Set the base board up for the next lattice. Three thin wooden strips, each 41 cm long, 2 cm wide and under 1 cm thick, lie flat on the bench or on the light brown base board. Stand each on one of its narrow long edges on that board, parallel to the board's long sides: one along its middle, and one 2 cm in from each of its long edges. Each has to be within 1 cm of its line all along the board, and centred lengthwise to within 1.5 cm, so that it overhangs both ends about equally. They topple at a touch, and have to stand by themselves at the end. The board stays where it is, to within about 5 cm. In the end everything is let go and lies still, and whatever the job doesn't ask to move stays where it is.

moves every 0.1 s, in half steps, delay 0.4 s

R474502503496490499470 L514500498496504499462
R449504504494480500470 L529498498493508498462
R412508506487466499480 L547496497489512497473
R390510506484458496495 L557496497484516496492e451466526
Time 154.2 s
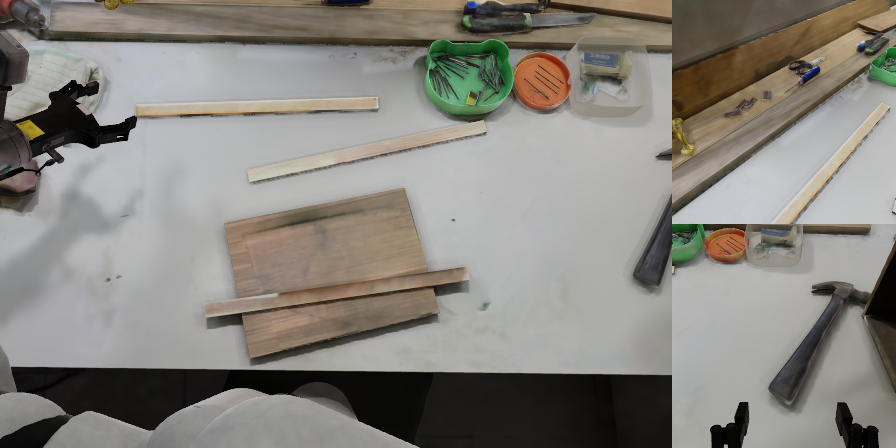C577 R633674266498559581600500503071e582647153 L427673338554557562574503433070e406658223

R375510508482454495500 L573494494482522495500e440456539
R372510509482452495500 L574504490477524498500
R372510509483450492500 L581502492477524498500
R371510507485450490500 L584496495477524498500
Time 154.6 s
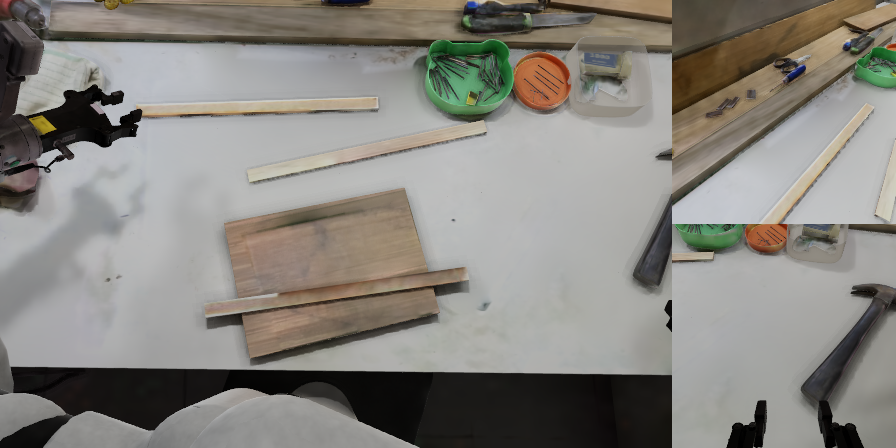C577 R620674267485563576598500520042e586643152 L434672338559559555570496429033e403657227

R370508509485450490500 L586494495477526498500e465450584
R372506509487450489500e585444566 L584494495477526498500e468444588
R374506510488450487500e586442586 L573502494478526504500
R375508506487448485500 L578496495478526502500
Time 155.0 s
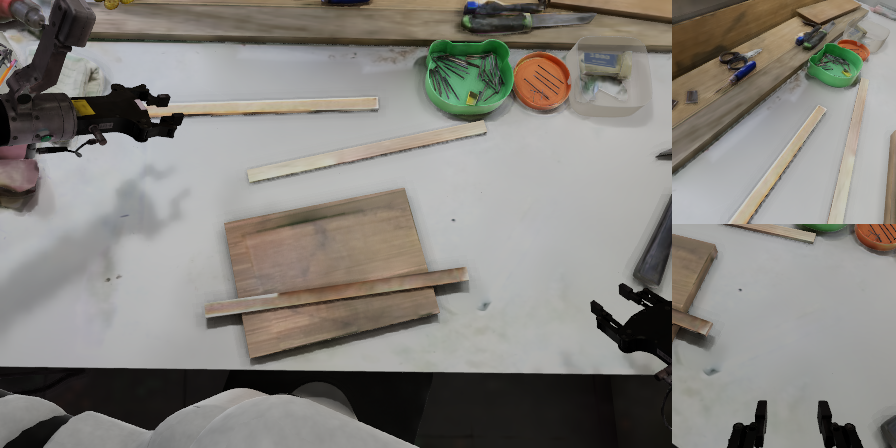C577 R594676269465573559585500552042e596635155 L450672336568565534558482420033e394649238

R377502512491448484500 L580492496478526502500
R376500516495448483500 L579492499480526502500e525458597
R364496519497446482500 L568492500482522503500e526458584
R361494522498446484500 L553494504487518506500
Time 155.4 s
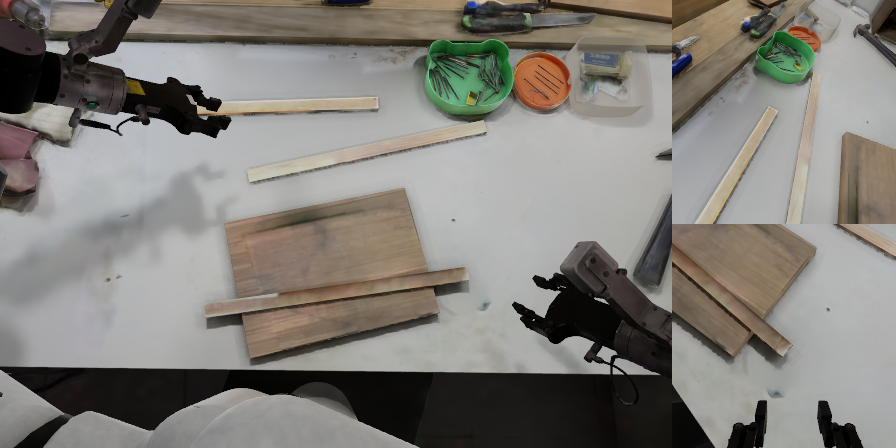C577 R567679270454581536562501578042e611628169 L467672334573568509542466416033e391641255

R367500521500450485500e474512675 L544494502488516503500
R370506518500450485500e461490673 L537496500492512500500
R383520514501452483500 L521498500496506501500e507478525
R388528515501454483500 L508500500e493474512
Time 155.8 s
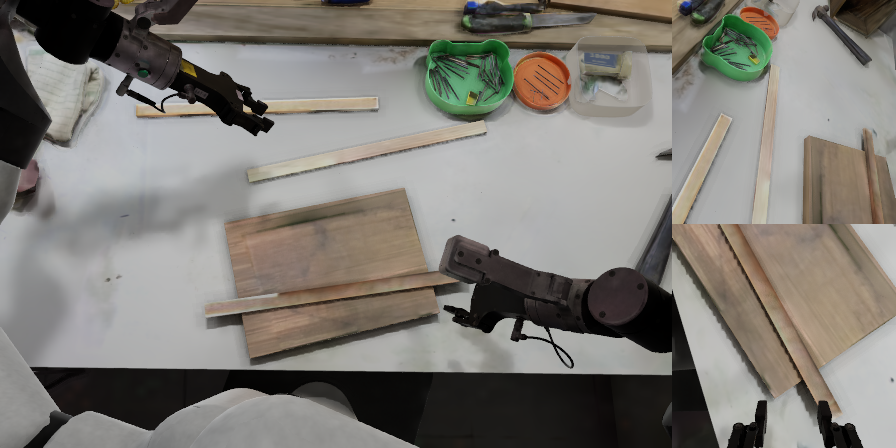C577 R542681271456589513531501595042e613634196 L482671332572569486528454416033e396635273

R423536507501470487500 L495502504
R456542506502484493500e470486550 L497502503
R484528500499494498500e493486521
R501508502 Le494488502
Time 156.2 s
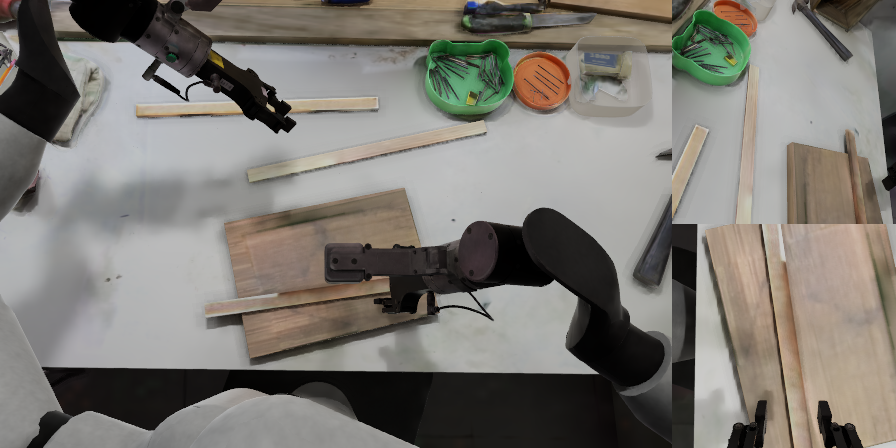C577 R517684274464593499497500600042e605635227 L488670332570568478522450416033e401632280

Le494488502
L496500501
hold
hold
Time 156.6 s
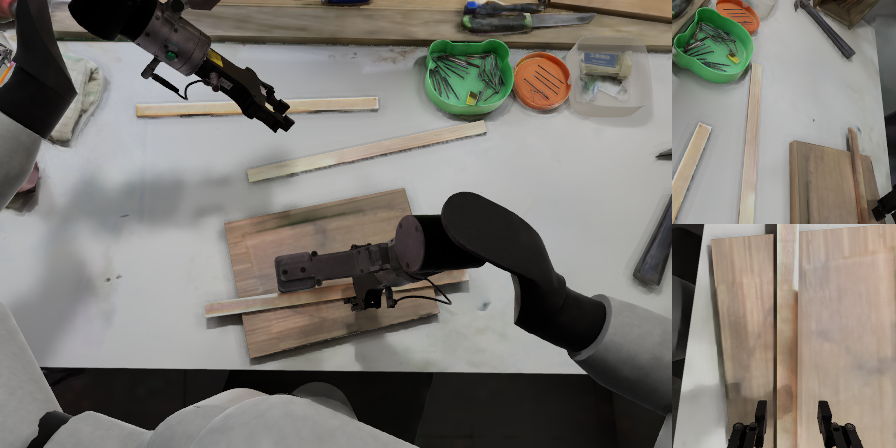C577 R508690275468595496486500599042e598634238 L488670332570568478522450416033e400630281

hold
hold
hold
hold
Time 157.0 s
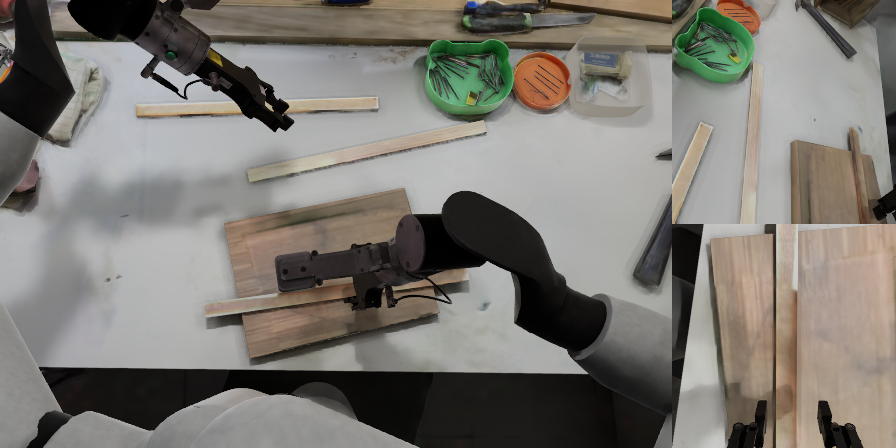C577 R508690275468595496486500599042e598634238 L488670333569569478522450416033e399629281

hold
R497520497
R496538493
R495552489
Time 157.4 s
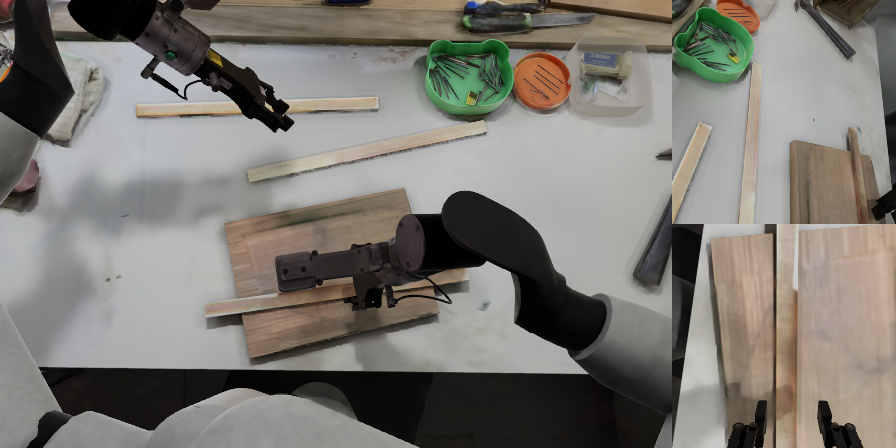C577 R509690275468595495486500599042e598634238 L488670332569568478523450416033e399629281

R493556491e498502501
R494546493e502492506
R502532501
R501520502
R498514499
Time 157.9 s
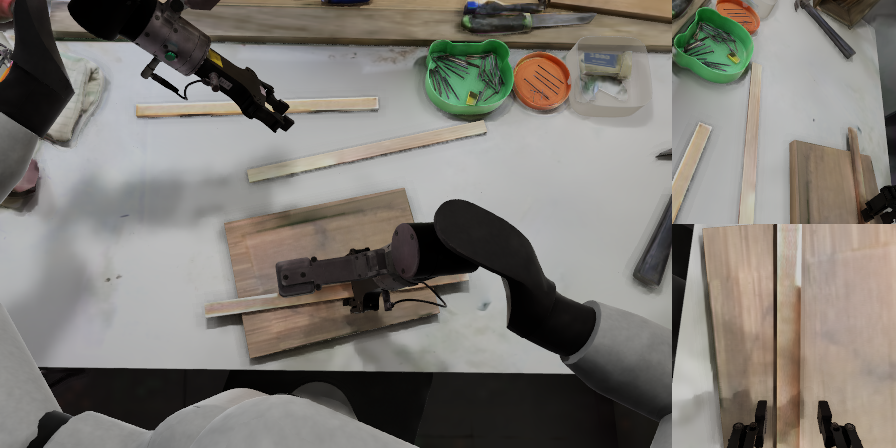C577 R508698274467594496486500599042e598636237 L488670332569568478522450416033e399629281

R497508497500498500460
R499506496500500500460
R498504494498500501473
R499504496498500501480e501494504
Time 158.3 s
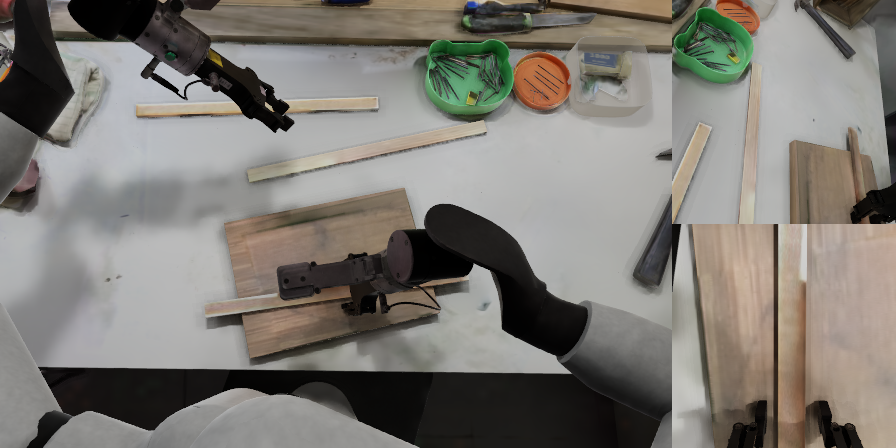C577 R508704274468595495486500599041e598635237 L488670332569568478522450416033e399629281

R499504496498500501480
R501504498499500498480
R501504498
R501504498
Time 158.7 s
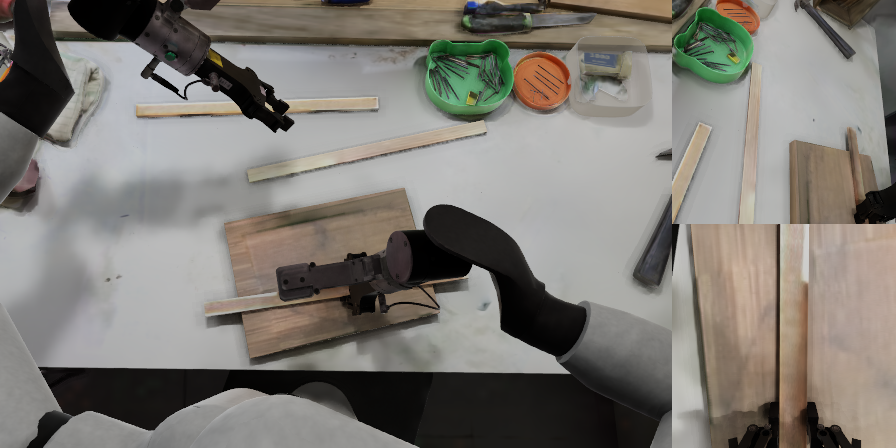C577 R508704275467594496486500599021e598636237 L488670332569568478522450416033e399629281

R501504498
R501504498
R501504498
R501504498
R501504498
R501504498
R501504498
R501504498
R501504498
R501504498
R501504498
R501484498
R501462498
R499426504
R498404509
R499408540520498505490
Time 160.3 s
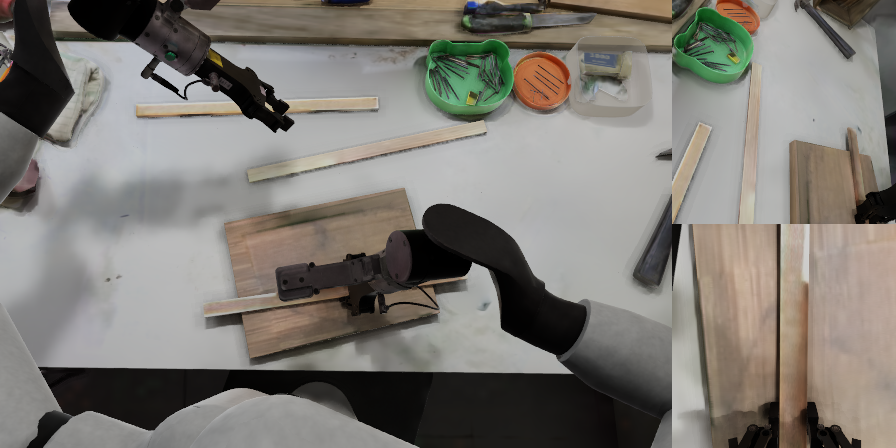C577 R508704274468595495485500599021e598634238 L488670332569568478522450416033e399629281

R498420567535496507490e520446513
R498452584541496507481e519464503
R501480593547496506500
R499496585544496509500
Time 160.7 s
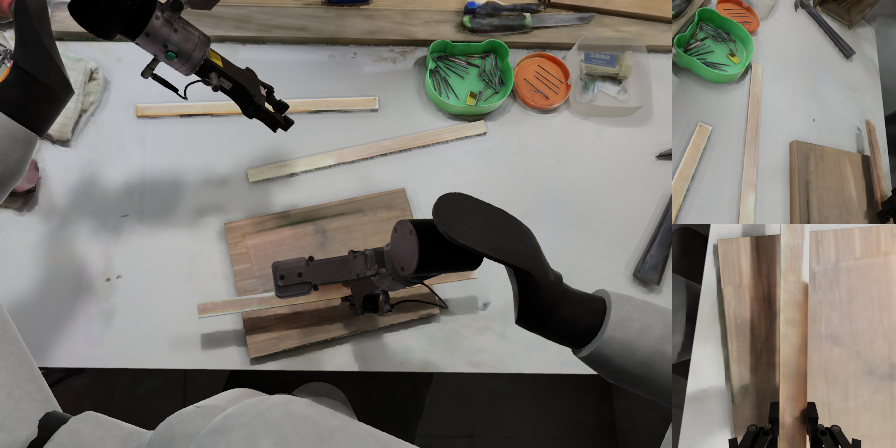C577 R508692273468595494486502599021e599630241 L488670332569568478522450416033e399629281

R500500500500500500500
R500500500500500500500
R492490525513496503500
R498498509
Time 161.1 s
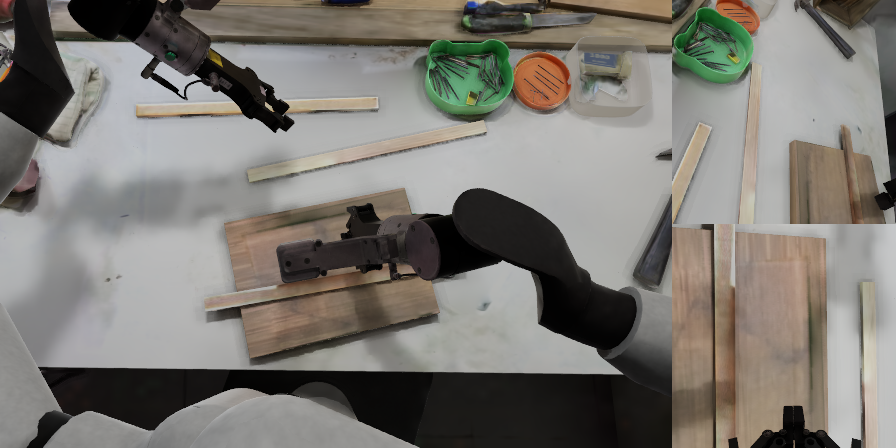C577 R507681293463589525483467593000e602624241 L488670332569568478522450416033e399629281

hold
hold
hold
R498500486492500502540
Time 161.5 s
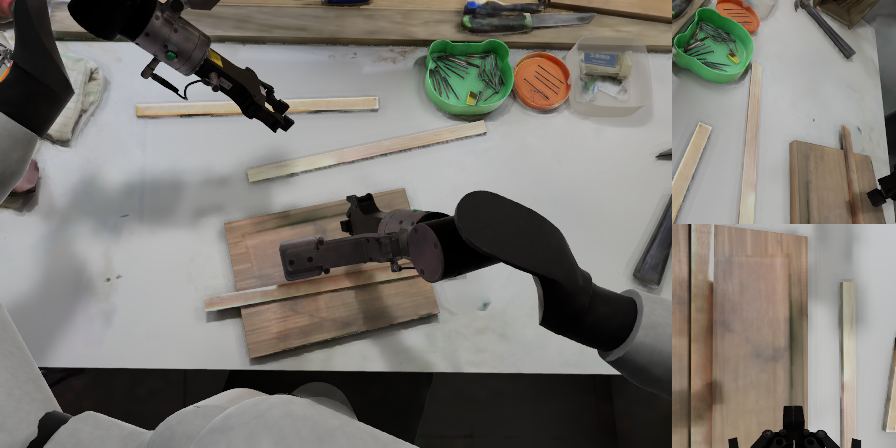C577 R507681295462588528482464591000e603624240 L488670332569568478522450416033e399629281

R497500474483498505540
R499498459471498508532
R502496448463500508512
R501510444461502509500
R500524446461502511500
R501542466475502507500
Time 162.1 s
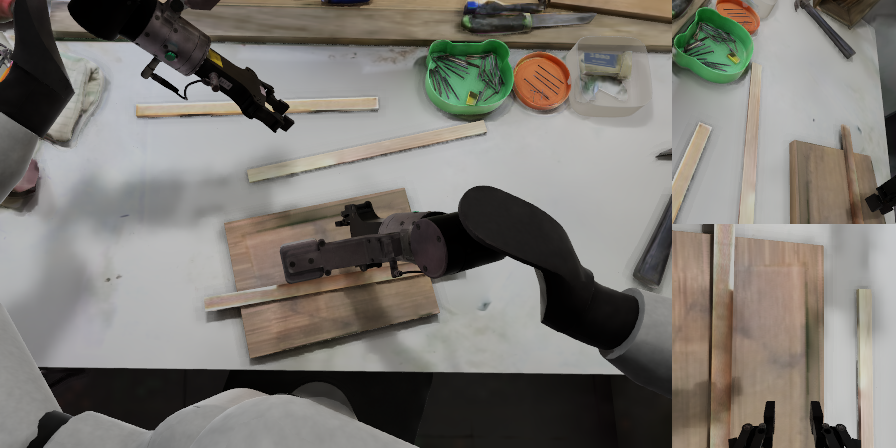C577 R507681290460590518482473594034e603625240 L488670332569568478522450416033e399629281

R501550489492502502500
R500532494
R499512496e501494502
Re502490506
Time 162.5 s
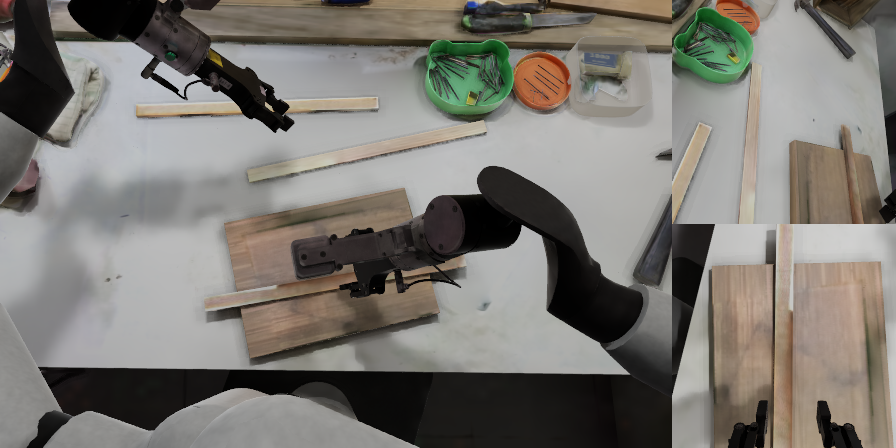C577 R507684279454589494483498598040e603626238 L488670332569568478522450416033e399629281

R503500503
hold
hold
hold
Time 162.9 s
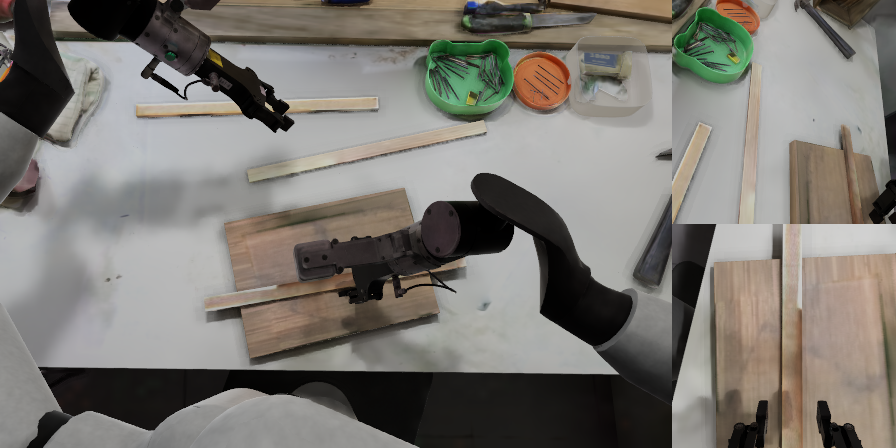C577 R506690277453588492483500599040e603628237 L488670332569568478522450416033e399629281

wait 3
R500518500
R498538499
R498554494
R496558493
R498548494
R498536494
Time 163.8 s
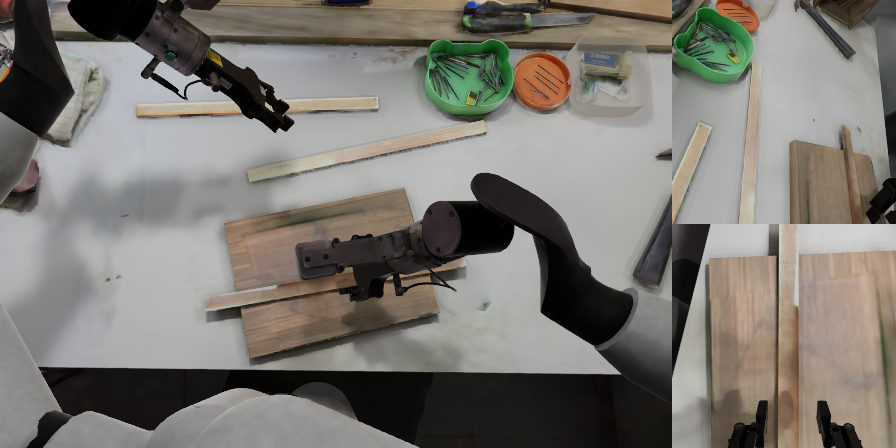C577 R507692278453588493483499599040e603628237 L488670332569568478522450416033e399629281

R497524497
R497518497
R497510497498498501461
R499506496498500501461
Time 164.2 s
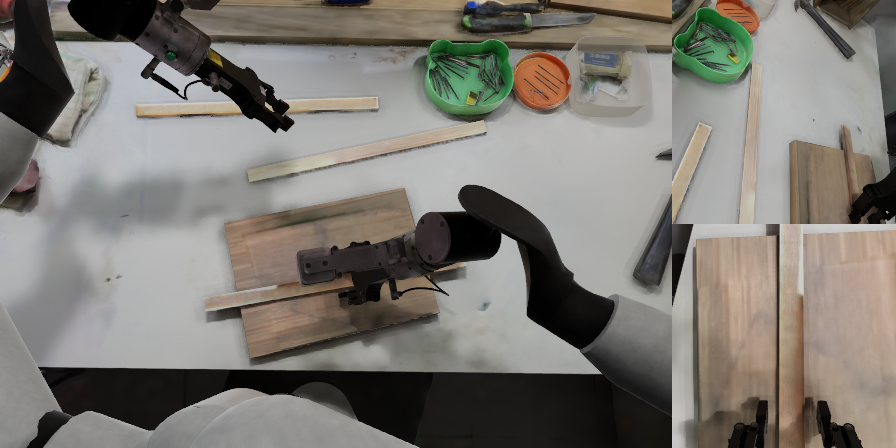C577 R507701278453588493483499599040e601632236 L488670332569568478522450416033e399629281

R501504496498500499474
R501504496498500499480
R501504496498500499480
R499504498500500500480
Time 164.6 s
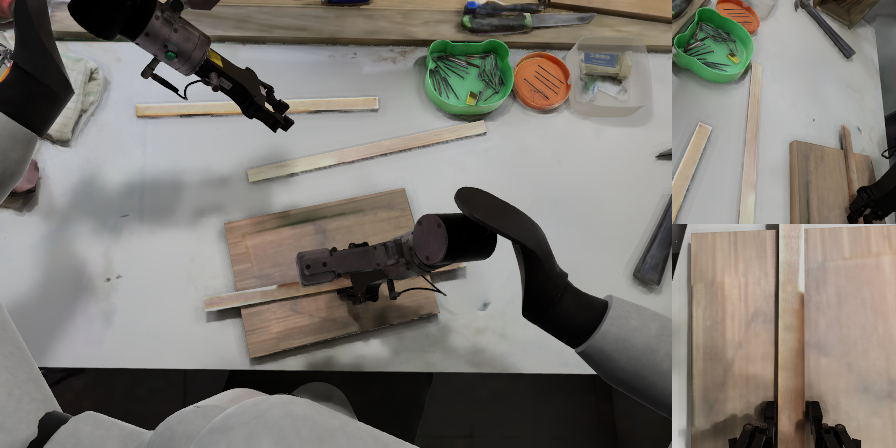C577 R506703278453588493483499599024e601633236 L488670332569568478522450416033e399629281

R499504498
R501504498
R501504498
R501504498
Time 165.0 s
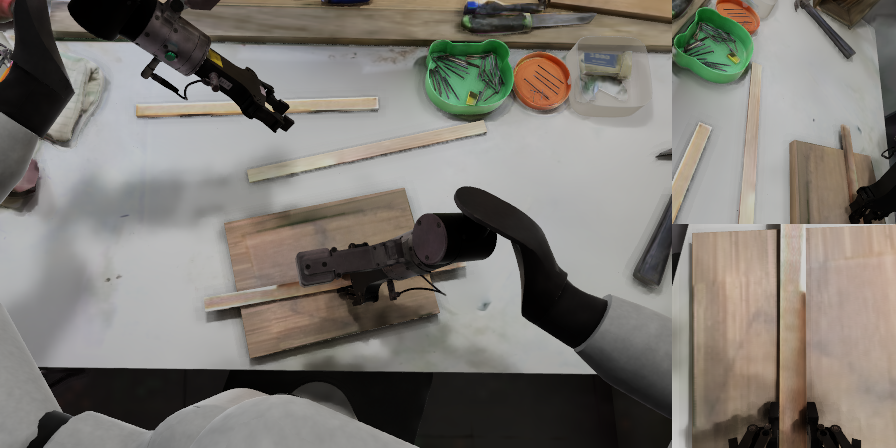C577 R506704278453588492483500598021e601633236 L488670332569568478522450416033e399629281

R501504498
R501504498
R501504498
R501504498
R501504498
R501504498
R501502498
R501502498
R501504498
R501496498
R501486498
R499464498
R499444504
R500412515506500500490
R500390521509500502490
R498410559529498507490
R500446589548496509490
R501474593551496511490
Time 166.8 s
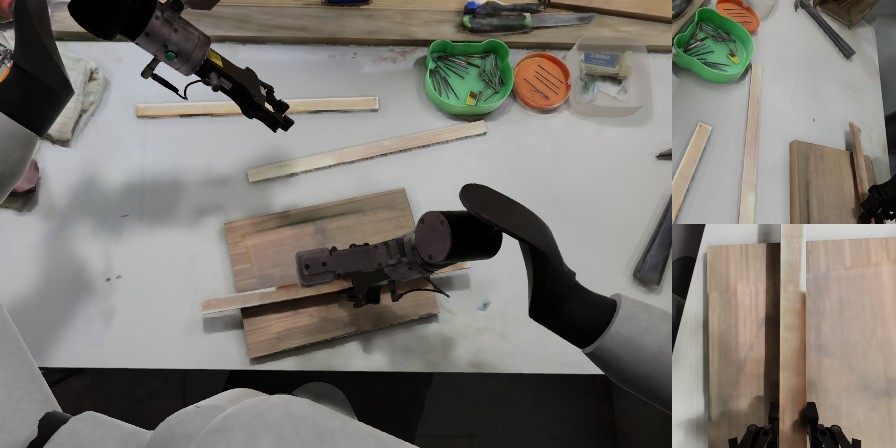C577 R506696277454588491483501599021e602630236 L488670332569568478522450416033e399629281

R499486592549496511490
R500494589548496509490
R501494591548496509490
R499496587547496512490e494532479
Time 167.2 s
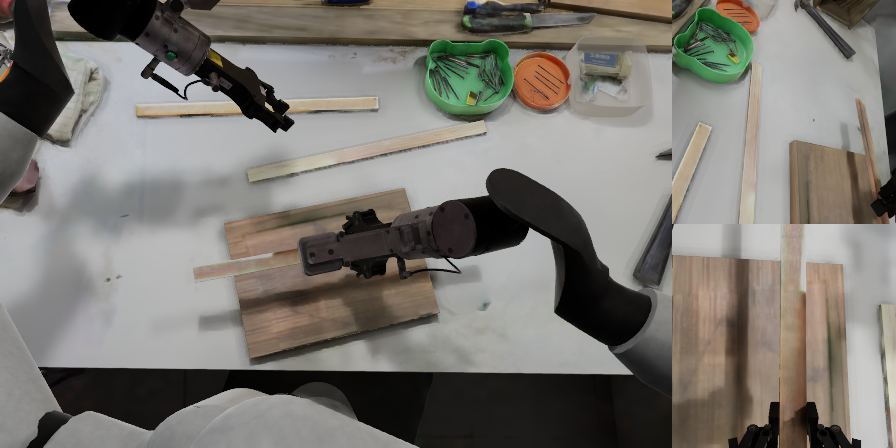C577 R506682290450586511481476595021e605626236 L488670332569568478522450416033e399629281

R501498587547498512490e490538480
R501500585543498513490
R498498582543496513490
R500498566534498511490
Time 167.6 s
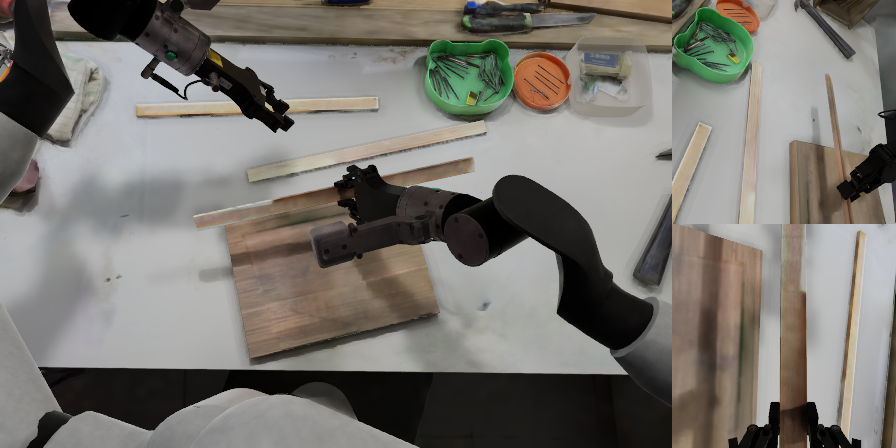C577 R506680307444574536481446582021e606628233 L488670332569568478522450416033e399629281

R498502546523498508490
R496498524511498503490
R498498507
R496494501
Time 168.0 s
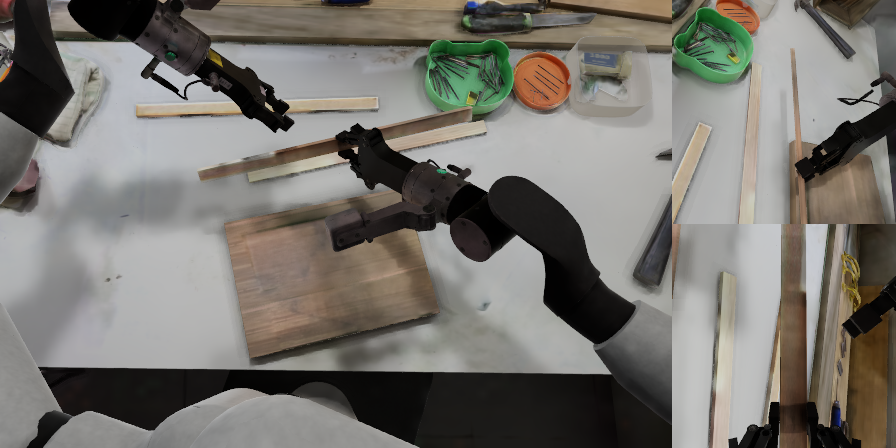C577 R506679327436550558486418555021e603634231 L488670332569568478522450416033e399629281

R499494502
R499494502
R499494502
R499494502
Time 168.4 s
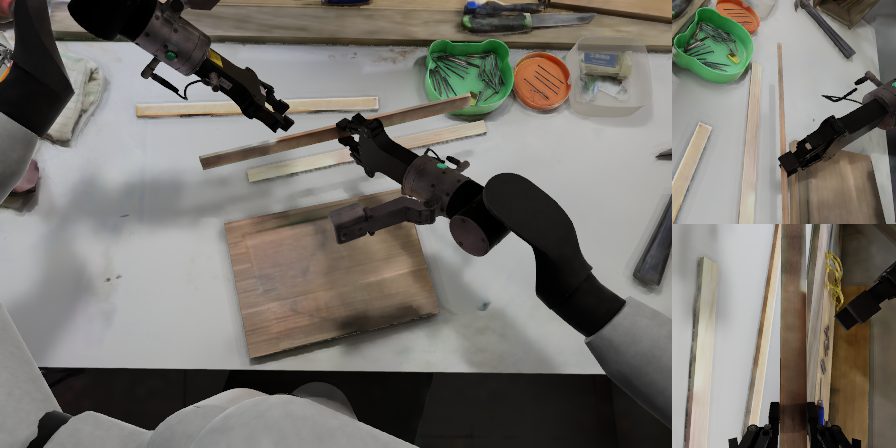C577 R506680331435545561487414549021e602636232 L488670332569568478522450416033e399629281

R499496502
R498496501
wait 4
L502514493
L506528484
L510540476
L513542473e490502488
L512534476e490494493
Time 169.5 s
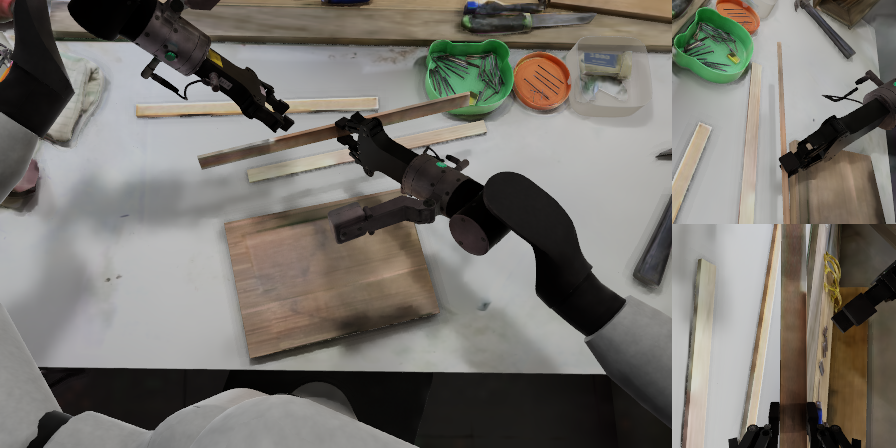C577 R506679331434544561487414549021e602636232 L488670332569569478523450416033e399629281

L501530483
L502514491500500500468
L500506494498500501468
L501500498500500500480
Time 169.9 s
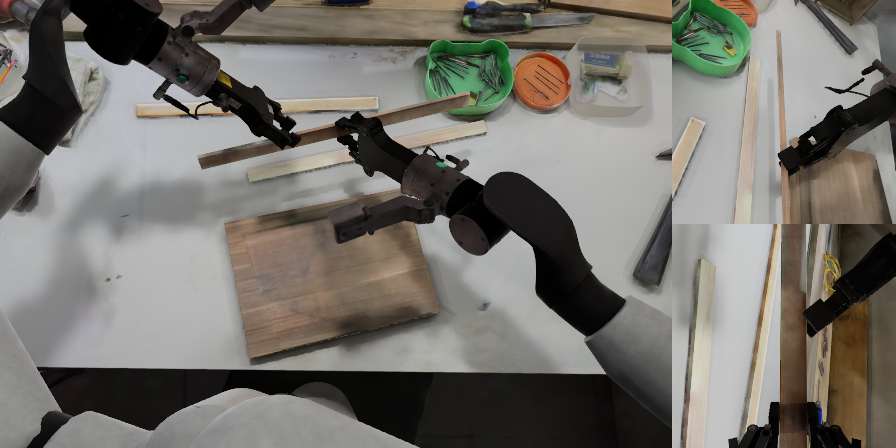C577 R506679331434544561487414549021e602636232 L490677328570568478522450416033e398630279

L501500498500500500495
L501500498500500500495
L501500498500500500495
R502502501500500500520
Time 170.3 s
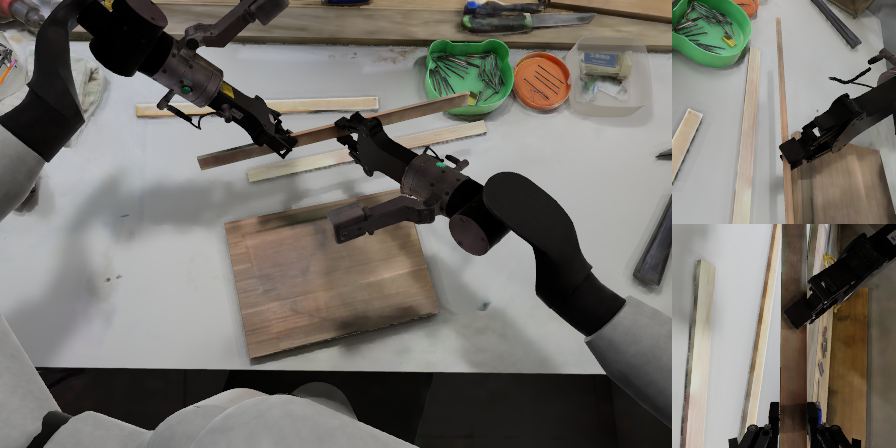C577 R506679331434544561487414549021e602636232 L490680327569569478523450416006e397630278

R502502501500500500520
R500500500500500500517
R498498499500500500505
hold
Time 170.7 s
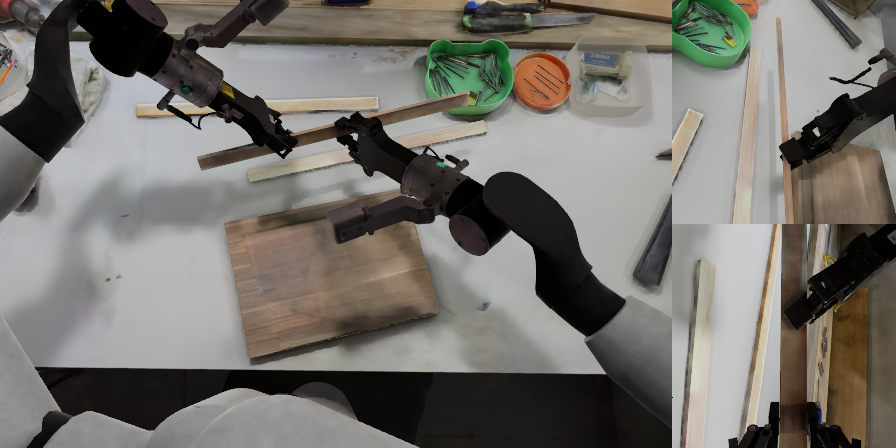C577 R506679331434544561487414549022e602636232 L490680327569569478523451416006e397630278

hold
hold
R505488480
R510478462
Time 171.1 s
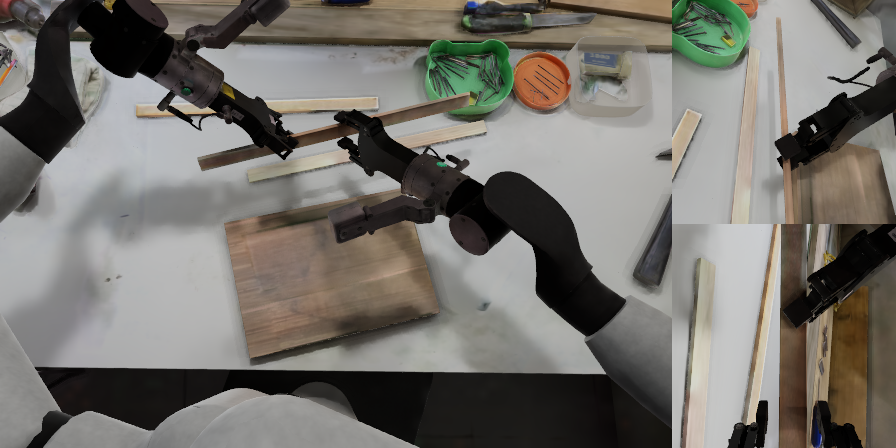C577 R506679331435544561487414549040e602636232 L490680327569569478523450416006e397630278

R526462437
R537452417
R554448417 L494502485509500502495e478480489
R563450422 L489504470518502503495e461474473
R559462442e536468421 L480510443530504510495
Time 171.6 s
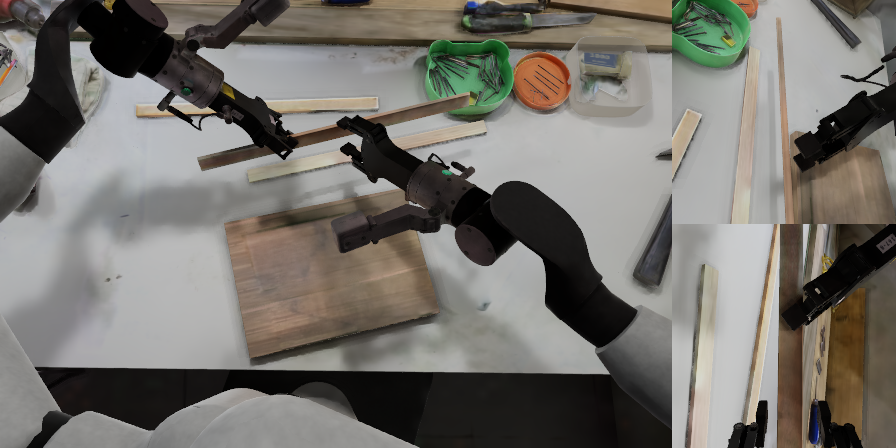C577 R507675326435544561487414548041e605634228 L490680327569569478523450416006e397630278

R544474457e524476437 L479510425538504510495
R521490478 L475512409543506511495
R506498492 L471518402543506513495
L476546413534508511495
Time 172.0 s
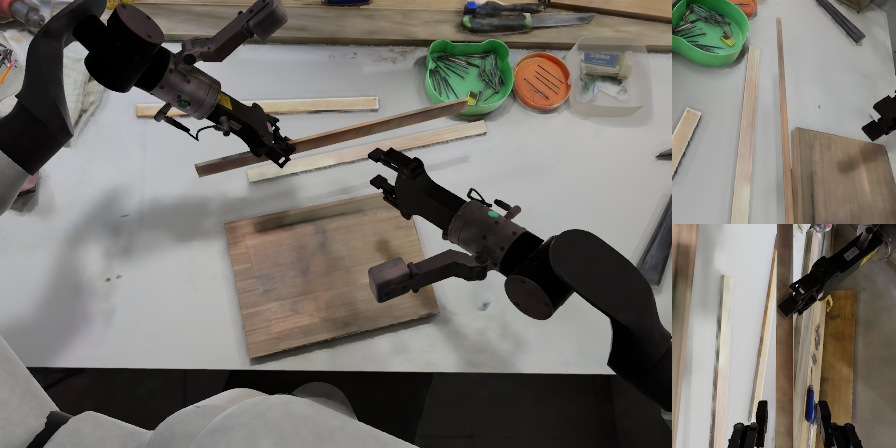C577 R518665311435544561487414549041e616626213 L489681323568572485524459412006e392626274

L480576427525506510495
L488576456510502506495
L494564472
L501534496
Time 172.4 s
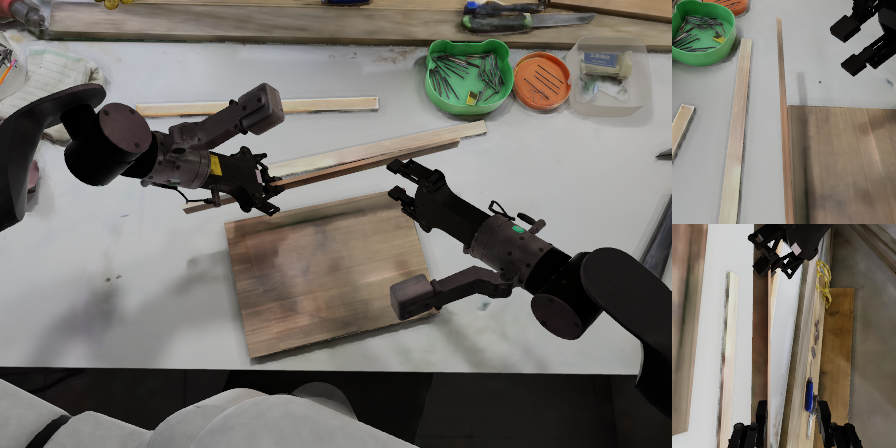C577 R522663307435545561487414549041e618624207 L485683308563577509524491403006e380613262

L501512496
hold
hold
hold
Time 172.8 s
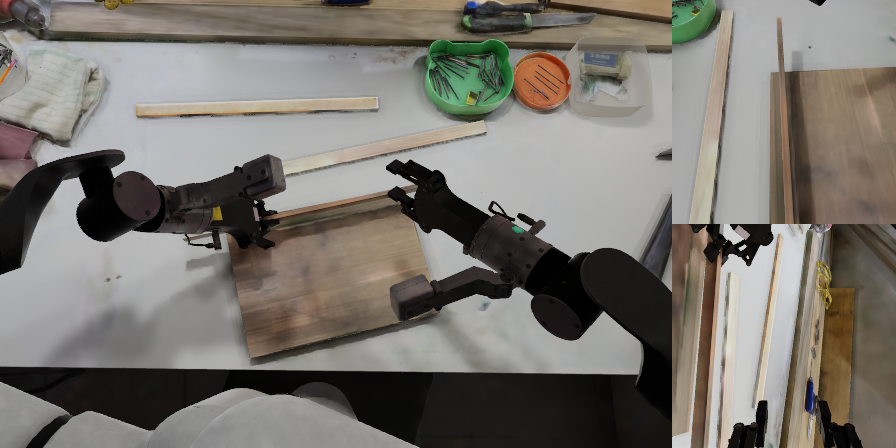C577 R522663306435544561487414549041e618624207 L482696301560579514522500403007e378611259

L502508499
L502514501
L502518499
L502520501
R503502503491504498492 L502518499
R507502504482508497492 L502516499
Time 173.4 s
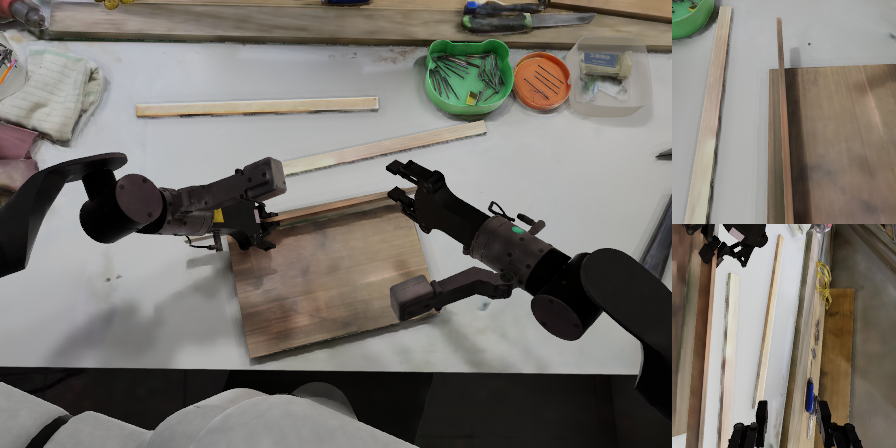C577 R522663306435544561487414549041e618624206 L483698301560579513522500402007e379612259

R510496512474514497495 L502510499
R513496515465516495500 L502508499
R511494518462518496500 L502504499
R514492521460520499500
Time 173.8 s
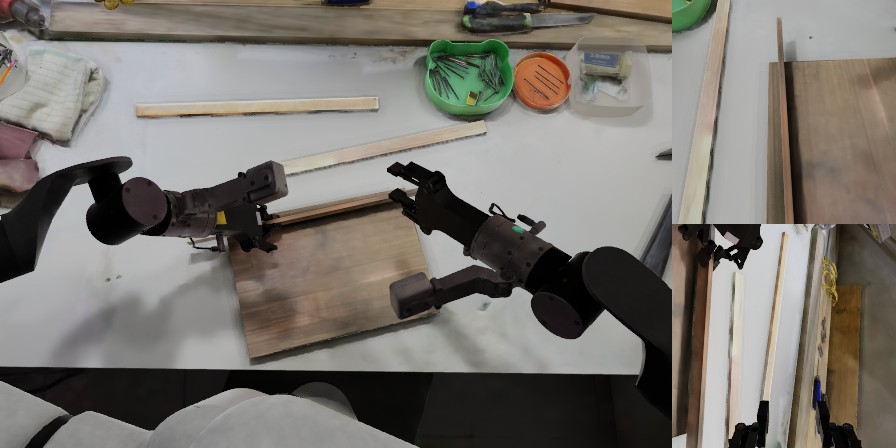C577 R523664306436547561487415552039e618624207 L483701301560579513522500402007e379615259

R514494519461520501500 L502500499500500500520
R516494520461520503500 L502500499500500500520
R514494521460520505500e479506550 L500500500500500500516
R514494521460522507500e476506548
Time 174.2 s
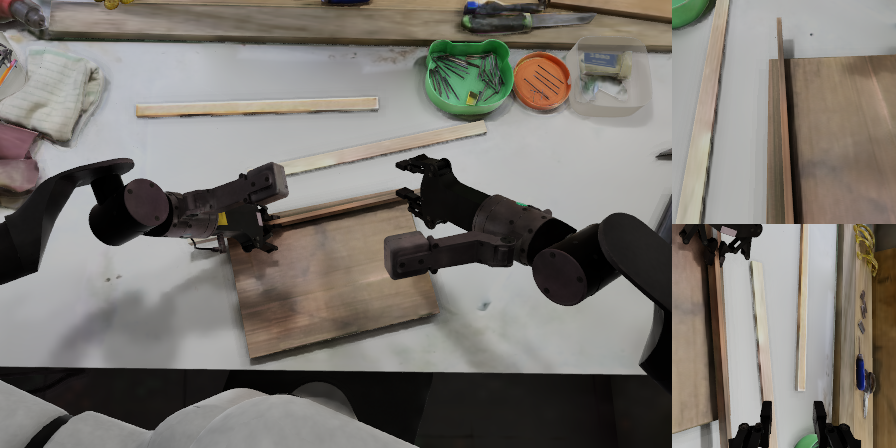C577 R526665308445566552494435576034e617623215 L483703301560579513522500403007e380617259

R512496520460522511500 L500476500
R516496519460522511500 L500452500
R516496520460524511500 L516426520502500501500
R514496519462524513500 L529416536503500503500
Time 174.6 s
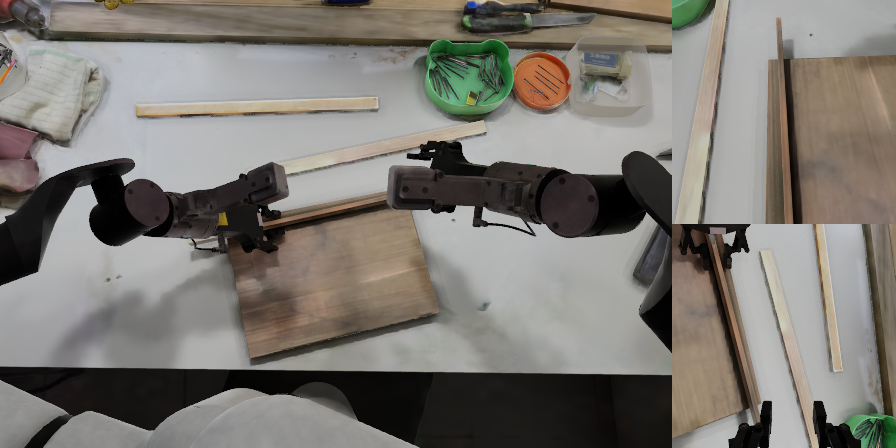C577 R529665310450578537508462592034e613623225 L483703301560579513522499403025e380616259

R514498519463522517500 L564438565503502503515
R516498519462524519500 L588468585501500504515
R516498519462524519500e490482524 L605478595500498500509
R515498517464524520500e494478522 L604480596501500502500
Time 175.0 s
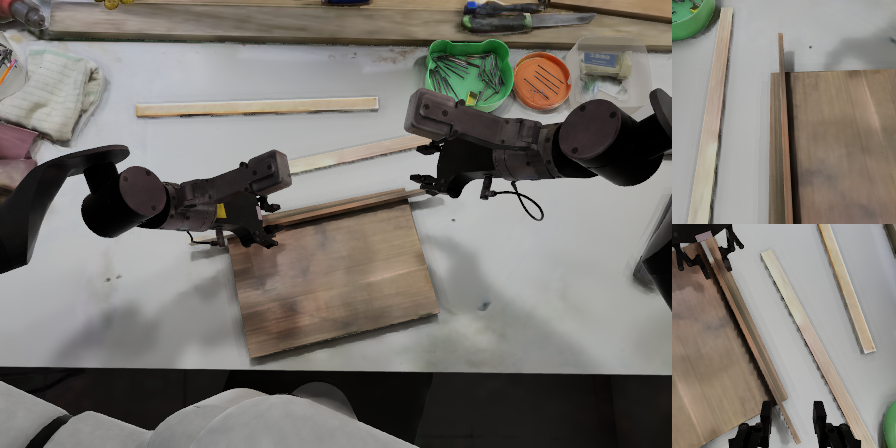C577 R532665313447582520526493596034e609623233 L484693303558580513523499403025e381615261

R519502517466524518500 L596498590499500504500
R517502516468524519500 L588512585499500504500
R510502512476518517500 L556532553
R508502508481514514500e500486508 L528542525
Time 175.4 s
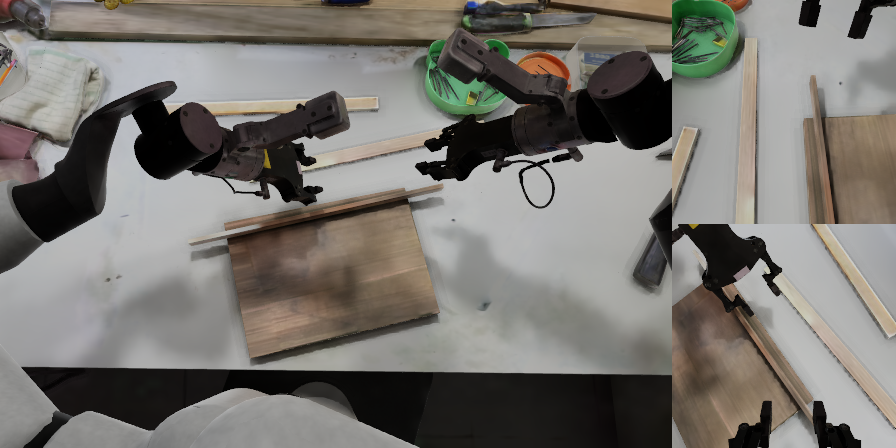C577 R534665315437577507540525588034e606621238 L500688319555583513523500403040e394633272

R503502503490508507500e502482506 L508532506
R510504506 L501512502
R502500501
hold
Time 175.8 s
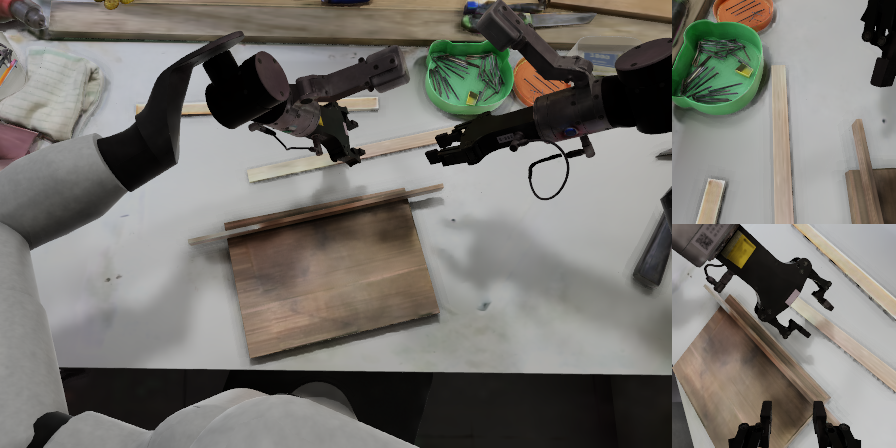C577 R537665318428569502547547575034e605621240 L514692332553584512522500403040e411638284

hold
hold
L500520500
L498540501
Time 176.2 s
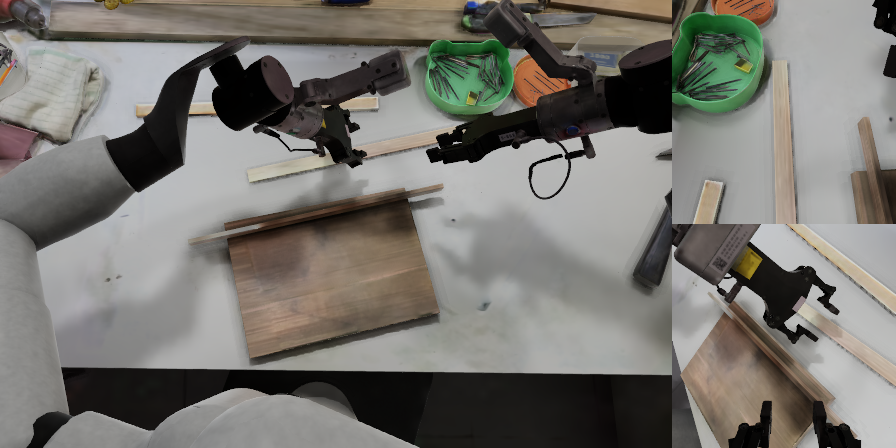C577 R538665318427568502548550572034e605619240 L515694333553584512523500403040e413639284

L497558497
L499560498
L499550496
L501536496
L501522498
L501516498
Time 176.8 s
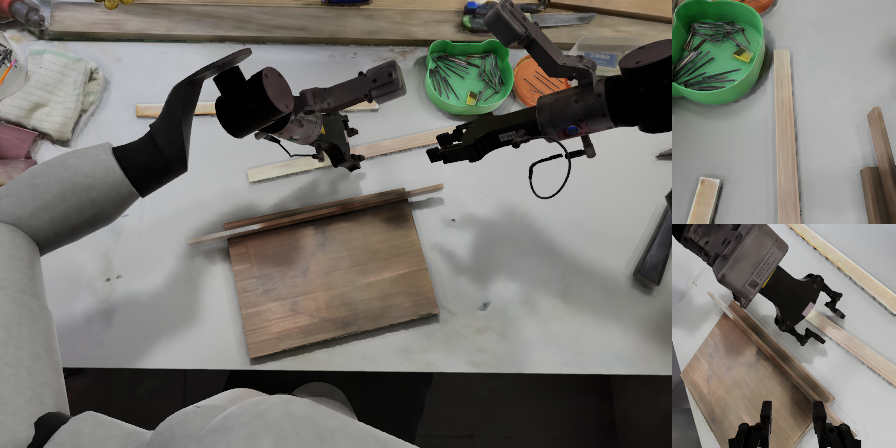C577 R538665318427568502548550572034e605619240 L514702334553584512522500403040e413641283

L500508500501500502461
L498506499501500502461
L499506496498500501474
L499504496498500501481
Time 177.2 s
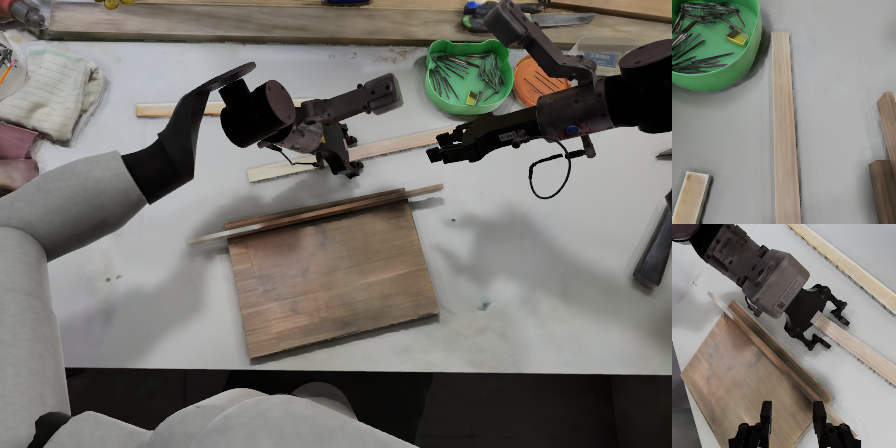C577 R538665318427568502548550572034e605619240 L514708333553584512522500403040e414643282

L499504496498500501481
L499504496498500501481
L499504496
L499504496
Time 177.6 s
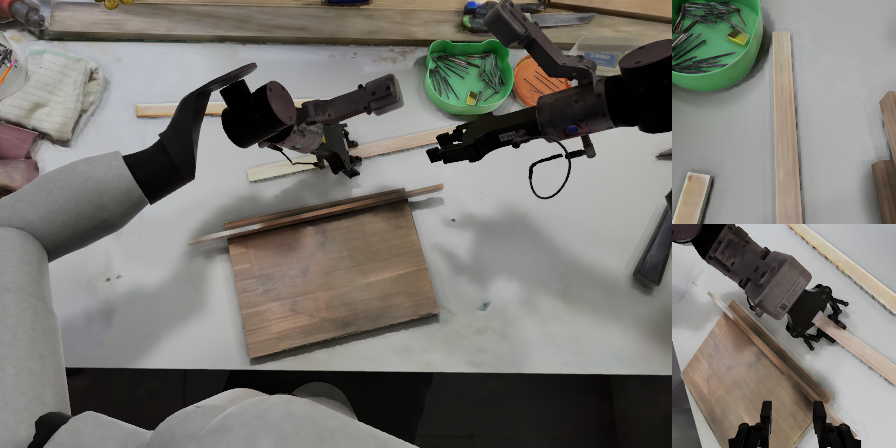C577 R538665318427568502548550572034e605619240 L514709334552584513522501403020e415643282

L499504496
L499504496
L499504496
L499504496
L499504496
L499504496
L499504496
L499504496
L499504496
L499504496
L499504496
L499496496
L499488496
L499466498
L501448504
L504414507506502498490
L504394505506502500490
L507400502521514500490
L512420497536526502490
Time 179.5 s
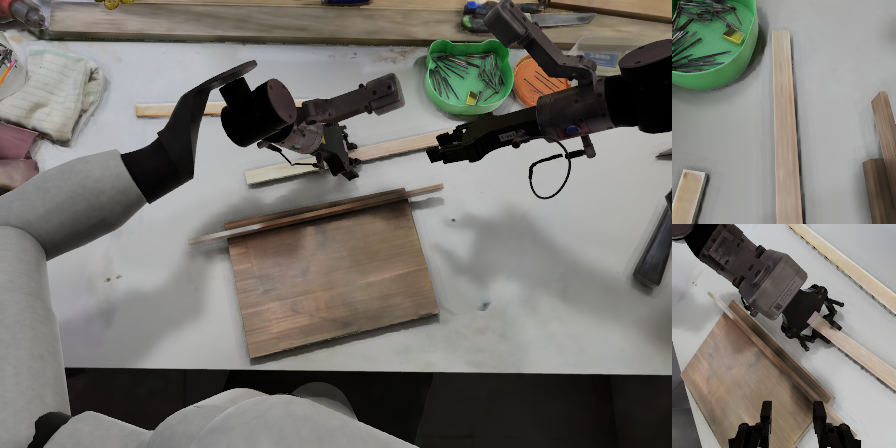C577 R538665318427568502548550572034e605619240 L514706332551585511522499403020e414642282

L509452487540530503490
L512470484540532501490
L508480483537530500490
L508478485537530498490
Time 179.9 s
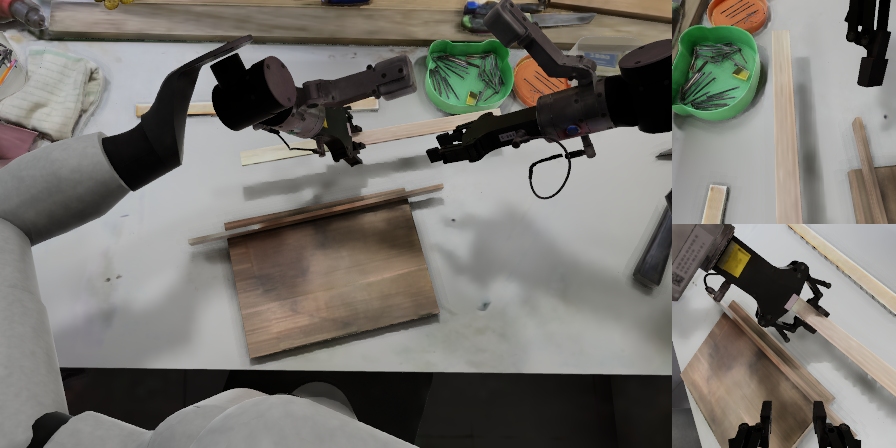C577 R538665318427568502548550572034e605619240 L515689332551584516516509402020e411637285

L508480485538530496490
L510480485538530494490
L509482481537530492490
L507482481537528490490
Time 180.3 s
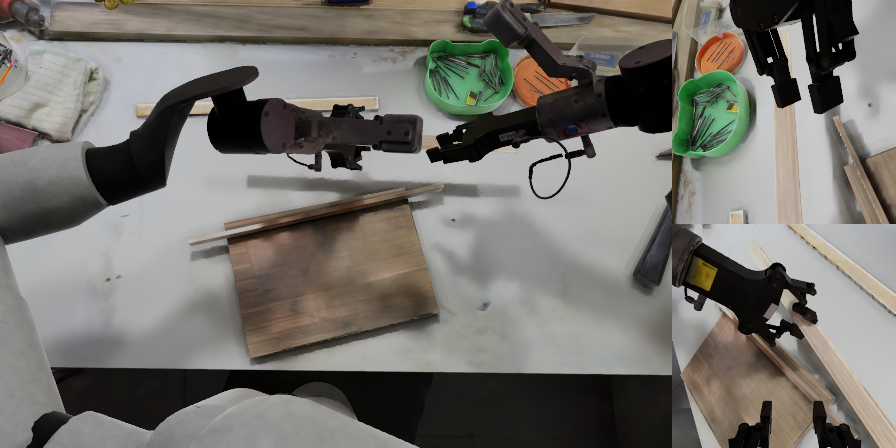C577 R538665318427568502548550572034e605619240 L517683329555579527494536407020e406632285

L505484480534528488490
L507484481534530486490
L506486484532528487490
L504488484529526486490
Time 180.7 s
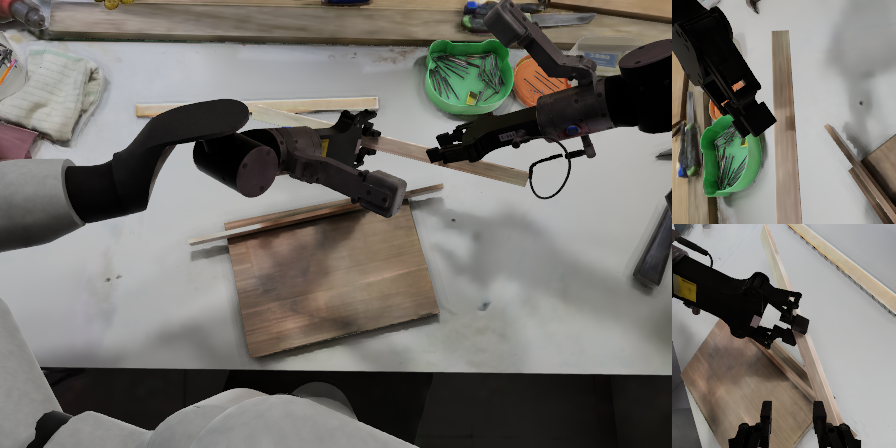C577 R538665318427568502548550572034e605619240 L520679327566566535478562424020e400628282

L503490489523520487490
L500496492516514491490
L499496496507508496490
hold
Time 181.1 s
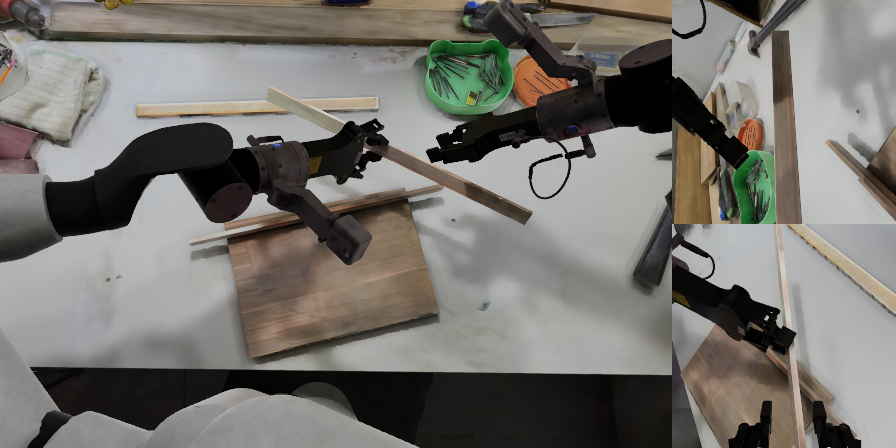C577 R538665318427568502548550572034e605619240 L522676323580550534472580448020e395626278

L501496502
L501494502
L501494502
L501494502
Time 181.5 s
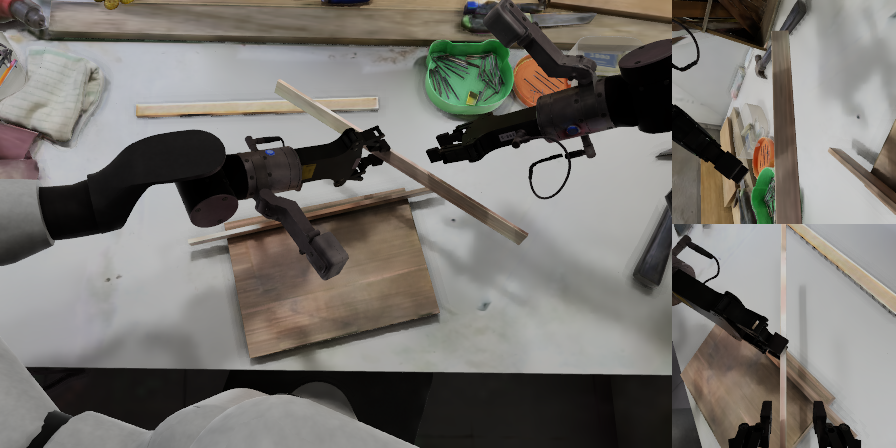C577 R538665318427568502548550572034e605619240 L522675321585543531472586458020e393625277

L501496502
hold
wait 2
R493512491
R487524483
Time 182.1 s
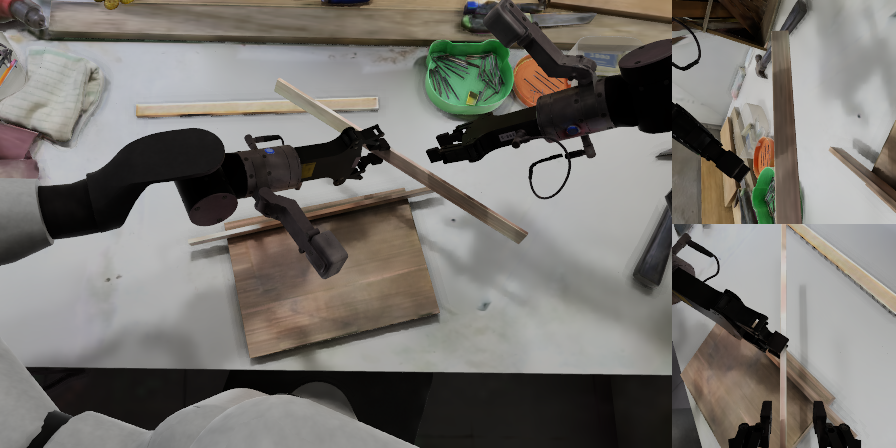C577 R538665318427568502548550572034e605619240 L522675322585543531472586458020e393625277

R485536475
R484538473e508510483
R487532477e509502487
R495528481
R497514490500498500467
R501506496500498500467
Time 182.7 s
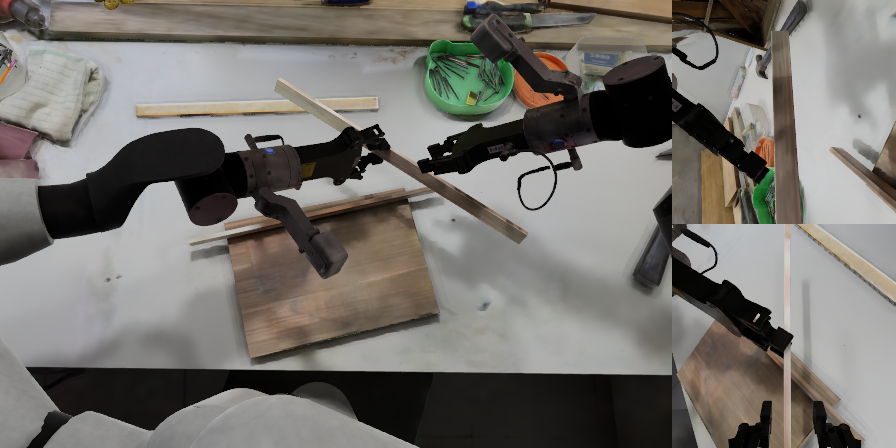C577 R535670315427568502548550572034e605622238 L522675322585543531472586458020e393625277

R502502499500500500480
hold
hold
hold
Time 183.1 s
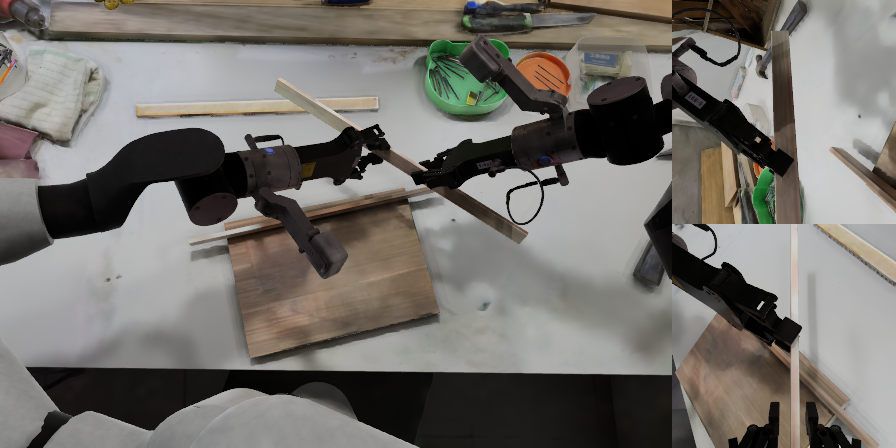C577 R533674312427568501548550572013e607622237 L522675321585543531472586458020e393625277

L500500500500498500521
L500500500500498500521
L500500500500500500517
hold
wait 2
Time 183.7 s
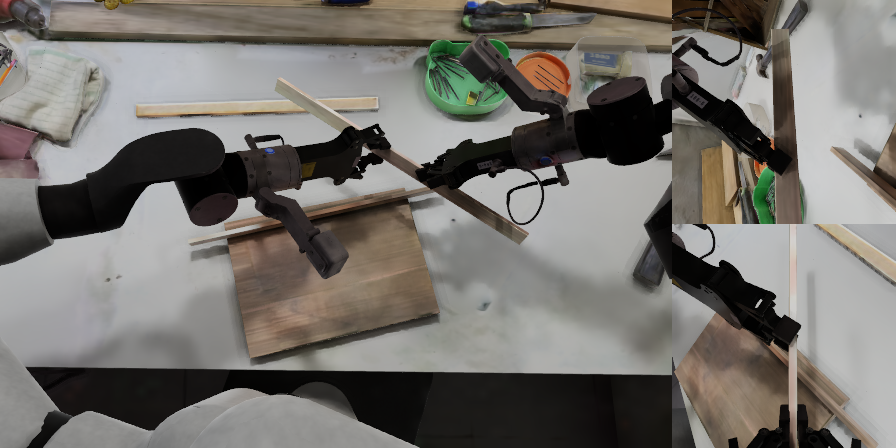C577 R533674312427568501548550572005e607622237 L522675322585543531472586458029e393625277

hold
L489488482
L478478467
L453474465491494505500
L432474473484486511500
R493504491505492496496 L428494510476480517500
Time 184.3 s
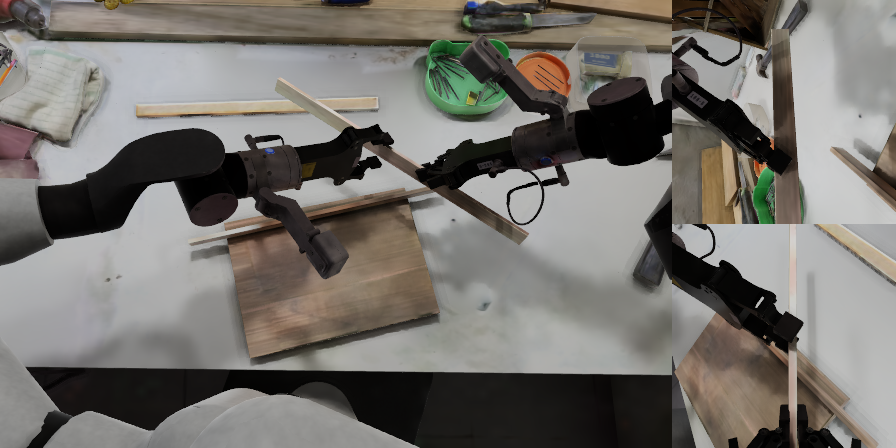C577 R533674312427568501548550572005e607622236 L522674321585543531472586458039e392624276

R486508481509484495496e505480505 L433514542466476520500
R474512466514472492496e505478505 L435518566466474520500
R472516458522464488496 L437520572466472518500
R461514451524460489496 L437520572465472516500
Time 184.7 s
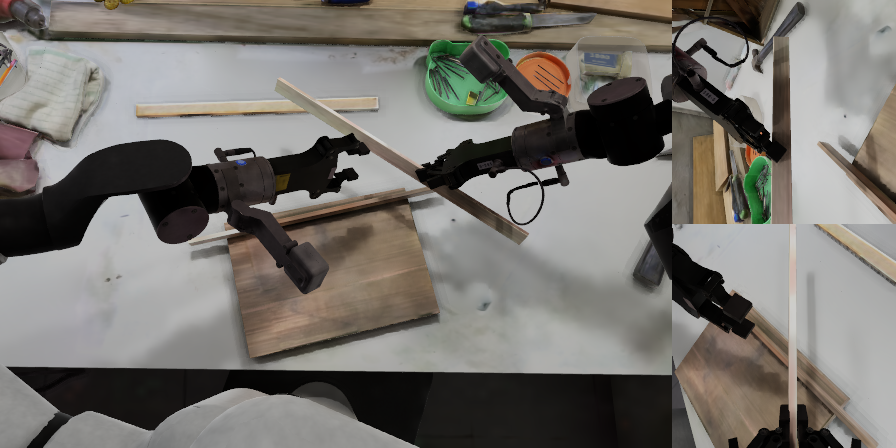C577 R533674312427568501547549573005e607622237 L511670316580550532471580448039e386617271

R458516445525458491496 L437520574464472514500
R454516438524454495493 L432520585466470514500
R453516436524454497490 L434518585466470512500
R452520432525454499486 L434520585463470510500e531528529
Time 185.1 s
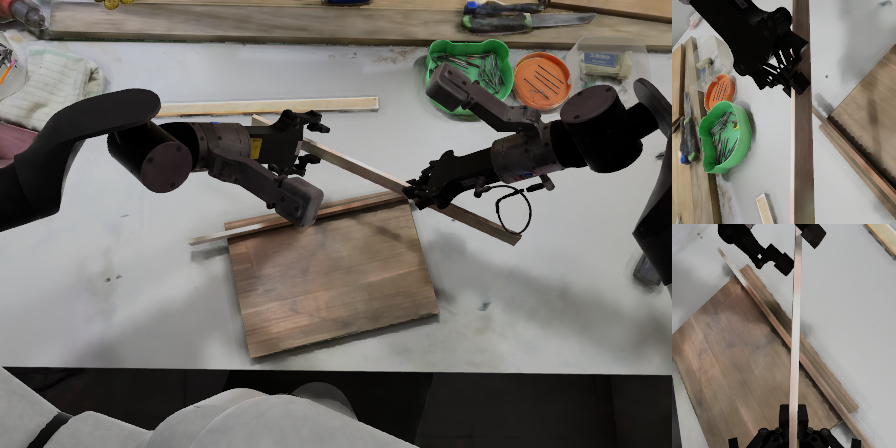C577 R528677306432573496533536587007e607619237 L498676325566570528472557423040e385614272

R447522430523452502482 L433522589463468508500e536530533
R447546428518454503478 L435536589466468505500
R444566424514456506474 L435544589470470504500
R451568429502468508470 L453546571482478503500
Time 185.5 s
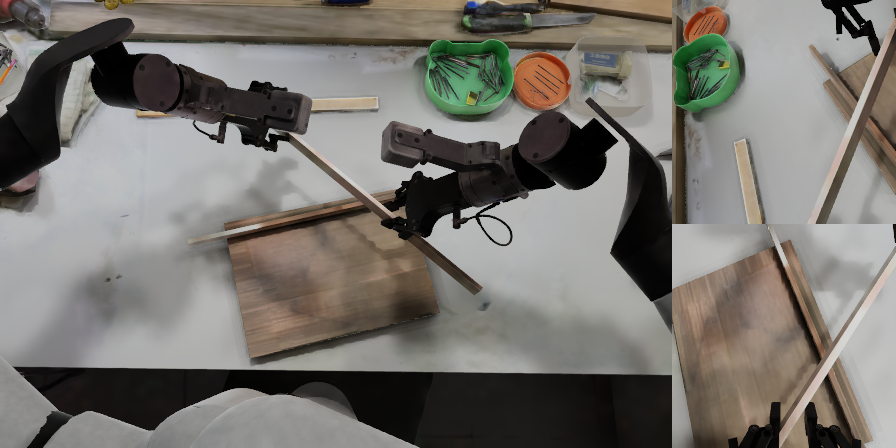C577 R521681297438578493508515599022e607619237 L486681336555582515483528406041e389616276

R500500500500500500467 L500500500500500500507
R500500500500500500465 L500500500500500500500
R495484495501498502466 L504486505
R495486495500498500466 L505488505
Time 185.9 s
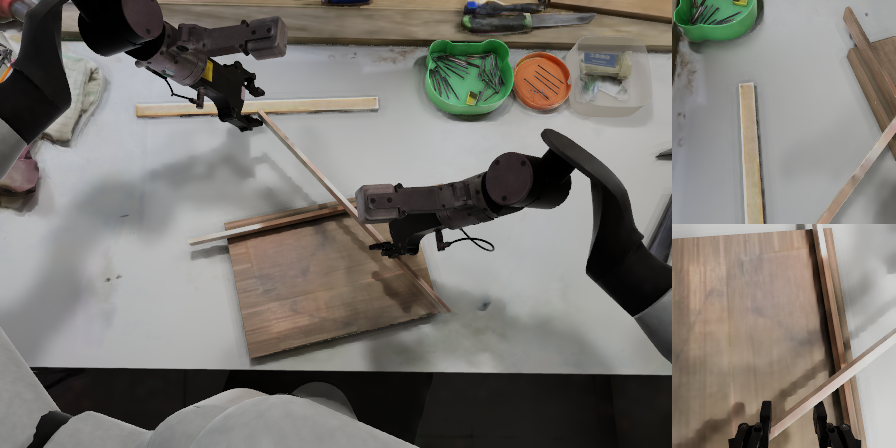C577 R517691293442581495487497599035e607621237 L475690345549587499497500400044e395621282

R493492496 L504492505
R492496494 L501496504
R492496494 L501498504
R492496494 L503498503
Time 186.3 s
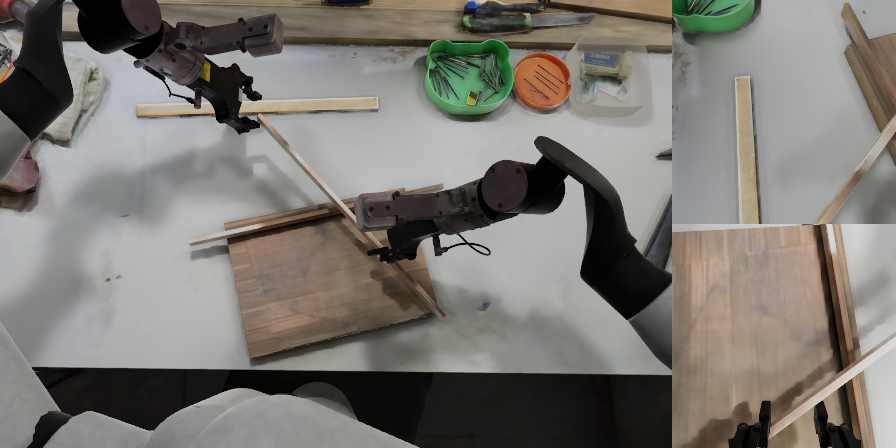C577 R518693293442581495487497599035e607622237 L474691344549587497497498400042e396621282

R492496494 L502498499
R492498494 L501498498
R495498495 L502498491
R495498495 L503498489
R495498497 L510500485
L516500483
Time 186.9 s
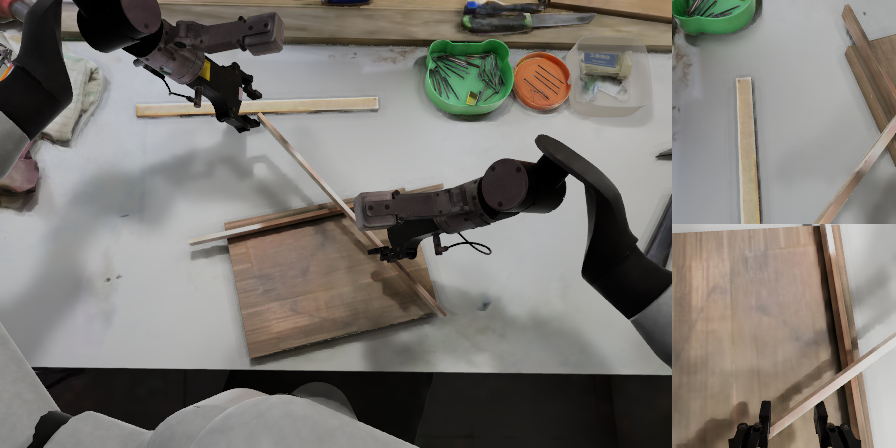C577 R517692293442581495487497599035e607621237 L474691344549587497498498400042e396621282

L522500481
L524498481
L524498481
L522498483
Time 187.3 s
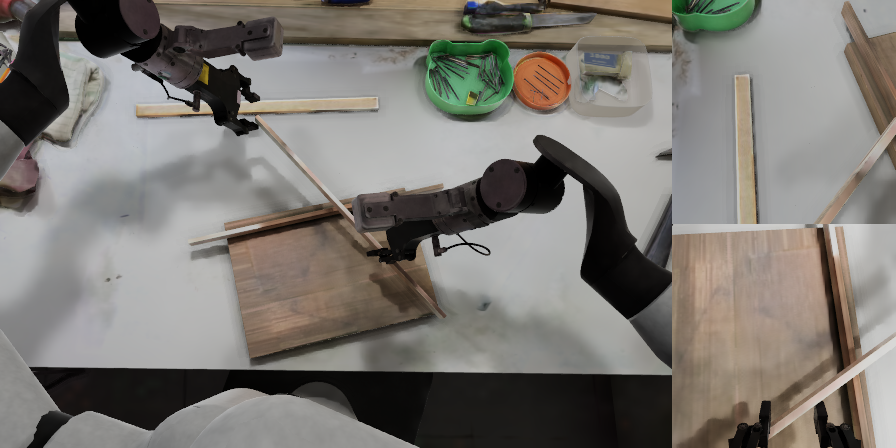C577 R517692292442581494486497599035e607621237 L474691343549587498499499400041e395621281

L518496489
L514496492
L513494494
L511494495
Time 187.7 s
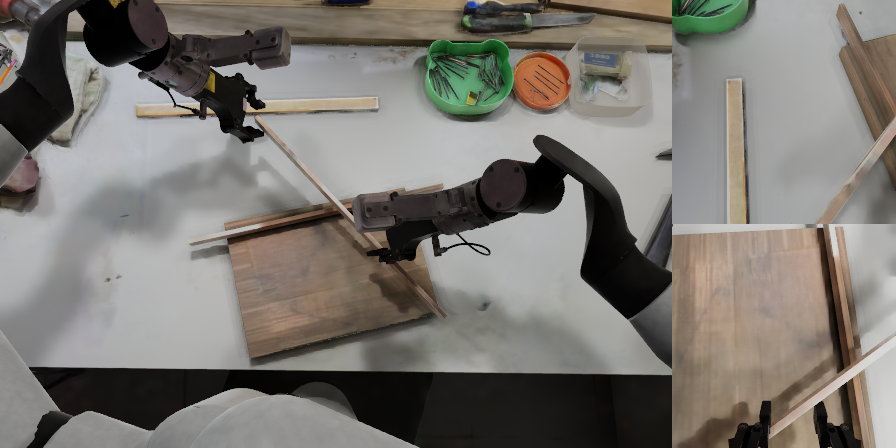C577 R517692292442581494486497599035e607621237 L476691340548588498499499400041e395621281

L511494495
L511496495
L511496495
L510494497
L510494497
L510494497
L510496497
L510496497
L508496498
L508496498
L508496498
L508496498
L508496498
L508496498
L508496498
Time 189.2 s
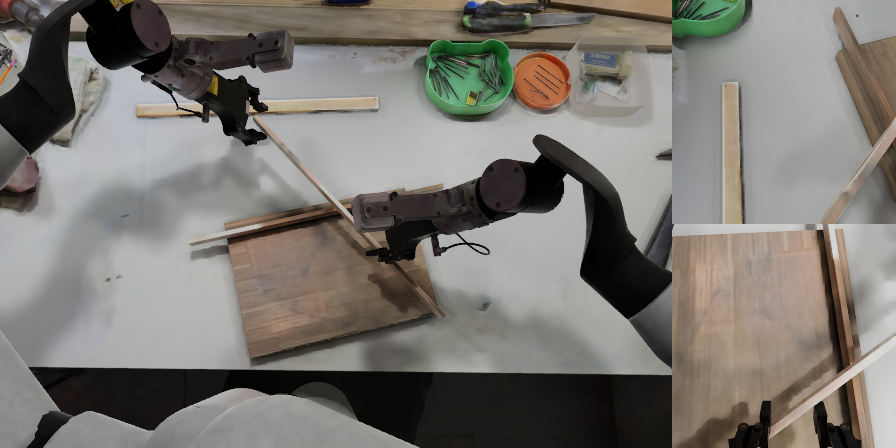C577 R517692292442581494486497599035e607621237 L477691339549587498498499400041e395621281

L506498498
L506498498
L506498498
L506498498
L506498498
L506498498
L506498498
L504498499
L504498499
L504498499
L504498499
L504498499
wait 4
R500502500501506502490
R501502502501512502490
R504504501498518499490
R507504504498522499490 L496502501
R509502504498524501470 L494504502
R511504503498526499473 L494504502
R509506504498528499475 L494504502
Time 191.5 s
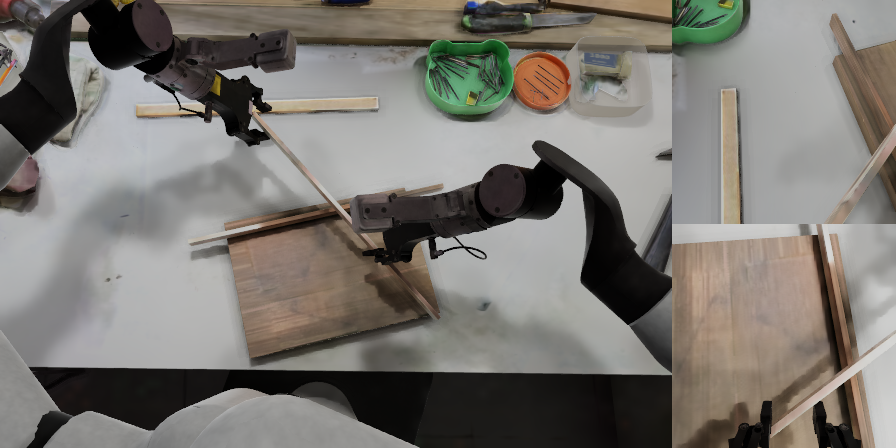C577 R515691292440580497490497599032e607622235 L478691339550587498497499400041e395621281

R509506504498530499478 L496504501
R511506503498530499480 L496502501
R517508508499532496500
R519508507499534496500
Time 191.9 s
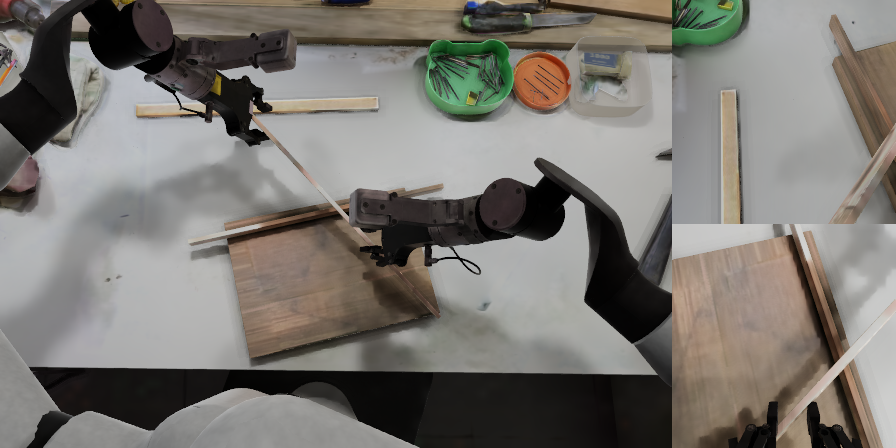C577 R515691292440580505506498600022e609624232 L478690339550587498497499400041e395621281

R516508506498532499500e500534463
R500500500500500500500
R500500500500500500500
R514502513501510496500
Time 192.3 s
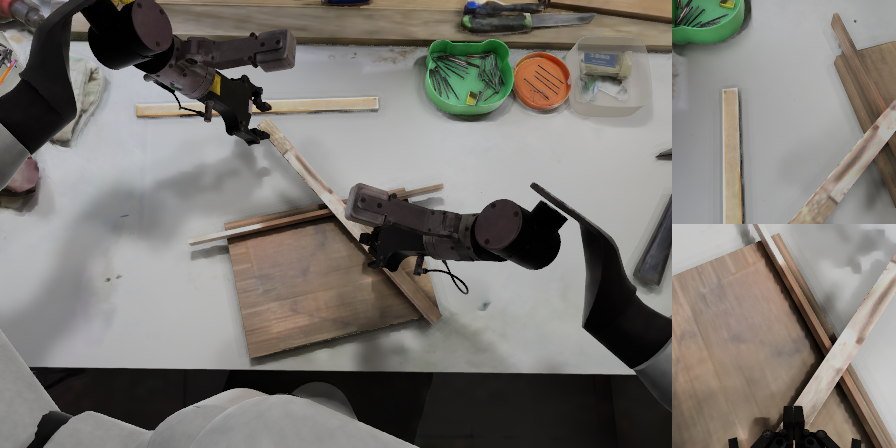C577 R514691292441580515523499597000e610627227 L478691339550587498498499400041e395621281

R519508507499508496500
R519510509499504496500
R519510509
R519510509501506496500
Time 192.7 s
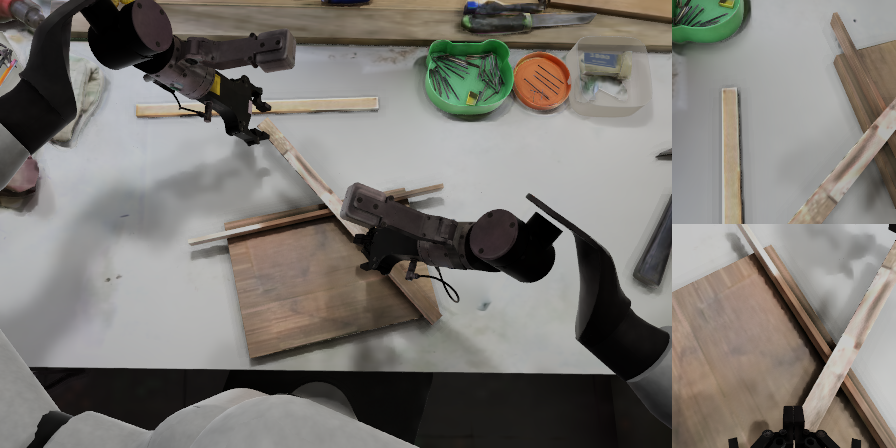C577 R512689291441578519531500595000e609631225 L478691339550587498498499400041e395621281

R517508510501506496500
R514506504
R509504504
R507502502
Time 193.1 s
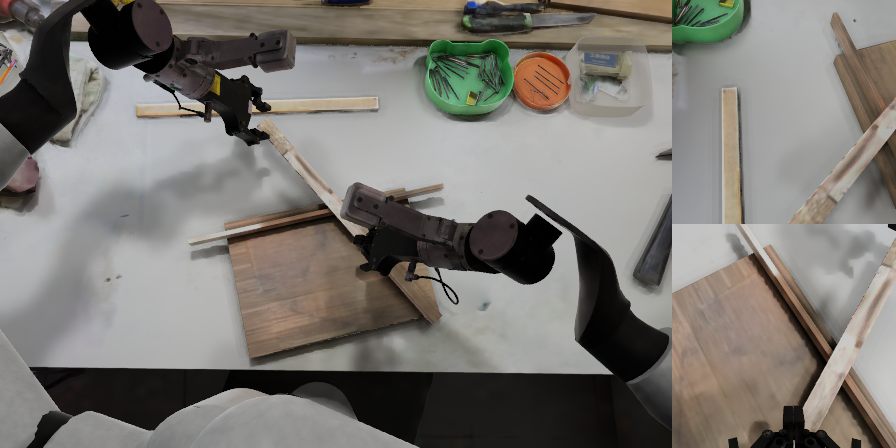C577 R512690291441579520532500595000e609631224 L478691339550587498497499400041e395621281

hold
hold
hold
hold
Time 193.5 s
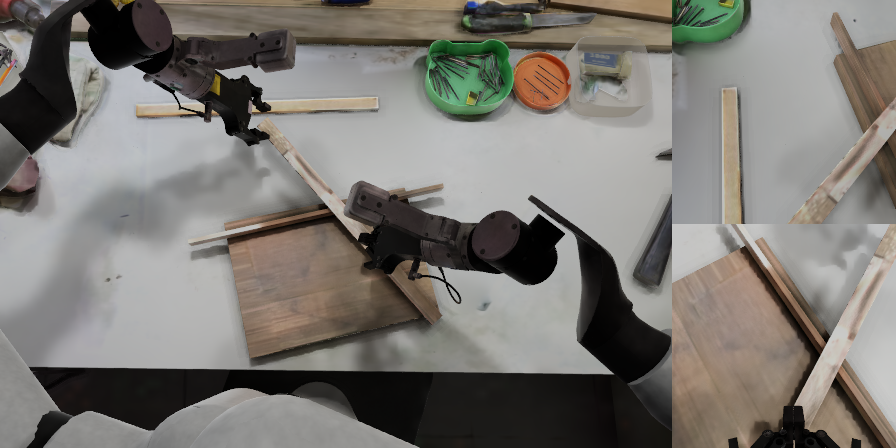C577 R514690292443579521533499594000e610631224 L478691339550587498498499400041e395621281

hold
R501484502500500500532 L501480498
R502466506498500501532 L503462497501504502500
R515452531495506504525 L520460482502520506500
R530448556489512505507 L531468469503534510500
R540448576487516506500 L544478459503542512500
R543446586486518508500 L546484458506544513500
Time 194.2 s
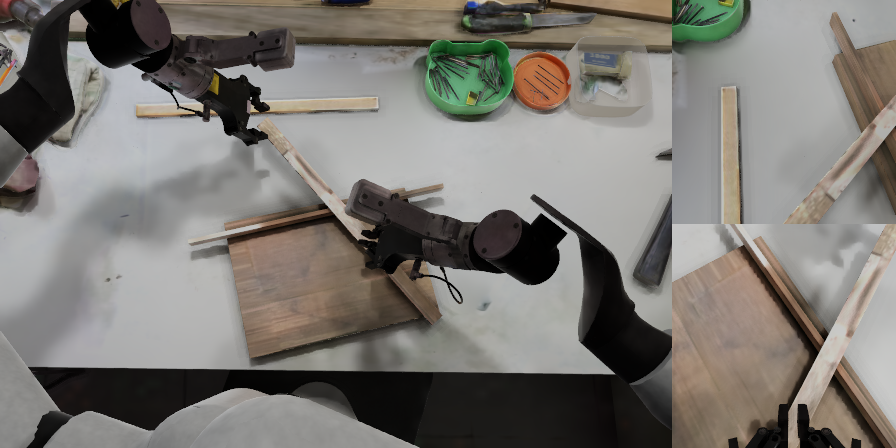C577 R515689292443580520534500594017e610630224 L478689339549587497497498400041e395621281

R546446589486518508500 L549486453508546512500
R548444588486518508500 L547486454508546512500e538472539
R545444587484520511500 L547486454508546512500e540464539
R545444587486520510500 L543486455510546514500
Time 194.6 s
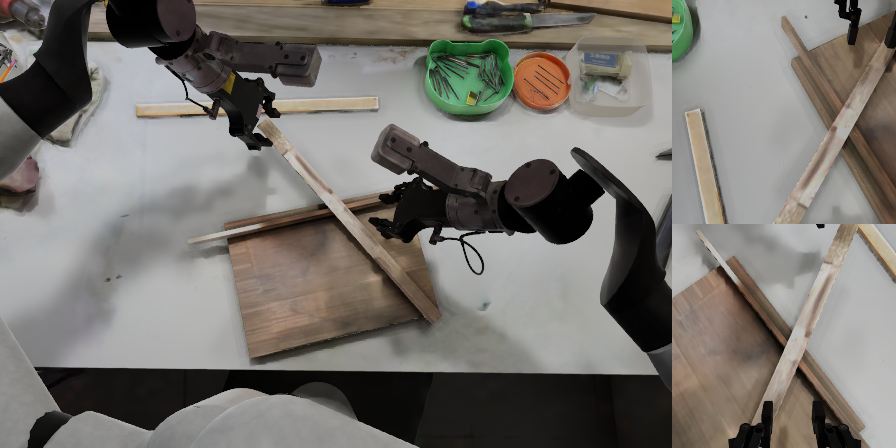C577 R521679302441579518542511590032e609626229 L482684333539591488474499403041e399618286

R542448582488518510500 L542492457511544511500
R538452577488516510500 L540498458511542509500
R531464558490512507500 L529512469508530506500
R523472544493508506500 L521524478505520505500
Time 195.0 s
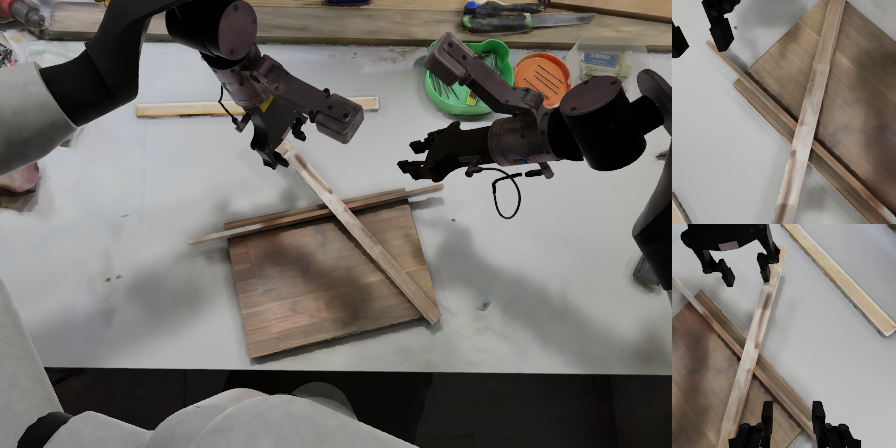C577 R530669319438577516552525581032e606621237 L490682324525595483445499416041e406614293

R510486522 L509520489502510501500e513484511
R500494508 L508508492e506482507
R496498501
L504498499
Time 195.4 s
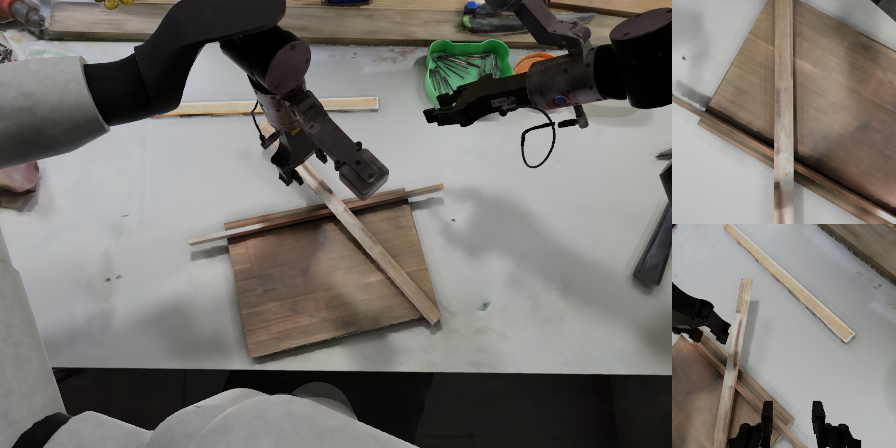C577 R538661332435574516558535573032e602615245 L496683317514598485427500432041e413610298

L503500497
L503500497
L503500497
hold
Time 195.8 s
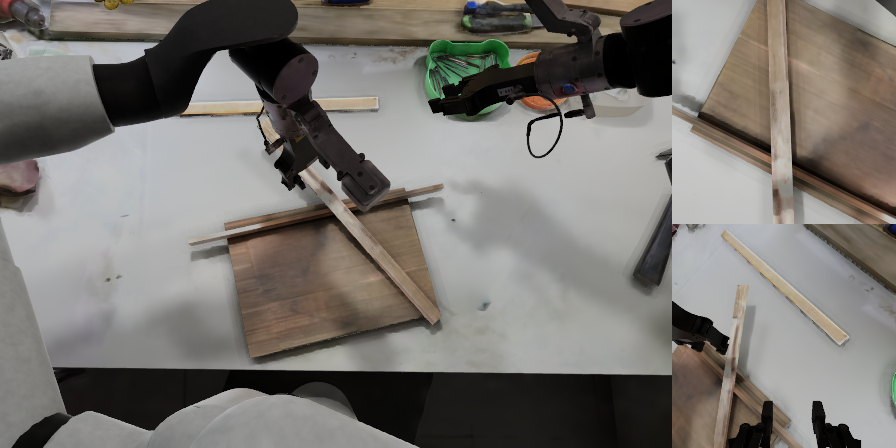C577 R539660334434574516559536572032e601614246 L497684316514598485425500434041e414609299

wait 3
L501518502
L500536506
L496550507
L497554505e514496506
L496546501e513488509
L493530506
L497518505
L499514502
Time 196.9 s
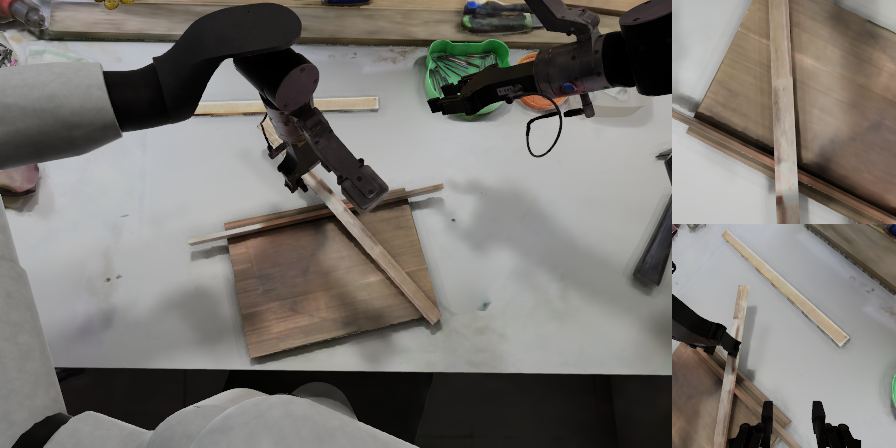C577 R538660334434574516558536573032e601613247 L498692317515598485425501434041e415611299

L498510501501498502490
L499504502e505490503
L499502502500500500463e503488503
L497500505500500500468
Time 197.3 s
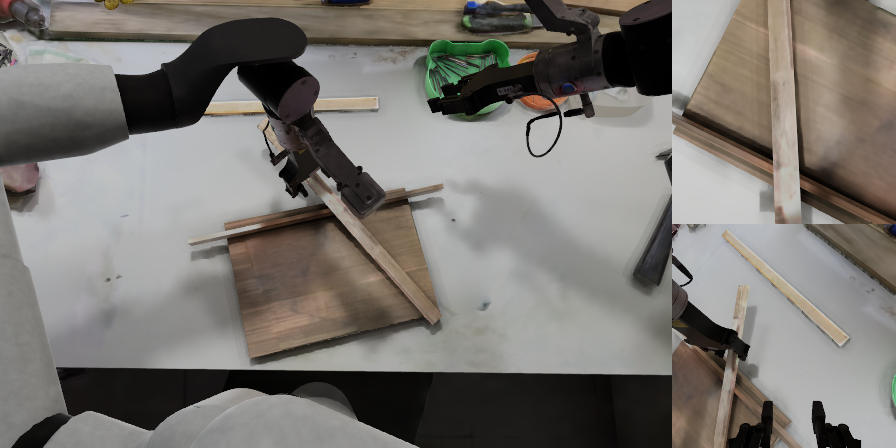C577 R538660334434574516558536573032e601613247 L498697317514598485425501434041e417610300

L497500505501500502480
L497500505501498502480
L499500502500498500480
hold
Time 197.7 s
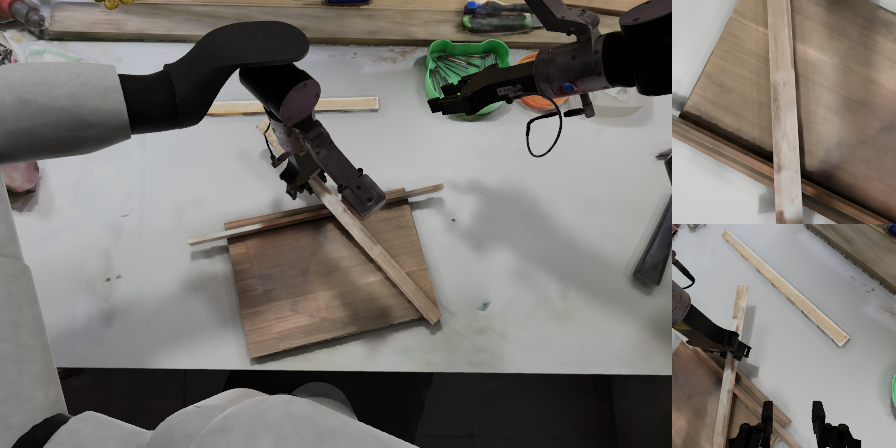C577 R538660334434574516558536573032e601613247 L498698317514598484425500434021e418609300

hold
hold
hold
L498492501
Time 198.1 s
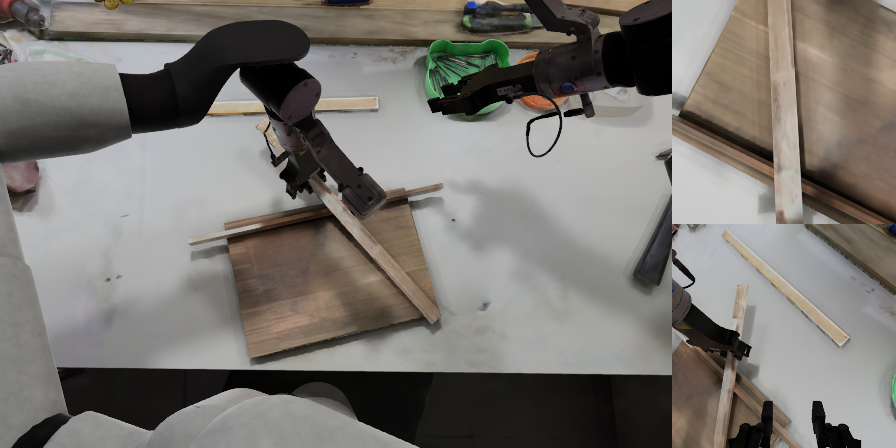C577 R538660334434574516558536573032e601613247 L498698317514598485425500434021e418609300

L500484500
L500464500
L502448499
L505416505505500496490e487448499
L508394506507500494490e480438495
L515414531519498480490
L525444545528496465490
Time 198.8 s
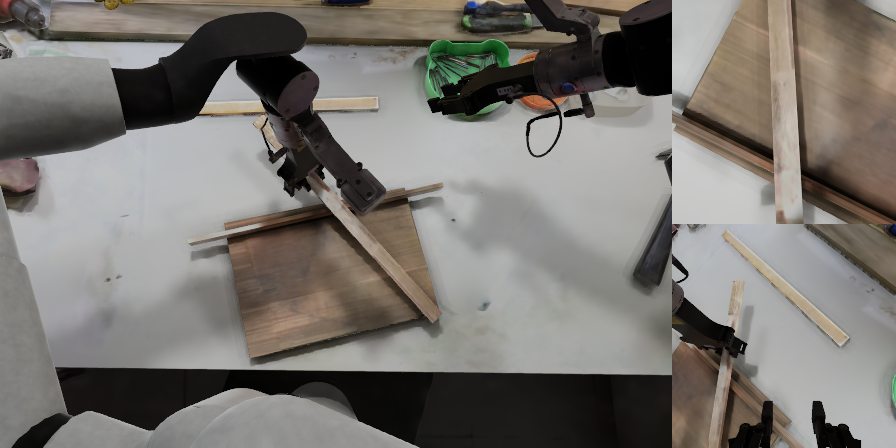C577 R538660334434574516558536573032e601613247 L497694317513598484425499433021e417606300

L523472545530496460490
L522486542530496460490
L521494538529494463490
L521496540530496465490
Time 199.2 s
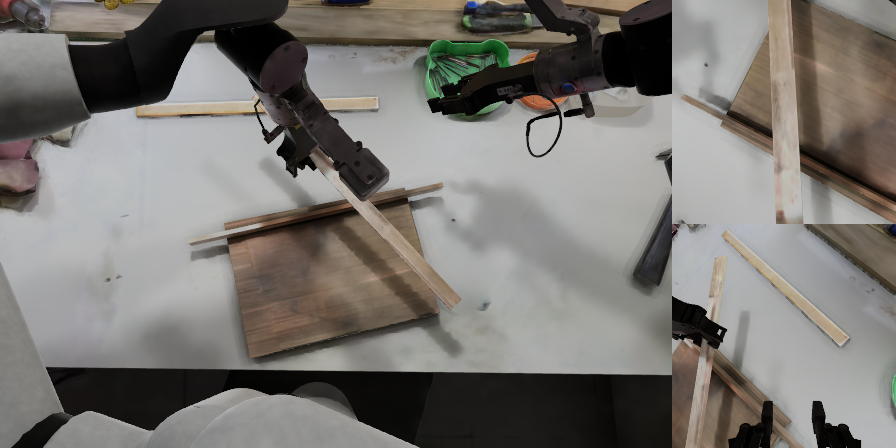C577 R538660334434574516558536573032e601613247 L500677321524597494427514433021e411599298

L523496539532496464490
L521496538532496464490
L520498536530498467490
L520502536530498467490
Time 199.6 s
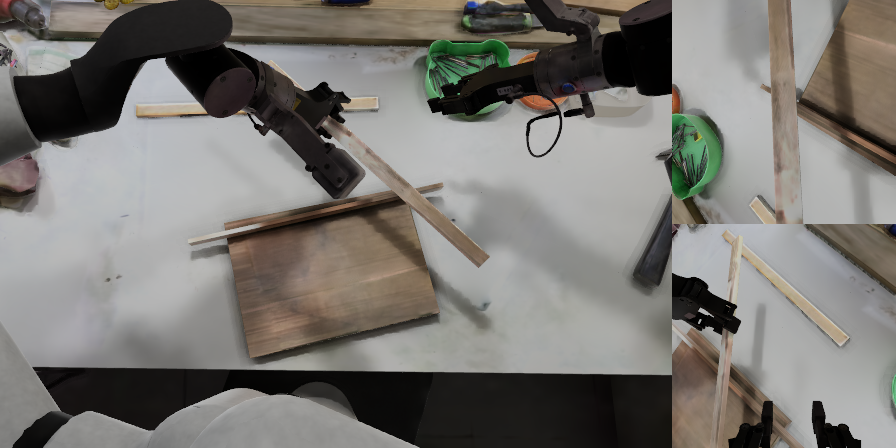C577 R538660334434574516558536573032e601613247 L505673332551585517439549438021e400602290

L521504538531496469490
L517506537529496471490
L517506524523500477490
L513508517517500485490e511534501
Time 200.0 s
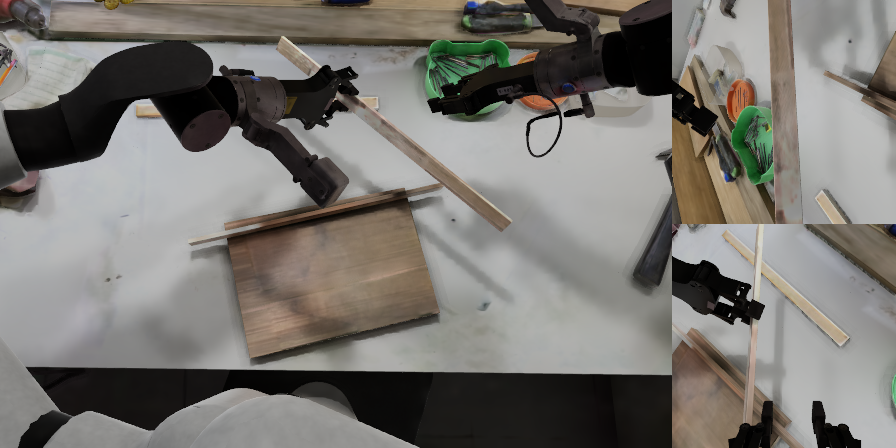C577 R538660334434574516558536573032e601613247 L511670342570561537458578453021e396606286

L510506507509500493490e506524498
L506504498
L503498497
L504496499
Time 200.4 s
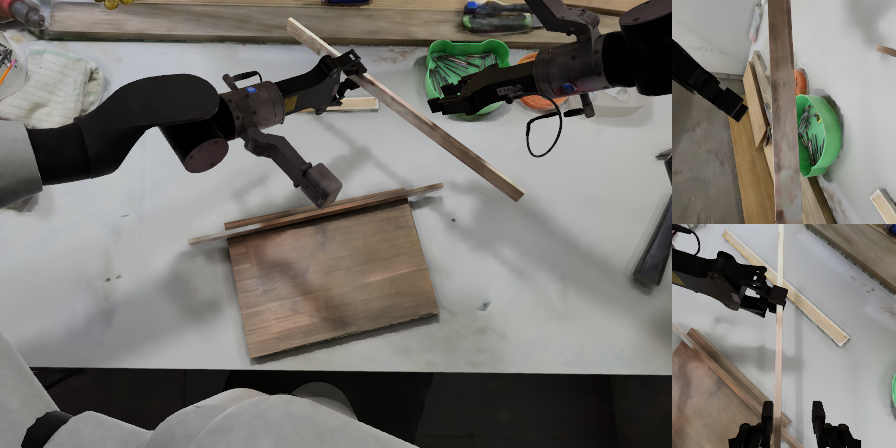C577 R538660334434574516558536573032e601613247 L514670349579537549475592470021e396611286

L504496499
L504498499
L503498497
hold
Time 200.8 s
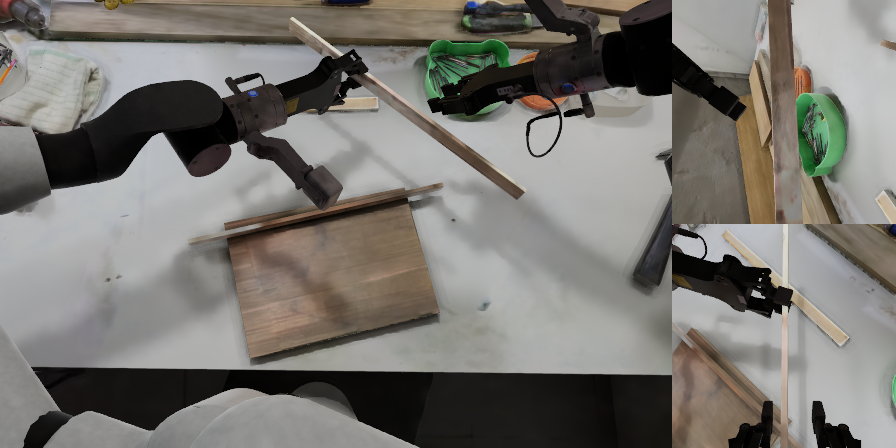C577 R538660334434574516558536573032e601613247 L515671350579535550477593472021e397614286

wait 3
R494514493
R489528489
R485540483
R485542483
R487536483
R490528486
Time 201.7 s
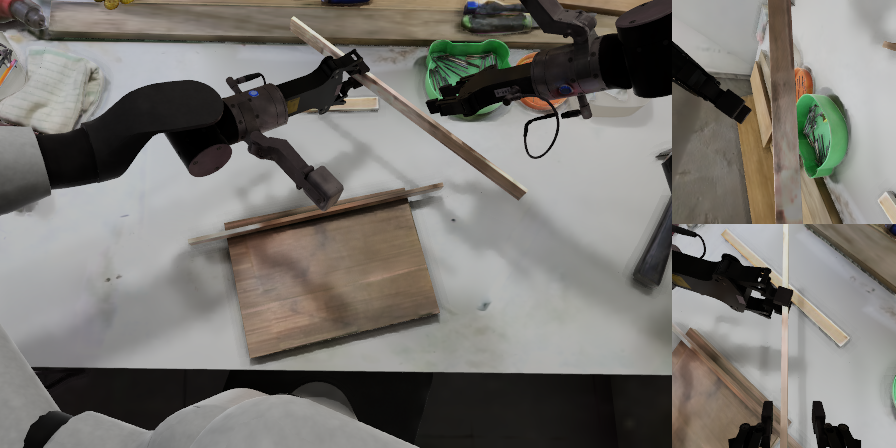C577 R538660334435574517559536573032e601614247 L515670350580535550477593472021e397614286

R496514493498500501469
R499506498500500500469e502494501
R500502500500500500481
hold
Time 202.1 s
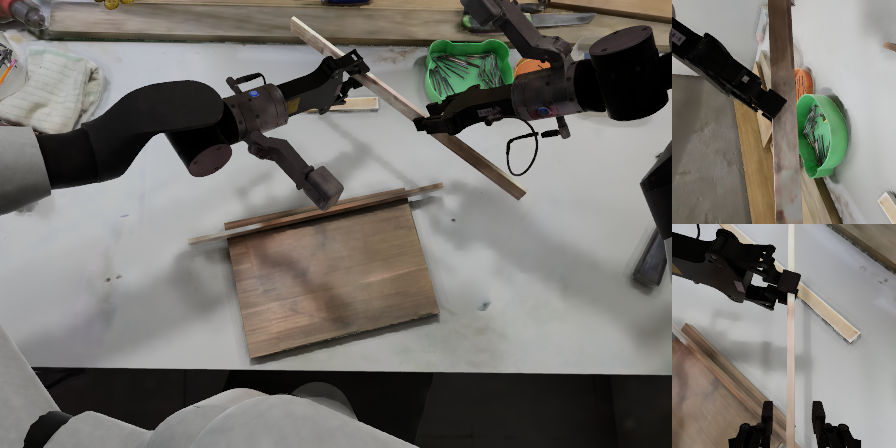C577 R535669331434574516558536573032e601619245 L515670349580535550477593472021e397614286

hold
hold
L500500500500500500520
L500500500500500500520
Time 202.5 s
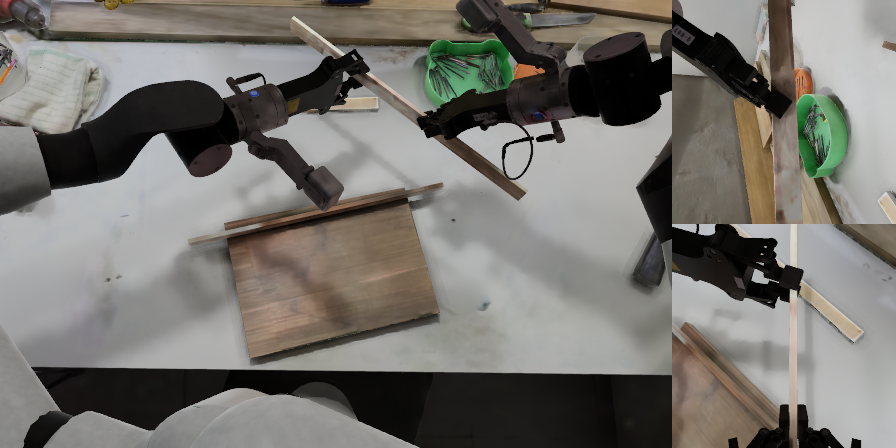C577 R534670330434574516558536573006e602619244 L515670349580535550477593472021e397614286

L500500500500500500517
hold
L500500500
L500500500
hold
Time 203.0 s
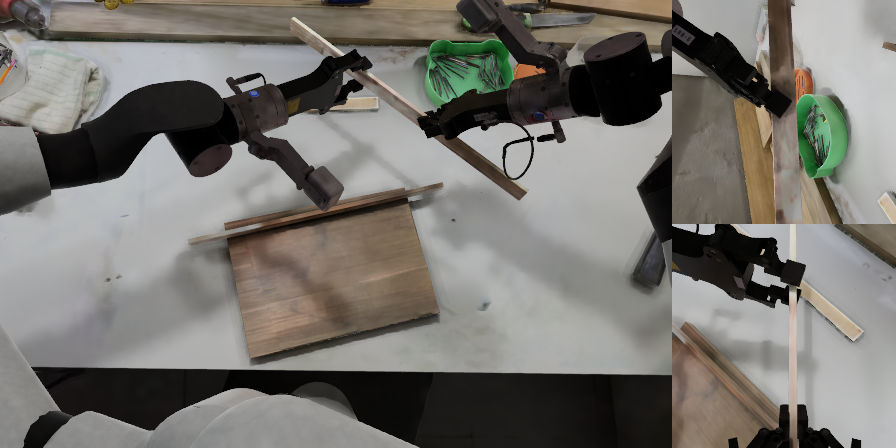C577 R534670330434574516558536573006e602619244 L515670349580535550477593472038e397614286

L485492483
L470484467
L444470447
L427458431
R493506483503490497496 L413450435
R485510467507480494496 L411444440
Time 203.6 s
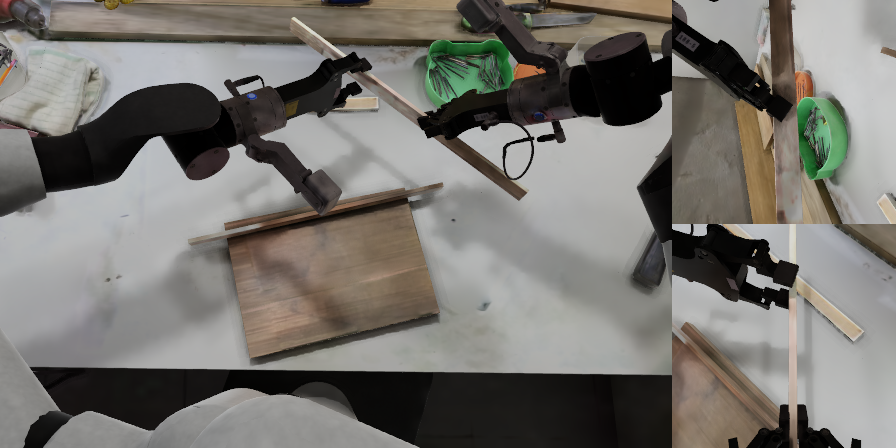C577 R534670330434574516558536573006e602619244 L514669347580534549477593472040e395613283

R470516444510468493496 L426454458
R461520428514458492496 L446466471
R458524416517454493496 L472482487
R457524414519452493496 L489494497
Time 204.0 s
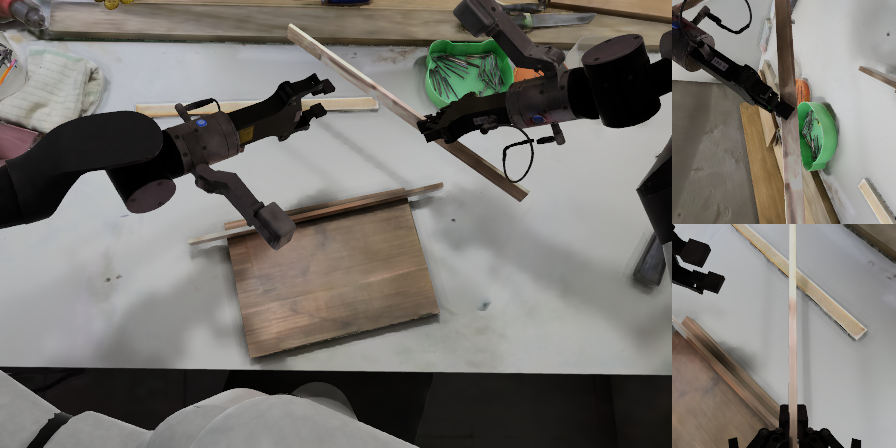C577 R533671328435574514555534576006e602618244 L499660334580534549477593472040e383605270

R457526412517452495496
R454526411518452497496
R455530413518452499496
R454536409518450499496
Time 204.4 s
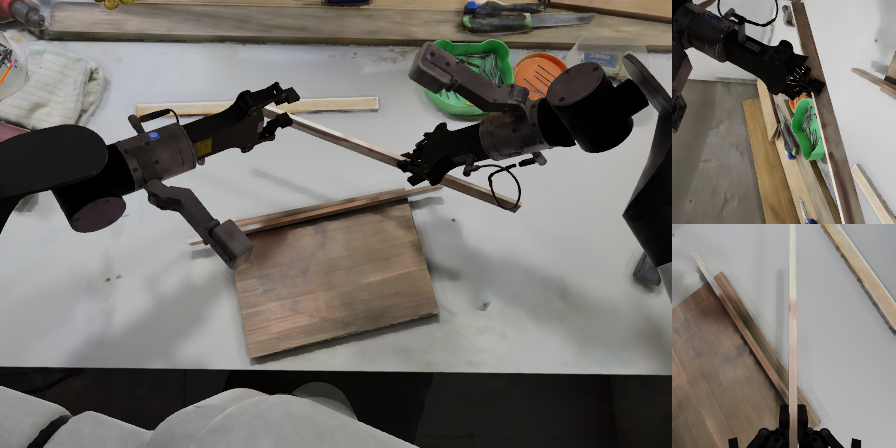C577 R526675314436577503532522592006e605617241 L490655329580535550477593472040e377599258

R460558418515456500496
R464576429511462503496
R477574456505480503496
R488564480
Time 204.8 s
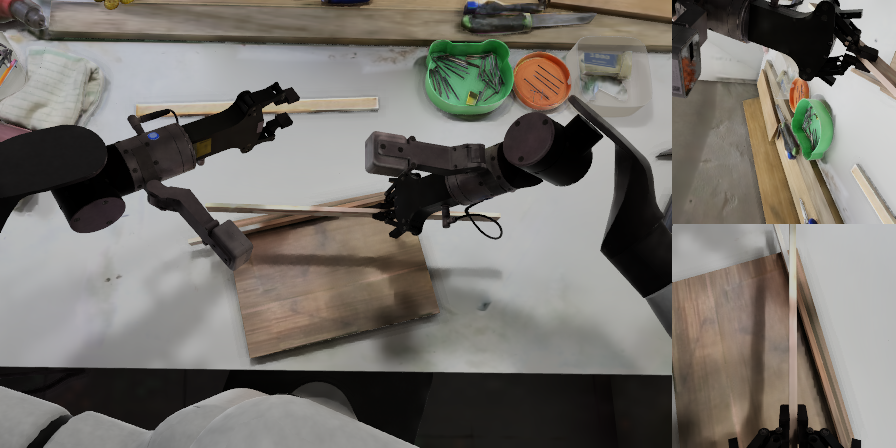C577 R517681297439579493498507600006e606618239 L490655329580535550477593472040e377598258

R497536497
R495512495
R495500497
R495500497
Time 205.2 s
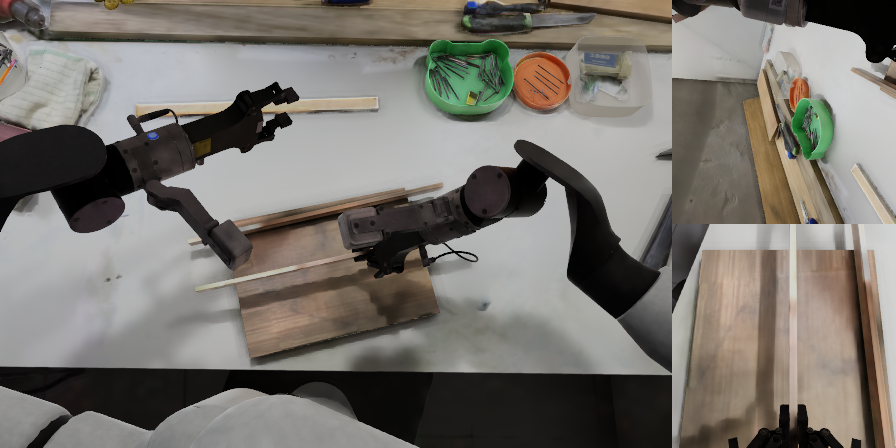C577 R512694286441579487478500598006e605622239 L490655329580535550477593472040e376598257

R496500499
R495500497
hold
hold
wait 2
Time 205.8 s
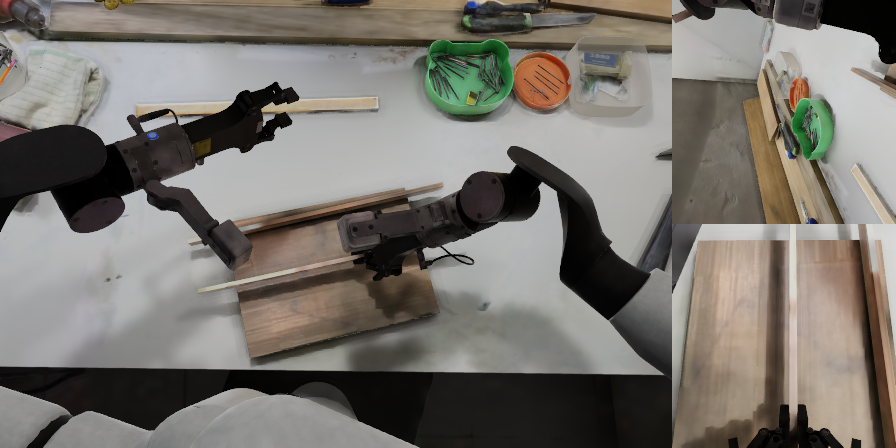C577 R512697286441579486478501598006e604624239 L490655329580535550477593472040e376598257

R496508499
R491516496
R493522496
R495524495
R499520498
R501514498
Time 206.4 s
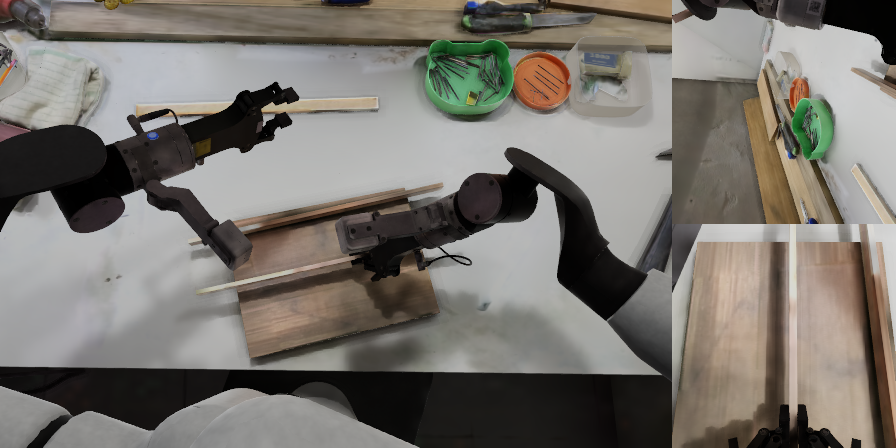C577 R511698286440579486478500598005e604624239 L490655329580535550477593472040e376598257

R502508499
hold
R500502500500498500522 L494508508493496504500
R500502500500498500522 L489516513486492508500
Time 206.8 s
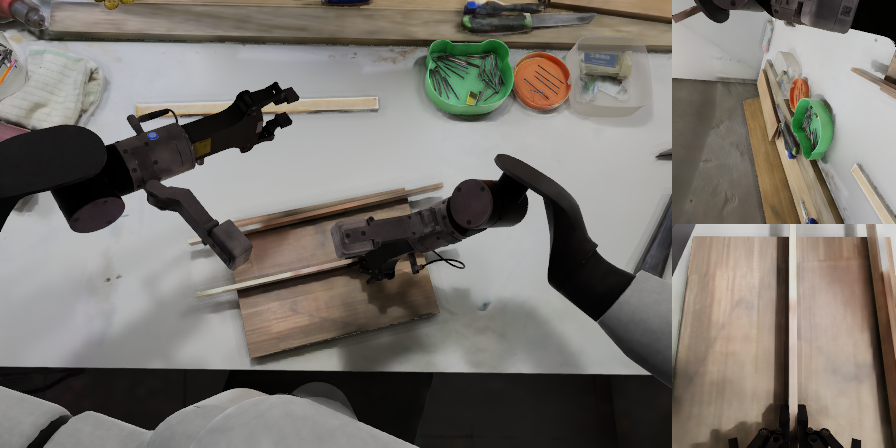C577 R510702285440579486478500597005e603626239 L490655329580535550477593472040e376598257

R502500499500500500517 L484524525477486515500
L480532533468482519500
R502476499 L479532537466480518500
R500452500 L480534539463480517500
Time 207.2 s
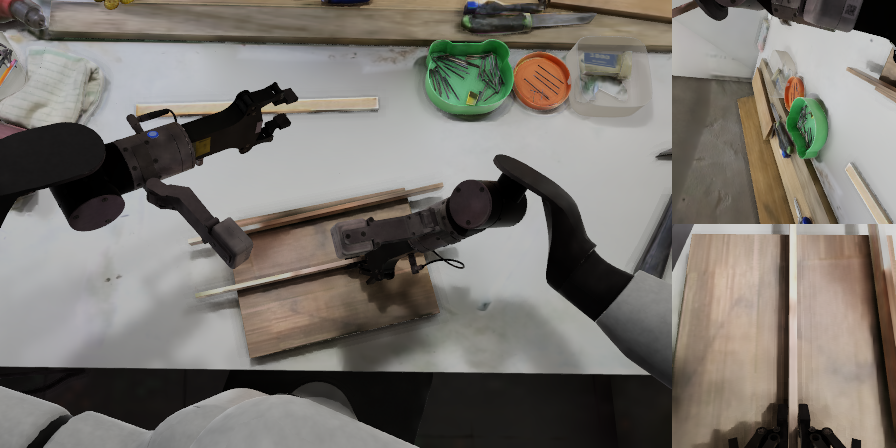C577 R510702285440579486477500597009e602626239 L490656329579537549476592470040e376598257

R504420522498508499500 L480536539460480513500
R508400537493516498500 L480532539461478511500
R513410569486528496507 L478534539461478509500
R517428591478538496507 L480536539458478507500
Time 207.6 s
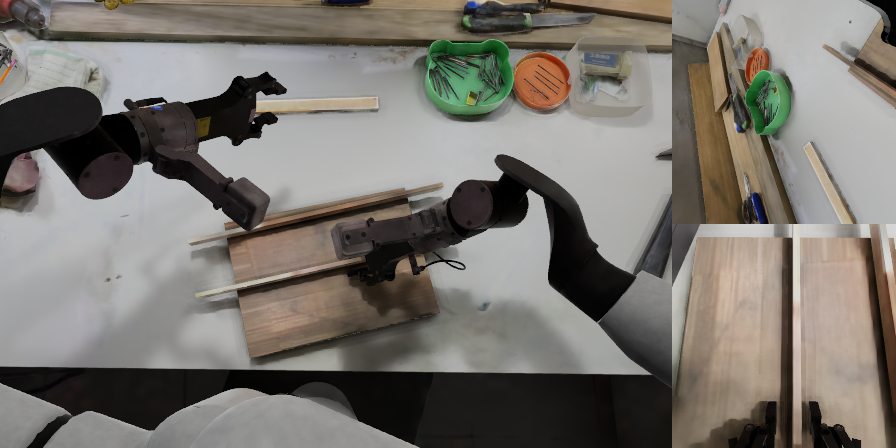C577 R510700284440579485477501597026e603625239 L484664335565560546470576443040e378600262

R516438601477544498500 L478536539458476506500
R516442601477544498500 L480536539459476503500
R517442599475542501500 L480540539459476501500
R516440601476542505500 L480544539458476499500e541532543
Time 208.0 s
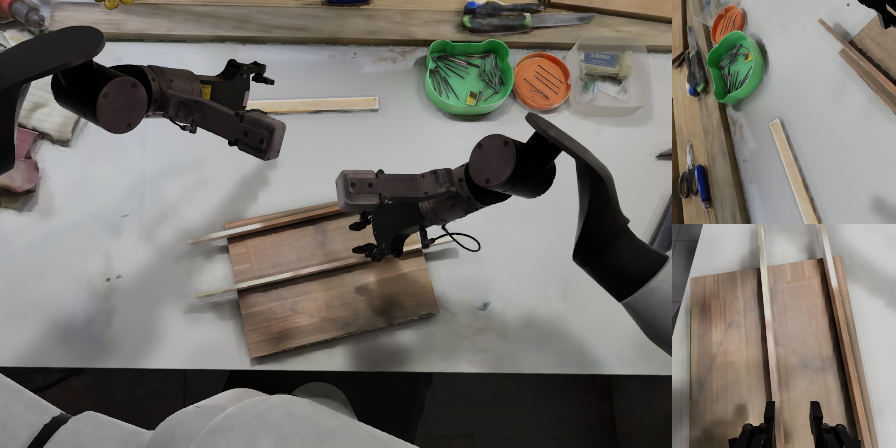C577 R512683293440579487493511599030e603619242 L479672341553578534475552418040e383603271

R517444597477542506500 L479554537460476497500e542538538
R516446593477542508500 L481566530461474494500
R512456573483532507500 L487566520474484497500
R507464556489524505500 L493562510487492497500
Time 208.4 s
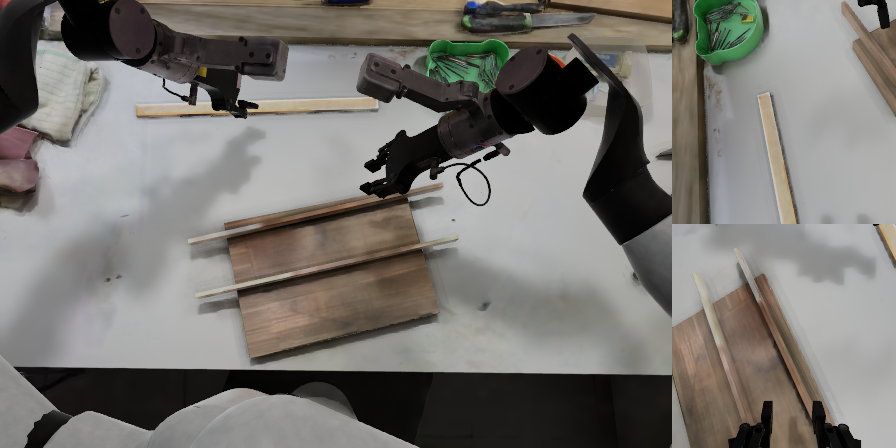C577 R515672313437577491524530592032e597615250 L475680348547587516489524403040e390606281

R502480529495512504500 L498540499494496500500
R501490510e497486505 L499518498
R499496502e501488502 L502504499
R505500503
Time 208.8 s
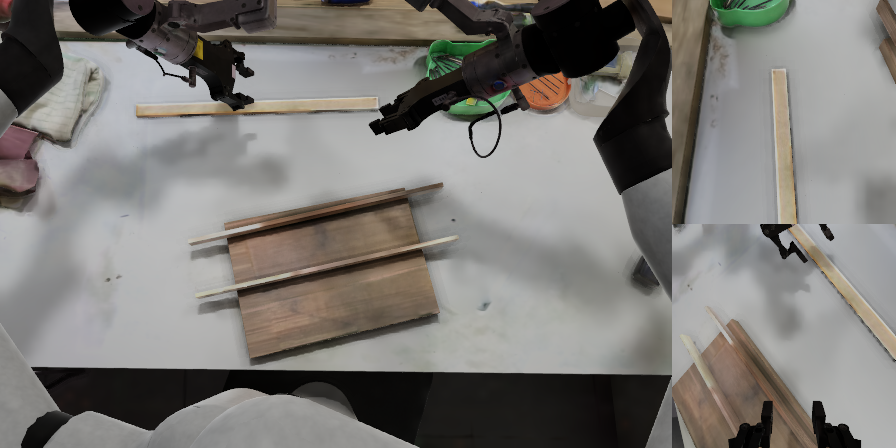C577 R519663329432573497545545578032e590612256 L471691354548587503503502400040e398612287

R503498503
hold
hold
hold
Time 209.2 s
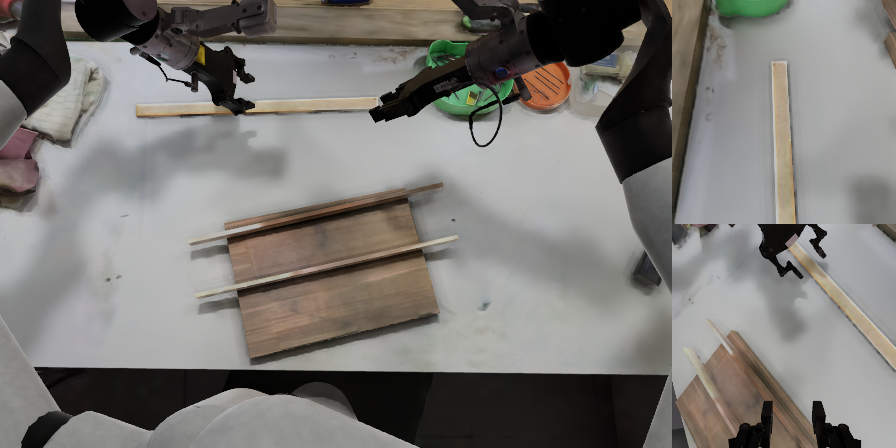C577 R518661331431572498546547575032e589610257 L471694354548587502504501400040e399613288

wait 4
L500520500
L500538500
L499552498
L500556500
L499548498
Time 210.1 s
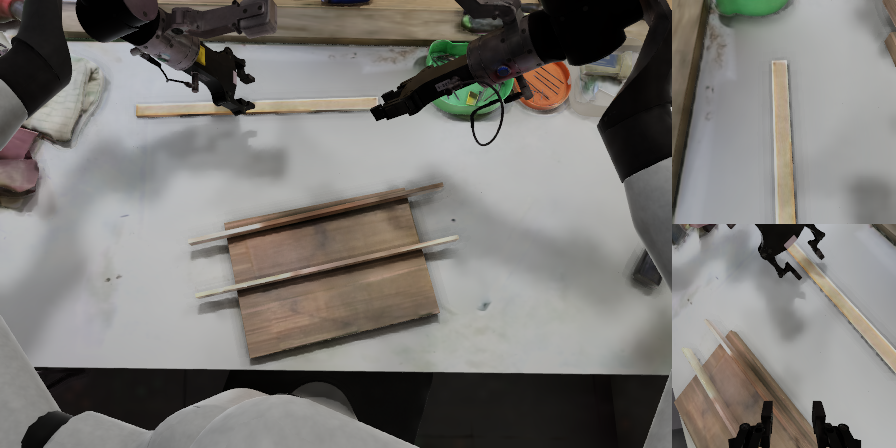C577 R519661331431572498547546575032e589610257 L471695354548588503504501400040e399614288

L499534498
L499520498
L502514499
L502508499500500500460
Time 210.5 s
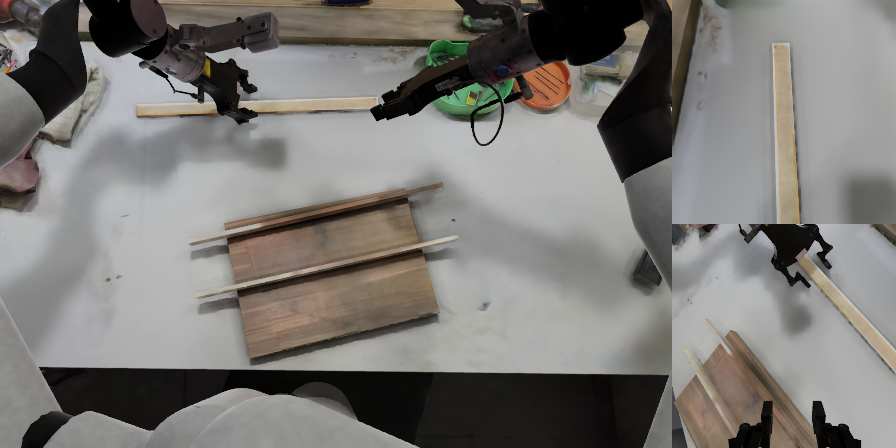C577 R519661331431572498547546575032e589609257 L471705354548588503504501400040e402617289

L499506498500500500460
L499504496498502501474
L499504496498502501481
L497504497501500502481
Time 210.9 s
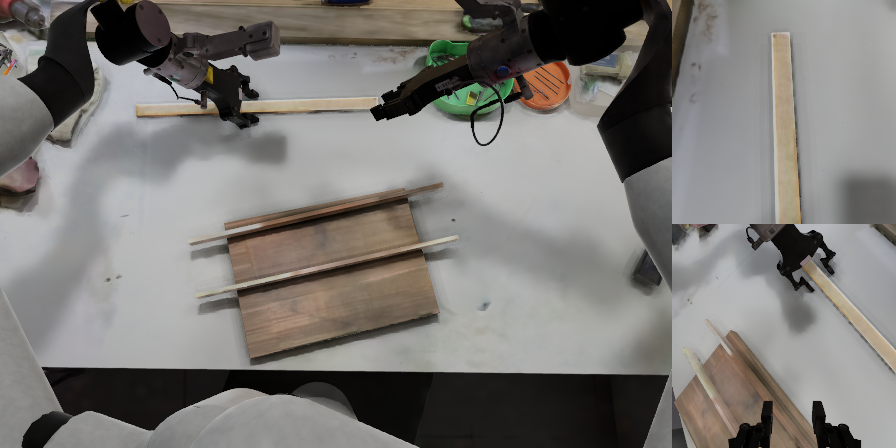C577 R519661331431572498547546575032e589609257 L471709354548587503505501400033e403619289

L497502497501500502481
L497504497
L497504497
L497504497
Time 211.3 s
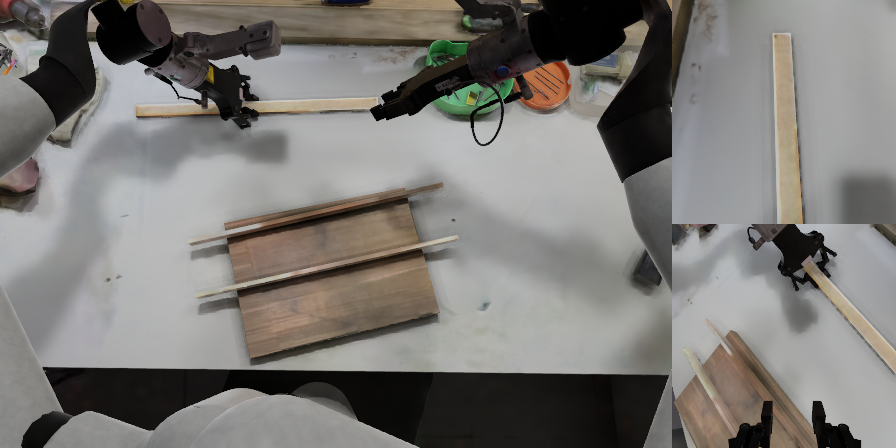C577 R519661331431572498547546575032e589609257 L471709354549587502505500400020e403619289

L497504497
L497502497
L497502497
L497502497
L497502497
L497502497
L498502499
L498502499
L498502499
L498502499
L498494499
L498486499
L499464502
L504442507
L511406509507502496490
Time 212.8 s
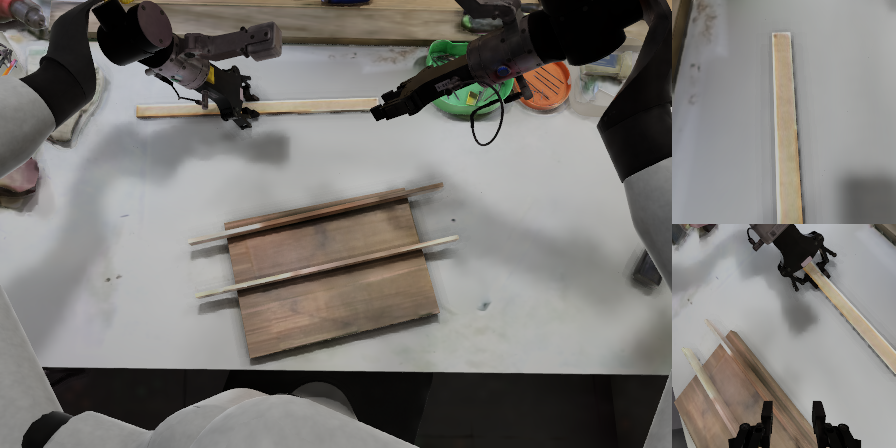C577 R519661331431572498547546575032e589609257 L471709354548588502504500400020e403619289

L514380506511504495490
L531392498528514496490
L545418490543522496490
L554444477546526493490e463494463
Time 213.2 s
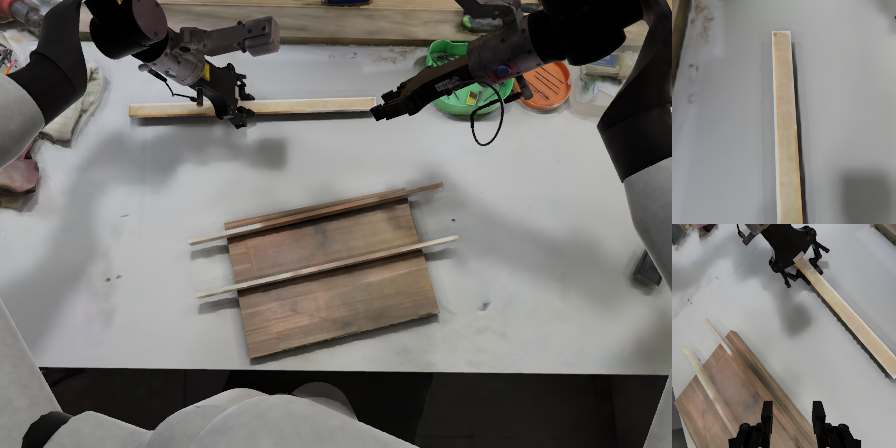C577 R519661331431572498547546575032e589609257 L470703352546589501504499400020e400616288

L554456477547526491490e467500464
L552466469545526490490
L550466470542526488490
L550468470542526486490
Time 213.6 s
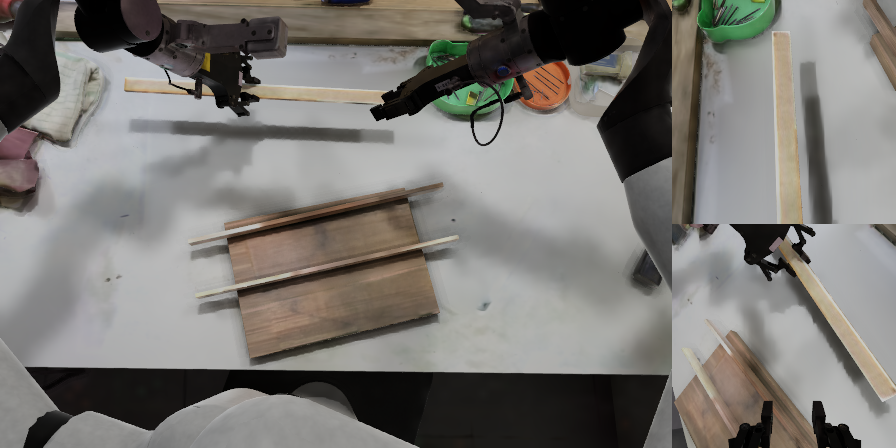C577 R519661331431572498547546575032e589609257 L475686351548587515493520402020e393610283

L550470470541526484490
L547470468541526482490
L548470470541526482490
L545472469538524481490
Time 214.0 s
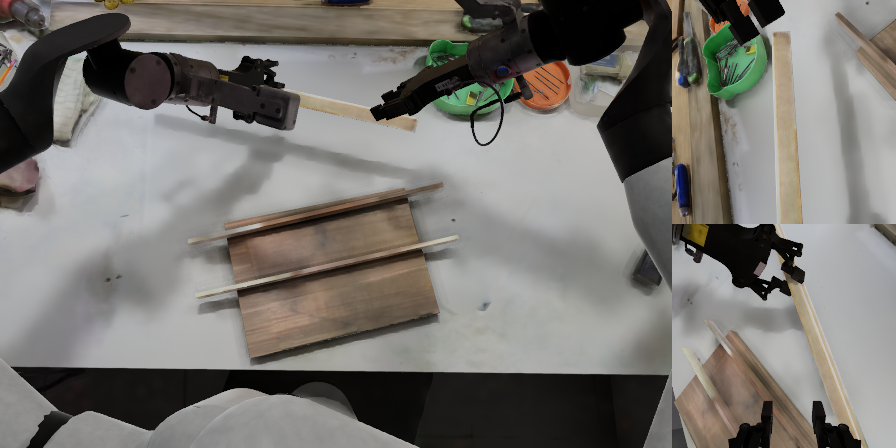C577 R519661331431572498547546575032e589609257 L485680346557575532478552417020e388609277

L544472471534522480490
L533478476526518482490
L528482482519514486490
L517488493510508491490
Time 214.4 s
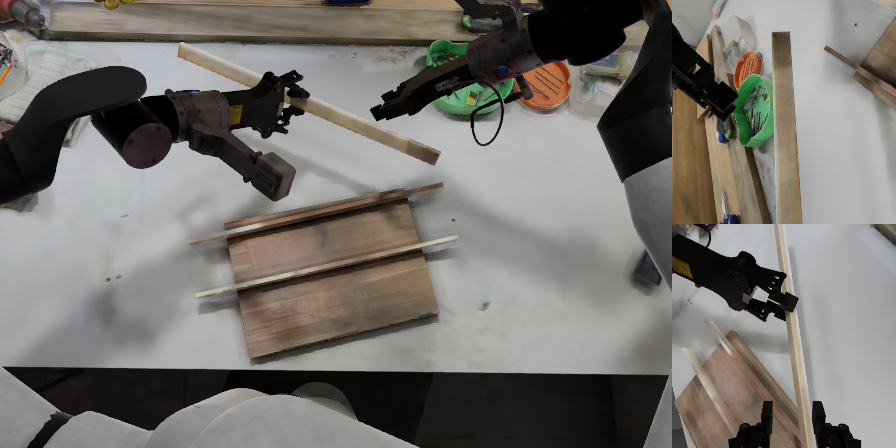C577 R519661331431572498547546575032e589609257 L495675340572557541472577442020e385609273

L508490500503502495490
L505490503
L505488503
L507488502
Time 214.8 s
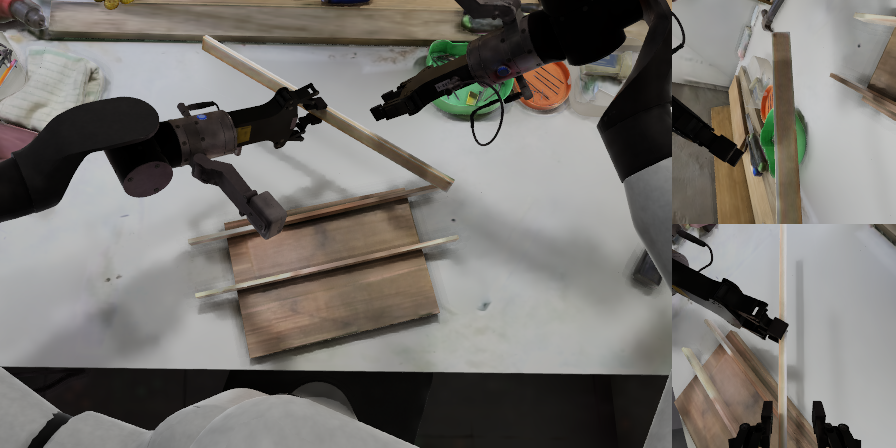C577 R519661331431572498547546575032e589609257 L500672336581542540474588460020e385610272

L505488503
L505490503
L504492501
L502494501
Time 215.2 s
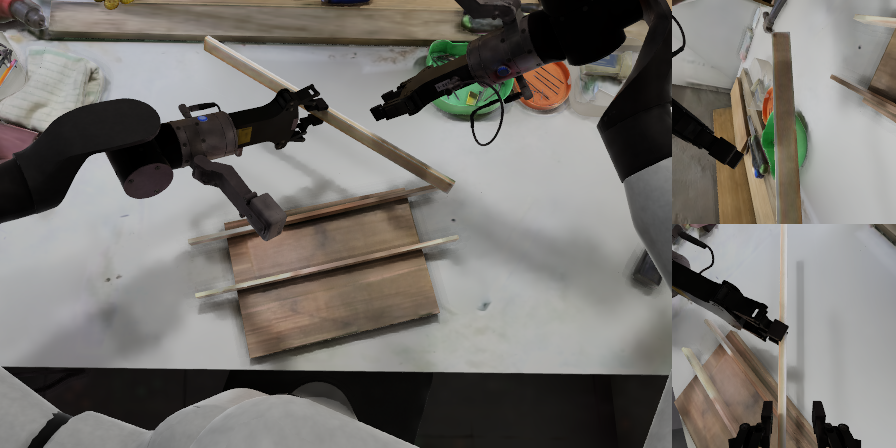C577 R519661331431572498547546575032e589609257 L500672336581542540475588460020e385610272

L502496501
hold
hold
hold
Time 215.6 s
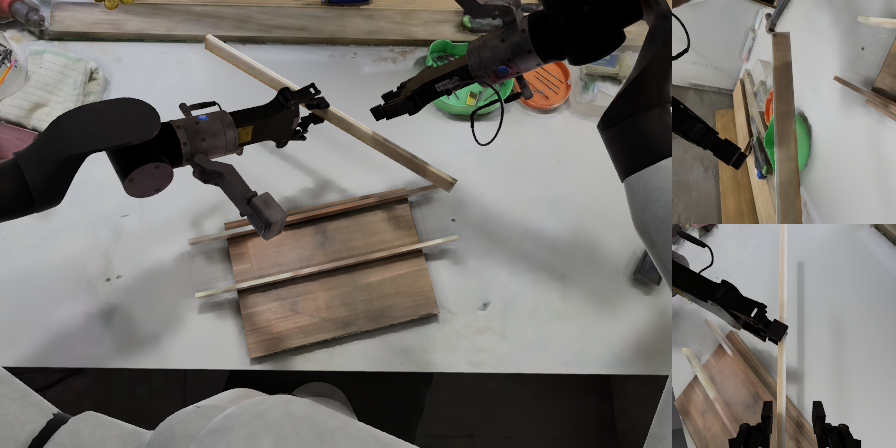C577 R519661331431572498547546575032e589610257 L501671336582541540475589461020e385610272

hold
R493514491
R487528483
R484538473
R484540473498498501500
R485534477e506510492
R489526482e507504494
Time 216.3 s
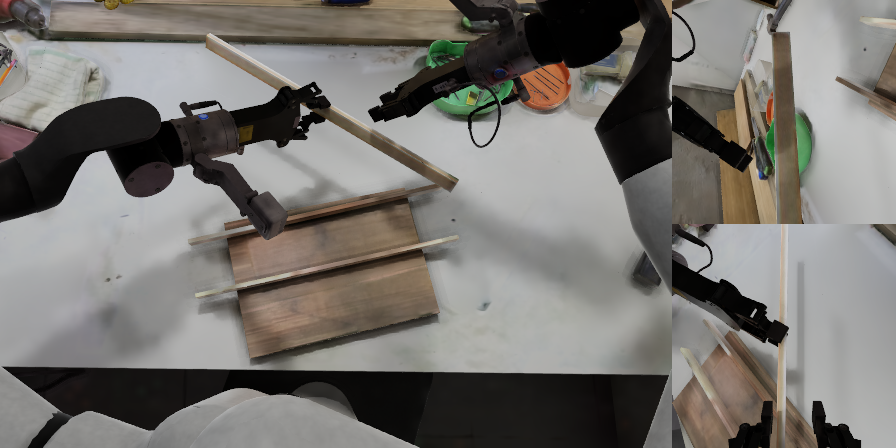C577 R518663331431573499547546576032e589610257 L501671336582540540475589461020e385610272

R499516490499500498468
R501506496498500501468
R504504499498500501481
R502502499500500500493
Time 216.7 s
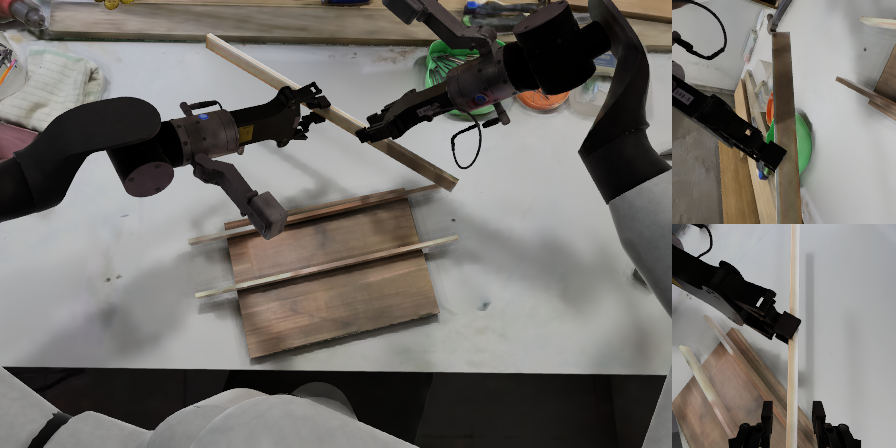C577 R514669326431572497546546576032e590614255 L501671336582540540476589461020e385610272

R501502498500500500493
R501502498500500500493
L498500501500500500521
L498500501500500500521
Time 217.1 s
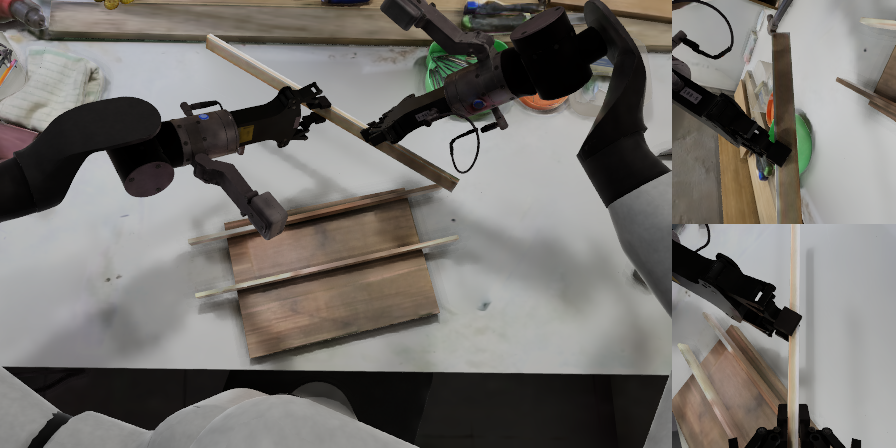C577 R514670326431572497545547576008e591614255 L501671336582540540476589461020e385610272

L498500501500500500517
hold
hold
hold
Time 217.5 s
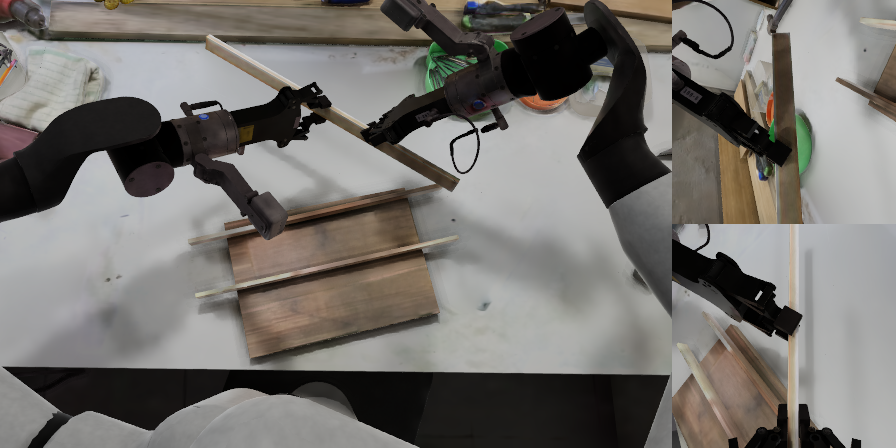C577 R514670325431572497546547576008e591614255 L501671336582540540475589461029e385610272

hold
L489490482
L478480465
L457466441
L440456427
R502504479505492496493 L423456432
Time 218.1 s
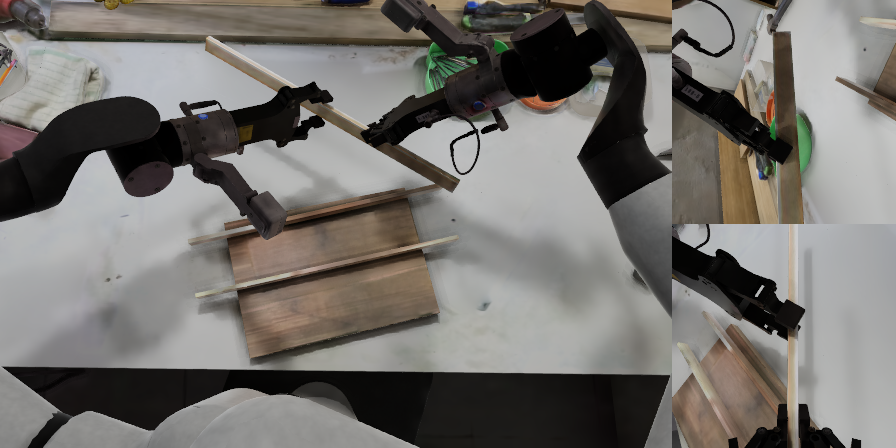C577 R514671325431572497545547576008e591615255 L501670335582540540476589461039e384609271

R507510457509484495493 L414458443
R513518426515472494493 L427470460
R518524401520464490493 L444478472
R518526385523460492493 L472492483
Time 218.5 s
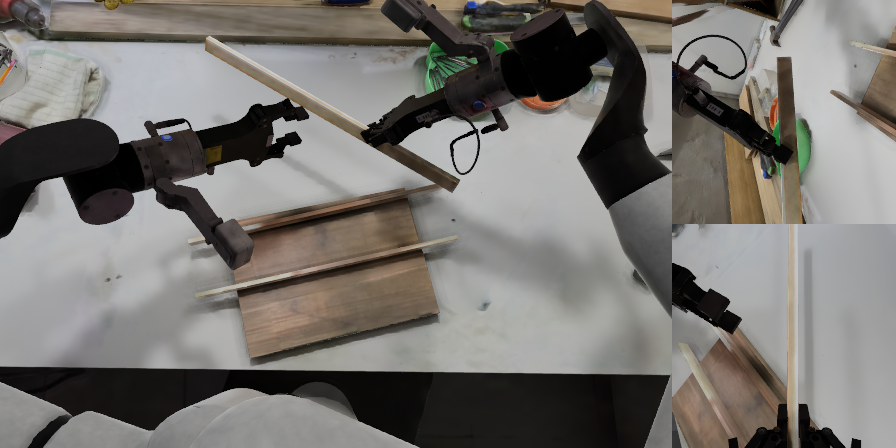C577 R514671325431573497545546577008e592614254 L491662324583540540476589462039e378600260

R519526381523460494493 L490500494
R521528380523458494493 L501504496
R521526380526458495493 L501504496
R518530379525458499493 L501504496
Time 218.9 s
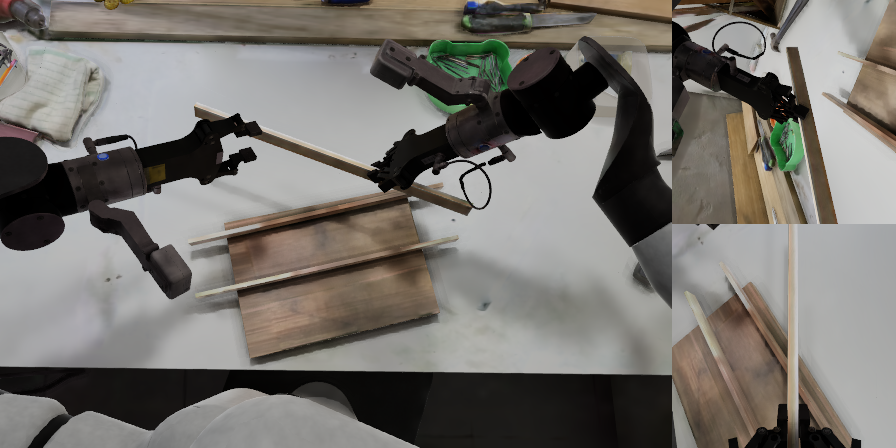C577 R517674309436577492529533590008e601614247 L478656317582540540476589461039e374588245

R518536379523458502493 L501504496
R515558398519466501493
R510574418515474502493e516530446
R505570451505486503493e502538470
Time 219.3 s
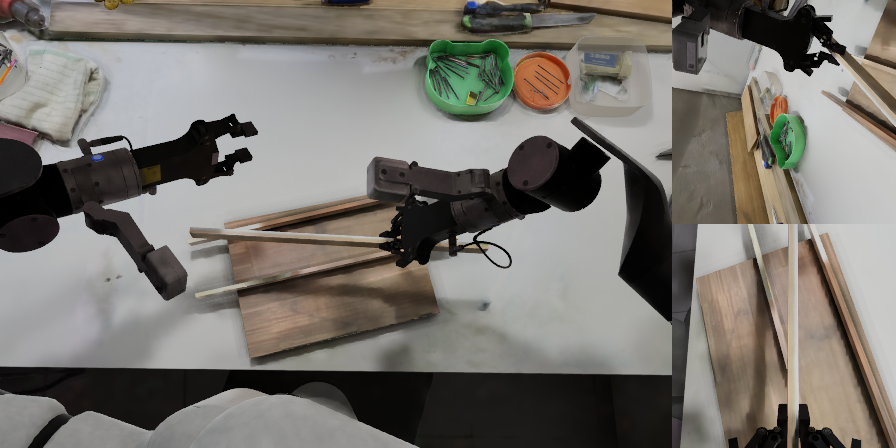C577 R521679285442581489501514599008e611612234 L477656317582540541476589461039e374587244

R498560480
R498534501
R497512497
hold
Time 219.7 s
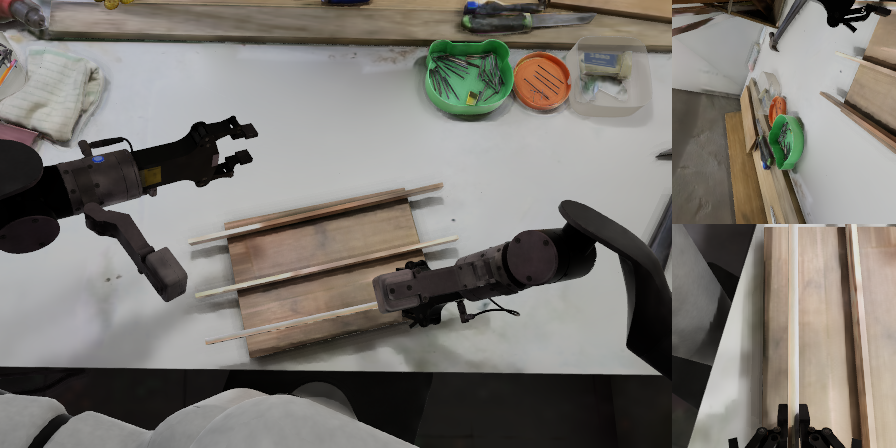C577 R524691267445582488478500598008e617615223 L478656316582540540476589461039e374587244

hold
hold
R493508498
R490516494
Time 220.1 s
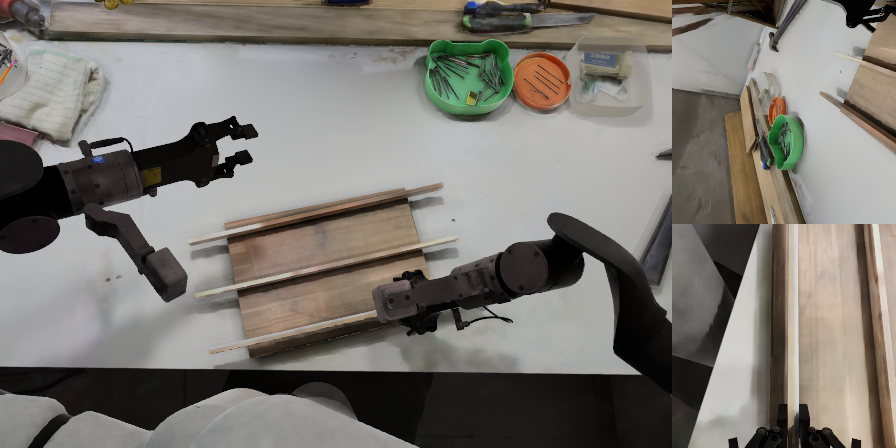C577 R524697266444582487478500597008e616618222 L478656316582540540476589461039e374587244

R490522494
R493522496
R497516497
R499512498
R500506500
hold
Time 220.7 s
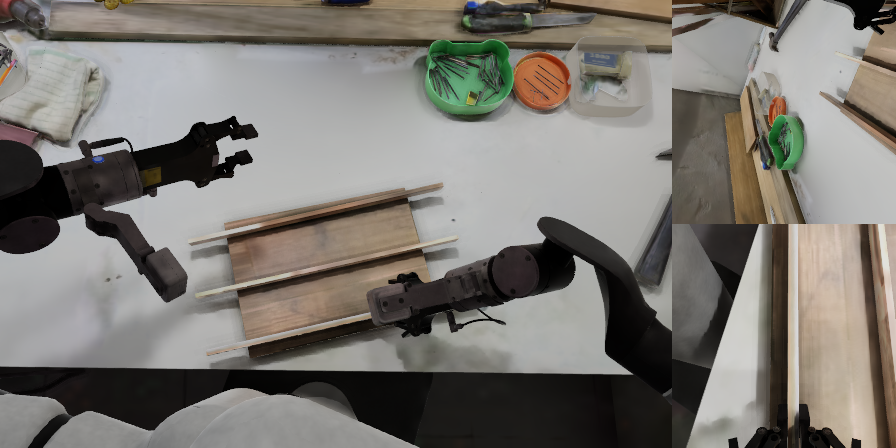C577 R522700266444582487478500597008e615620223 L478656316582540540476589461039e374587244

R500502500500500500519
R500502500500500500519
R500502500500500500515
hold
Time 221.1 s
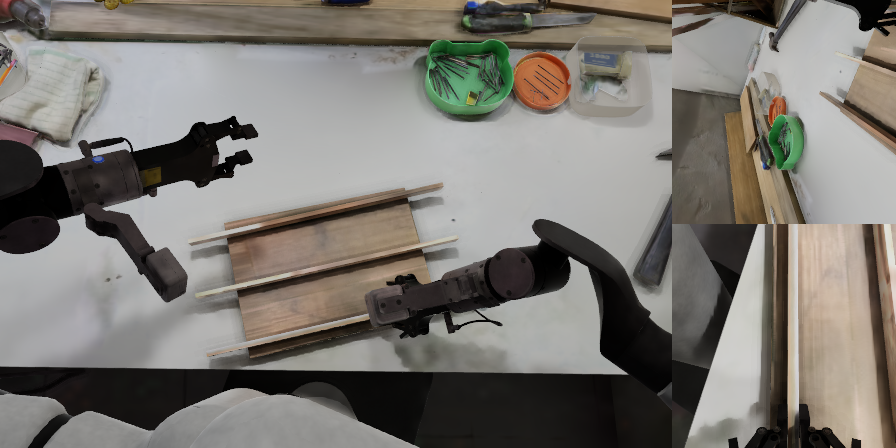C577 R522702265444582487478500597008e615620223 L478656316582540540476589461039e374587244

hold
hold
hold
hold
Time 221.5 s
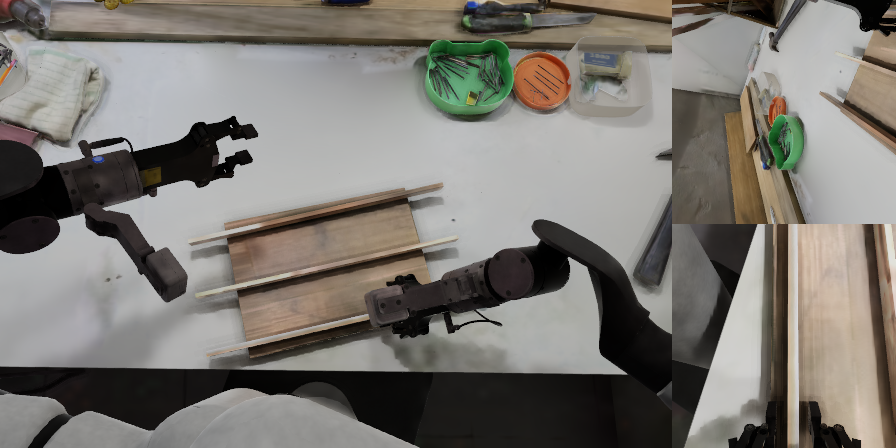C577 R522702265444582487478500597026e615620223 L478656316582540540476589461039e374587244

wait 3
R500476500
R500454500
R502420506
R504400505
R502410508
R502430508
R504462505e503496495
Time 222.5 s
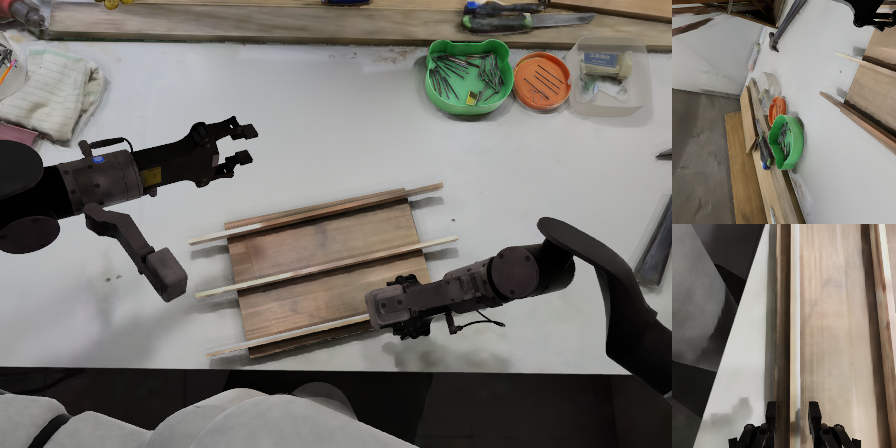C577 R522696264444581486477501597026e616618223 L478656316582540540476589461039e374587244

R504486505e501504496
hold
hold
hold
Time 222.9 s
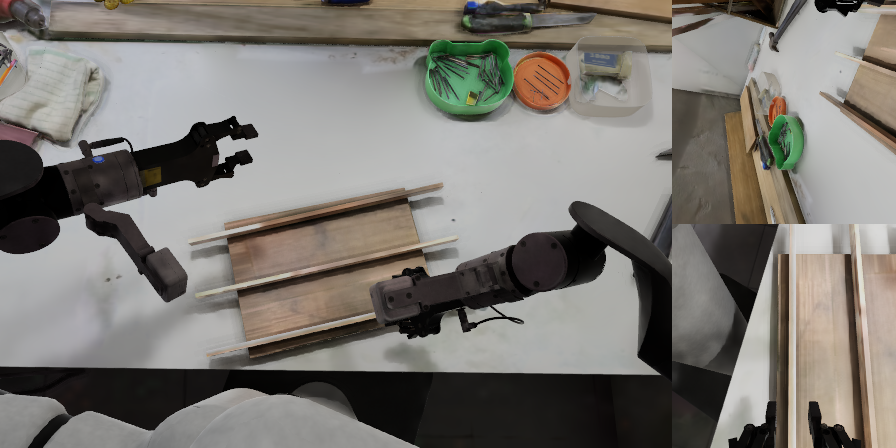C577 R522681265444582487477500597026e618613221 L478656316582540540476589461039e374587244

hold
hold
hold
hold
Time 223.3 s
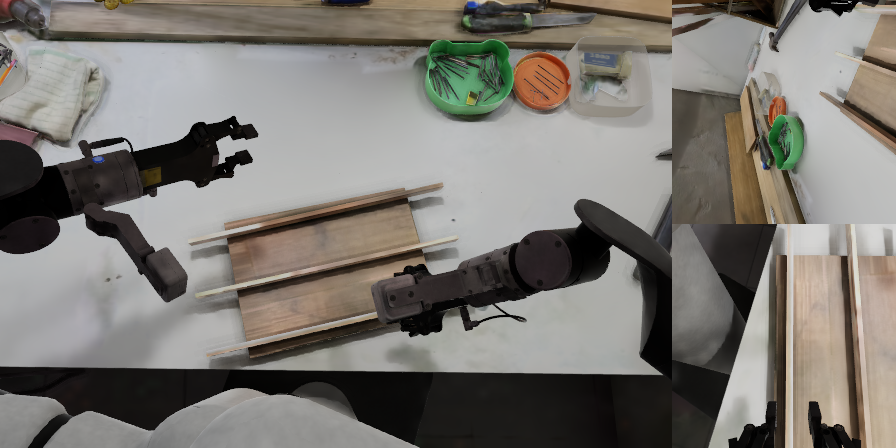C577 R522680265444582487477500597026e618613221 L478656316582540540476589461039e374587244

hold
hold
hold
hold
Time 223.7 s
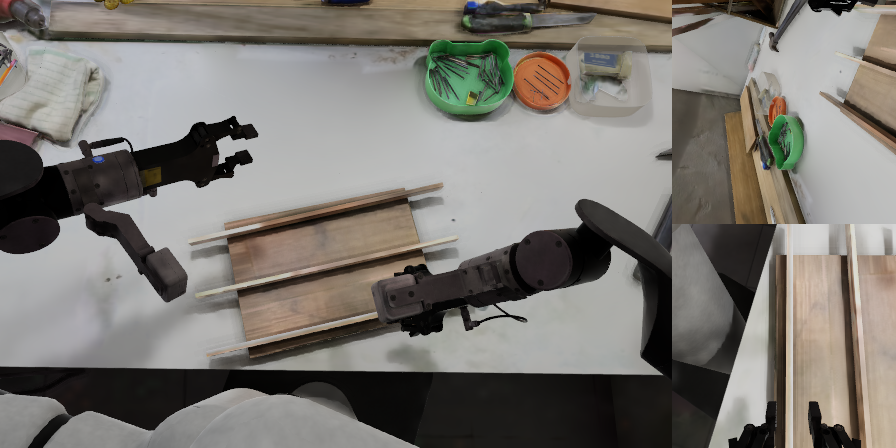C577 R522680265444582487478500597026e618613221 L478656316582540540476589461039e374587244

hold
hold
hold
hold
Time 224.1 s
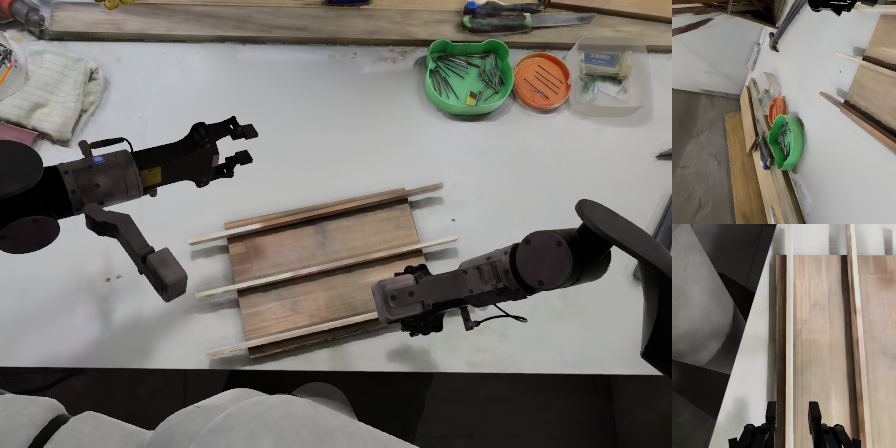C577 R522680265444582487478500597026e618613221 L478656316582540540476589461039e374587244

done
